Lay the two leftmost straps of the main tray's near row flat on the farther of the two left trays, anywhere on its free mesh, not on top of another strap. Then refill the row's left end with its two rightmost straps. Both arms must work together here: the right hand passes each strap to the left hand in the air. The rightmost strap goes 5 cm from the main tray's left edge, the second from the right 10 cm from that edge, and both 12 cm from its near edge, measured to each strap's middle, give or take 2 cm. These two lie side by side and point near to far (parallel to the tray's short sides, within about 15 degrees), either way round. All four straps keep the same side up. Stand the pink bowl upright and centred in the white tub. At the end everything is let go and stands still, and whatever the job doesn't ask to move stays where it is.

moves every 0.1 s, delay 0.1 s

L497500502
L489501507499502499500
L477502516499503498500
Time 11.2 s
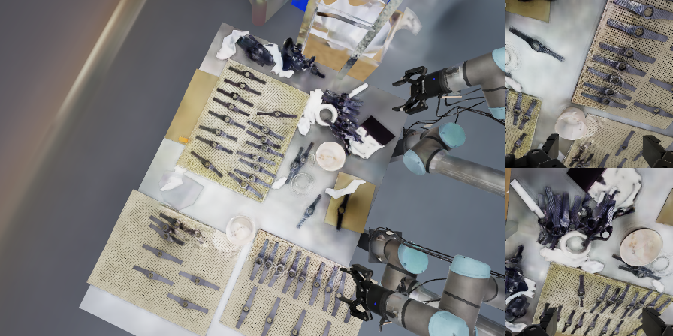C584 R629713329451587503493500400088 L574713170451587505492501400087

L461504527498506497500
L445508539498508495500
L430514551497511494500
L417523563497513493500
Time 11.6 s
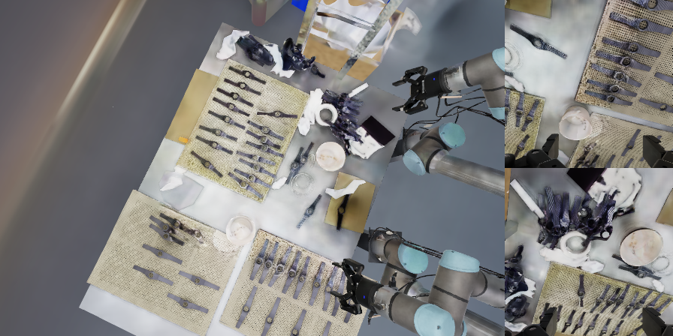C584 R629713329451587503493500400088 L564714177454589506487500401087

L406535574496515492500
L425530560497512493500
L420542566497512493500
L415554573496513492500
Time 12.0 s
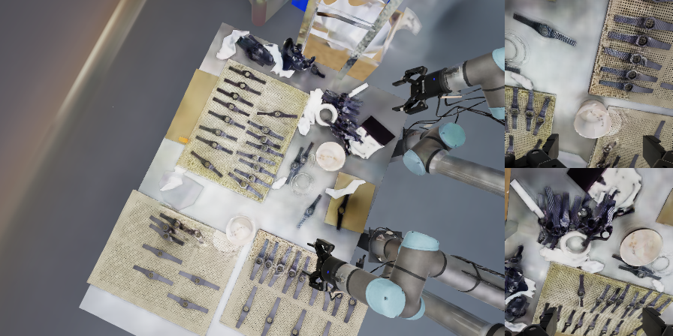C584 R629713329451587503493500400088 L544722192461592508476498403087

L432546559497511494500
L425561569497512493500
L422576576497514492500
L438564561498511494500
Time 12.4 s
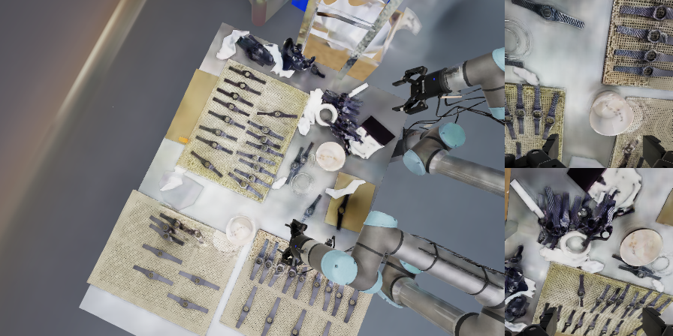C584 R629713329451587503493500400088 L526735208467594509466497406087

L435579569497513493500
L436593572497513492500
L450576558498511494500
L450589562498511493500
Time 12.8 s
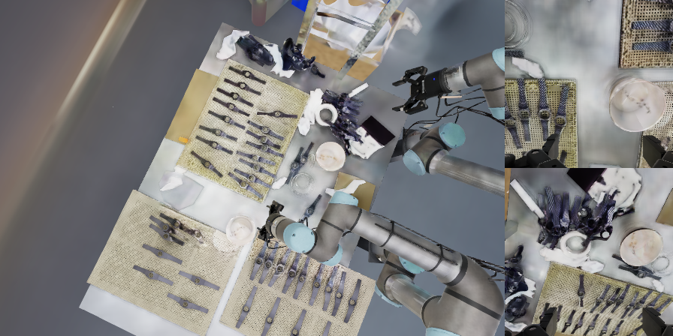C584 R629713329451587503493500400088 L510754224474596510457498410087

L453598563498512493500
L455607564498512493500
L466586550498510495500
L472585546498509495500
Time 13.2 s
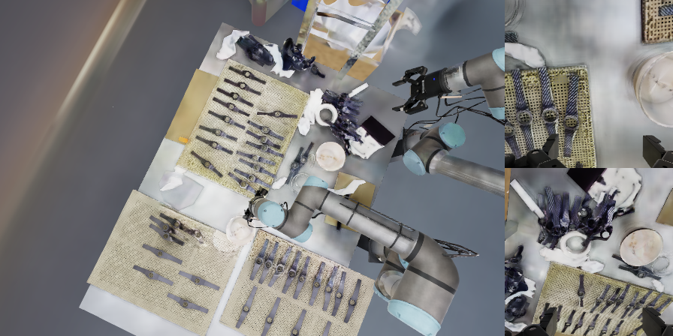C584 R629713329451587503493500400088 L499777239481598510448499415087

L478579540498508495500
L482572535499507496500
L487558528499506497500
L491539519499504498500
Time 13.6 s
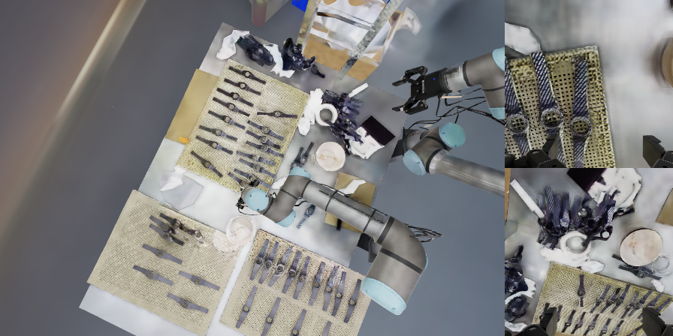C584 R629713329451587503493500400088 L494795248485598510443500418087

L495523512
L497512507
L498506504
L499503502
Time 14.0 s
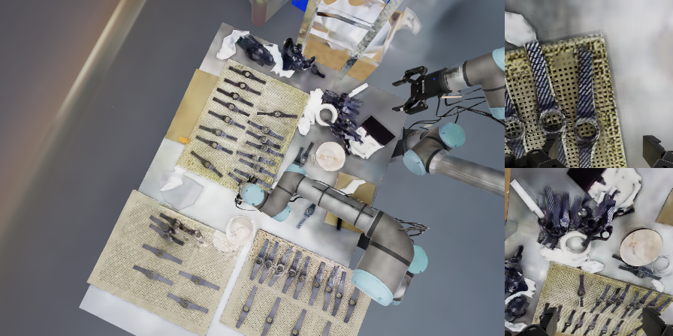C584 R629713329451587503493500400088 L493800250486599510441500419087

L499502501
hold
hold
hold
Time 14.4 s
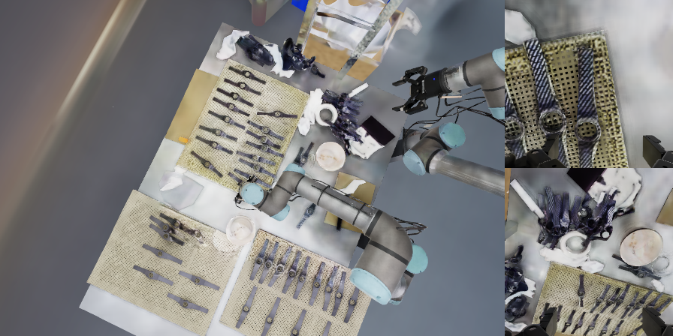C584 R629713329451587503493500400088 L493801251486599510441500419087

hold
L503504500499499498460
L505508501498499496460
L507511501497498495460
L508514502496498494490
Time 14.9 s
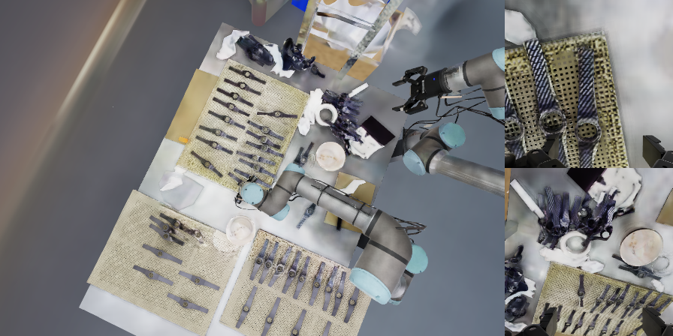C584 R629713329451587503493500400088 L493802251488599509441500419073

L509514502496498494470
L508513501496498495484
L508512501496498495500
L507511501497498495500
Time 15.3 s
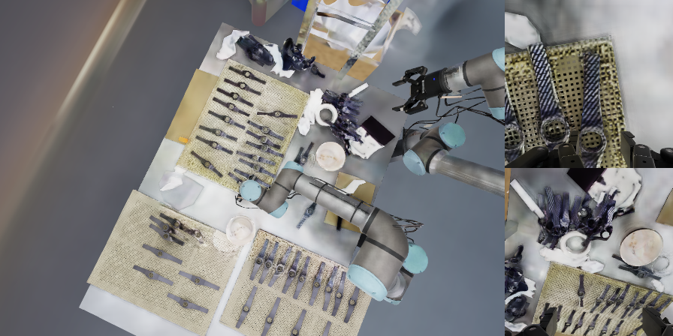C584 R629713329451587503493500400088 L495805251492600505443500418044

L506510501497498496500
L505508501498498497500
L503507501
L502507500
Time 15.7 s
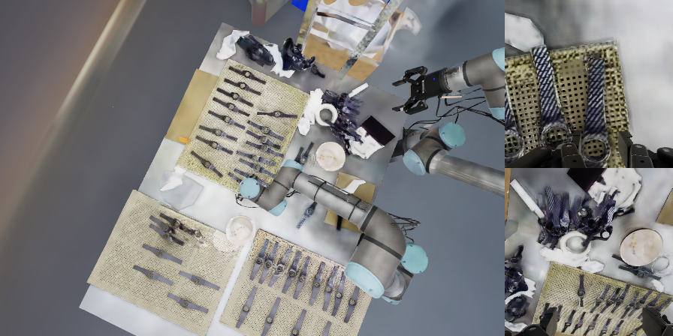C584 R629713329451587503493500400088 L497807252495600503444500417043

L501507500
L501507500
L501507500
L501507500
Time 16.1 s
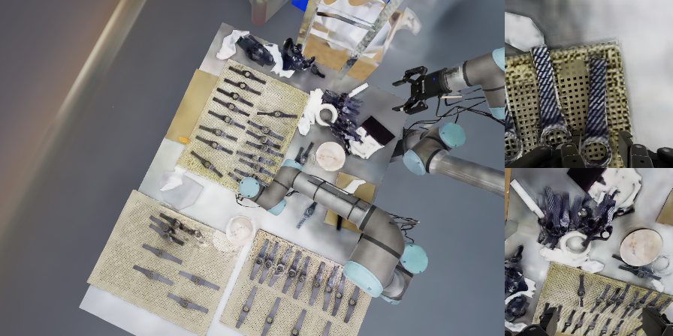C584 R629713329451587503493500400088 L497809252495600503444500417043

L501507499
L501507499
L501506499
L501506499
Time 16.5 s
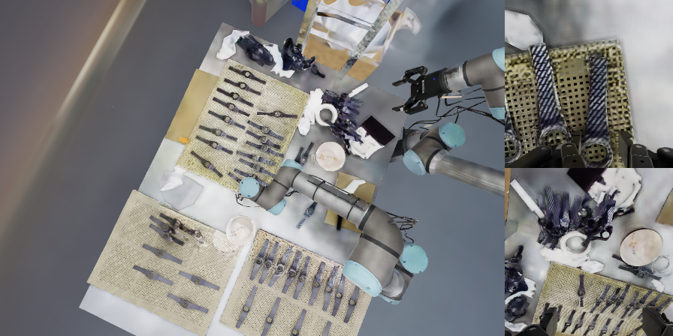C584 R629713329451587503493500400088 L497810252495600503444500417043

L501506499
L502506499
L502506499
L502506499
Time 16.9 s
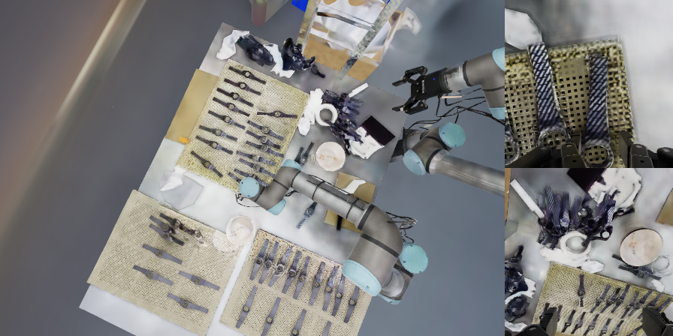C584 R629713329451587503493500400088 L497811252495600503444500417043

L501506499
L501506499
L501505499
L501504499
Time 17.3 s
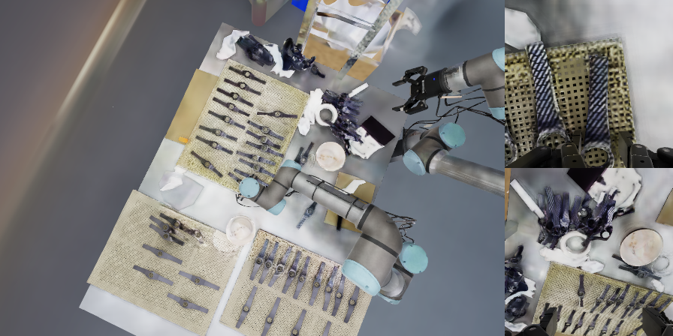C584 R629713329451587503493500400088 L497812252495600503444500417043

L501503499
L501502499
L501502499
hold
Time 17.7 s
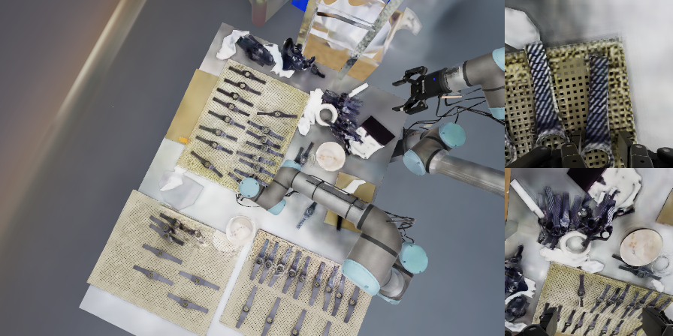C584 R629713329451587503493500400088 L497812252496600503444500417043

hold
hold
hold
L500499500500500500460
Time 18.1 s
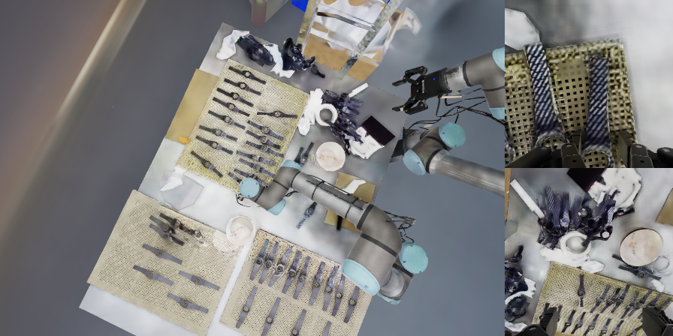C584 R629713329451587503493500400088 L497813252496600503444500417043

L500499500500500500460
L500499500500500500460
hold
L500499500500500500471
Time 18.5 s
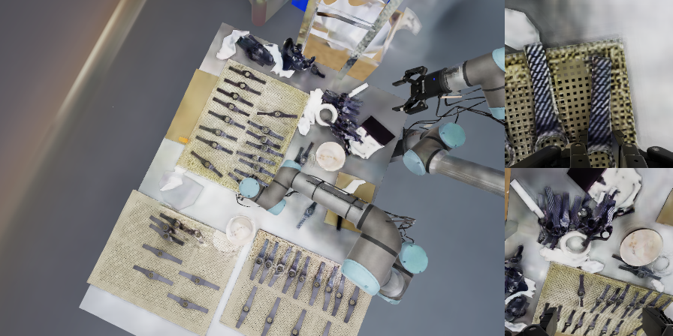C584 R629713329451587503493500400088 L497813252496600503444500417027

L500500500500501500473
L500500500500501500473
L500500501500501500474
hold
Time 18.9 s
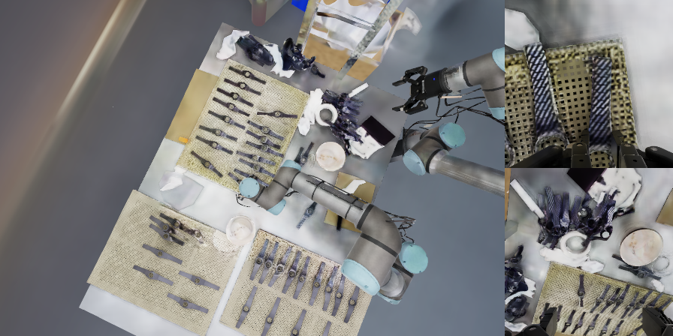C584 R629713329451587503493500400088 L497813252496600503444500417026

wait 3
L499494500
L499488500
L498482499
L498477499
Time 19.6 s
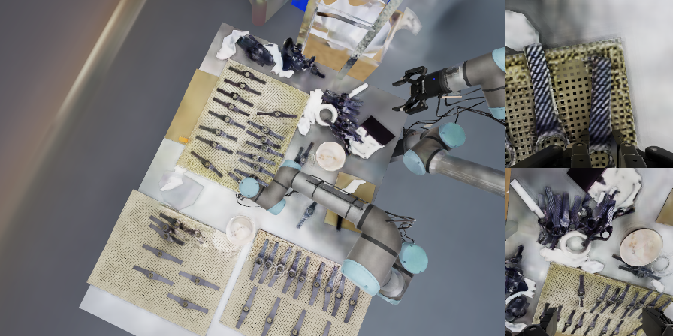C584 R629713329451587503493500400088 L497812251496600502444500417026

L497473498
L497473498
L497473497
L497478498
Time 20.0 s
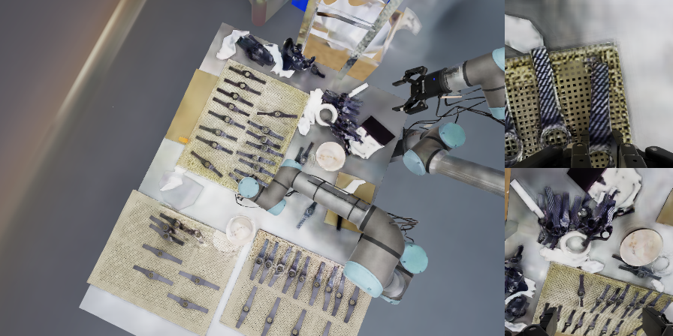C584 R629713329451587503493500400088 L497806251496600502444500417026

L497478497
L496477497
L495476496
L495474496
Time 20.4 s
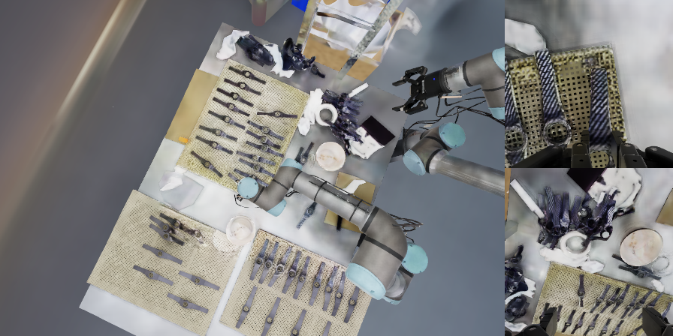C584 R629713329451587503493500400088 L496802251496600502444500417026

L494474496
L494473496
L494473495
L495478496
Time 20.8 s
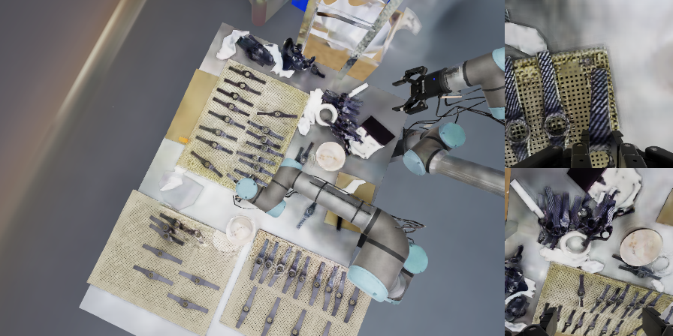C584 R629713329451587503493500400088 L495796250496600502444500417026

L495478496
L495478496
L495476496
L495475495
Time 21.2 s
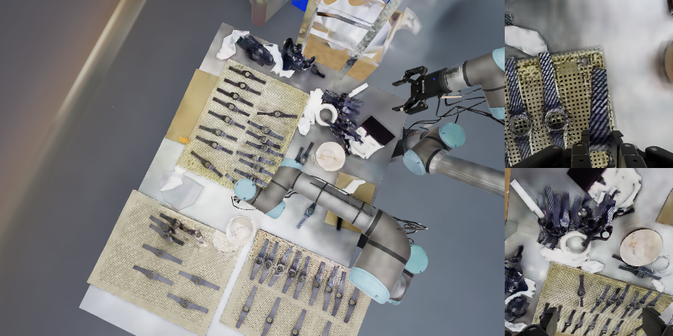C584 R629713329451587503493500400088 L494791249496600502444500417026

L495474495
L494473495
L494473495
L495478496
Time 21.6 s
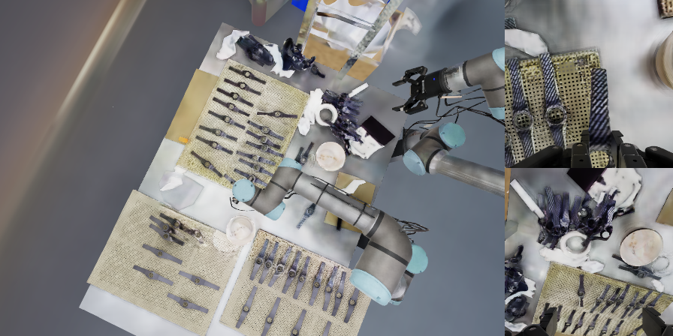C584 R629713329451587503493500400088 L492785248496600502444500417026

L497484497
L498489498
L499493499
L499495499
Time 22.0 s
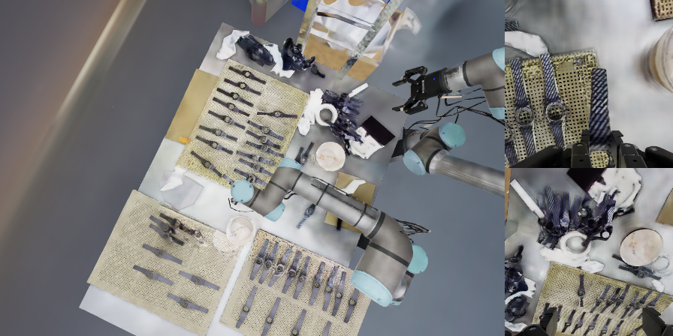C584 R629713329451587503493500400088 L492782247496600502444500417026

L499496499
L499497499
L499498499
hold
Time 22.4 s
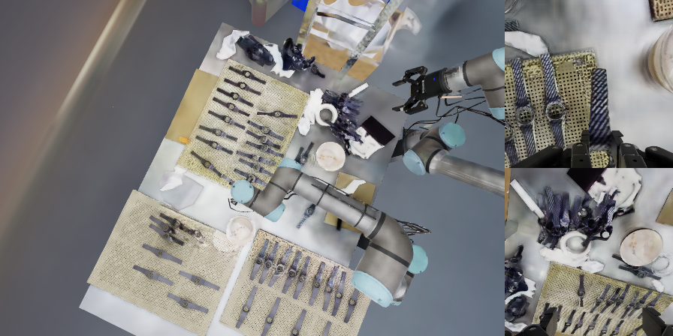C584 R629713329451587503493500400088 L492781247496600503444500417026

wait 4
L493500493500499500490
L474499471500497500490
L447499436500495500490
L422501394500492499490
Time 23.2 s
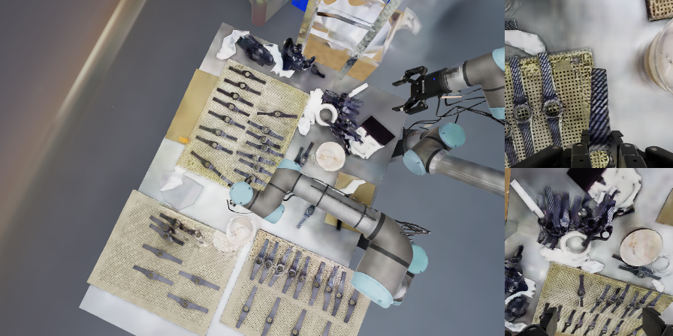C584 R629713329451587503493500400088 L488780243495600503445500417026

L432502405500493499490
L423503372500491499490
L444504401500493499490
L439506369500492499490
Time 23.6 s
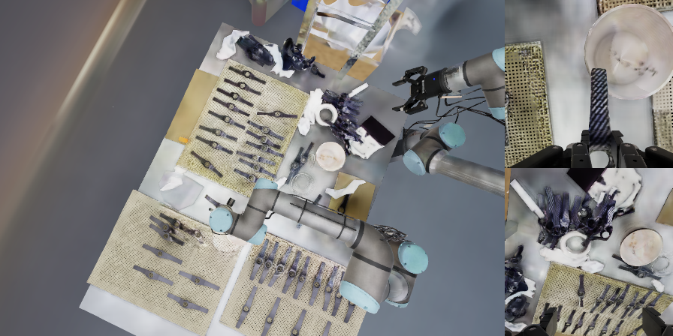C584 R629713329451587503493500400088 L472780221495600503450500414026

L456506398500494499490
L454507369500492500490
L468507399499494500490
L470508378499493500490
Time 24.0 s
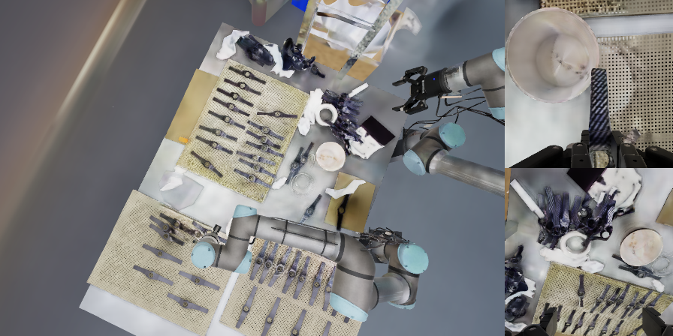C584 R629713329451587503493500400088 L458780189495600503456500410026

L476509375500493499490
L483508400500495499490
L489508417500496499490
L494507448
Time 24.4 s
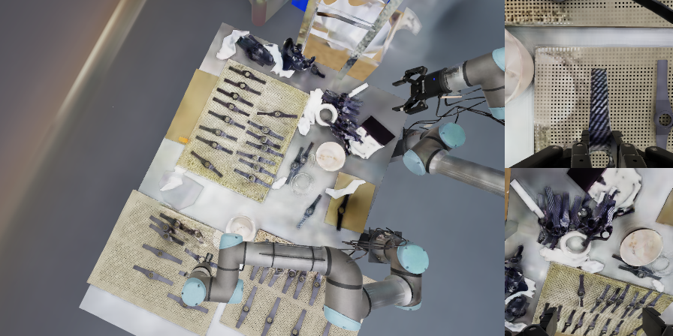C584 R629713329451587503493500400088 L453781165495600502460500408026

L497506469
L499505484
L500504492
L500504497
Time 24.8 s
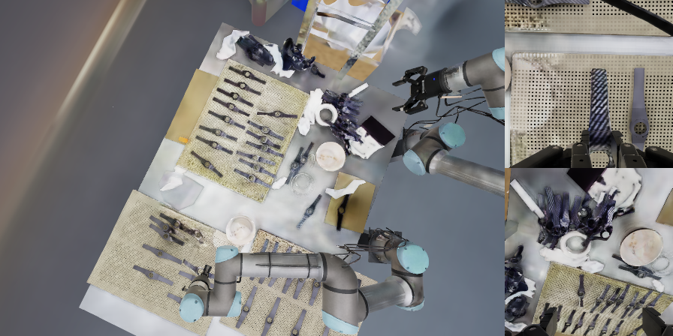C584 R629713329451587503493500400088 L451782155495600502461500408026

L500504499
L500503500
L500502501
hold
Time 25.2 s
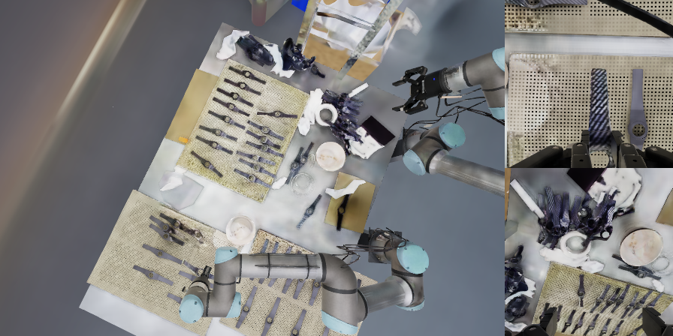C584 R629713329451587503493500400088 L451783155496600502462500408026

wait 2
L500505500
L500511499
L500517497
L501520496
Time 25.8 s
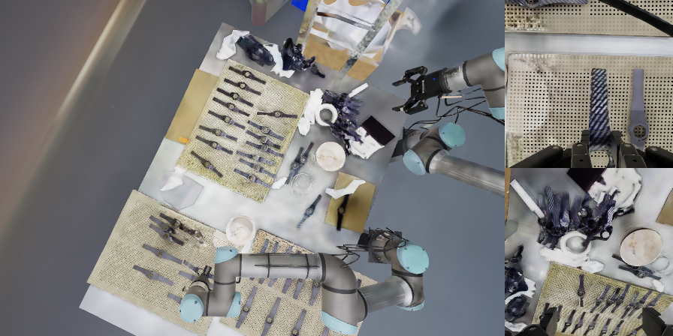C584 R629713329451587503493500400088 L451785155496600502462500408026

L501521495
L501521494
L500520494
L500520494
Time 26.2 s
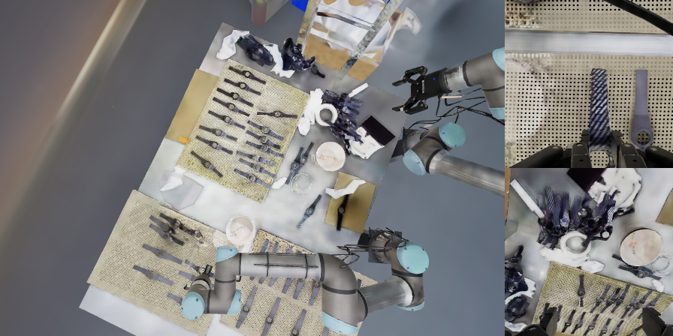C584 R629713329451587503493500400088 L452791154496600502461501408026

L500520494
L500521494
L500522494
L500523494
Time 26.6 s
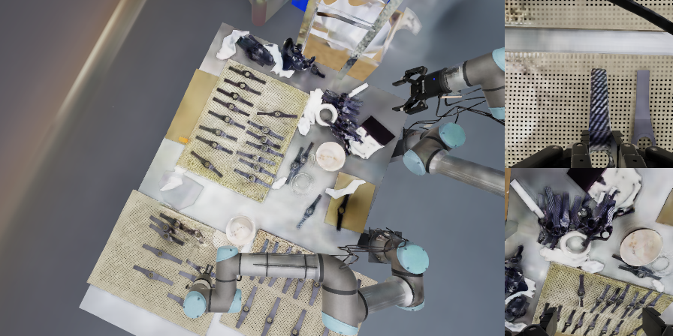C584 R629713329451587503493500400088 L452795153496600502461500408026

L501524495
L501523495
L501519496
L500518496
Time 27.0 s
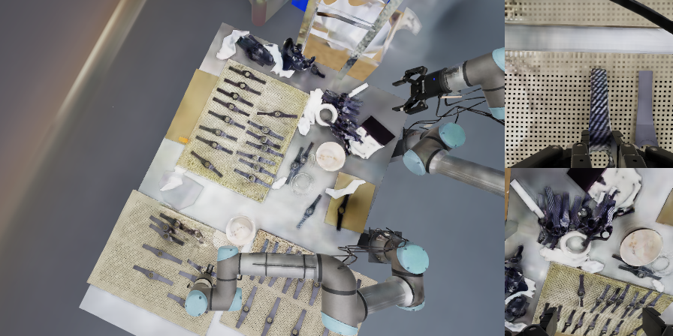C584 R629713329451587503493500400088 L452801152496600502461500408026

L500517497
L500516497
L500515498
L500514498
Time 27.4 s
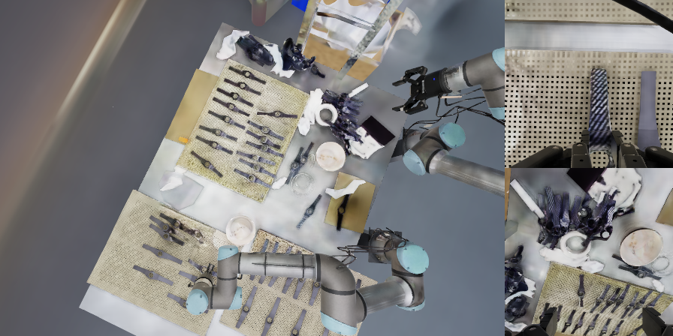C584 R629713329451587503493500400088 L452804151496600502461500408026

L500513498
L501512498
L501511498
L501510498
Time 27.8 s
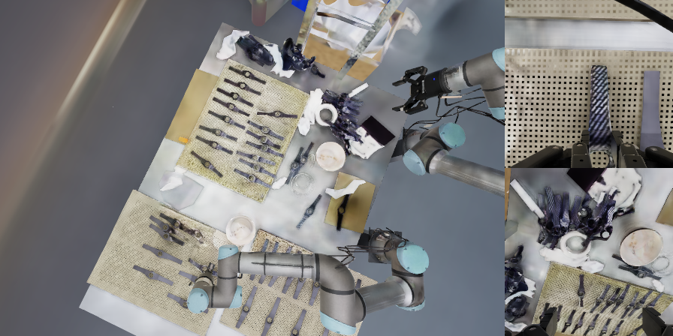C584 R629713329451587503493500400088 L452807151496600502461500408026

L500509498
L500508499
L500508499
L500507499
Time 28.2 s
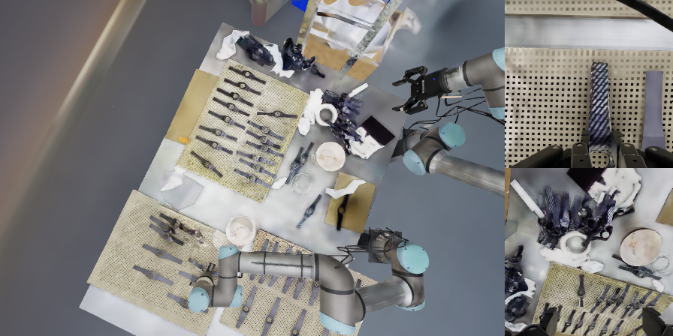C584 R629713329451587503493500400088 L452809151496600502461500408026

L501506499
L501506499
L501506499
L500505499
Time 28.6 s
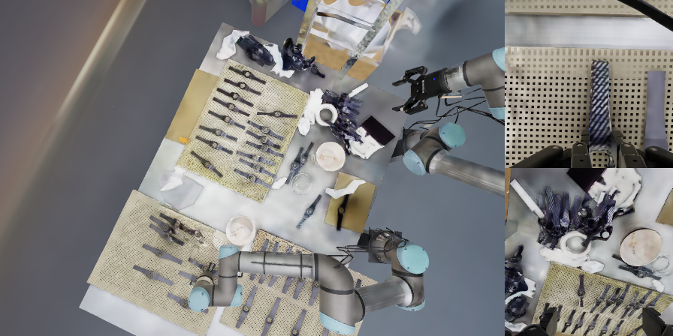C584 R629713329451587503493500400088 L452810151496600502461500408026

L500505498
L500505498
L500505498
L500505499
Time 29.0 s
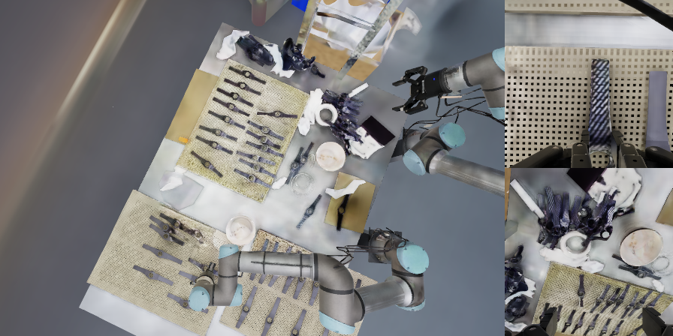C584 R629713329451587503493500400088 L452811151496600502461500408026

L500505499
L501505499
L501505499
L501504499
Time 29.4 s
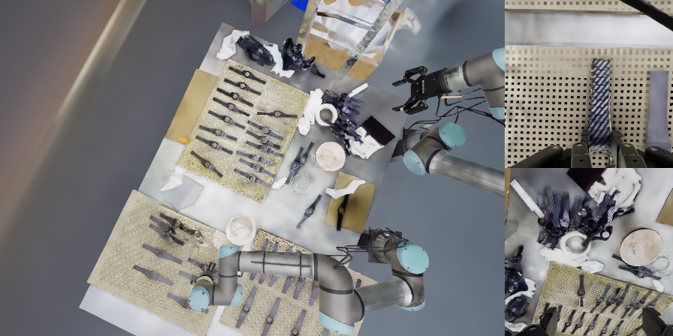C584 R629713329451587503493500400088 L452812151496600502461500408026

L500503499
L500502499
hold
hold
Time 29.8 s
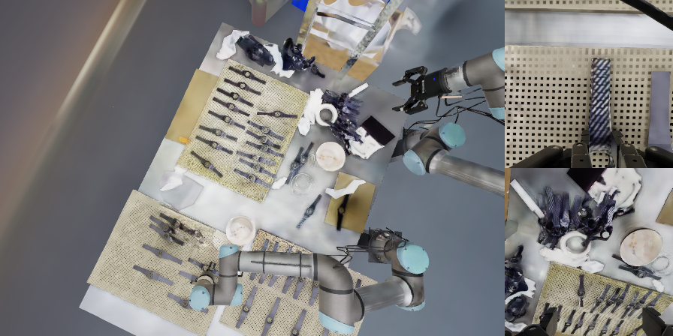C584 R629713329451587503493500400088 L452813151496600502461500408026

hold
L500499499500500500536
L500499500500500500536
L500498500500500500536
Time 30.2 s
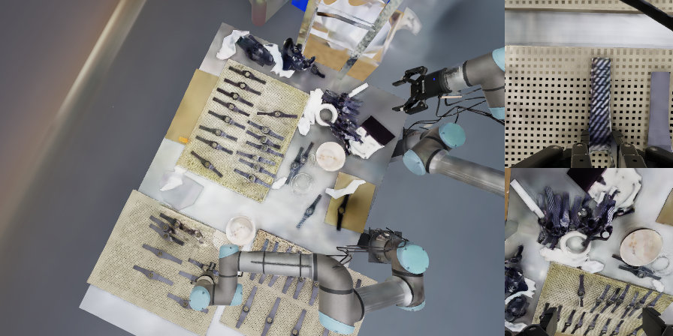C584 R629713329451587503493500400088 L452813150496600502461500408026

L500498500500500500536
L499492501500500500528
L497487501500500500513
L496481502
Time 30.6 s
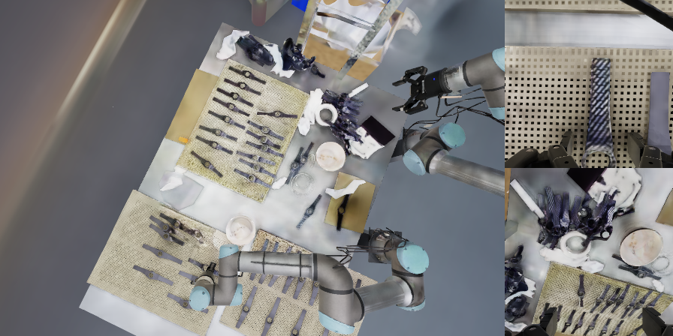C584 R629713329451587503493500400088 L452813150496600502461500408062

L495478503
L495476503
L494476504
L495477504
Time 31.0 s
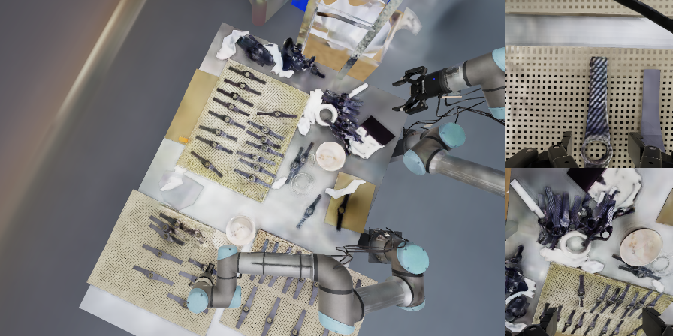C584 R629713329451587503493500400088 L451807151496600502462500408062

L496483503
L497489503
L498494502
L499497502
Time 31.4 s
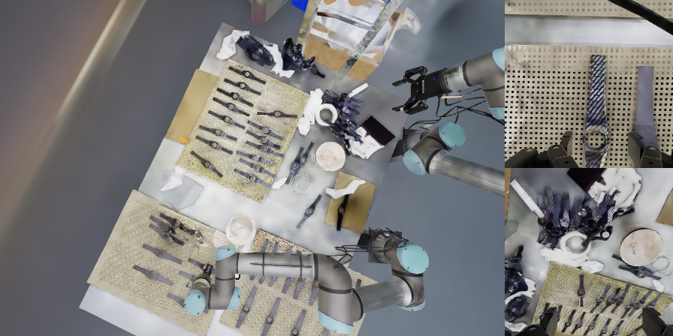C584 R629713329451587503493500400088 L450804151496600502462500408062

L500498502
L500499502
L500499502
hold
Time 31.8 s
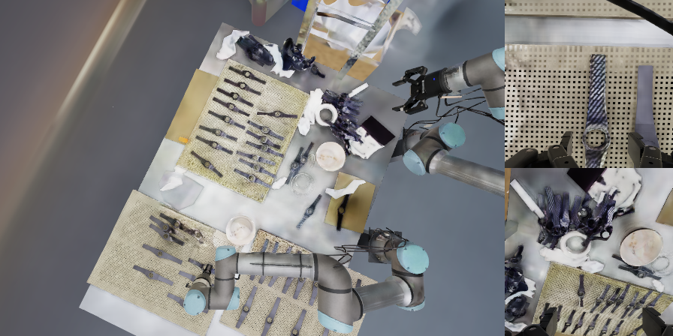C584 R629713329451587503493500400088 L450803151496600502462500408062

hold
L500498509
L501497534500500501500
L505495572500501502500
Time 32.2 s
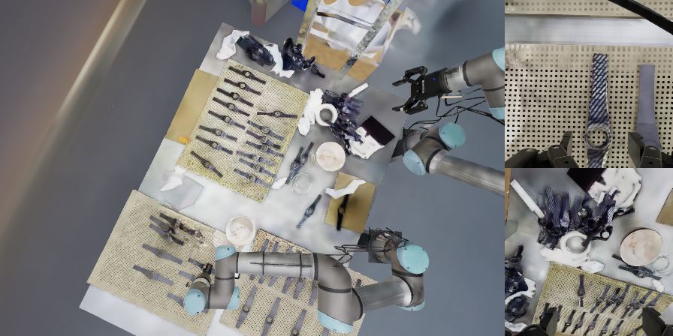C584 R629713329451587503493500400088 L450804153496600502462501408062

L513493615500501504500
L513492601500501503500
L525492630500502504500
L522493598500501503500
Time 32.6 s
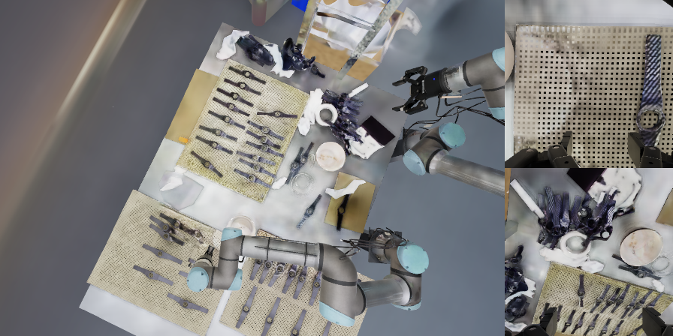C584 R629713329451587503493500400088 L452802177494600502461500408062

L538493627500502504500
L532494597500501503500
L551494625501502504500
L542495595501501503500
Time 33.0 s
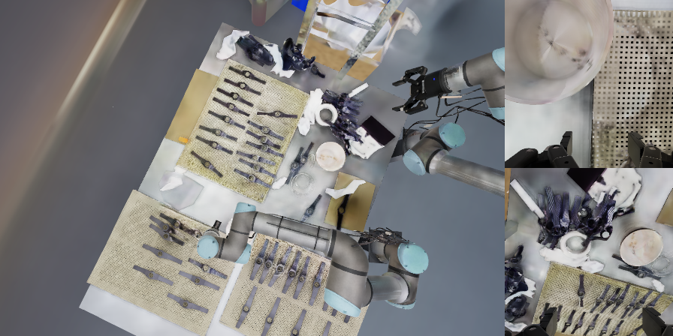C584 R629713329451587503493500400088 L459801204491600502460499409062

L562495618502502504500
L550495589501501503500
L569496606502502504500
L584496612503502504500
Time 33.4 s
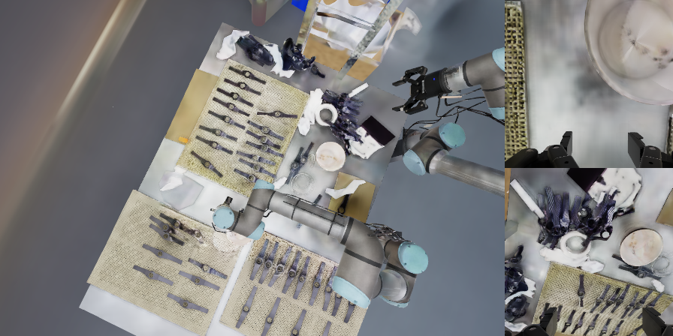C584 R629713329451587503493500400088 L472800230489599504458499409062

L571497589502502503500
L578497587503502503500
L573498573503501503500
L562498558502501502500
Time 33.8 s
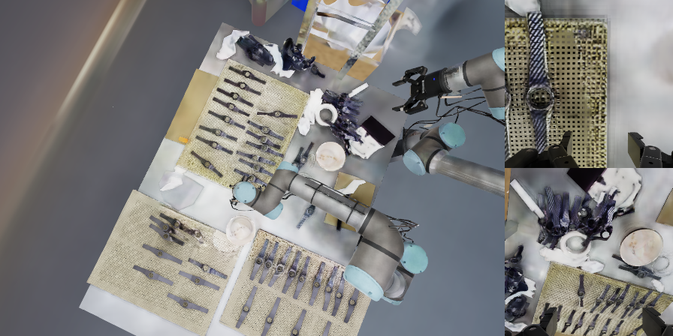C584 R629713329451587503493500400088 L491800254486599506457499410062

L545499539
L528499523
L515499511
L507499505
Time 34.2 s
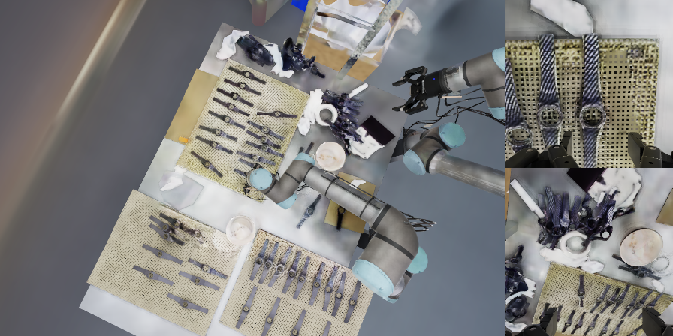C584 R629713329451587503493500400088 L501800263485599507456500410062

L503499502
hold
hold
hold
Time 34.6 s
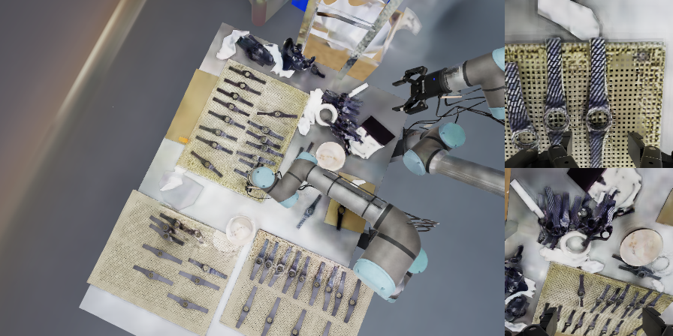C584 R629713329451587503493500400088 L502800264485599507456500410062

L499499499
L499500499
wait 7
L502506499499500498490
L504510498499500496490
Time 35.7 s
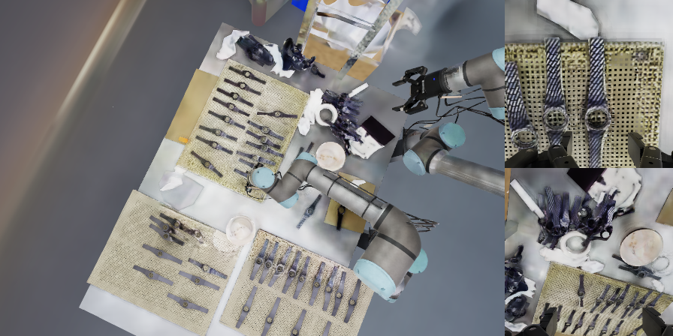C584 R629713329451587503493500400088 L502799264485599507456500410062

L506514497498500495490
L507517496497499494490
L507517496497499494500
L506517496497499494500
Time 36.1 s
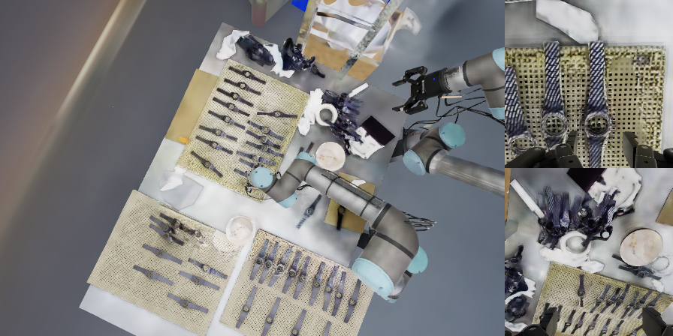C584 R629713329451587503493500400088 L503802263488599506457500410051

L506515497498499495500
L505514497498500495500
L505513498498500496500
L505511498498500496500
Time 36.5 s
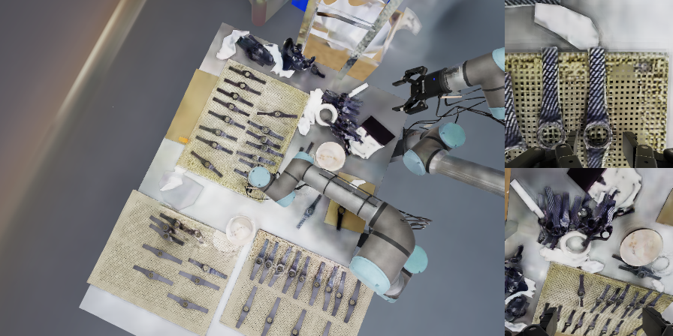C584 R629713329451587503493500400088 L504805262493600503457500410051

L504511498499500497500
L503510499
L501509499
L501509500
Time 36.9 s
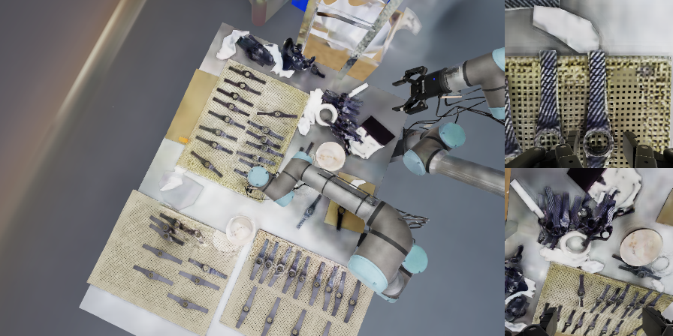C584 R629713329451587503493500400088 L505808262495600502457500410051

L500508500
L500508500
L501507500
L501507500
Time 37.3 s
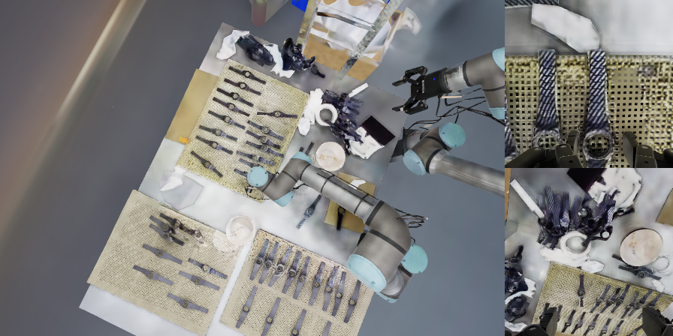C584 R629713329451587503493500400088 L505809262496600503457500410051

L501507500
L501507500
L501507500
L501507499
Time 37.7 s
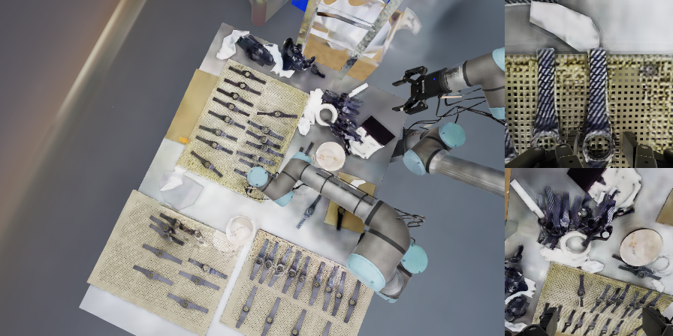C584 R629713329451587503493500400088 L505810262495600503457500410051

L501507499
L501507499
L501507499
L501507500
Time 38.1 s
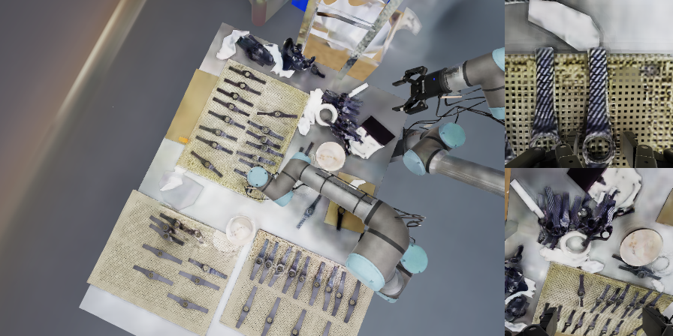C584 R629713329451587503493500400088 L505811262495600503457500410051

L502507500
L502506500
L502505500
L501504500
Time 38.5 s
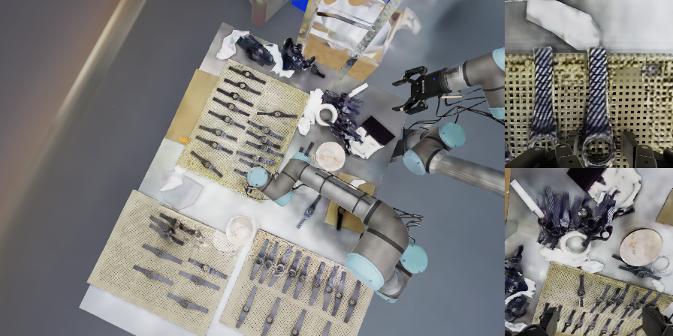C584 R629713329451587503493500400088 L505812262495600503457500410051

L501503500
L501502500
hold
hold
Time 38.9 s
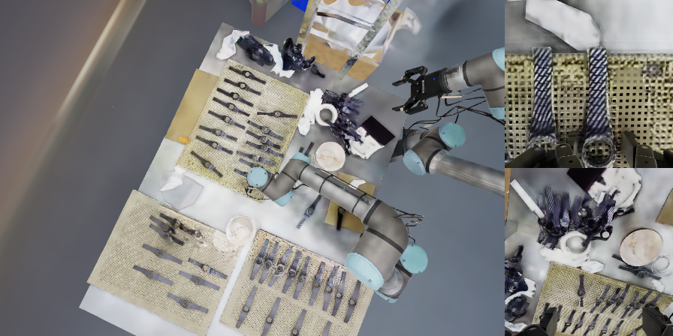C584 R629713329451587503493500400088 L505813262496600503457500410051

hold
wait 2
L500500500500500500460
L500500500500500500460
L500500500500500500460
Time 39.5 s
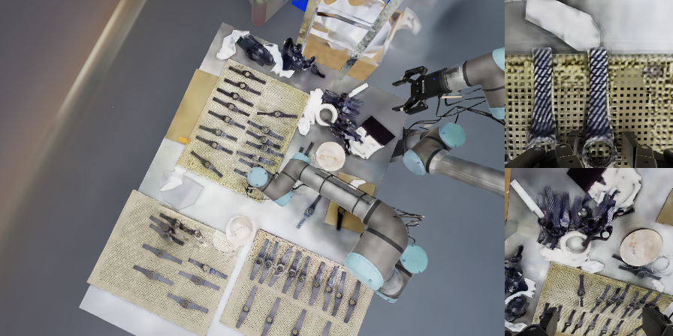C584 R629713329451587503493500400088 L505813262496600503457500410051

hold
L500500500500500500463
L500500500500500500466
L500500500500500500467
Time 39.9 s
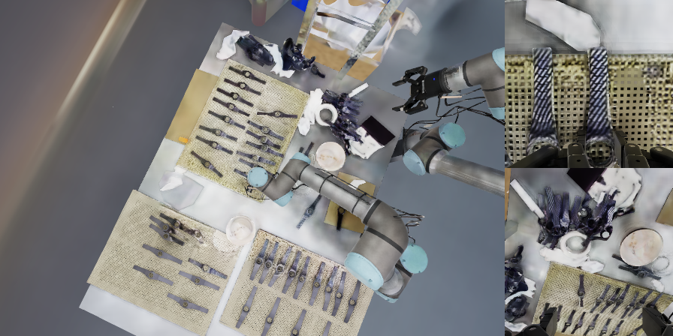C584 R629713329451587503493500400088 L505813262496600503457500410033

L500500500500500500467
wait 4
L499494499
L499488499
L498482498
L497476498
L496472499
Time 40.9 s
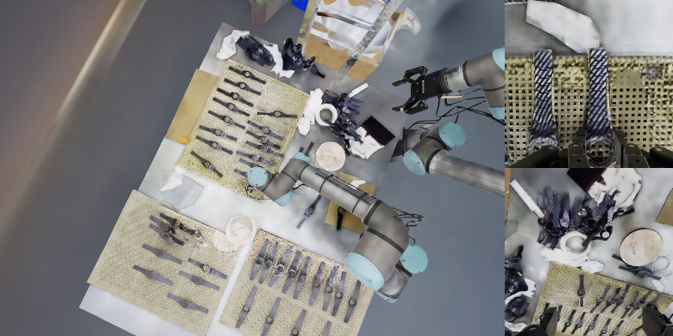C584 R629713329451587503493500400088 L505811261496600502457500410033

L496472498
L496471498
L497476498
L496476498
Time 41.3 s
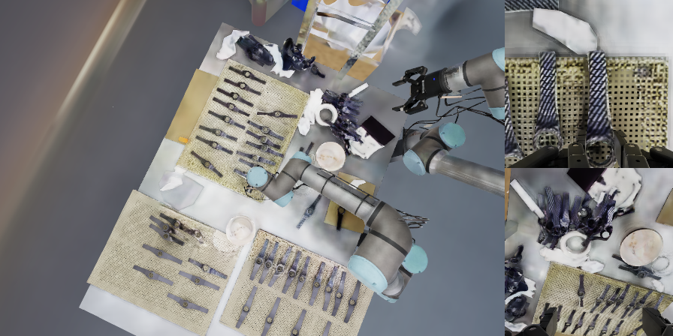C584 R629713329451587503493500400088 L505805261496600502457500410033

L495476497
L495475497
L494473496
L494473496
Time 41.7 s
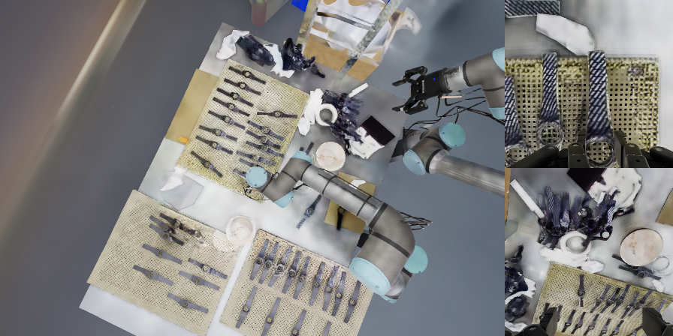C584 R629713329451587503493500400088 L504800260496600502457500410033

L493472496
L493472495
L494476496
L494476496
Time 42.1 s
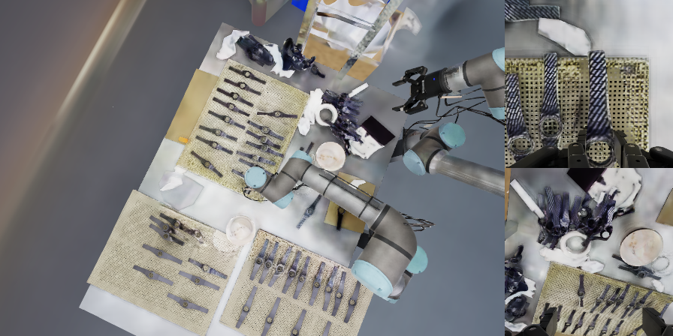C584 R629713329451587503493500400088 L503795260496600502457500410033

L495476496
L494475496
L494473496
L494472495
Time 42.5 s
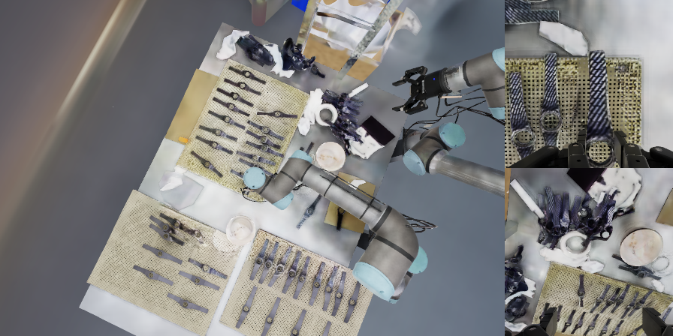C584 R629713329451587503493500400088 L502791259496600502457500410032

L494472495
L494472495
L495477496
L496482497
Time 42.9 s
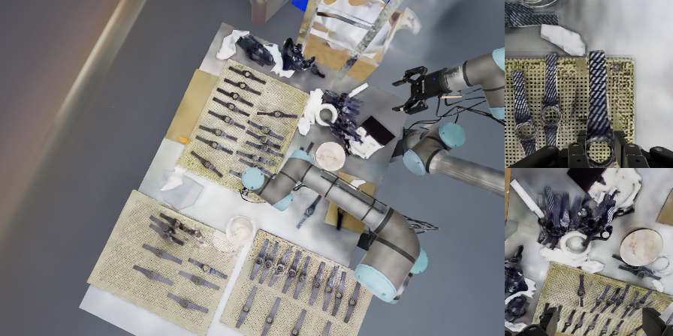C584 R629713329451587503493500400088 L501784258496600502457500410032

L497488498
L498491499
L498494499
L498495499
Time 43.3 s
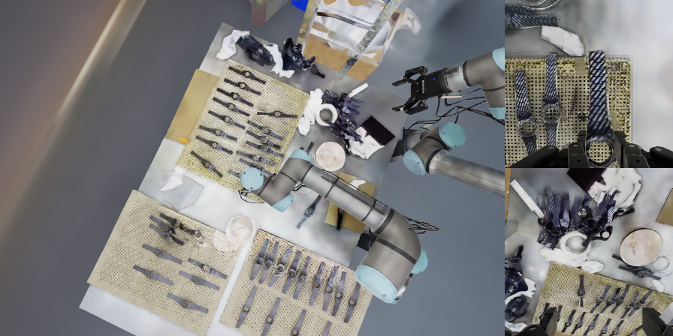C584 R629713329451587503493500400088 L500782257496600502457500410032

L499496499
L499497499
hold
hold
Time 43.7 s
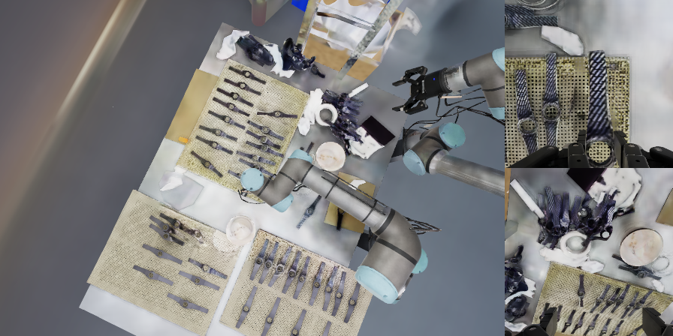C584 R629713329451587503493500400088 L500781257496600502457500410032

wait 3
L491500492
L467500466499499500490
L435499427
L405502379499498500490
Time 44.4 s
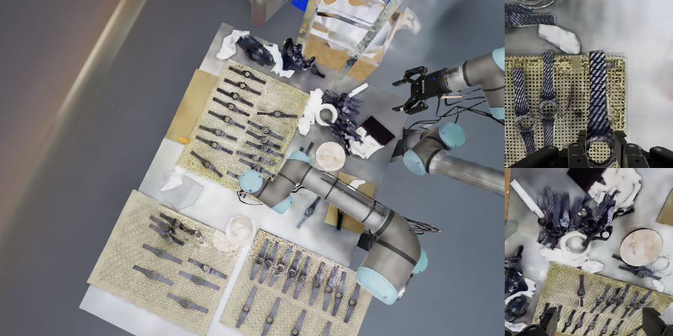C584 R629713329451587503493500400088 L495780253495600503457500410032

L418503392
L440503416
L435505390500498499490
L429506355500497499490
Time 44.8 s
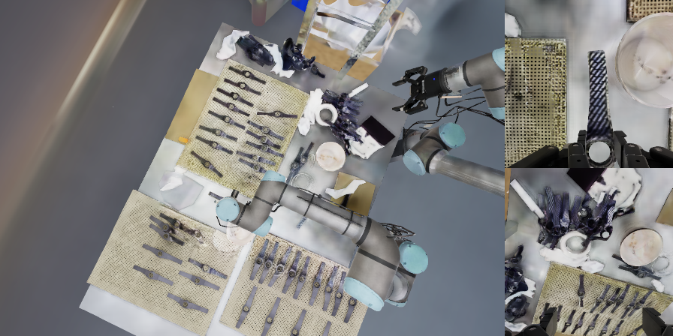C584 R629713329451587503493500400088 L476780228495600502459500409032

L440506372
L457506401
L461507387
L465508378500498500490
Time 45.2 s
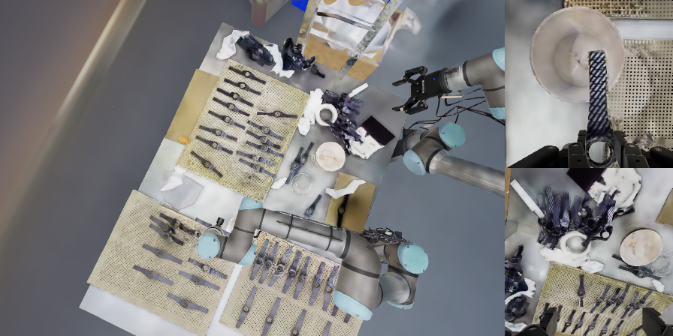C584 R629713329451587503493500400088 L462780199495600502461500408032

L473508398
L479508411
L488507442
L494506465
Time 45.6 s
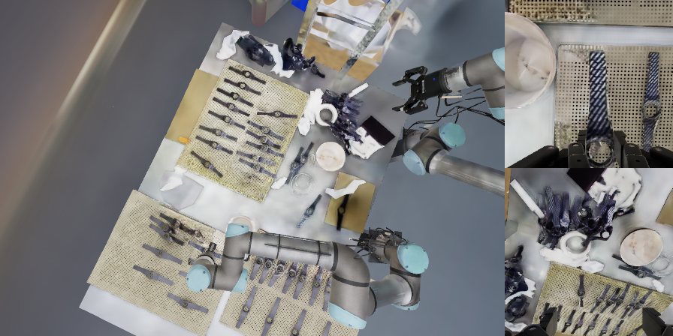C584 R629713329451587503493500400088 L456781174495600502462500408032

L497505481
L499504491
L500504496
L500504498
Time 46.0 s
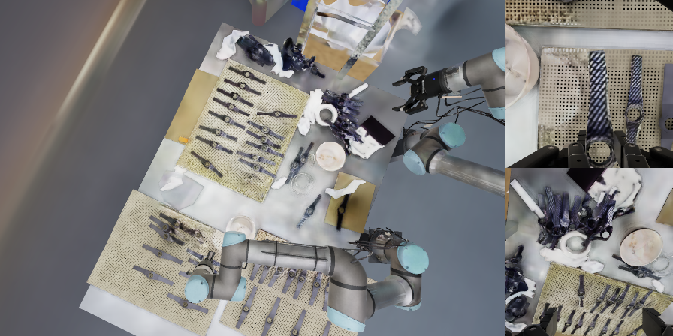C584 R629713329451587503493500400088 L455782170495600502462500408032

L500503499
L500503500
hold
hold
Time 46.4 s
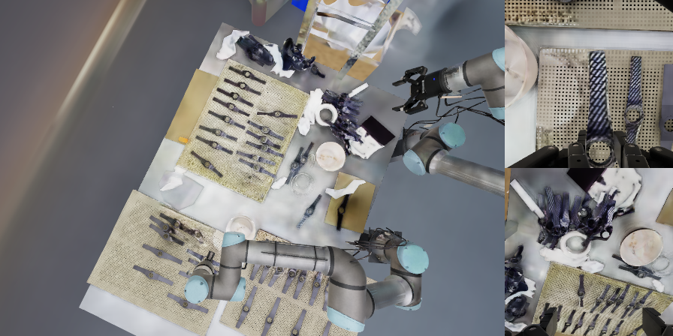C584 R629713329451587503493500400088 L455783169495600502462500408032

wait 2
R498500502
R492501507499500499500
R483502514499500498500
R471504523498500496500
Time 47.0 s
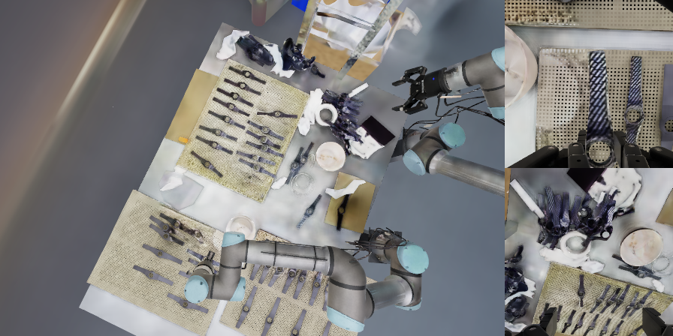C584 R628713329451587503493499400088 L455783169496600502462500408032

R457508532498500495500
R443515540497501494500
R429523546497501492500
R415535549497501491500
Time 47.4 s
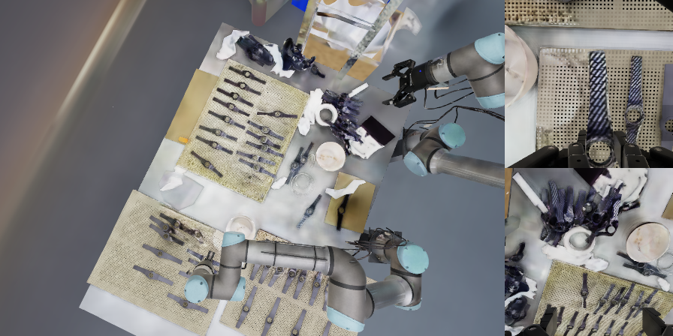C584 R619715336455589501492498400088 L455783169495600502462500408032

R403548549497501490500
R392563546498501489500
R415553533499500492500
R410565528499500492500
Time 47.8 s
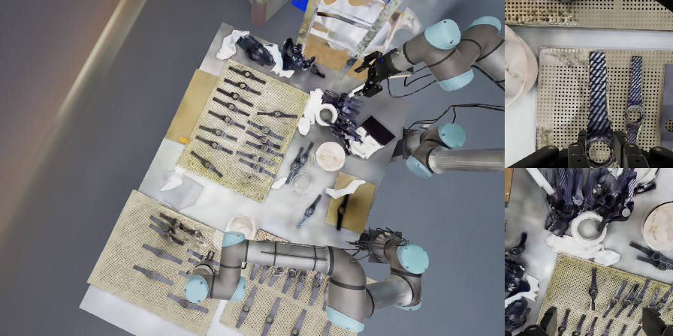C584 R594727350463593499491496400088 L455783169496600502462500408032

R406577522500501491500
R425564515500501493500
R417578511500501492500
R414591505500501492500
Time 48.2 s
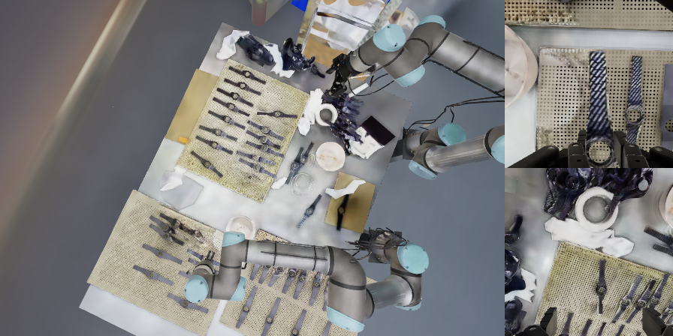C584 R574743354469595499490496401088 L455783169496600502462500408032

R431575502500500494500
R428588497501500493500
R429596492501500493500
R428606487502500493500
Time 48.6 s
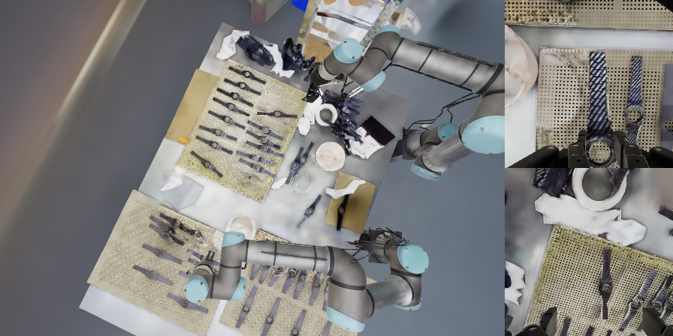C584 R558761355475597499490497401088 L455783169495600502462500408032

R444585488502500495500
R450584485502500495500
R458577484502500496500
R464570484501500496500
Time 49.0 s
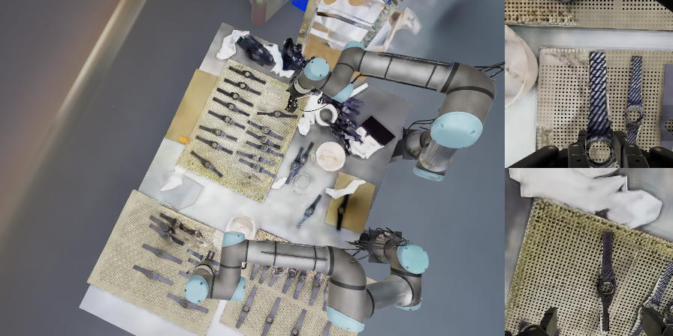C584 R542785352480598501490499401088 L455783169495600502462500408032

R472556486501500497500
R481539490
R489523494
R494512497
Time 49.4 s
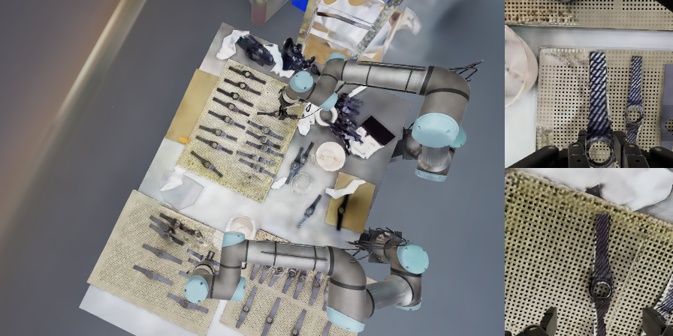C584 R536798349482598502490500401088 L455783169495600502462500408032

R497506499
R498503499
R499502500
hold
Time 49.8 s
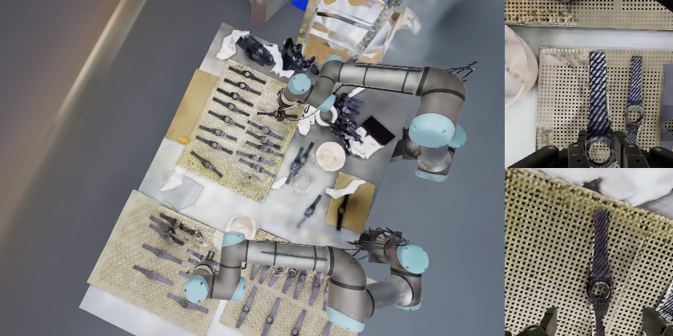C584 R535799348483598502490500401088 L455783169495600502462500408032

hold
hold
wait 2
R501501499500500499465 L500506499
R502504499500500498465 L500511497
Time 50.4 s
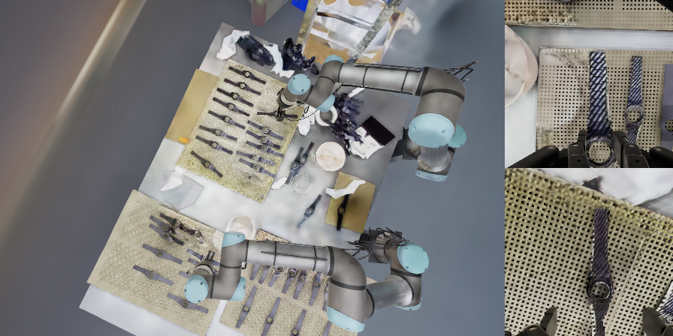C584 R535799348482598502490500401088 L455783169495600502462500408032

R504506498500500497465 L500517496
R505508498499500496490 L500521495
R505509498499500496478 L500524495
R505509498499500495494 L500526495
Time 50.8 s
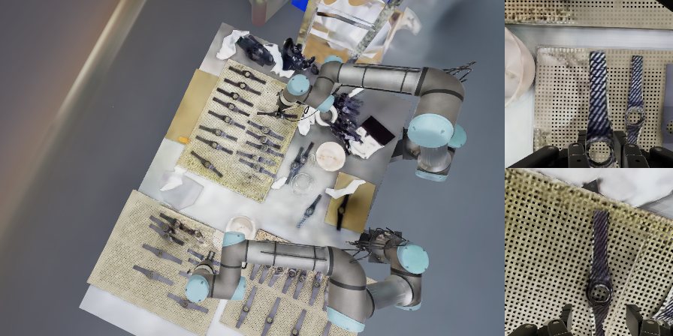C584 R536801348485599502490500401053 L455786169495600502462500408032

R505509498499500496500 L500526495
R505510498500500496500 L500527495
R506510498500500496500 L500528494
R506510498500500496500 L501528494
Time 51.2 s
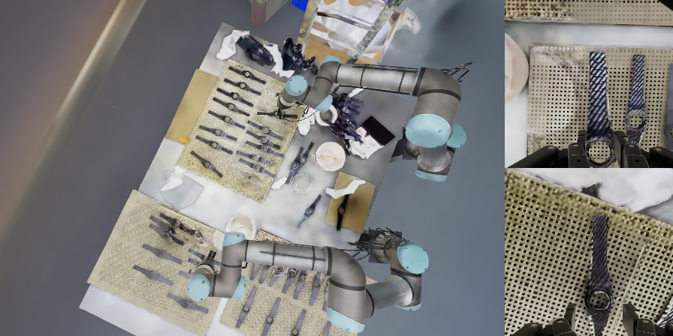C584 R537803348488599501490500401053 L455791168495600502462500408032

R506510498500500495500 L501529494
R505509498499500495500 L501529495
R505509498499500495500 L501528495
R505509498499500496500 L500527495
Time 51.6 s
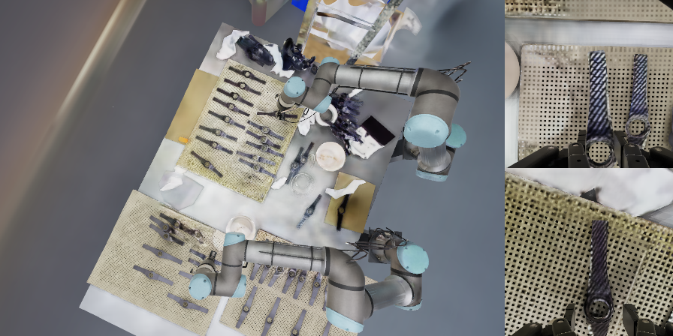C584 R538805347492600501490500401053 L455797166495600502462500408032

R504507498499500497500 L500522496
R503507498 L500521497
R502507499 L501519498
R501507499 L501519498
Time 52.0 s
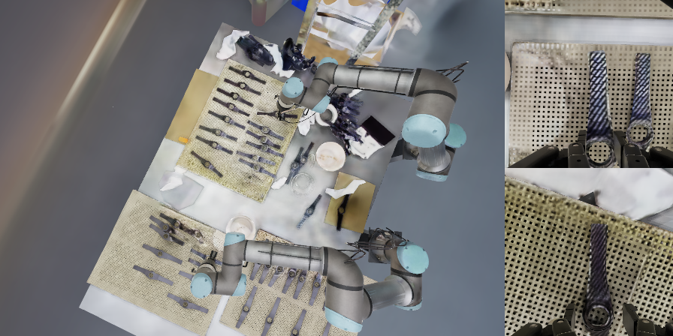C584 R539807347494600500490500401053 L455802166495600502462500408032

R501507500 L501518498
R501507500 L501518498
R501507500 L500517498
R501507499 L500516499
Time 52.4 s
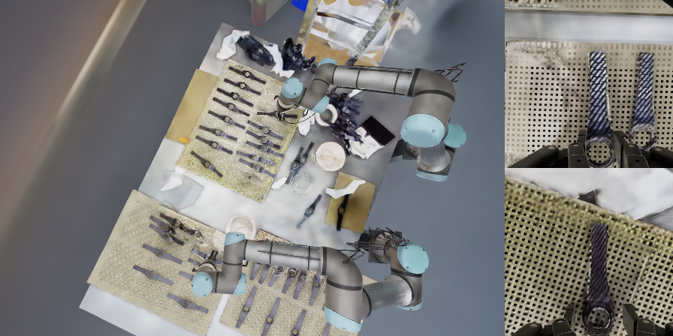C584 R539808347494600500490500401053 L455805165495600502462500408032

R501506500 L500514499
R501506500 L501513499
R501505499 L501512499
R501505499 L501512499
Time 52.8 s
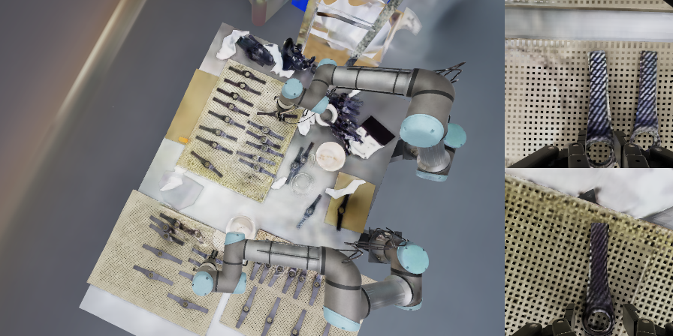C584 R539809347494600500490500401053 L455807165495600502462500408032

R501504499 L501511499
R501504499 L501510499
R501504500 L501510499
R501504500 L501509499
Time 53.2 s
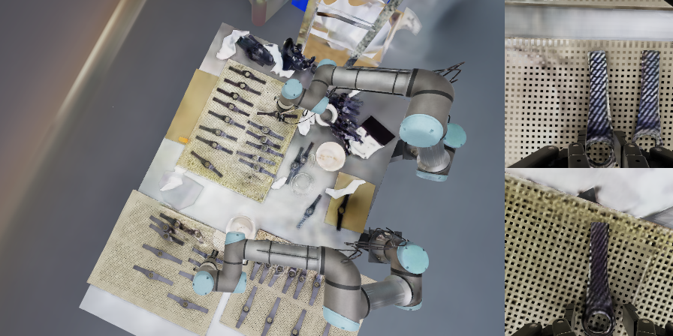C584 R539810347494600500490500401053 L455809165495600502462500408032

R501503500 L500509499
R501503500 L500509499
R502503500 L500509499
R501503500 L500508499
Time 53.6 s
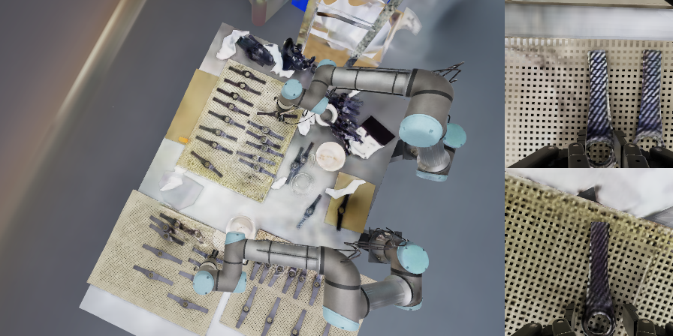C584 R539811347494600500490500401053 L455810165495600502462500408032

R501503500 L501508499
R501503500 L501508499
R500502500 L501509500
R500502500 L501509500
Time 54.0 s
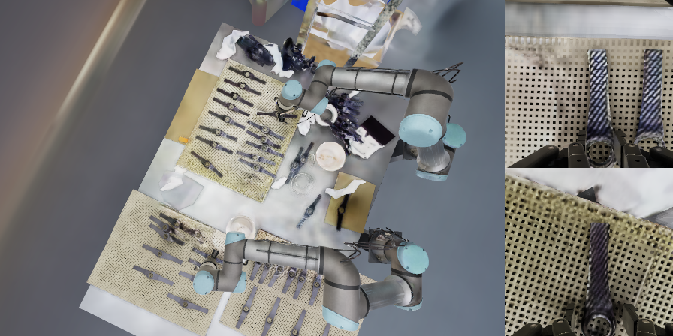C584 R539812347495600500490500401053 L455811165495600502462500408032

L501508500
L501507500
L501506500
L501505500
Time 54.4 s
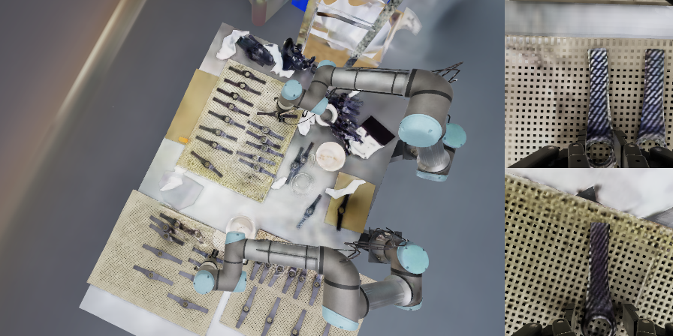C584 R539812347495600500490500401053 L455812165495600502462500408032

L500504500
L500503500
hold
hold
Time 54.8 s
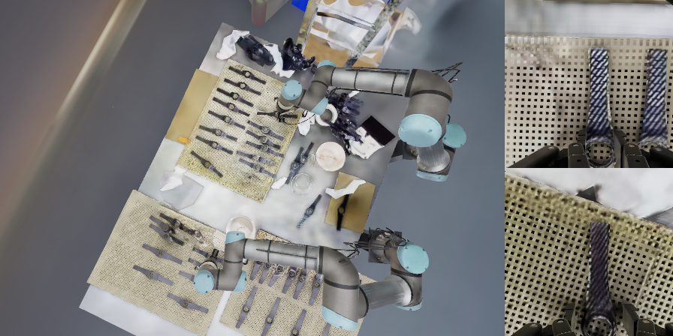C584 R539812347495600500490500401053 L455813165496600502462500408032

hold
hold
R500500500500500500460 L500499499500500500518
R500500500500500500460 L500499499500500500518
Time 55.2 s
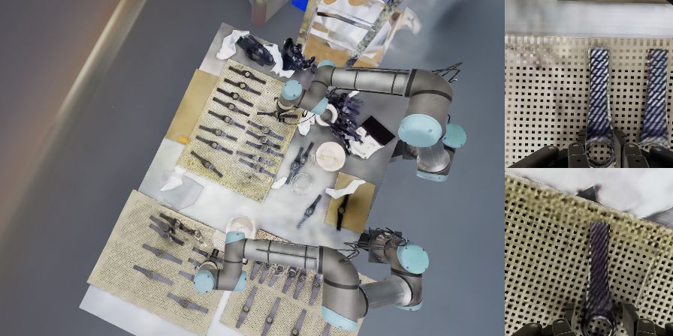C584 R539812347495600500490500401053 L455813165495600502462500408032

R500500500500500500460 L500498499500500500518
L500498499500500500518
R500493499500500500460 L497493501500500500513
R500488499500500500465 L495488502
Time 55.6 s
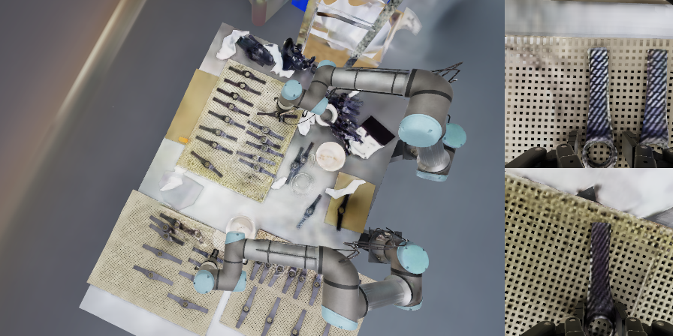C584 R539812347495600500490500401035 L455813165496600502462500408050

R499482498500500500466 L492484504
R498476498501499500466 L491482505
R498474497 L490481505
R498473497 L490480506
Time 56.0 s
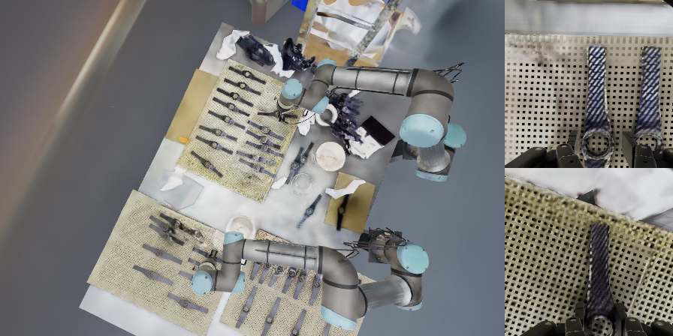C584 R539808346495600500490500401034 L453809165496600502462500408050

R498472497 L490480506
R498472497 L490480506
R498478497 L492485505
R498484498 L495489504
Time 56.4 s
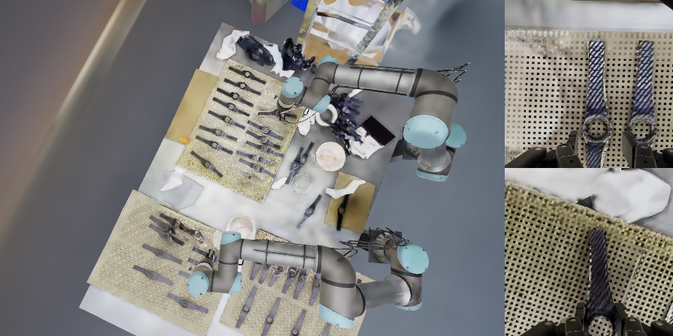C584 R539803346495600500491500400034 L451805166496600502462500408050

R499490499 L497494503
R499494499 L499497503
R499495500 L499498502
R499496500 L500499502
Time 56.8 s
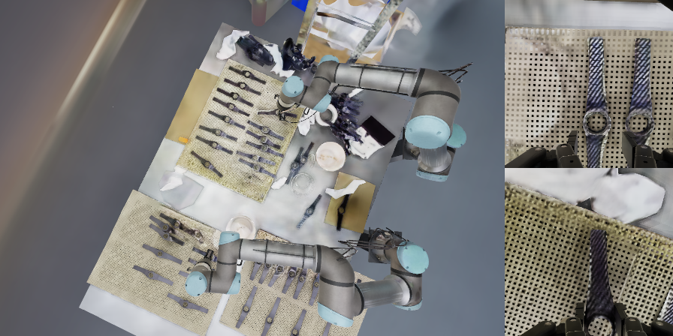C584 R539801345495600500491500400034 L450803167496600502462500408050

R499497500
R499498500
hold
hold
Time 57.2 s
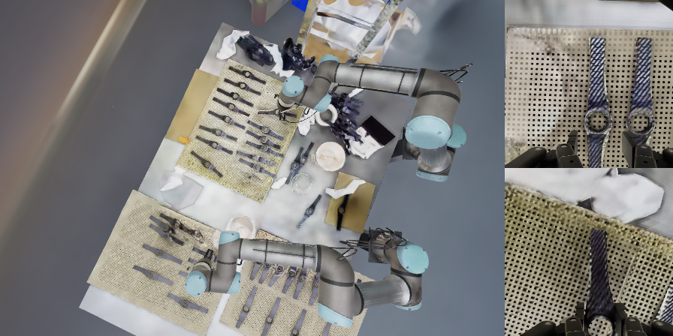C584 R539800345495600501491500400034 L450803167496600502462500408050

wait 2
R499500497500499500490
R494499490500494500490
R487497480500486500490
R478496467500476499490
R471496453499467499490
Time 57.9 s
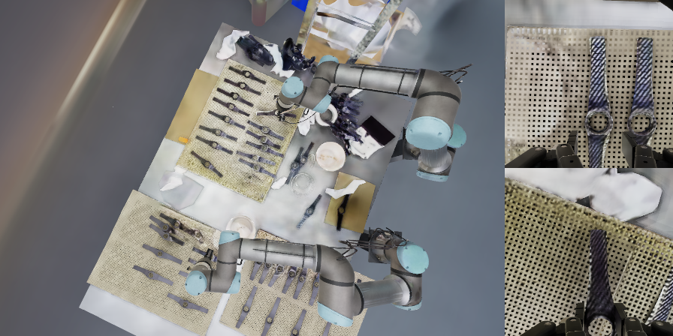C584 R537799343494600501495501400034 L450803167496600502462500408050

R465494440499459499490
R461493429499452499490
R460492420500448499490
R461491413500445500490
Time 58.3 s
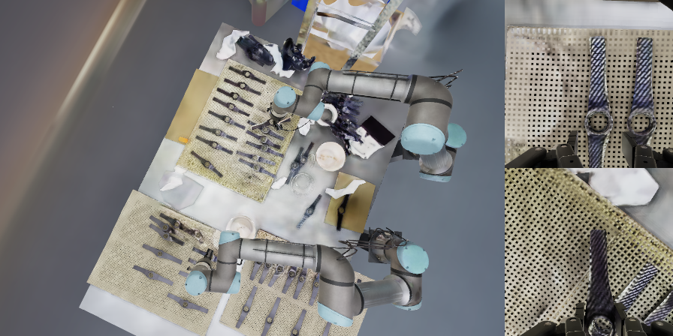C584 R528797328495600499532500405034 L450803167496600502462500408050

R464491410500444500490
R469492410500446500490
R474493415499449500490
R480494423499455500490
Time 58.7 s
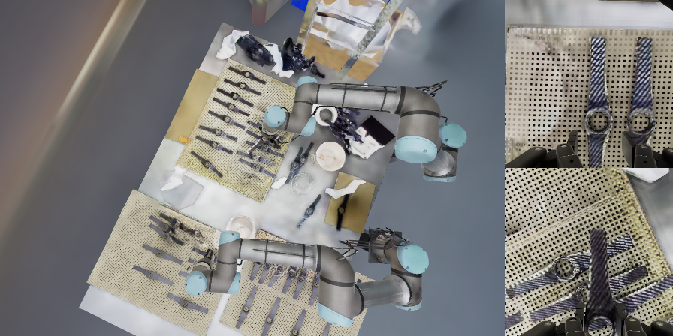C584 R519794307496600497571500430034 L450803167496600502462500408050

R485496435499462500490
R490497451500472500490
R494499468500482500490
R497501482500490499490
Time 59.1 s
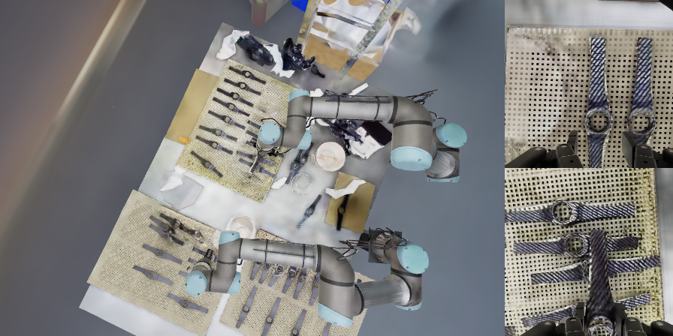C584 R516792293497600495588500452034 L450803167496600502462500408050

R498502491500495499490
R499503496
R500503498
R500503499
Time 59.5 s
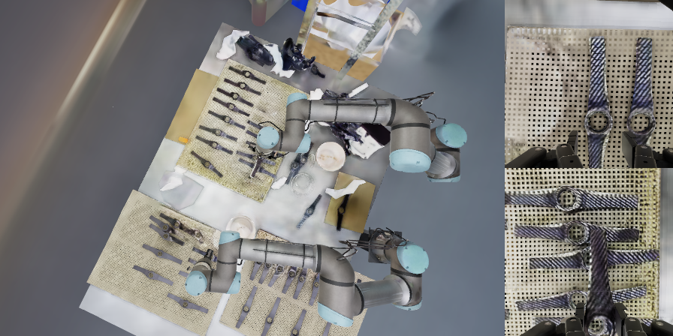C584 R515792290498600495590500457034 L450803167496600502462500408050

R500503499
R500502500
hold
hold
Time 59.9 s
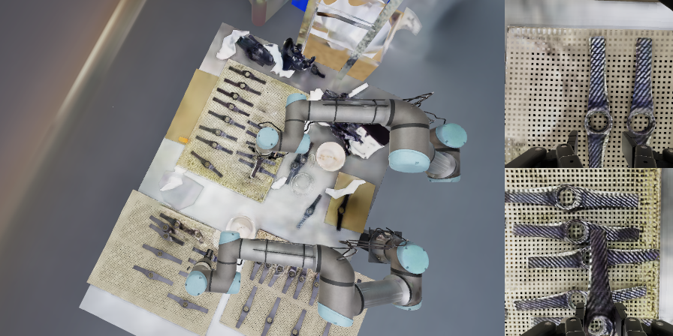C584 R515793290498600495591500458034 L450803167496600502462500408050

hold
L500500505500502500500
L502499518502507500500
L506497539504514500500
L512494566507523500500
L520491591509532501500
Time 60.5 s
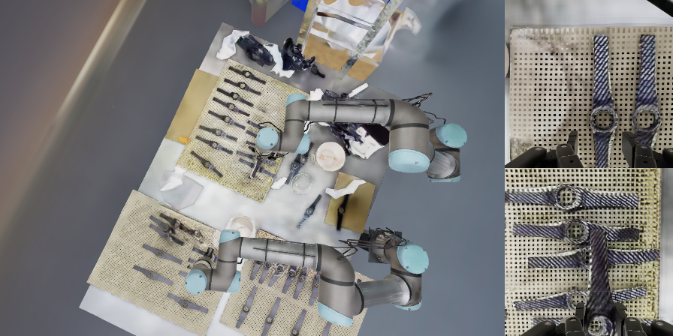C584 R515793290498600495591500458034 L451803172496600504455502411050

L529488613512540501500
L540485631514547502500
L534488606511538502500
L543486614513542503500
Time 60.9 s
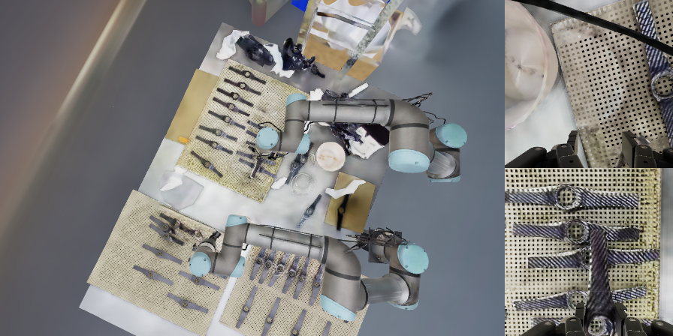C584 R515793290498600495591500458034 L458800199498599515428509431050

L553484621515546504500
L545487597512537503500
L556484607514542504500
L566481612516545505500
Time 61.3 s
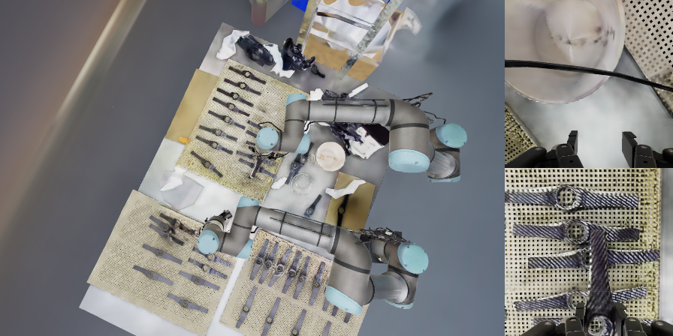C584 R515793290498600495591500457034 L468796225502597526409513460050

L555485590513536504500
L565483596515540505500
L572482596516541506500
L580480598517544507500
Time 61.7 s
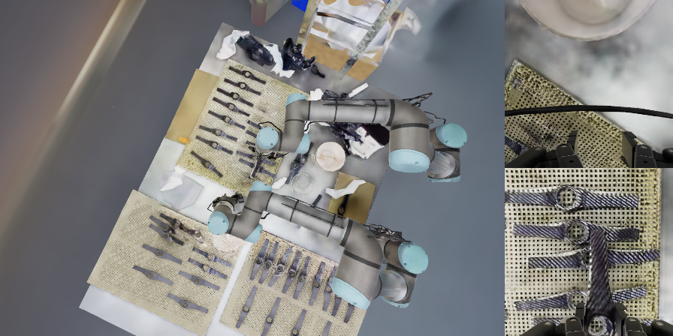C584 R515793290498600495591500457034 L483792249509593535401512494050

L565484576514534505500
L564484570514533505500
L560485561513529505500
L555487553512526505500
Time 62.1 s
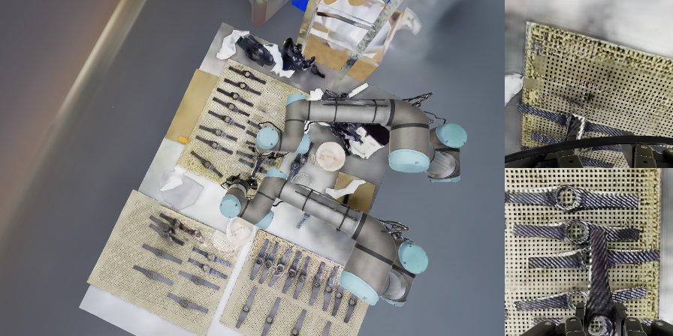C584 R515793290498600495591500457034 L499788268517589543403506525050

L545489542509521504500
L531493528506514503500
L519496516504508501500
L511498509502504501500
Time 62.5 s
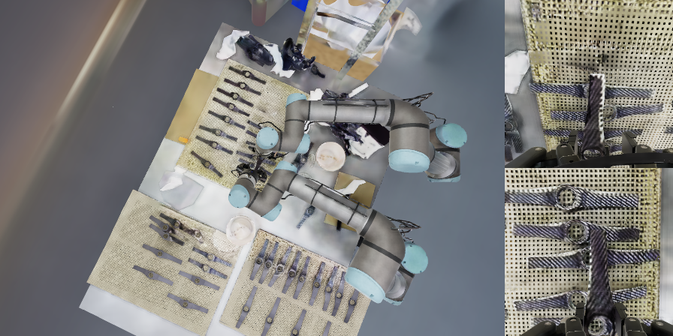C584 R515793290498600495591500457034 L509786277521586546409501541050

L506499505
L503500503
L502500502
hold
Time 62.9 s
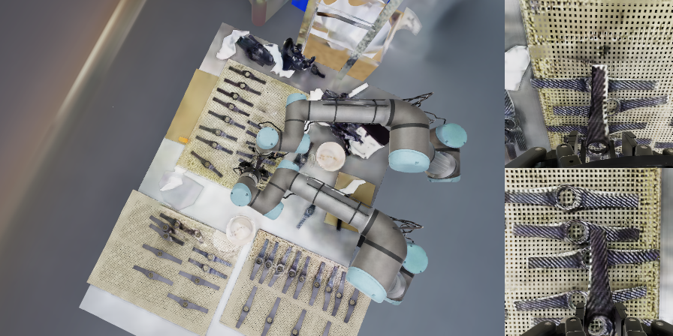C584 R515793290498600495591500457034 L510785278521586546409500542050

hold
hold
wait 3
L500503501500500500507
L501506503500500500507
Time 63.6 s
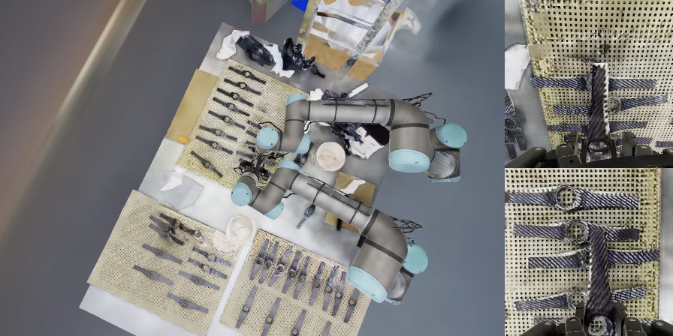C584 R515793290498600495591500457034 L510785278521586547409500542050

L502509504500500500507
L502511505500500499506
L502512506
L502513505
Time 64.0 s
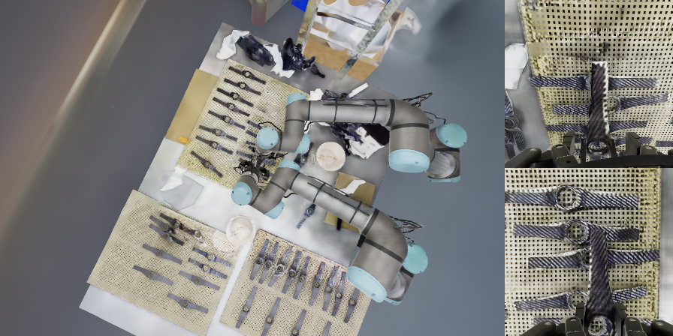C584 R515793290498600495591500457034 L511786279521586547409499542057

L502512505
L502511505
L502511504
L502510504
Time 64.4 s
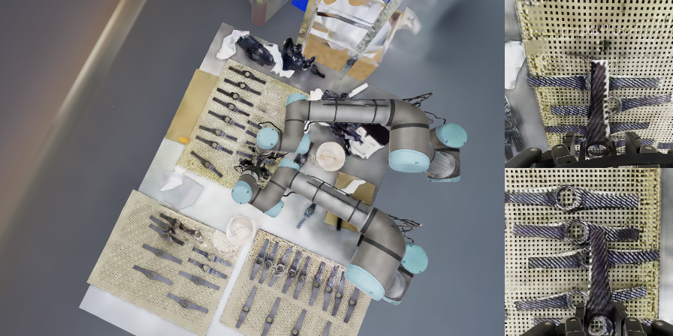C584 R515793290498600495591500457034 L511788281522586547409500542057

L502509503
L502509503
L501508503
L501508502
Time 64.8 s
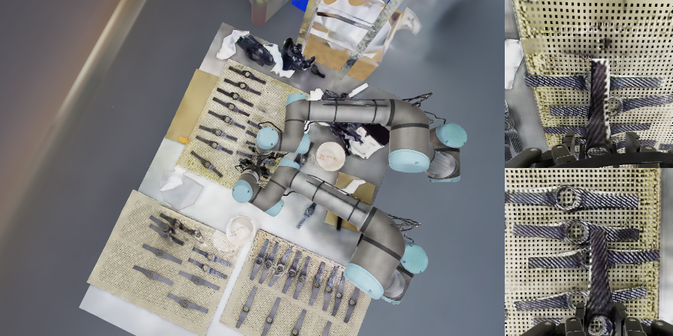C584 R515793290498600495591500457034 L511790281522586547409500542057

L501508502
L501508502
L501507502
L501507502
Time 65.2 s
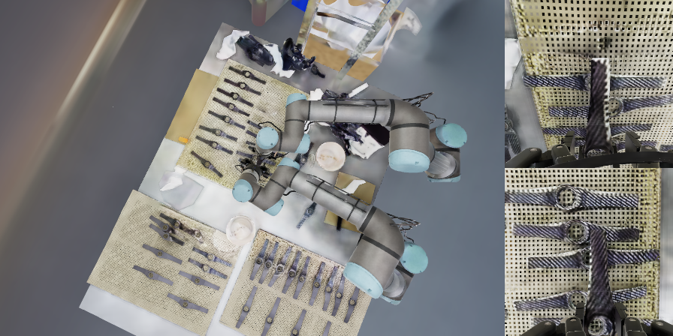C584 R515793290498600495591500457034 L511791282522586547409500542057

L501507502
L501507502
L501507502
L501507502
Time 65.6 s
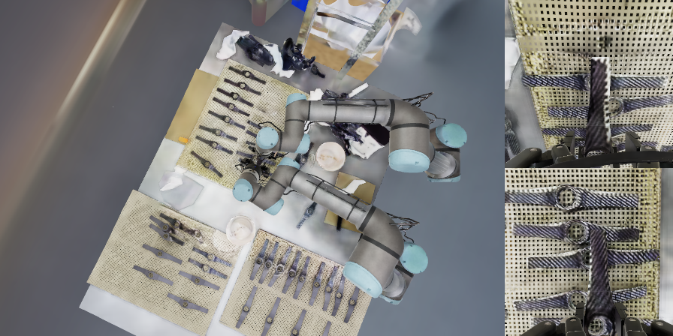C584 R515793290498600495591500457034 L512791282522586547409500542057

L501507502
L501506501
L501506501
L501505500
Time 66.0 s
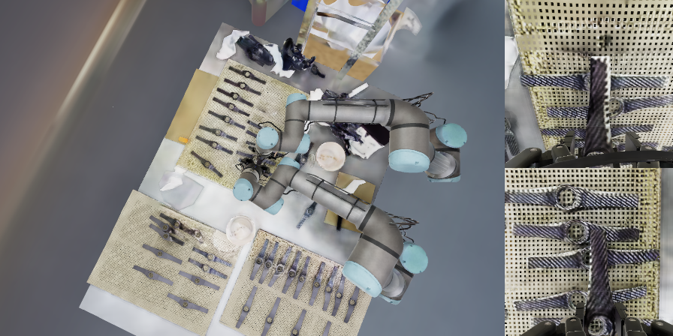C584 R515793290498600495591500457034 L512792283522586547409500542057

L501504500
L500504500
L500503500
hold
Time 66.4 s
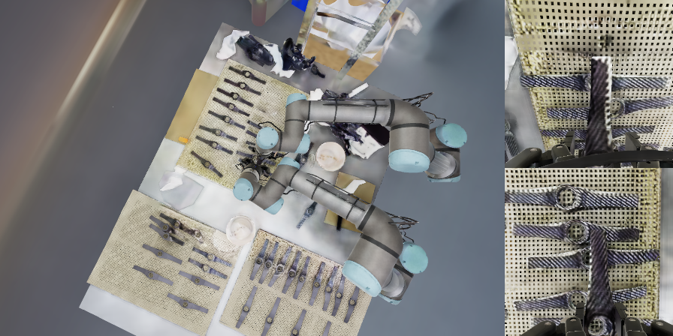C584 R515793290498600495591500457034 L512793283522586547409500542057

hold
hold
L500499500500500501460
L500499500500500501460
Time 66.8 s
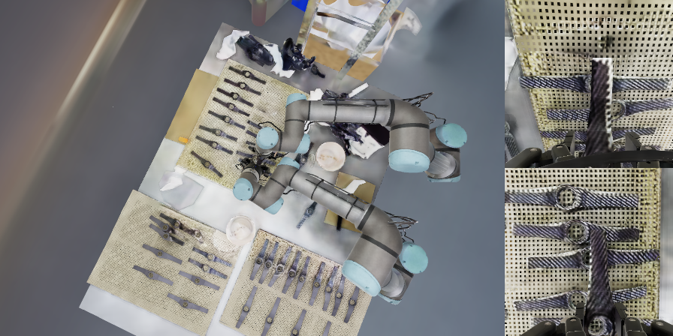C584 R515793290498600495591500457034 L512794283522586547409501542057

L500498500500500501460
hold
L500497500500500500460
L500497500500500500472
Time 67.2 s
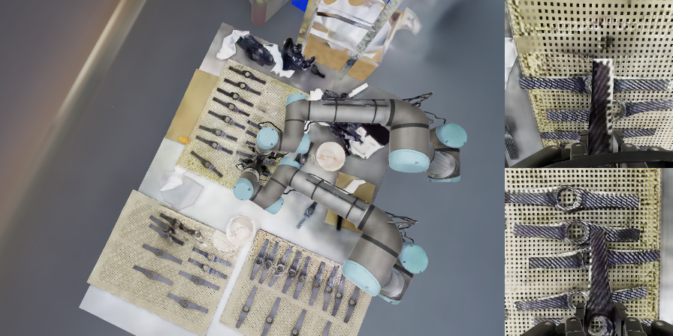C584 R515793290498600495591500457034 L512794283522586546409500542027

L500497500500500500473
L500498500500500500474
L500498500500500500474
L499498500
L499498501
L499498501
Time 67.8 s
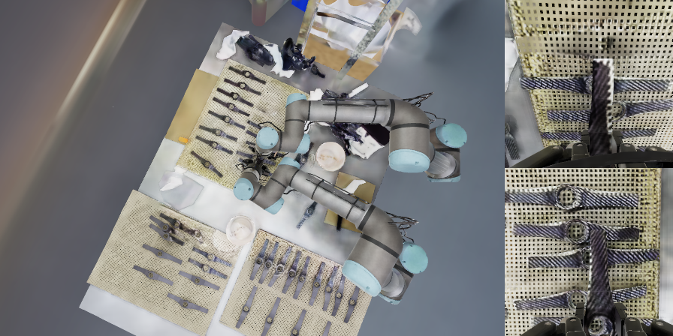C584 R515792290498600495591500458034 L512794283522586546409501542026

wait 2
R501502500
R501502500
R501502500
R501503500
R501503500
R501503500
R501503500
R501503500
R502503500
R502503499
R502503499
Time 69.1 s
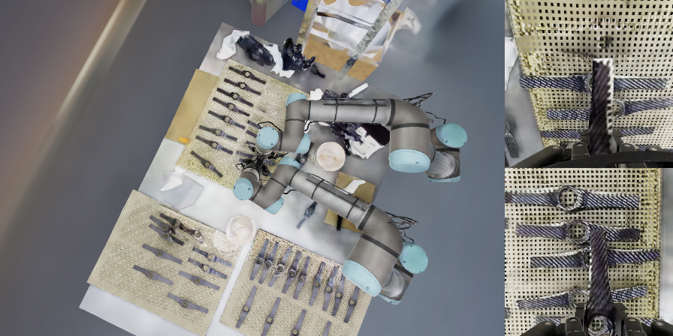C584 R515792290498600495591500457034 L512793283522586546409500542026

R502503499
R502503499500500500528
R502503499500500500528
R501501499500500500528
R501499499500500499528 L500501499
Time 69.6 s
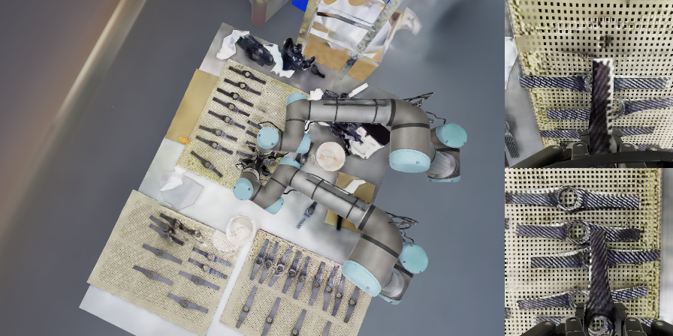C584 R515792290497600496591501457038 L512793283522586547409500542026

R502494503500502500525 L498502493500498500490
R502489507500504500508 L496505487499495500490
R503485511500506500500 L494505483499492500490
R504481514500508501500 L493506480499491499490
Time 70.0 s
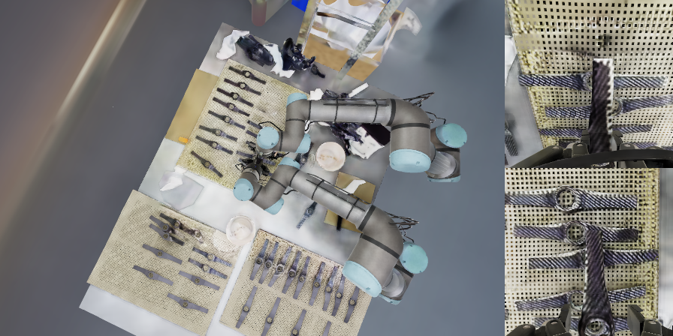C584 R515791290498600495590500456062 L511792283521586547409499541026

R505481515499508501500 L493505479499490499490
R504487517499514501500 L493505479499485499490
R504493520499519502500 L492506479499480499490
R503497517499518502500 L494506483499481500490
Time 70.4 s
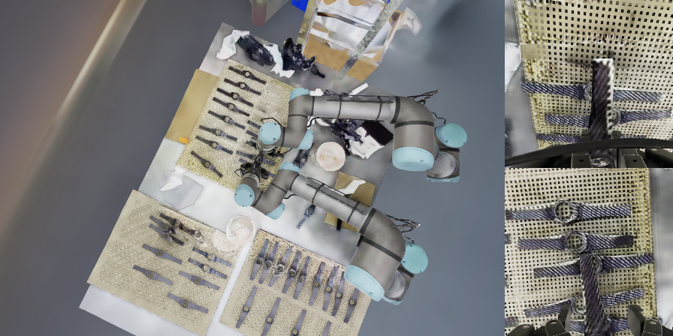C584 R516787294497600495585500448063 L509793278516586549405500531026

R502501518500521502500 L494506483499478500490
R502504519500523502500 L494506483500476500490
R501503516500520502500 L495506485500480500490
R501504518500522502500 L495506484500477499490
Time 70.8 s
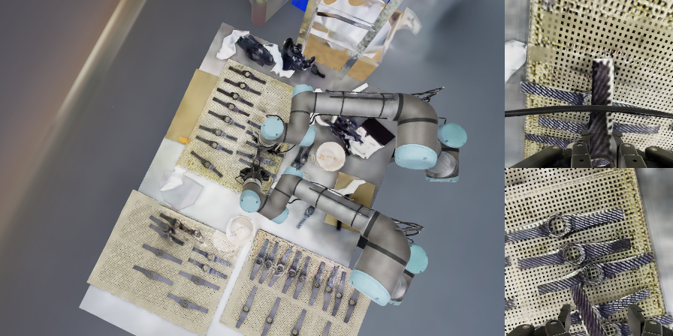C584 R517788298495600496575501434063 L508794274506586551401499513026

R501505519499524502500 L495506483500476499490
R501504516499520502500 L496506485499479499490
R501505517499522502500 L495506484499477499490
R501505519499524502500 L494507483499476500490
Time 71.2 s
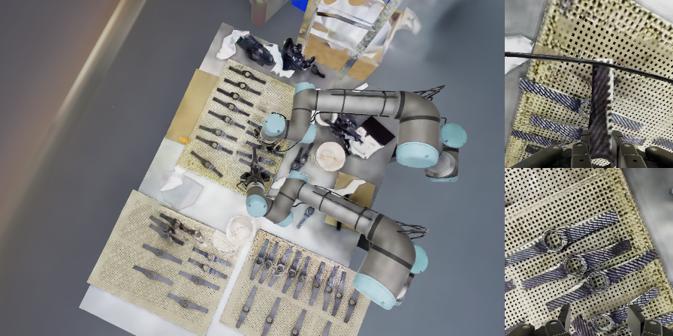C584 R517790302492600496562502421063 L506795271497586552400500495026

R501504515500520502500 L495506486499480500490
R501505517500522502500 L495506485499478500490
R502505519500524502500 L495506484500476499490
R502504516500520502500 L496506486500479499490
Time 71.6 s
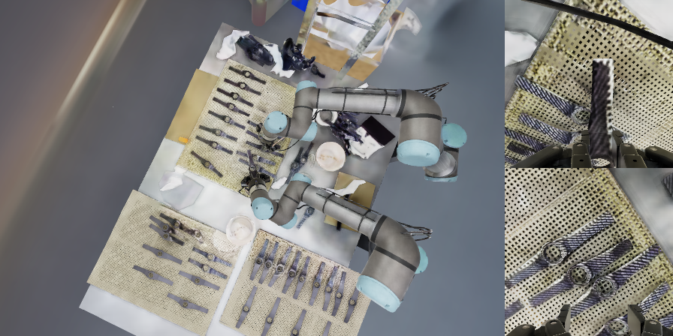C584 R517791306490600497546502411063 L505795268487586550403500476026

R502505518500522502500 L496506485500477499490
R502505519499524502500 L495507484500476500490
R501504516500520502500 L496506486499480500490
R501505518499522502500 L496506484499477500490
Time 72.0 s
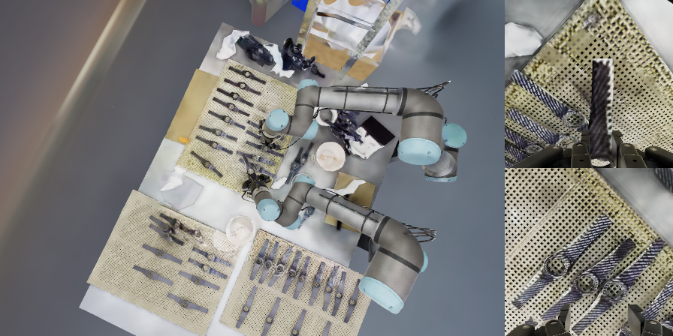C584 R518793310489599499529502404063 L503796265478585547409500458026

R501505519500524503500 L495507483499475499490
R501504516500520502500 L496506486499479499490
R502505518500522502500 L496506484500477499490
R502505519500524502500 L495506483500476500490
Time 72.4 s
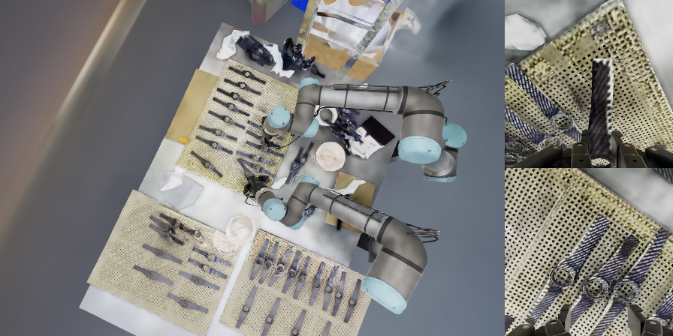C584 R518794314487599501512502401063 L502797261470586542419500442026

R502504516500520502500 L496506486500480500490
R502505518499522502500 L496506484499478500490
R502505519499523503500 L495507483499476500490
R501504516499520502500 L496506486499480499490
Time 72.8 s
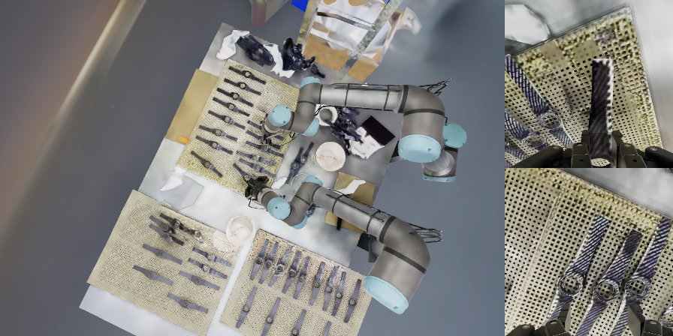C584 R519796318486599503493502400063 L500798258463586536431500428026

R501505517500521502500 L496508485499478499490
R501505517500522502500 L496510485500478499490
R501505516500520502500 L497511486500479500490
R501504514500517502500 L498514488500484500490
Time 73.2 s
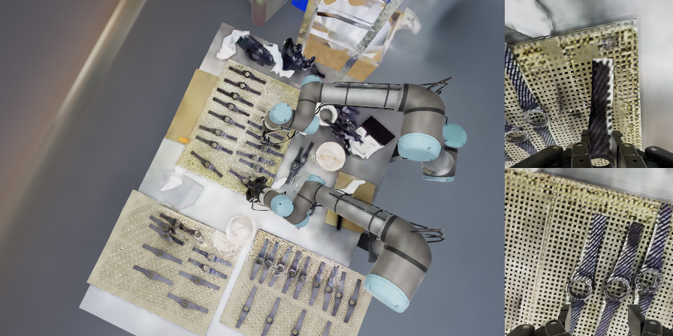C584 R519797322485599505476501403063 L499799255457586529445500417026

R501504511500513501500 L499516491499489500490
R501503508500510501500 L500518493499493500490
R501503506500507501500 L500520495499495499490
R501503505500506500500 L501519496499496499490
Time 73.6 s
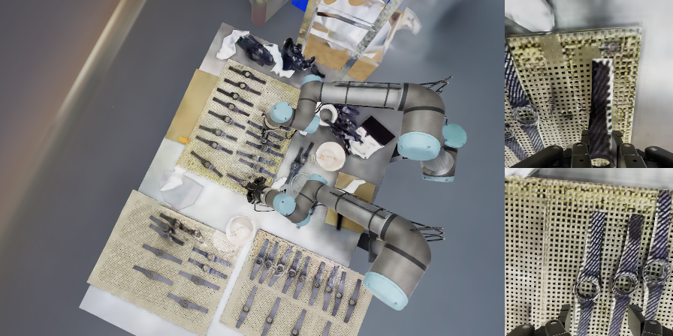C584 R519797324484599506465501406063 L498801253454585525453500412026

R501502505500505500500 L501518496499497499490
R501502505500505500500 L501517496
R501502504500504500500 L501516497
R501502504500504500500 L501515497
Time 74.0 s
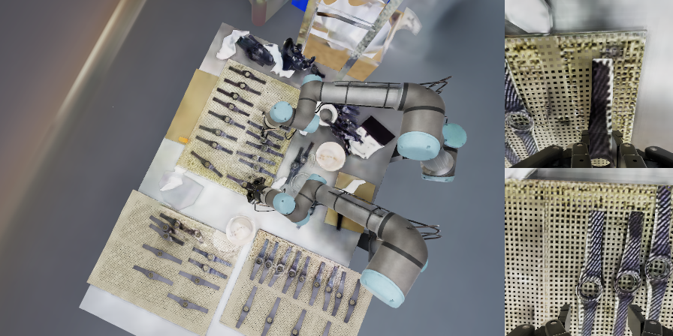C584 R519798325485599507462501407063 L498804253454585524454501411026

R501502503500503500500 L501514497499498499490
R500502503500503500500 L502514497
R500502503 L502513497
R500502503500503500500 L502512497
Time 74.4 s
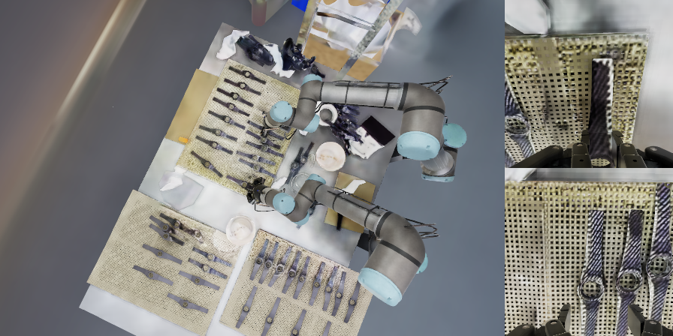C584 R519798326485599507459500409063 L498806253454585524455501410026

R500502503 L502512497
R500501503 L502511497
R500501503 L502511497
R500501503500502501500 L501510497499499499490
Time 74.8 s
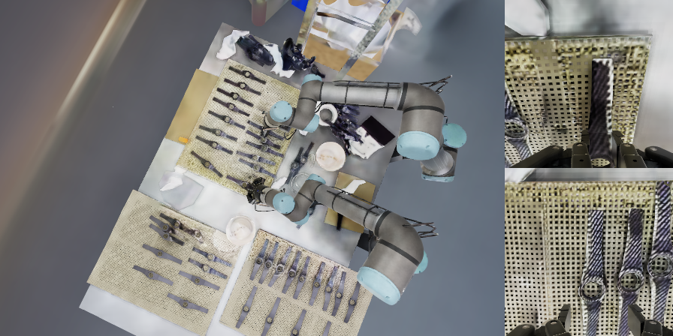C584 R519798326485599507458500409063 L498807253454585523456501410026

R500501502 L501510497
L501510497
R501501501500502500500 L501510497
L501510497499498500490
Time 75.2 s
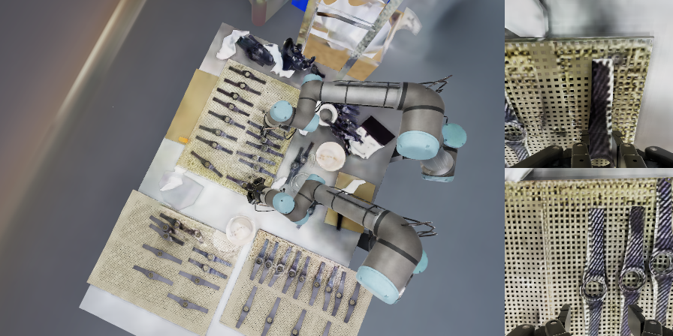C584 R519799327484598508457500410063 L498808252454586523456501410026

L501510497
R500499501 L501510497
R500499501500501500500 L502510497
L502509498
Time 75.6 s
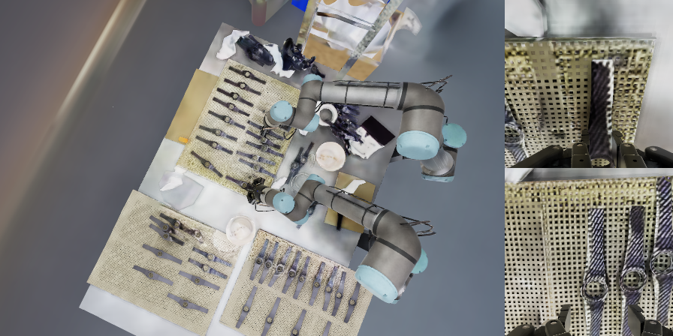C584 R519799327485599508455500410063 L498809252453585523457500410026

L502508498
L502507498
L502506498
L502506497
L502505498
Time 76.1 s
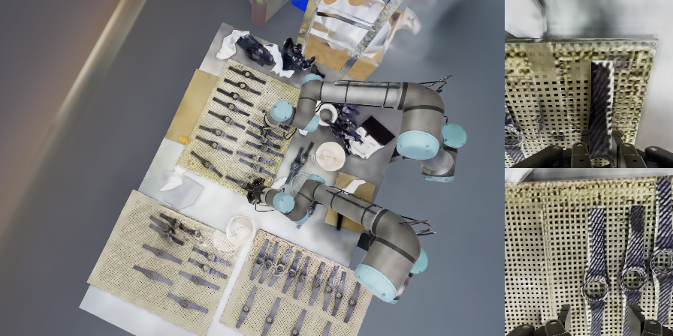C584 R519799327485598508455500411063 L498810252453585522457500409026

L501504498
L501503499
hold
hold
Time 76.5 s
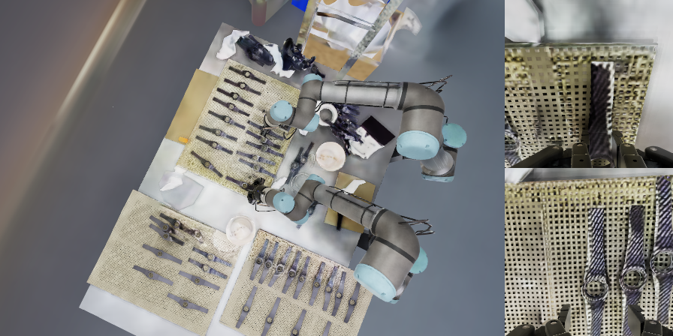C584 R519799327485598508455500411063 L498811252453586522458500409026

hold
hold
hold
R504505498499500498484 L500498500500500500518
R507510497498500496484 L500498500500500500518
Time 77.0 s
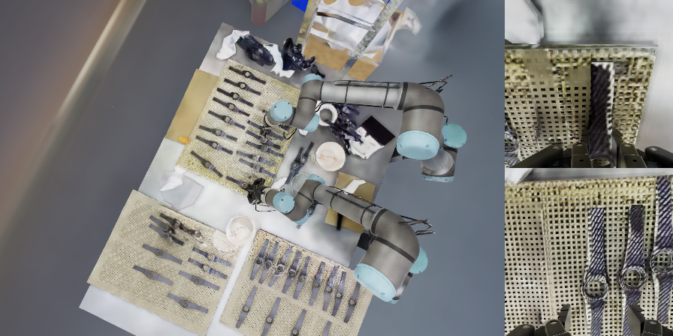C584 R519799327484598508455500411063 L499811252453586522458500409026

R511515496497500494484 L500498500500500500518
R511516496497501494490 L499498500500500500518
R512519496496501494495 L499497501500500500512
R512520495496501493500 L499497501
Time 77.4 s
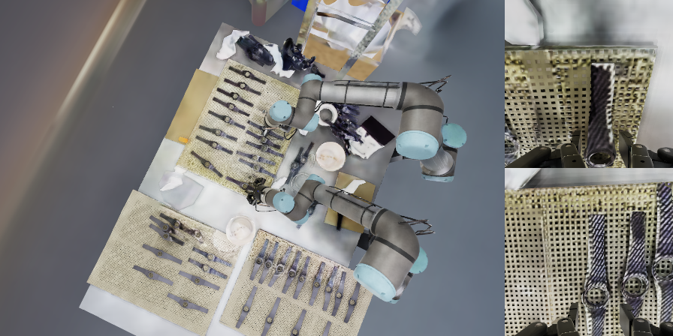C584 R521801326489599506455500411046 L499812251454586521458500409044

R513521495496501493500 L499497501
R512520495497500493500 L499498501
R509517497498500495500 L499494501
R506514498498500497500 L498491501
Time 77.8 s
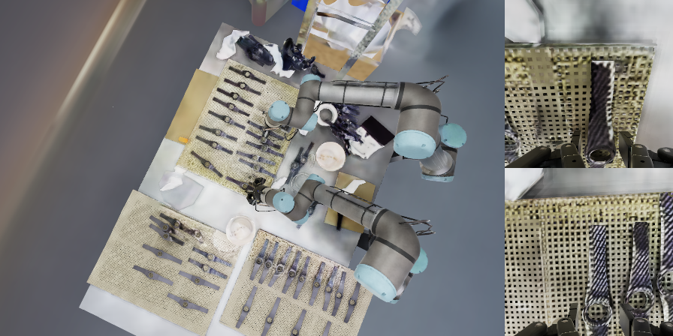C584 R524805325494600503454500411046 L498811252454586521458500409044

R504512499 L498488501
R502511499 L497487501
R502511499 L498487501
R501510499 L498488500
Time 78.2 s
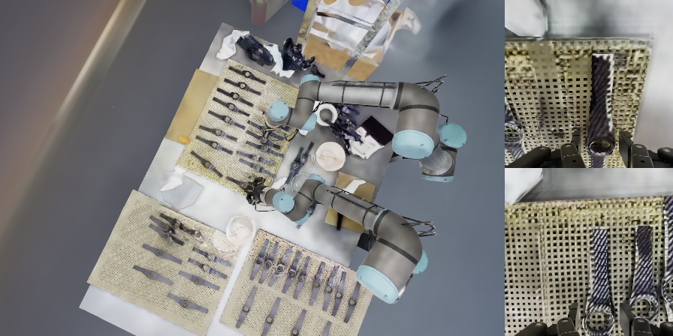C584 R525807325495600502454500411046 L498808252454586521458500409044

R501509499 L498489500
R501509500 L498490500
R501508500 L498491500
R501508500 L498492500
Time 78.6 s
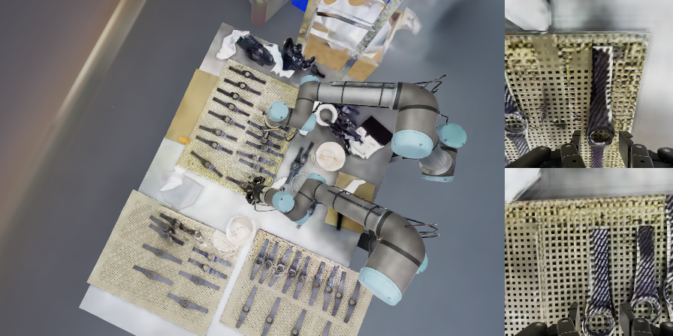C584 R525808325495600502454500411046 L497805252454586521458500409044

R501507500 L498492500
R501507499 L498493500
R502507499 L499494499
R502506499 L499495499
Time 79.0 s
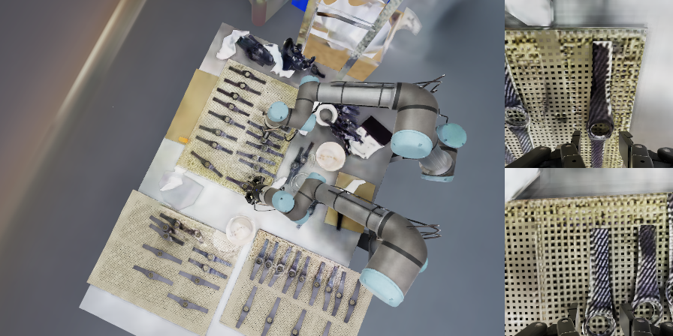C584 R525809325495600502454500411046 L497803253454586521458500409044

R502506499 L499496499
R501506499 L499496499
R501506499 L499496499
R501506499 L499497499
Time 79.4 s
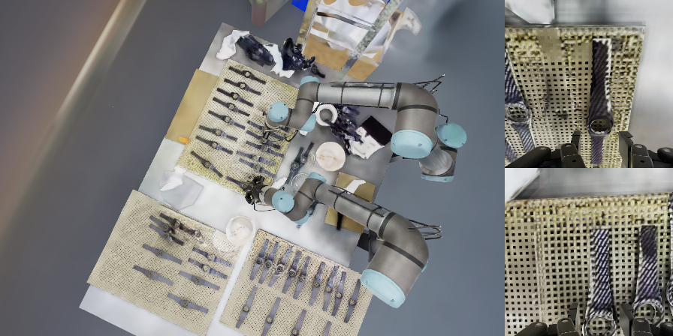C584 R525810325495600502454500411046 L497801253454586521458500409044

R501505499 L499497499
R501505499 L499497499
R501505499 L499497499
R501505499 L499497499
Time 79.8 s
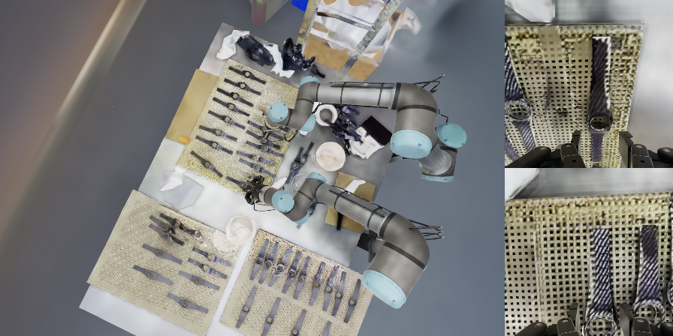C584 R525811325495600502454500411046 L497800253454586521458500409044

R501504500 L499497499
R501503500 L499497499
R500502500 L499497500
L499498499
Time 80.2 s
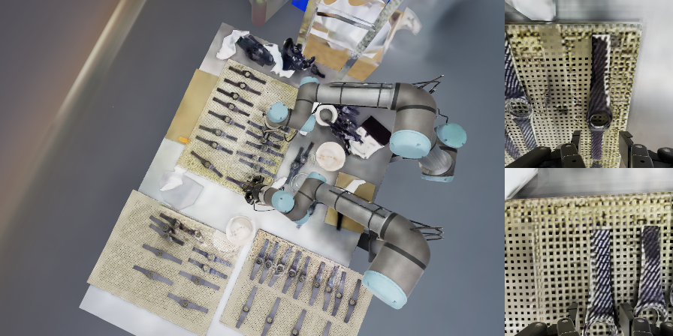C584 R525812325495600502454500411046 L496799253454586521458500409044

hold
hold
hold
hold
R500499500501500500460 L500501499500500500513
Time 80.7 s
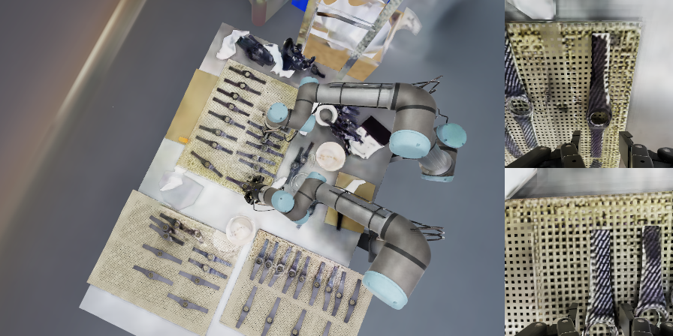C584 R525812325495600502454500411046 L496799253454586521458500409044

R500499500501500500460 L500501500500500500513
R500499500501500500460 L500501500500500500513
L500501500500500500513
R500499500500500500467
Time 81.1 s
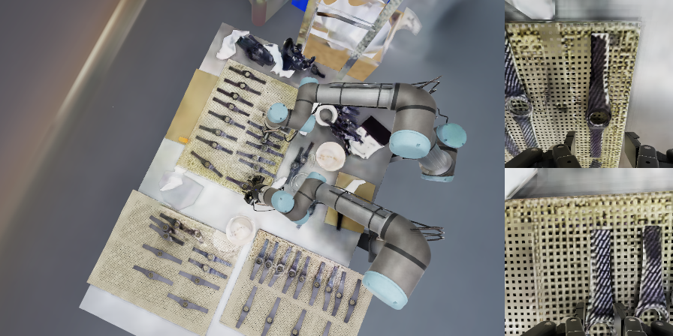C584 R525812325495600503454500411028 L496799253454586521458500409057

R500500500500500500473
R500500500500500500473
R500500500500500500473
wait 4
R499494499 L501500501500502500500
R499488499500498500490 L502499502500504500500
R499482498 L502498503500506500500
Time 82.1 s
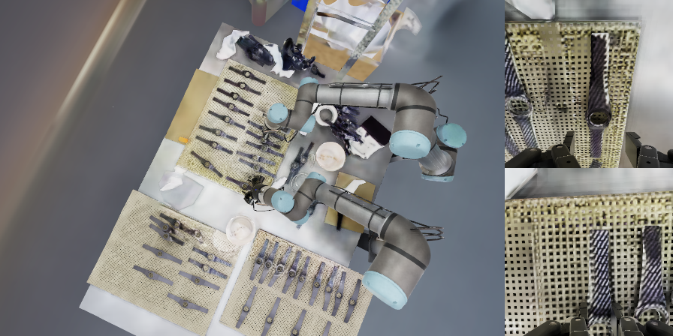C584 R525812325495600503454500411027 L496799253454586522457500410057

R499478497500497500490 L502497504500507500500
R499476497500496500490 L502496505500508500500
R499475497500496500490 L502496505500508500500
R499474497499496500490 L502495505500509500500
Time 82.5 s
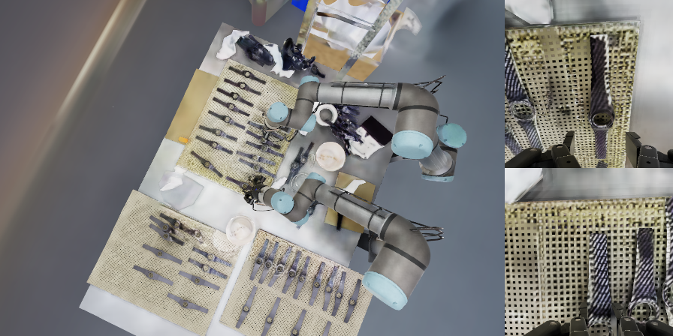C584 R525807324495600503457500410027 L497799254455586524451500413057

R500479498499497500490 L501495504501507500500
R498482493499492500490 L502493507501511500500
R497484489500486500490 L503492509501514500500
R497486487500483500490 L504491510500516501500
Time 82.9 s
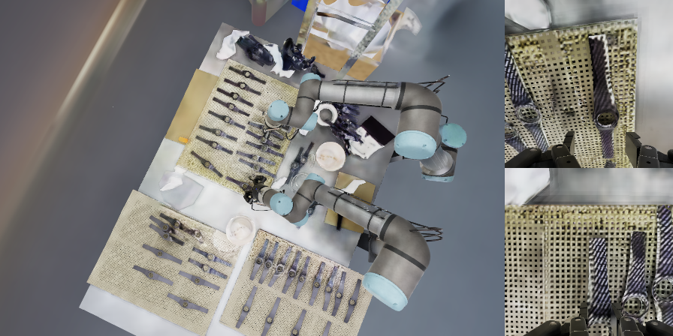C584 R525802323495600502461500408027 L498799255458586528445500417057

R496489483500479500490 L505490512500520501500
R495491481500476500490 L506489513500522501500
R495493484500479500490 L504489511500519501500
R495494482500477500490 L505489512501521500500
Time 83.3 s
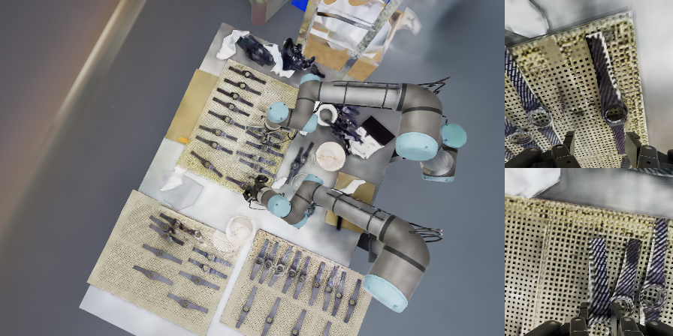C584 R524799319495600501478500402027 L499798258463586535431500427057

R495495481500475500490 L505488513501522500500
R496497484500479500490 L504490511501519500500
R495498482500477500490 L505490512500521500500
R495499481500476500490 L506491513500522500500
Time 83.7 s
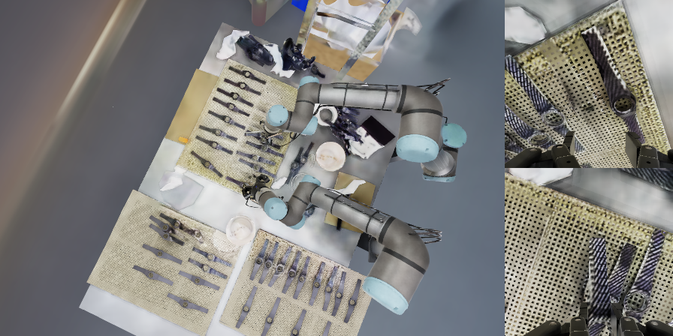C584 R522797315495600500497500400027 L501795261470586541420500440057

R496499484500479500490 L505493511500519500500
R495499482500477500490 L505492512500521500500
R495498481500476499490 L506492513500522501500
R496499484500480499490 L505493511500519501500
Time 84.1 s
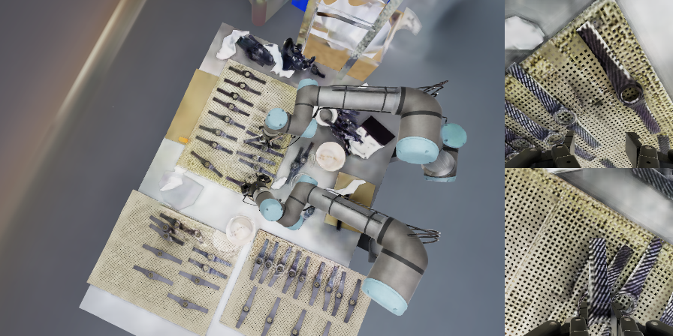C584 R521797311494600500515500401027 L502794263477586545411500455057

R496498482500478499490 L506492512500521500500
R495498481500476500490 L506492512500522500500
R496499484499479500490 L505492510500519500500
R495499482499477500490 L505492511501520500500
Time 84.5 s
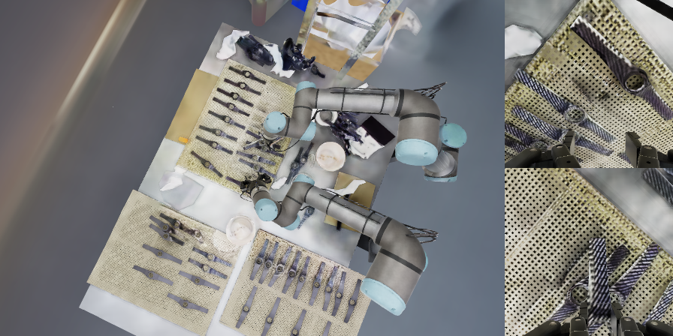C584 R520796307495600499534501406027 L504792266486586549404500472057

R495498481499476500490 L506492512501522500500
R496499484500479499490 L505493510501519500500
R496499483500478499490 L505492511500520500500
R496499483500478499490 L505492511500520500500
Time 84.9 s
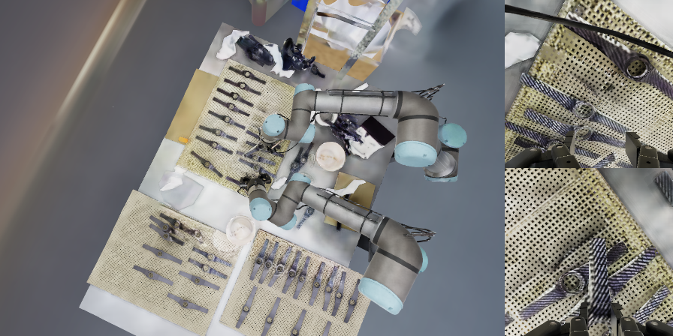C584 R519795303495600497551500414027 L505791269494586551401500488057

R496499484500479500490 L505493511500519500500
R496499484500480500490 L505493510500518500500
R496499485500481500490 L505493510500518500500
R496499485500482500490 L505493509500517500500
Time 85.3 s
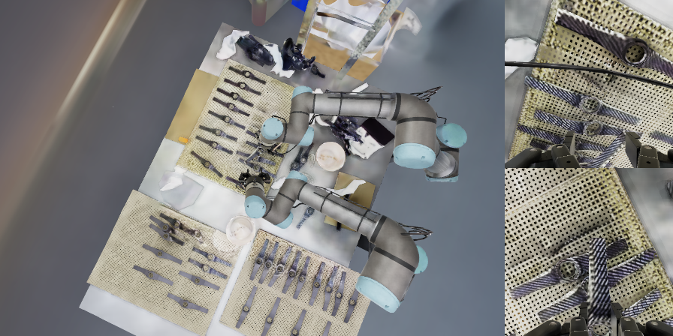C584 R518794299496600497565500424027 L507789271502586551400500504057

R497499487500483499490 L504494508500515500500
R497500488500484499490 L504494508500514500500
R497500489500485499490 L504495508500513500500
R498500490500487500490 L503495508500512500500
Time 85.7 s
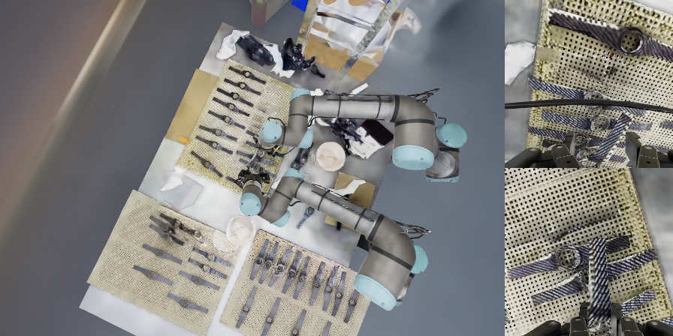C584 R517794296496600496574500432027 L507788273508586550401500515057

R498500490500488500490 L503495507500511500500
R498500491500489500490 L503495506500510500500
R498501492500490500490 L503496506500509500500
R499501493500492499490 L502496505500508500500
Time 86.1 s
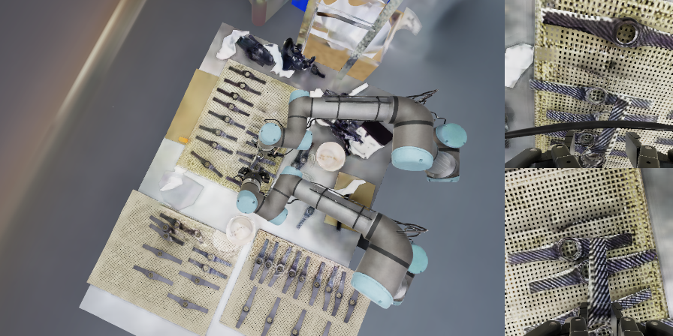C584 R516793294496600496581501441027 L508787274514586549403501526057

R499501494500493499490 L502497505500507500500
R499501495499493499490 L502497504500506500500
R499501495499494500490 L502497504500506500500
R499501495499494500490 L502497504500505500500
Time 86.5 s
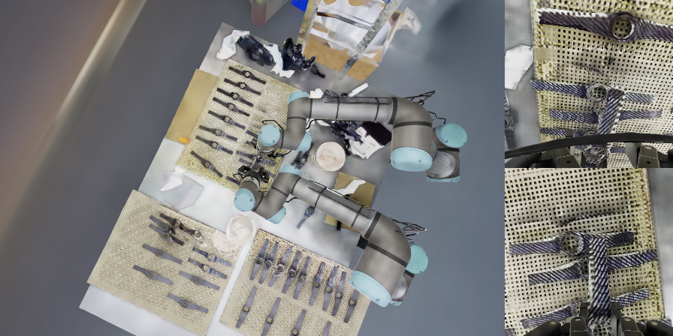C584 R516793293497600496584500446027 L509787275516586549405501531057

R499501495500494500490 L501497504500505500500
R499501495500494500490 L501497504500505500500
R499502496500495500490 L501497504500505500500
R500502496500495499490 L501497504500505500500
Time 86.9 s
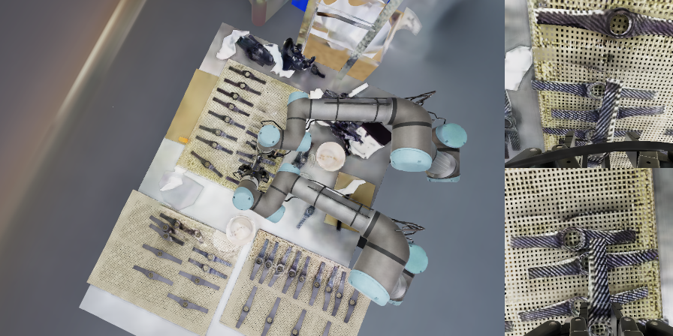C584 R516792291497600495587500450027 L509786276519586548406501535057

R500502496500495499490 L501497504500505501500
R500501496500495499490 L502497504500505501500
R499501496500495500490 L502498504500505500500
R499501496500495500490 L502498503500505500500
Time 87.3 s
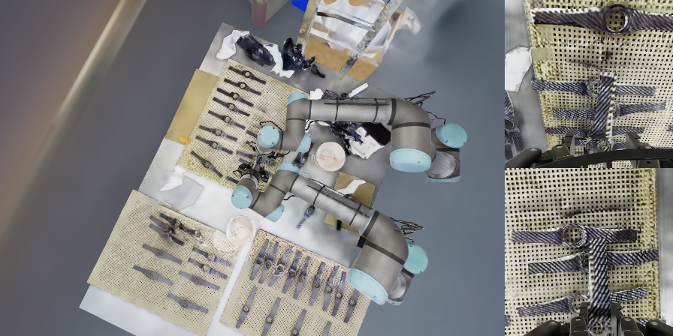C584 R515792291497600495589500454027 L510786277520586547408500539057

R499501496500495500490 L501498503500504500500
R499502497500496500490 L501498503
R500502498 L500498502
R500502499 L500498502
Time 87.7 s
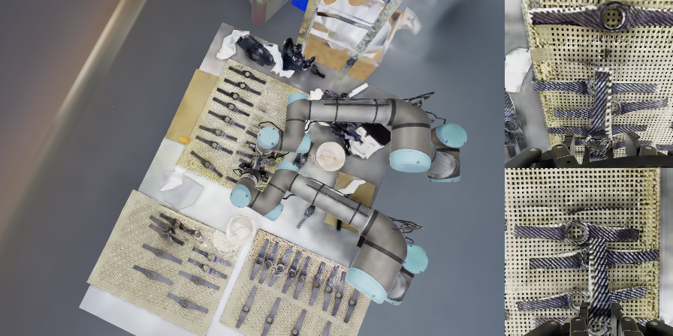C584 R515792290497600495590500457027 L510786277522586546409500542057

R500502499
R500502500
R500502500
hold
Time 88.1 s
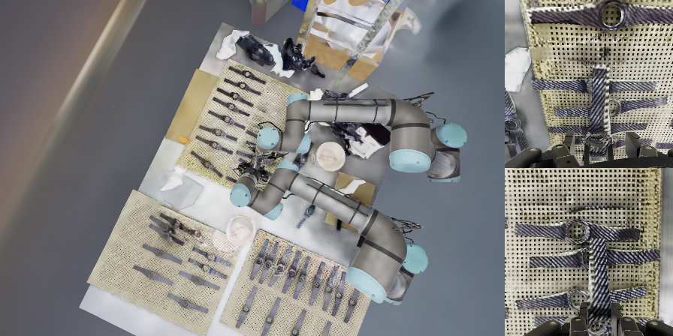C584 R515792290497600495591500458027 L510785277522586546409500542057

hold
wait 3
L501504501
L501506503
L502509504
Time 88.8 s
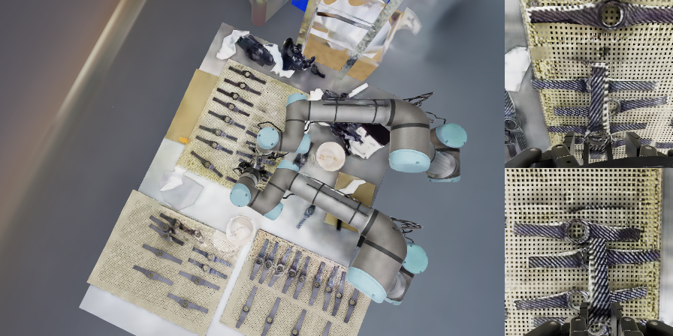C584 R515793290498600495591500458027 L510785278522586546409500542057

L503511505
L503511505
L503511505
L502510505
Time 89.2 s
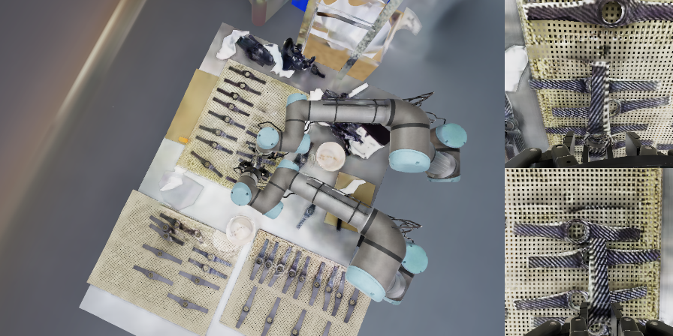C584 R515793290498600495591500458027 L510787279522586546409500542057

L502509505
L502508504
L502508503
L502507503
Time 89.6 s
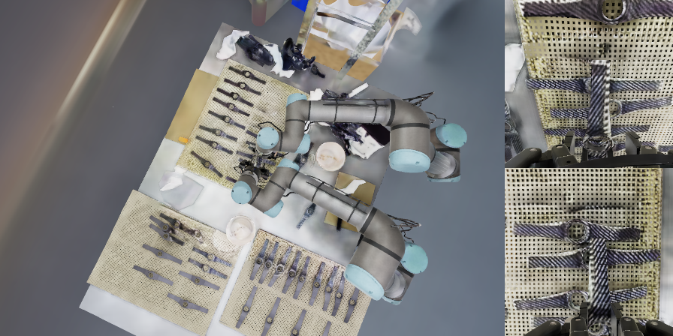C584 R515793290498600495591500458027 L511789280522586546409500542057

L501506503
L501506503
L501506502
L501505502
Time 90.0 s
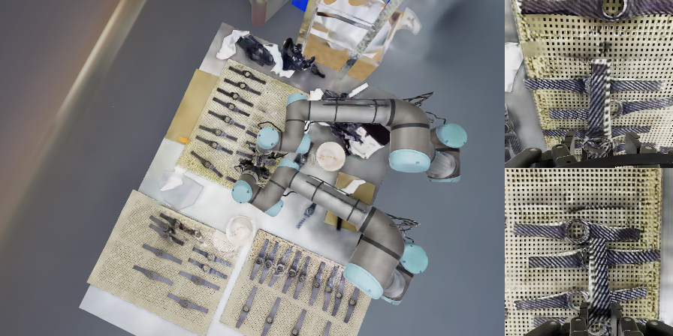C584 R515793290498600495591500458027 L511791281522586546409500542057

L501505502
L502505502
L502505502
L502505502
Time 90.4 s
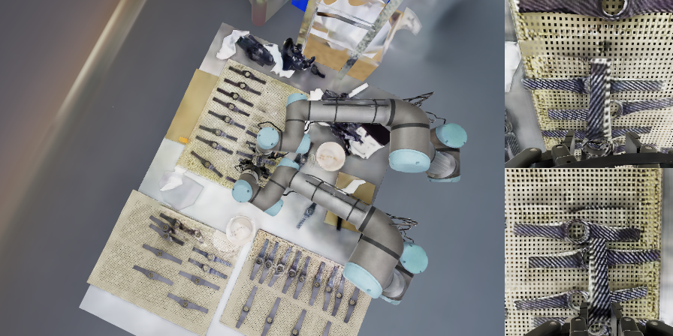C584 R515793290498600495591500458027 L511791281522586546409500542057

L501505502
L501505502
L501505502
L501505501
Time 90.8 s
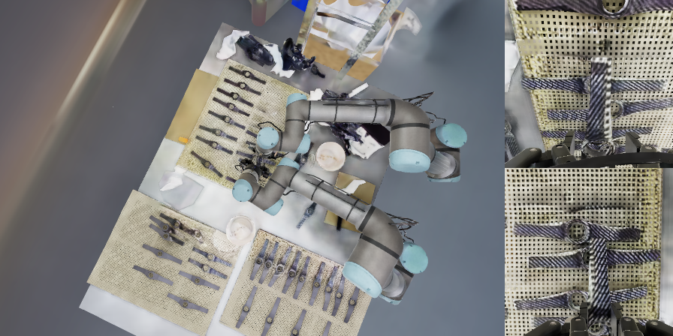C584 R515793290498600495591500458027 L511792282522586546409500542057

L501504501
L501503500
L501502500
hold
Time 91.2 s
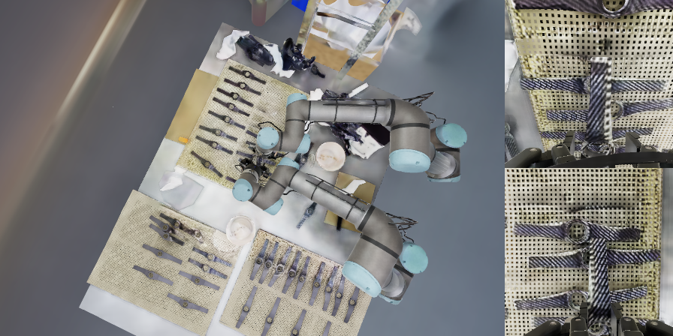C584 R515793290498600495591500458027 L511793282522586546409500542057

L501501500500500500460
L500501500500500500460
L500501500500500500460
hold
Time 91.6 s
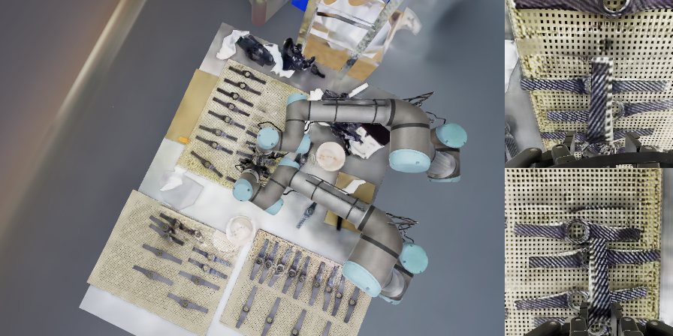C584 R515793290498600495591500458027 L511793282522586546409500542042

L500500500500500500460
L500500500500500500466
L500500499500500500467
L500500499500500500468
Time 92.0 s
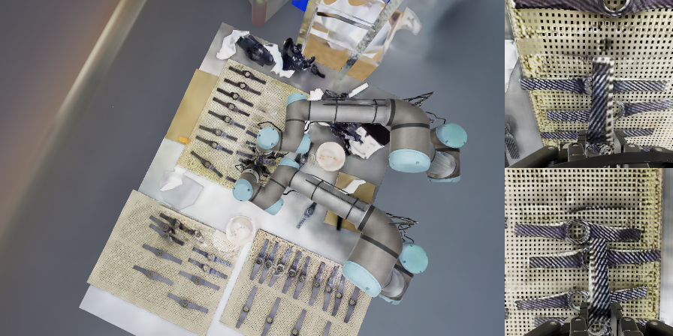C584 R515793290497600495591500458027 L511793282522586546409500542032

hold
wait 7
R500500499500500500536
R500499499500500500536
R500498500500500500536
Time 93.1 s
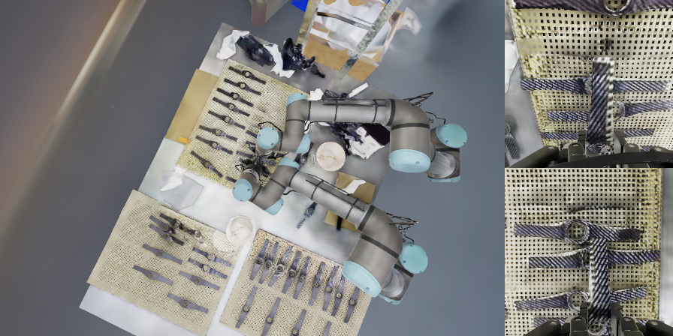C584 R515793290498600495591500458026 L512793282522586546409500542032

R500496500500500500536
R501491503500501500530 L497499496500498500490
R502486507500502500513 L496500492500495500490
R503482510500503500500 L494500488500493500490
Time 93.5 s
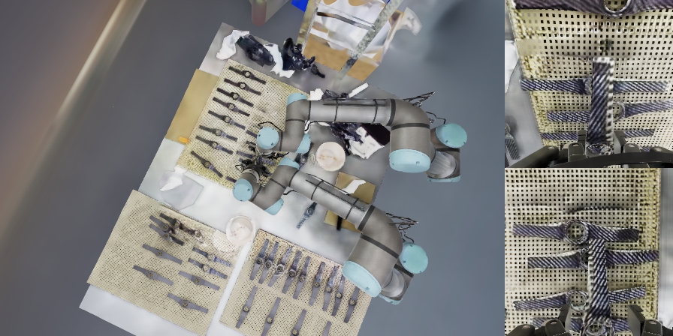C584 R516792290498600495591500458062 L511794282522586546409500542032

R503480513500504500500 L493499486500491500490
R504480514500505500500 L492497485501490500490
R503483511500504501500 L493497488501492500490
R503487514500507501500 L494498490501489501490
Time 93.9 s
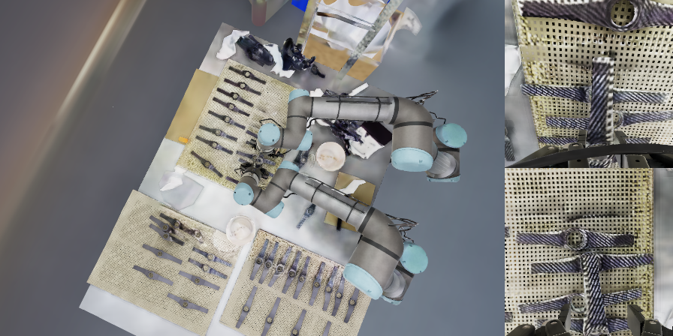C584 R517787293498600495589499455062 L510795278518586548406501535032

R503490517500510501500 L495498492500485501490
R504493519500512500500 L496499493500483501490
R504495522500514500500 L496499492500480500490
R505496523500516500500 L496499492500478500490
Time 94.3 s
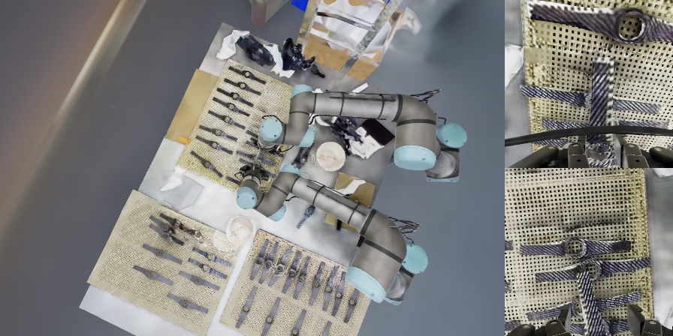C584 R518785296498600495585500448062 L509795276512586549403500523032

R504497522500515500500 L496499493501478500490
R505497523501516500500 L496499493501477500490
R504498523501516500500 L496499493501477501490
R504498522501515500500 L497499494500478501490
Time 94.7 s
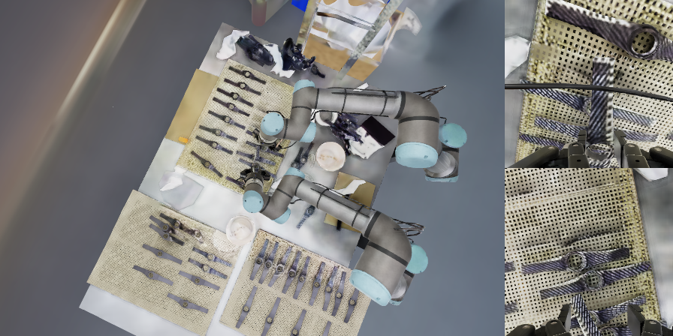C584 R519784301497600495578499437062 L508796274503586551400501505032

R504498523500516501500 L497499494500478501490
R505498523500516501500 L497499494500477500490
R504498522500515501500 L497499494501479500490
R505498522500516500500 L497499494501478500490
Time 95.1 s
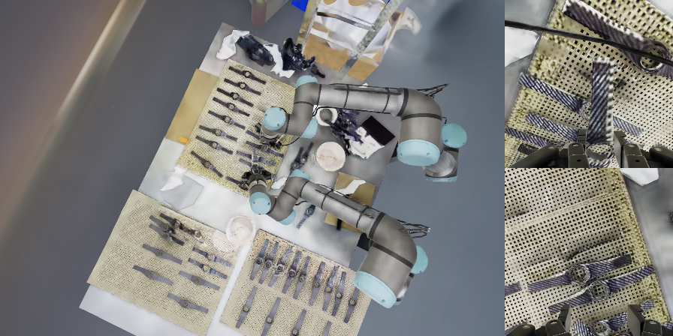C584 R520784307496600496569500428062 L507797273493586550401500486032

R505498523500516500500 L497500494501477500490
R504498522500516500500 L497499494500479501490
R504498523501516500500 L497499494500478501490
R504497523501516500500 L497499493500477501490
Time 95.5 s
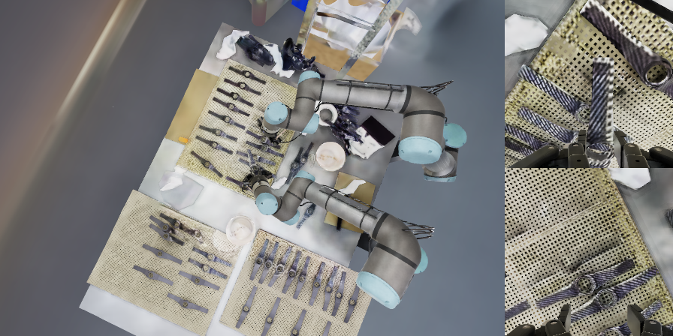C584 R521784312496600496559499419062 L506797271484586548405500468032

R504497522501515500500 L497499494500478500490
R505497523500516500500 L497500493501478500490
R505498523500516501500 L496500493501477500490
R505498522500516501500 L497500494501479501490
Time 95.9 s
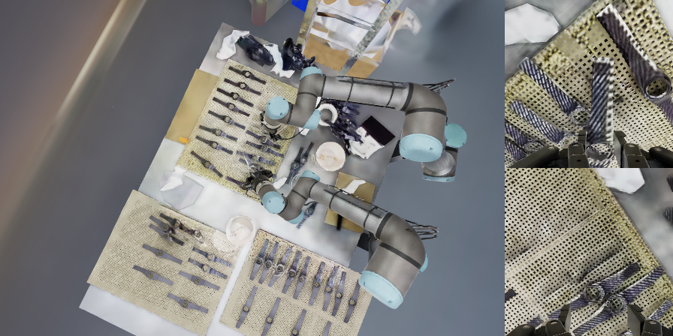C584 R522783317496600497548499412062 L506798269475586544413500451032

R504498523500516501500 L496499493501478501490
R504498523500516500500 L497499493500477501490
R504498522500515500500 L497499494500478500490
R505498523501516500500 L497499493500478500490
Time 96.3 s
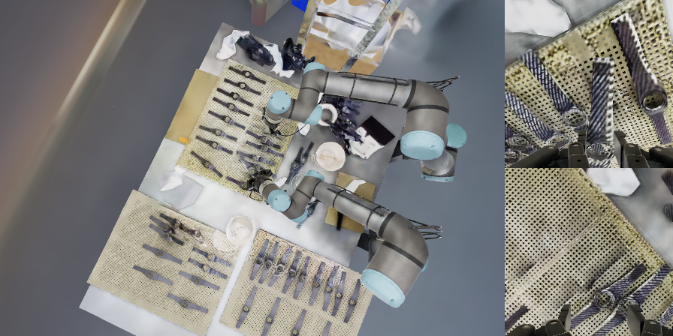C584 R524783322495600498536499407062 L505799268467586539424500435032

R505498523501516500500 L497499493501477500490
R505498522501516500500 L497499494501479501490
R504498522500516500500 L497502493501478501490
R504498522500516500500 L497504494500478501490
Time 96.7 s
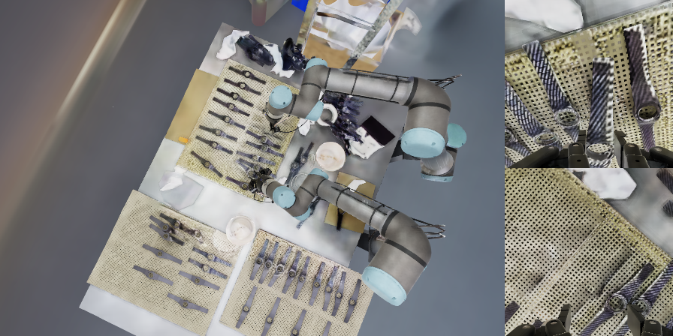C584 R525782327495600498525500403062 L504799266461586533435500424032

R504498522500515500500 L497505494500479500490
R504498517500512500500 L498504495500484500490
R503499514500509500500 L498506497500488500490
R502499510501507500500 L499509498500492500490
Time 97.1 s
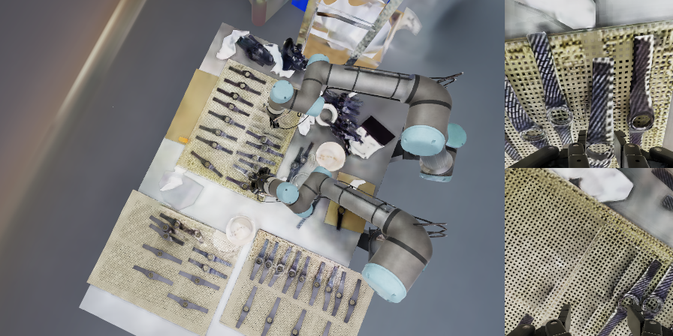C584 R526782332495600499512499401062 L503801264456586525450500413032

R502499508501505500500 L499511499500495500490
R501499507501504500500 L500513499500497500490
R501499507500504501500 L500512500
R501499506500504501500 L500512500500498500490
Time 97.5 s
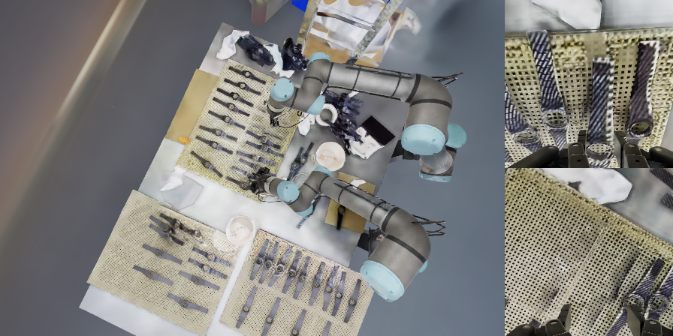C584 R526782333495600499508500400062 L503803264455586523454500411032

R501499506500503501500 L500511500
R500499505500503500500 L500510500
R500499505 L500509500501498500490
R500500504500503500500 L500508500
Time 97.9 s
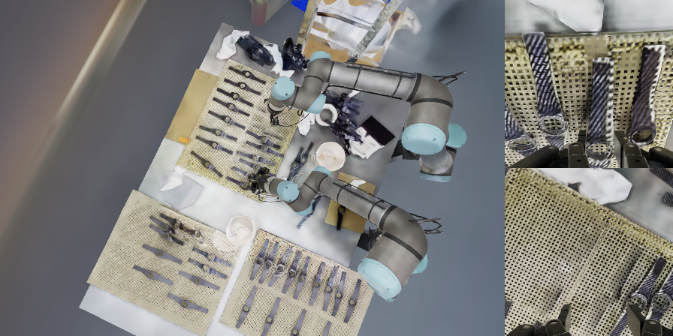C584 R527782334495600499505500400062 L503806264454586523455500411032

R500500504 L500507500
R500500504 L500506500
R500500504 L500505500
R500500503 L500505500500499500490
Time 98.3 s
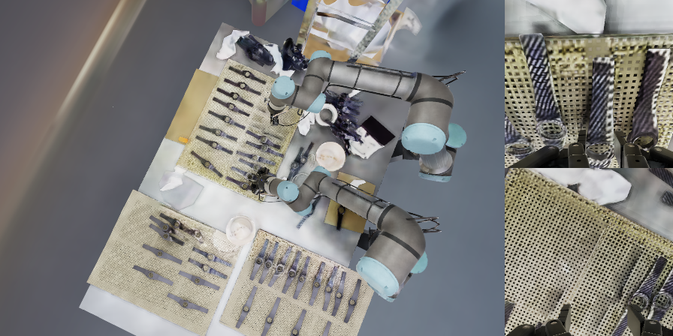C584 R527781335495600499504500400062 L503808264454586523456500410032

R500500503500502500500 L500505500
R500500503 L500504500
R500500503 L500504501
R500500502 L500504501
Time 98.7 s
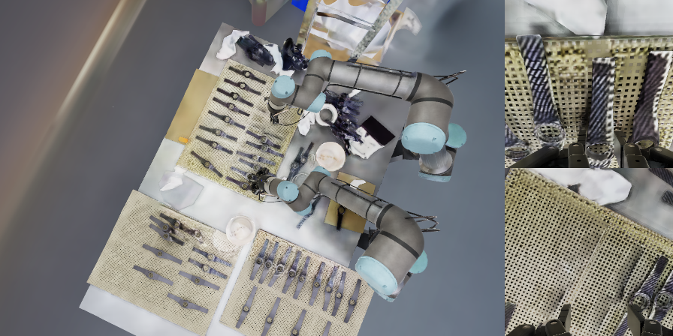C584 R527781336495600499502499400062 L503809264454586522456500410032

R500500502 L500504501
R500500501501501500500 L500504500500499500490
R500500501 L500504500
L500504500
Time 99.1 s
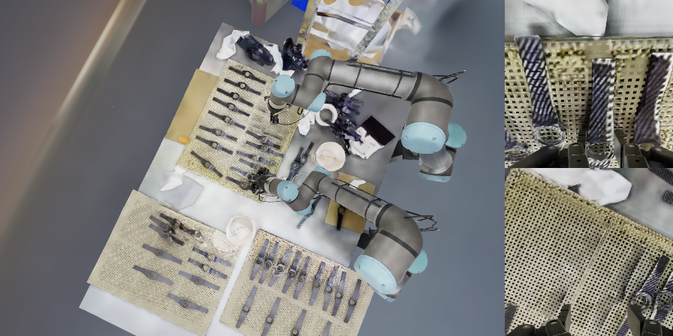C584 R527781336495600500501500400062 L503810264454586522457500410032

R500500501500501500500 L501504500
L501503501
L501502501
hold
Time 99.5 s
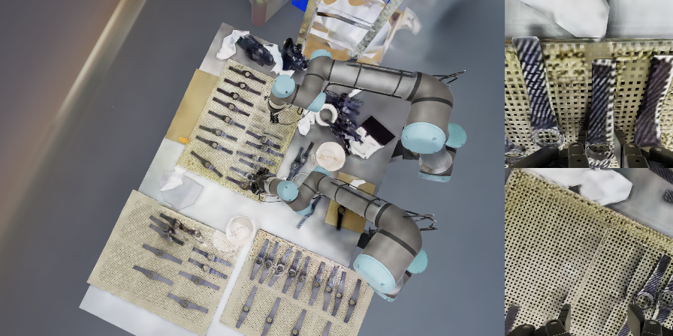C584 R527781337495600500500500400062 L503811263454586522457500410032

hold
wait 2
L500500500500499500514
L500500500500499500510
L500499500500499500510
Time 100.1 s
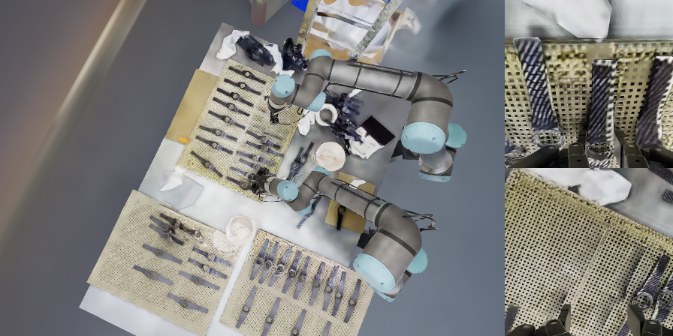C584 R527781336495600500500500400062 L503811264454586522457500410032

L500499500500500500510
L499493500500500500506
L499487500
L498481500
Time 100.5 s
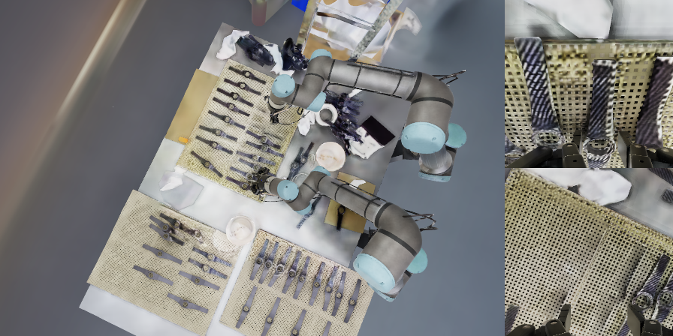C584 R527781336495600500500500400062 L503811264454586521458500409042

L497475501
L497473501
L497472501
L496472501
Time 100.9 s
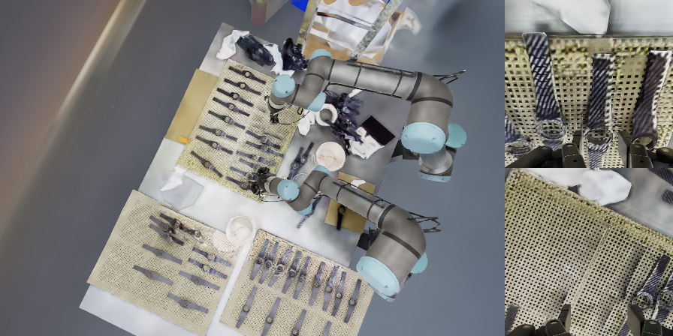C584 R527781336495600500500500400062 L503806264454586521458500409042

L496472501
L497478501
L498484501
L498490501
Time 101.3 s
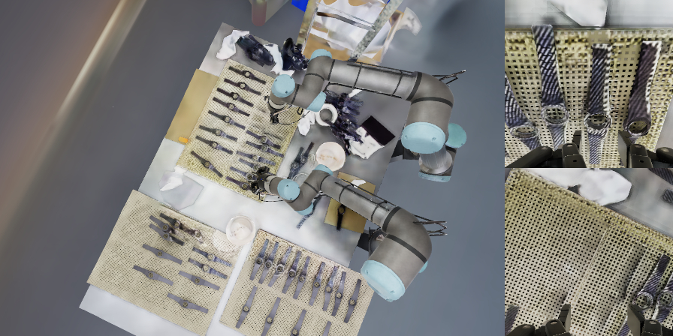C584 R527781337495600500500500400062 L502801264454586521458500409042

L498493501
L498495500
L499496500
L499497500
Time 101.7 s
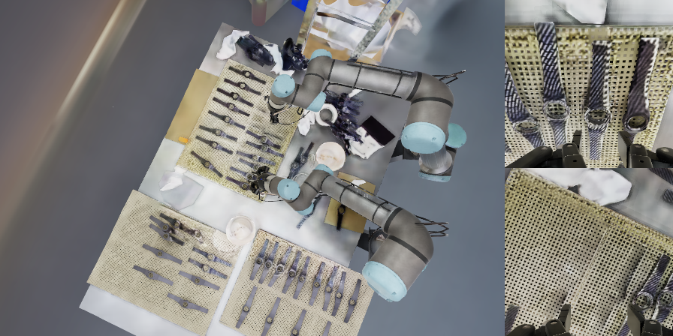C584 R527781337495600500500500400062 L502800264454586522458500409042

hold
hold
hold
hold
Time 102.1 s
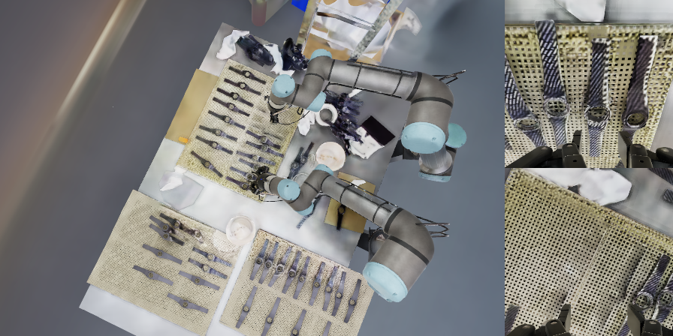C584 R527781337495600500500500400062 L502799264454586522458500409042

hold
L511500505500501498500
L541495517501505492500
L586490530501509483500
L636483539501514473500
L620485532500512476500
L650481527499513470500
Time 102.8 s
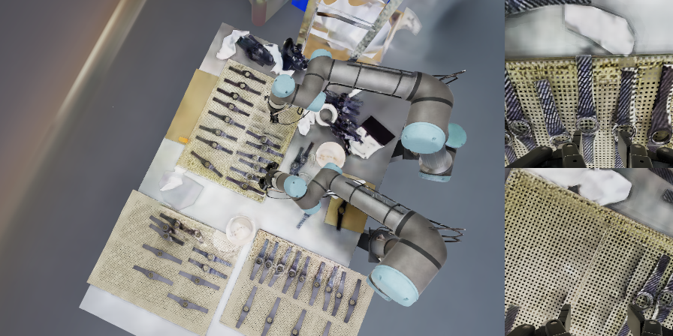C584 R527781337495600500500500400062 L523796272469591526451508413042

L614486516499509477500
L640483508498510472500
L607487503498508479500
L626485496496509476500
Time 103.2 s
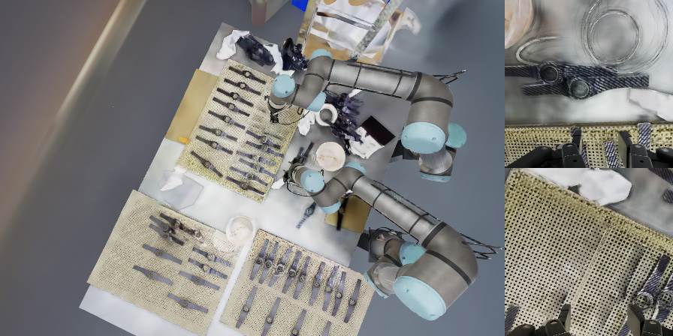C584 R527781337495600500500500400062 L550792276488596527447517417042

L626484489495508475500
L612486486495507478500
L582490488496505484500
L552494491498503490500
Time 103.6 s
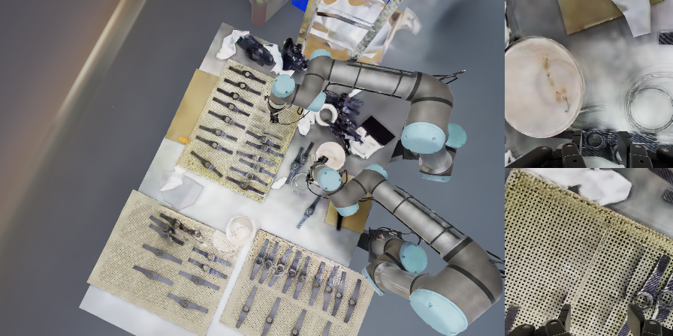C584 R527781337495600500500500400062 L582788274511596524445526420042

L528497494499501495500
L514499497
L507501498
L504501499
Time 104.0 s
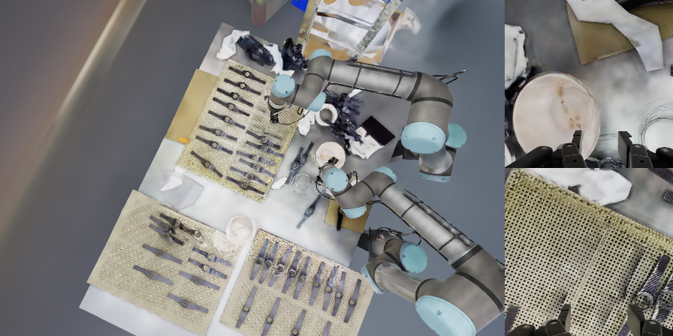C584 R527781337495600500500500400062 L588787273515596523446528421042

L502501499
hold
hold
hold
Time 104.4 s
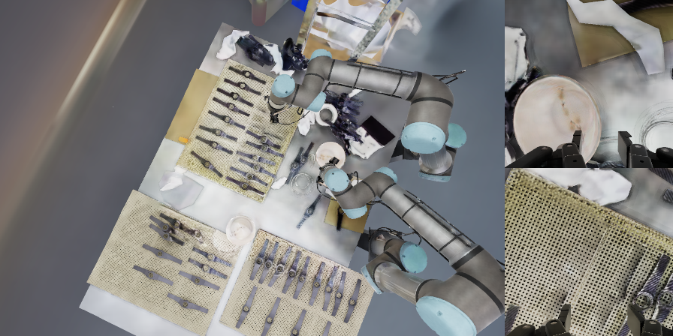C584 R527781337495600500500500400062 L589787273516596523446528421042

hold
L500505501500500500488
L502510501500500500488
L502514501500500500488
L503516501
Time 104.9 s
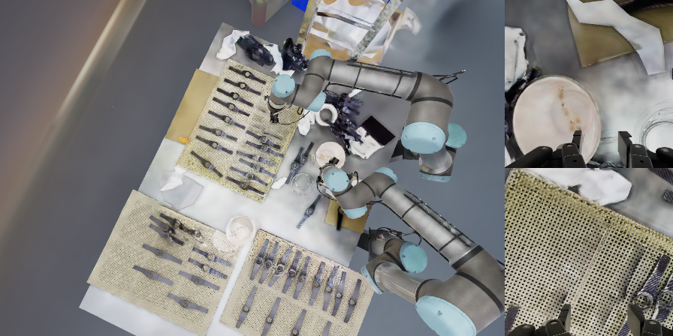C584 R527781337495600500500500400062 L589788273516596523446528421031

L503516501
L503515501
L503514501
L502513502
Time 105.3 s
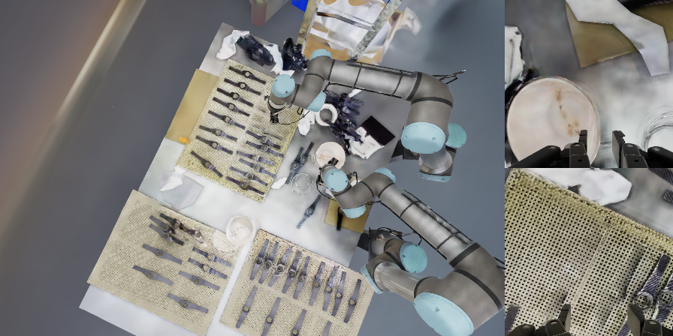C584 R527781337495600500500500400062 L590791273516596523446528421030

L502512502
L501511502
L501510502
L501509502
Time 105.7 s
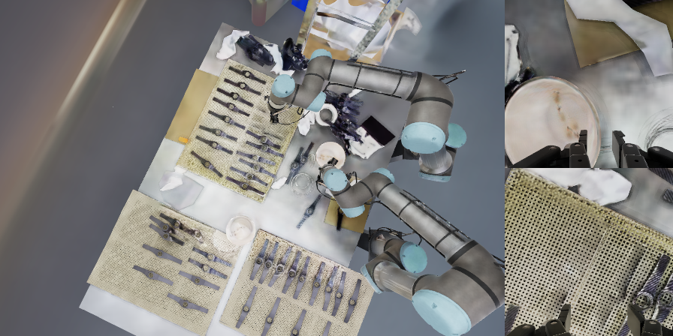C584 R527781337495600500500500400062 L590794273516596523446528421030

L501509502
L501508502
L501507502
L501507501
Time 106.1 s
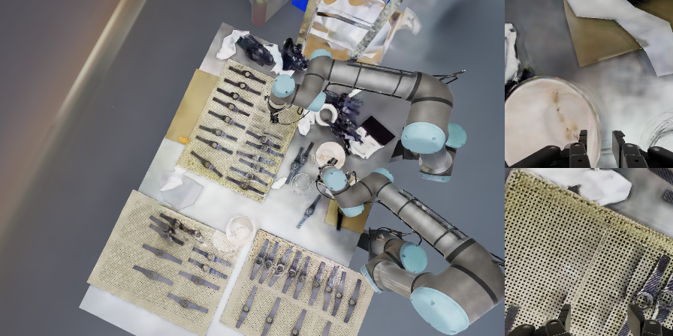C584 R527781337495600500500500400062 L590796274516596523446528421030

L501506501
L500506501
L500505501
L500505501
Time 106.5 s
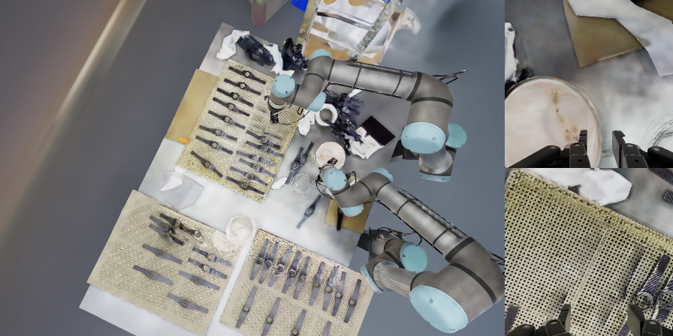C584 R527781337495600500500500400062 L591797274516596523446528421030

L500505501
L500505501
L500505501
L500505501
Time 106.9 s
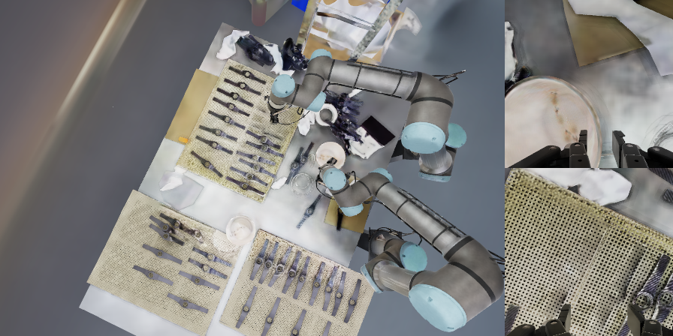C584 R527781337495600500500500400062 L591798274516596523446528421030

L501505501
L501505501
L500504501
L500503501
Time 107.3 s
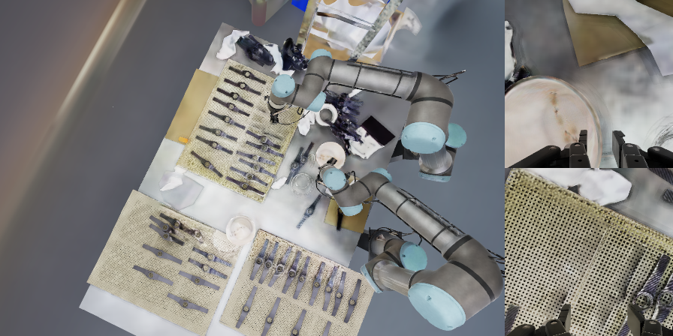C584 R527781337495600500500500400062 L591799274516596523446528421030

L500502501
hold
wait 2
L500501500500500500470
L500501500500500500470
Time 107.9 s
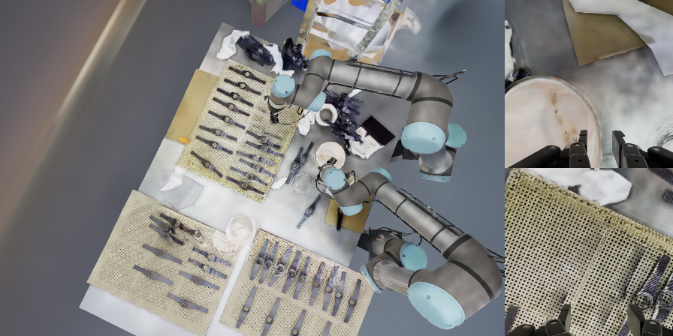C584 R527781337495600500500500400062 L591800275516596523446528421030

L500501500500500500470
L500500500
L500500500500500500484
L500500499500500500495
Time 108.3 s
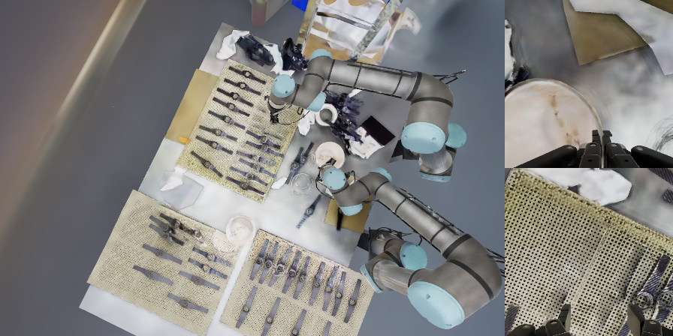C584 R527781337495600500500500400062 L591800275516596523446528421004

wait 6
L499494499
L499488498
L499482498
L498477498
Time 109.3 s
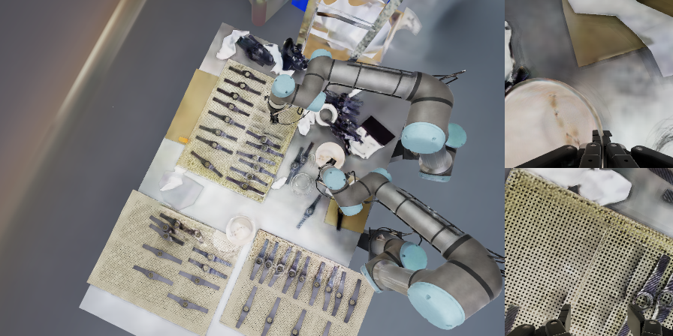C584 R527781337495600500500500400062 L591799274516596523446528421004

L497474499
L497473499
L497472499
L498472498
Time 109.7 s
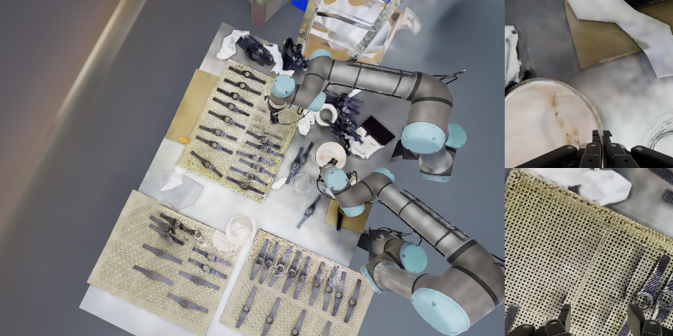C584 R527781337495600500500500400062 L591794274516596522446527421004

L498478499
L498484499
L498489500
L499493501
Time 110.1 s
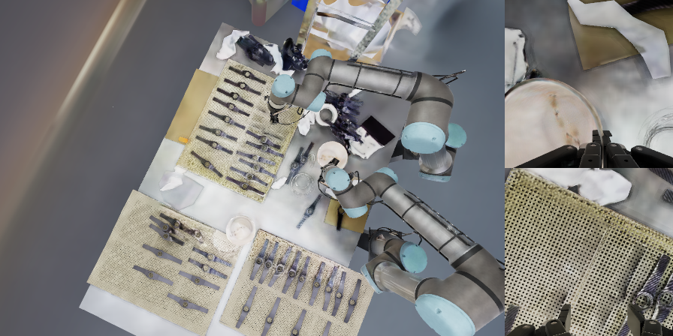C584 R527781337495600500500500400062 L591789273516596522446527421004

L499495501
L499496501
L499497501
L499498501
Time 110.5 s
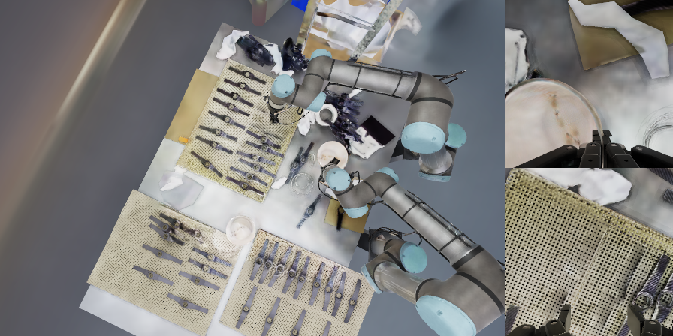C584 R527781337495600500500500400062 L590788273516596523446528421004

hold
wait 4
L495500500
L479496498499499500496
L454491495499498500496
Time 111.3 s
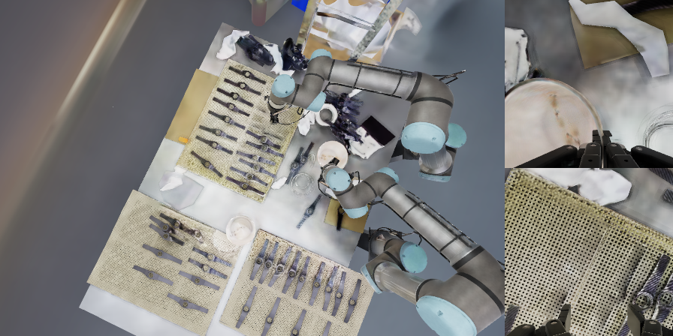C584 R527781337495600500500500400062 L589787273515596523446528421004

L424487487499496500496
L394482476499494500496
L367478460499492500496
L390483463499493500496
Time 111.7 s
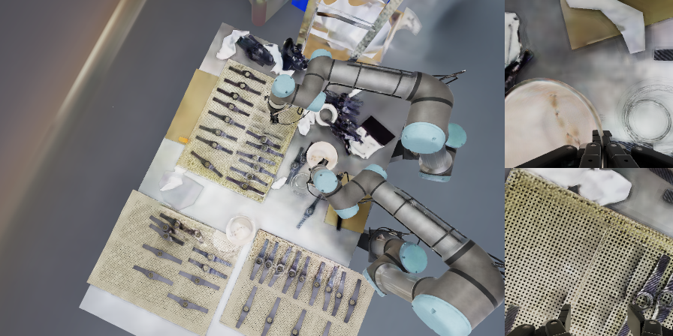C584 R527781337495600500500500400062 L570783270514596523449527419004

L376482445499493500496
L410488456499495500496
L392486434499493500496
L377485410499492500496
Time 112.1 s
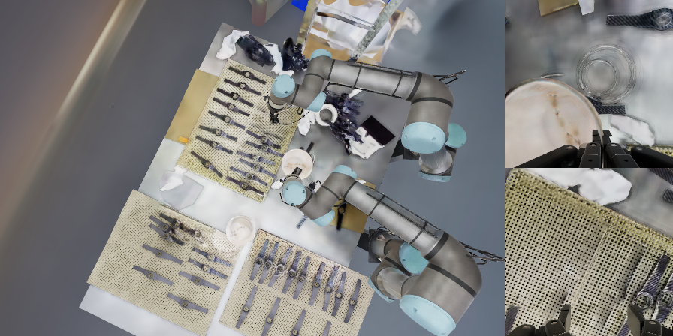C584 R527781337495600500500500400062 L543779259513596523453527416004

L399488421499493500496
L390488397500492499496
L422492420500495499496
L415492398500494499496
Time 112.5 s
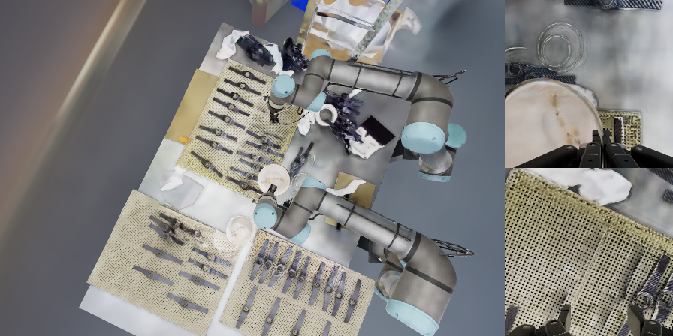C584 R527781337495600500500500400062 L519776241511596524458526413004

L415493380501493499496
L433495400500494499496
L436496388501494499496
L445497388501494499496
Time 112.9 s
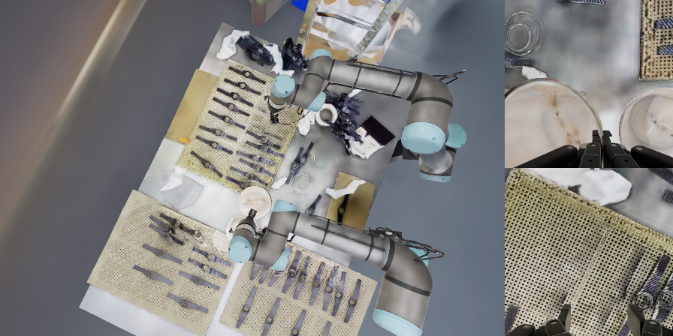C584 R527781337495600500500500400062 L498773213510596525463527411004

L453498393501495500496
L465499412501496500496
L477500439500497500496
L488501464
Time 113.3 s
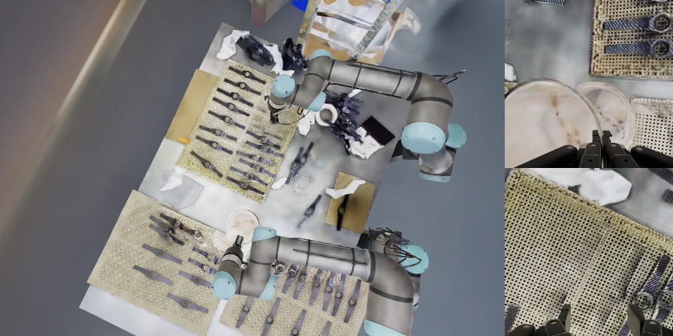C584 R527781337495600500500500400062 L488773191509596526467528410004

L494502481
L497502491
L499502495
L500502498
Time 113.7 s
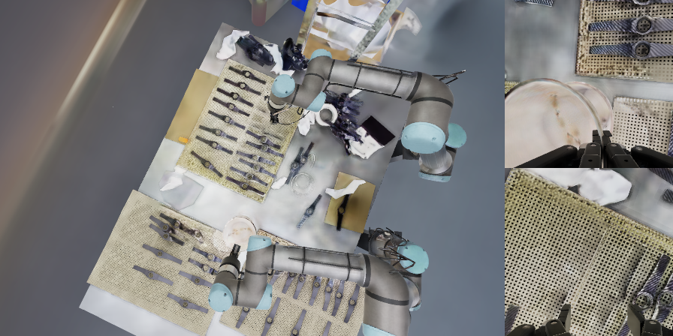C584 R527781337495600500500500400062 L485772184509596526468528409004

L500502499
hold
hold
hold
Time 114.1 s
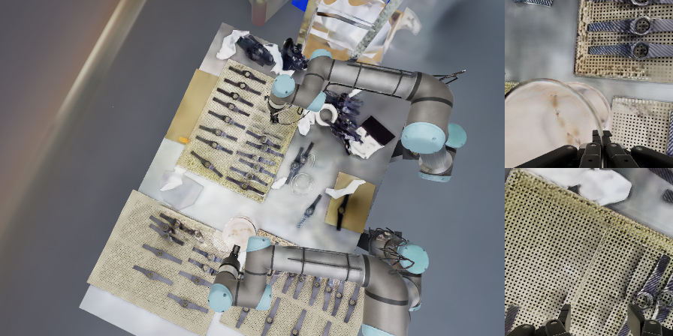C584 R527781337495600500500500400062 L485773184509596526468527409004

L500506501
L500512501
L500518501
L501522501
L501523501
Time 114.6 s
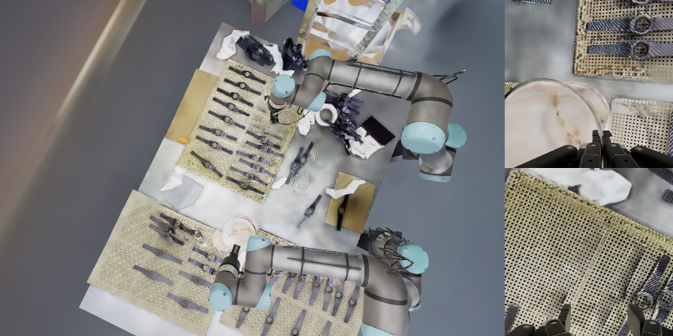C584 R527781337495600500500500400062 L485776184509596526468527409004

L500523501
L500521501
L500520501
L500518501
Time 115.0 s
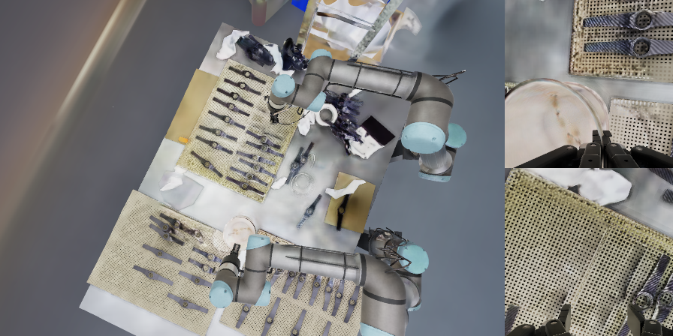C584 R527781337495600500500500400062 L485780184509596526468527409004

L501514501
L501513501
L501512501
L501511501
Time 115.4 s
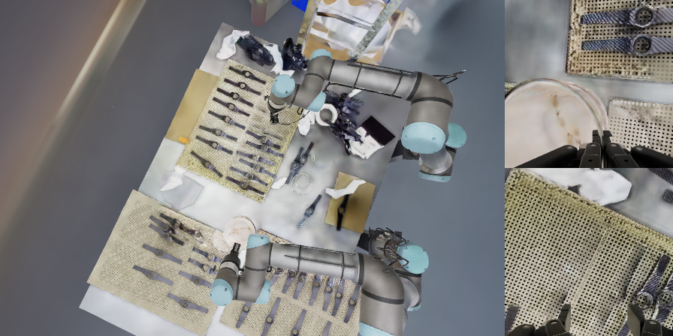C584 R527781337495600500500500400062 L485784184509596526468527409004

L500511501
L500510501
L500510501
L500509501
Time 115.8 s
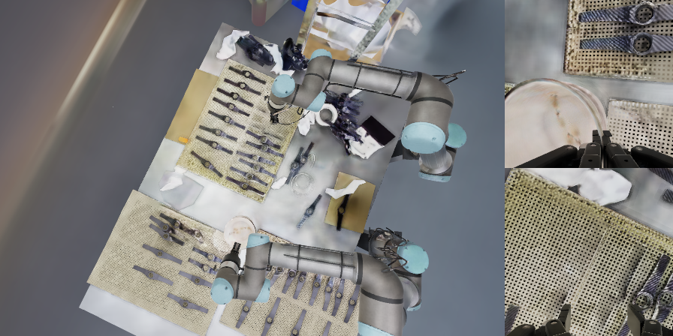C584 R527781337495600500500500400062 L485787184509596526468527409004

L501508501
L501507501
L501507501
L501506501
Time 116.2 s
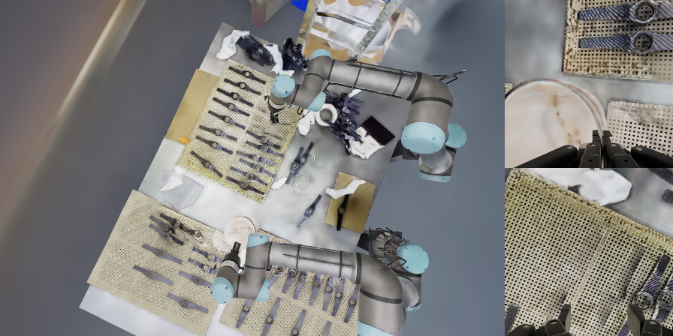C584 R527781337495600500500500400062 L485788184509596526468527409004

L500506501
L500505501
L500505501
L501505501
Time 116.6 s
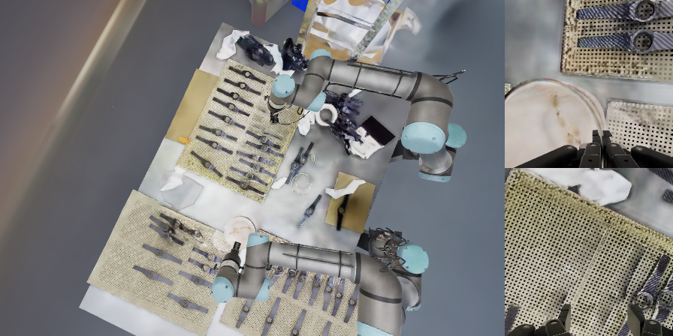C584 R527781337495600500500500400062 L485789184509596526468527409004

L501505501
L501505501
L501505501
L500505501
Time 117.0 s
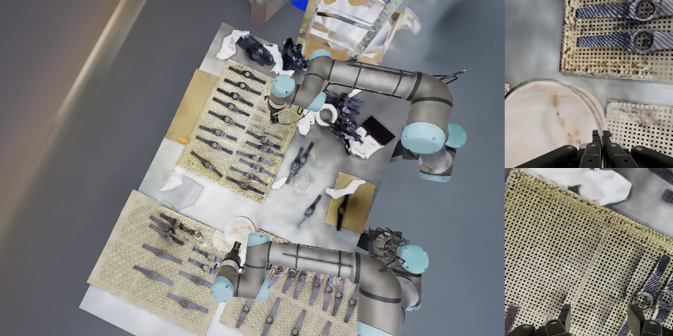C584 R527781337495600500500500400062 L485790184509596526468527409004

L500505501
L500504501
L501503501
L501502501
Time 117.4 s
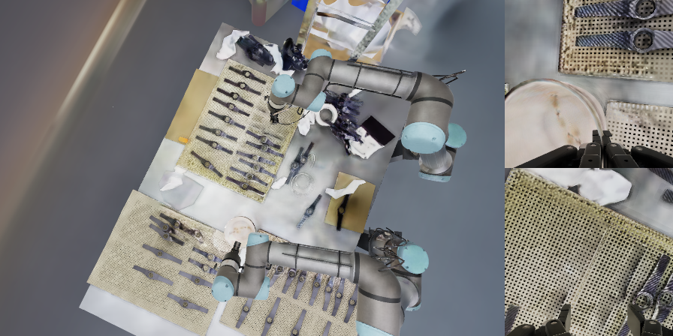C584 R527781337495600500500500400062 L485791184509596526468527409004

L501502501
hold
hold
hold
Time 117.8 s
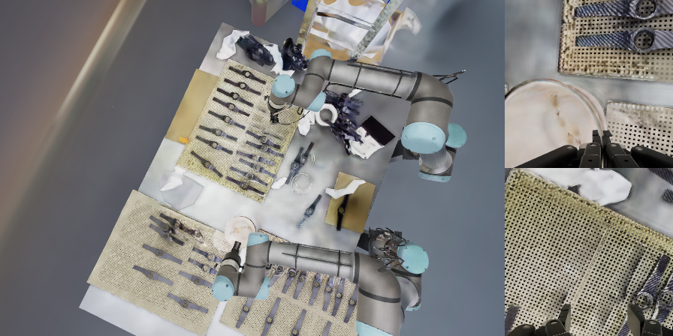C584 R527781337495600500500500400062 L486792184509596526468527409004

L500499501500500500540
L500499501500500500540
L500498500500500500540
L500498500500500500540
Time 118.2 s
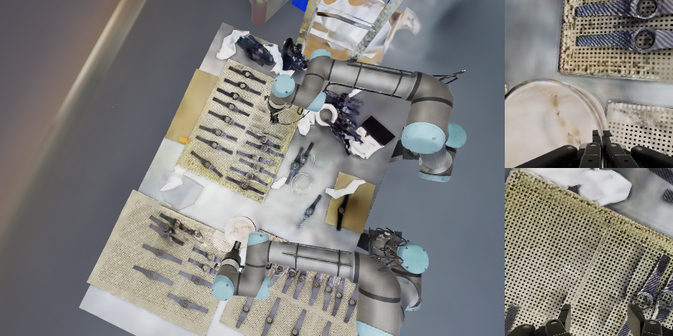C584 R527781337495600500500500400062 L486792184509596526468527409017

L500498500500500500540
L500497500500500500529
L499492498500500500516
L498486497500500500516
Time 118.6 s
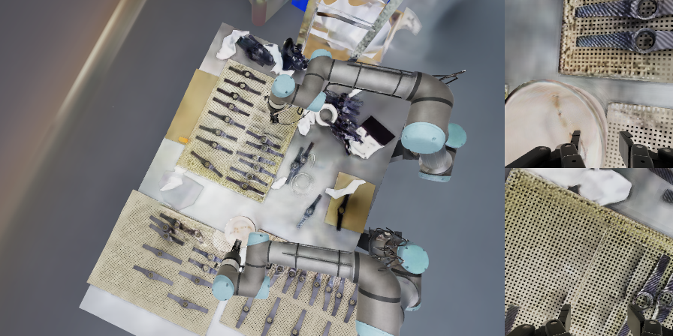C584 R527781337495600500500500400062 L486792184510596526468527409050

L497481495
L497478494
L497476492
L497476492
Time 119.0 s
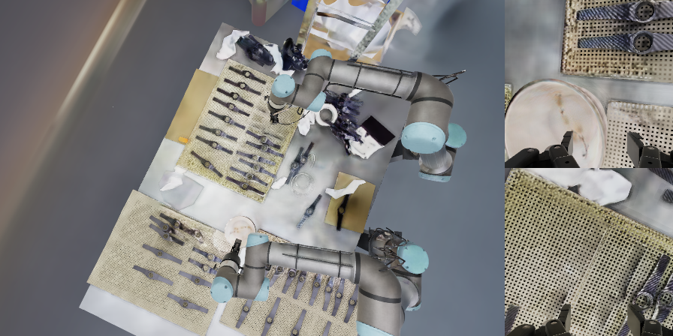C584 R527781337495600500500500400062 L485788184510596526468528409060

L497475492
L497475492
L497475492
L497475492
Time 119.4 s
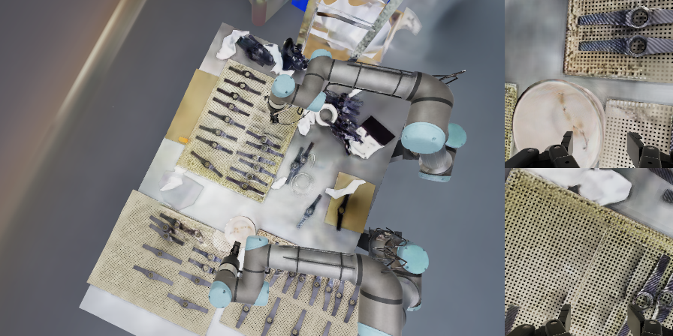C584 R527781337495600500500500400062 L485783182510596526468528409060

L498481494
L499487495
L499492497
L500496497
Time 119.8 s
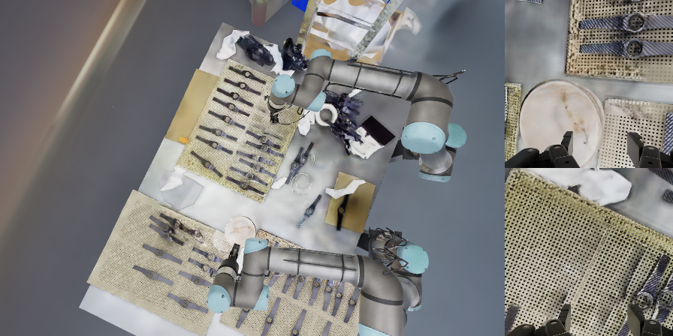C584 R527781337495600500500500400062 L484778181510596526468528409060

L500497498
L500498498
hold
hold
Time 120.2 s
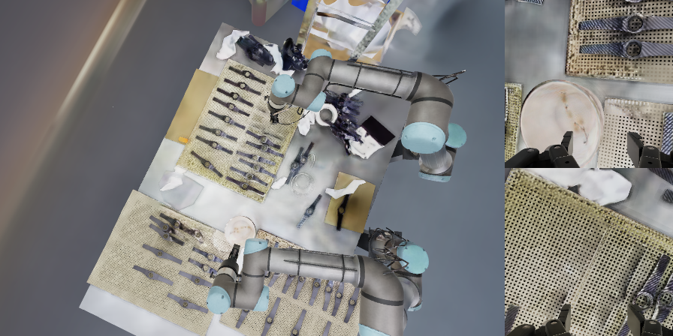C584 R527781337495600500500500400062 L484777180510596526468528409060

hold
hold
hold
hold
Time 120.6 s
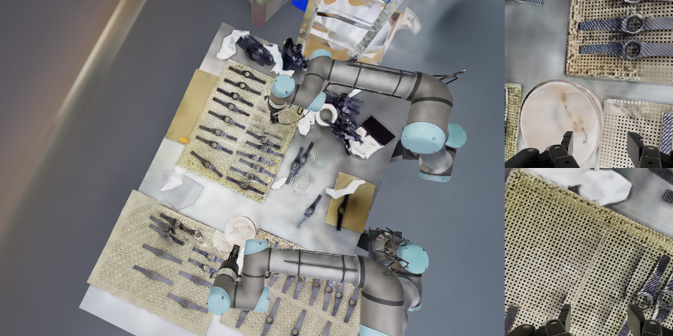C584 R527781337495600500500500400062 L484777180510596526468527409060

hold
hold
hold
hold
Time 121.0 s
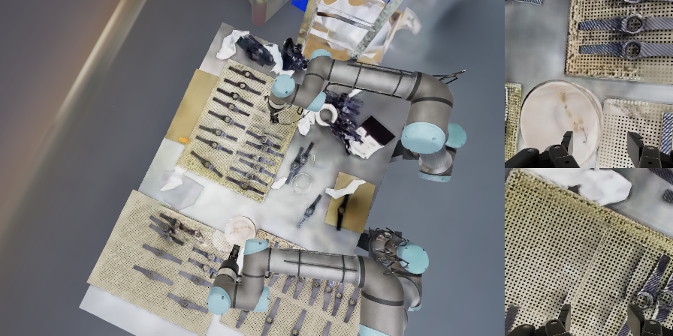C584 R527781337495600500500500400062 L484777180510596526468527409060

hold
hold
hold
hold
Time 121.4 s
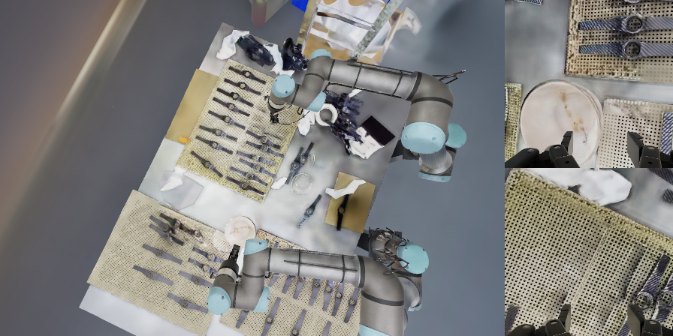C584 R527781337495600500500500400062 L484777180510596526468527409060

done
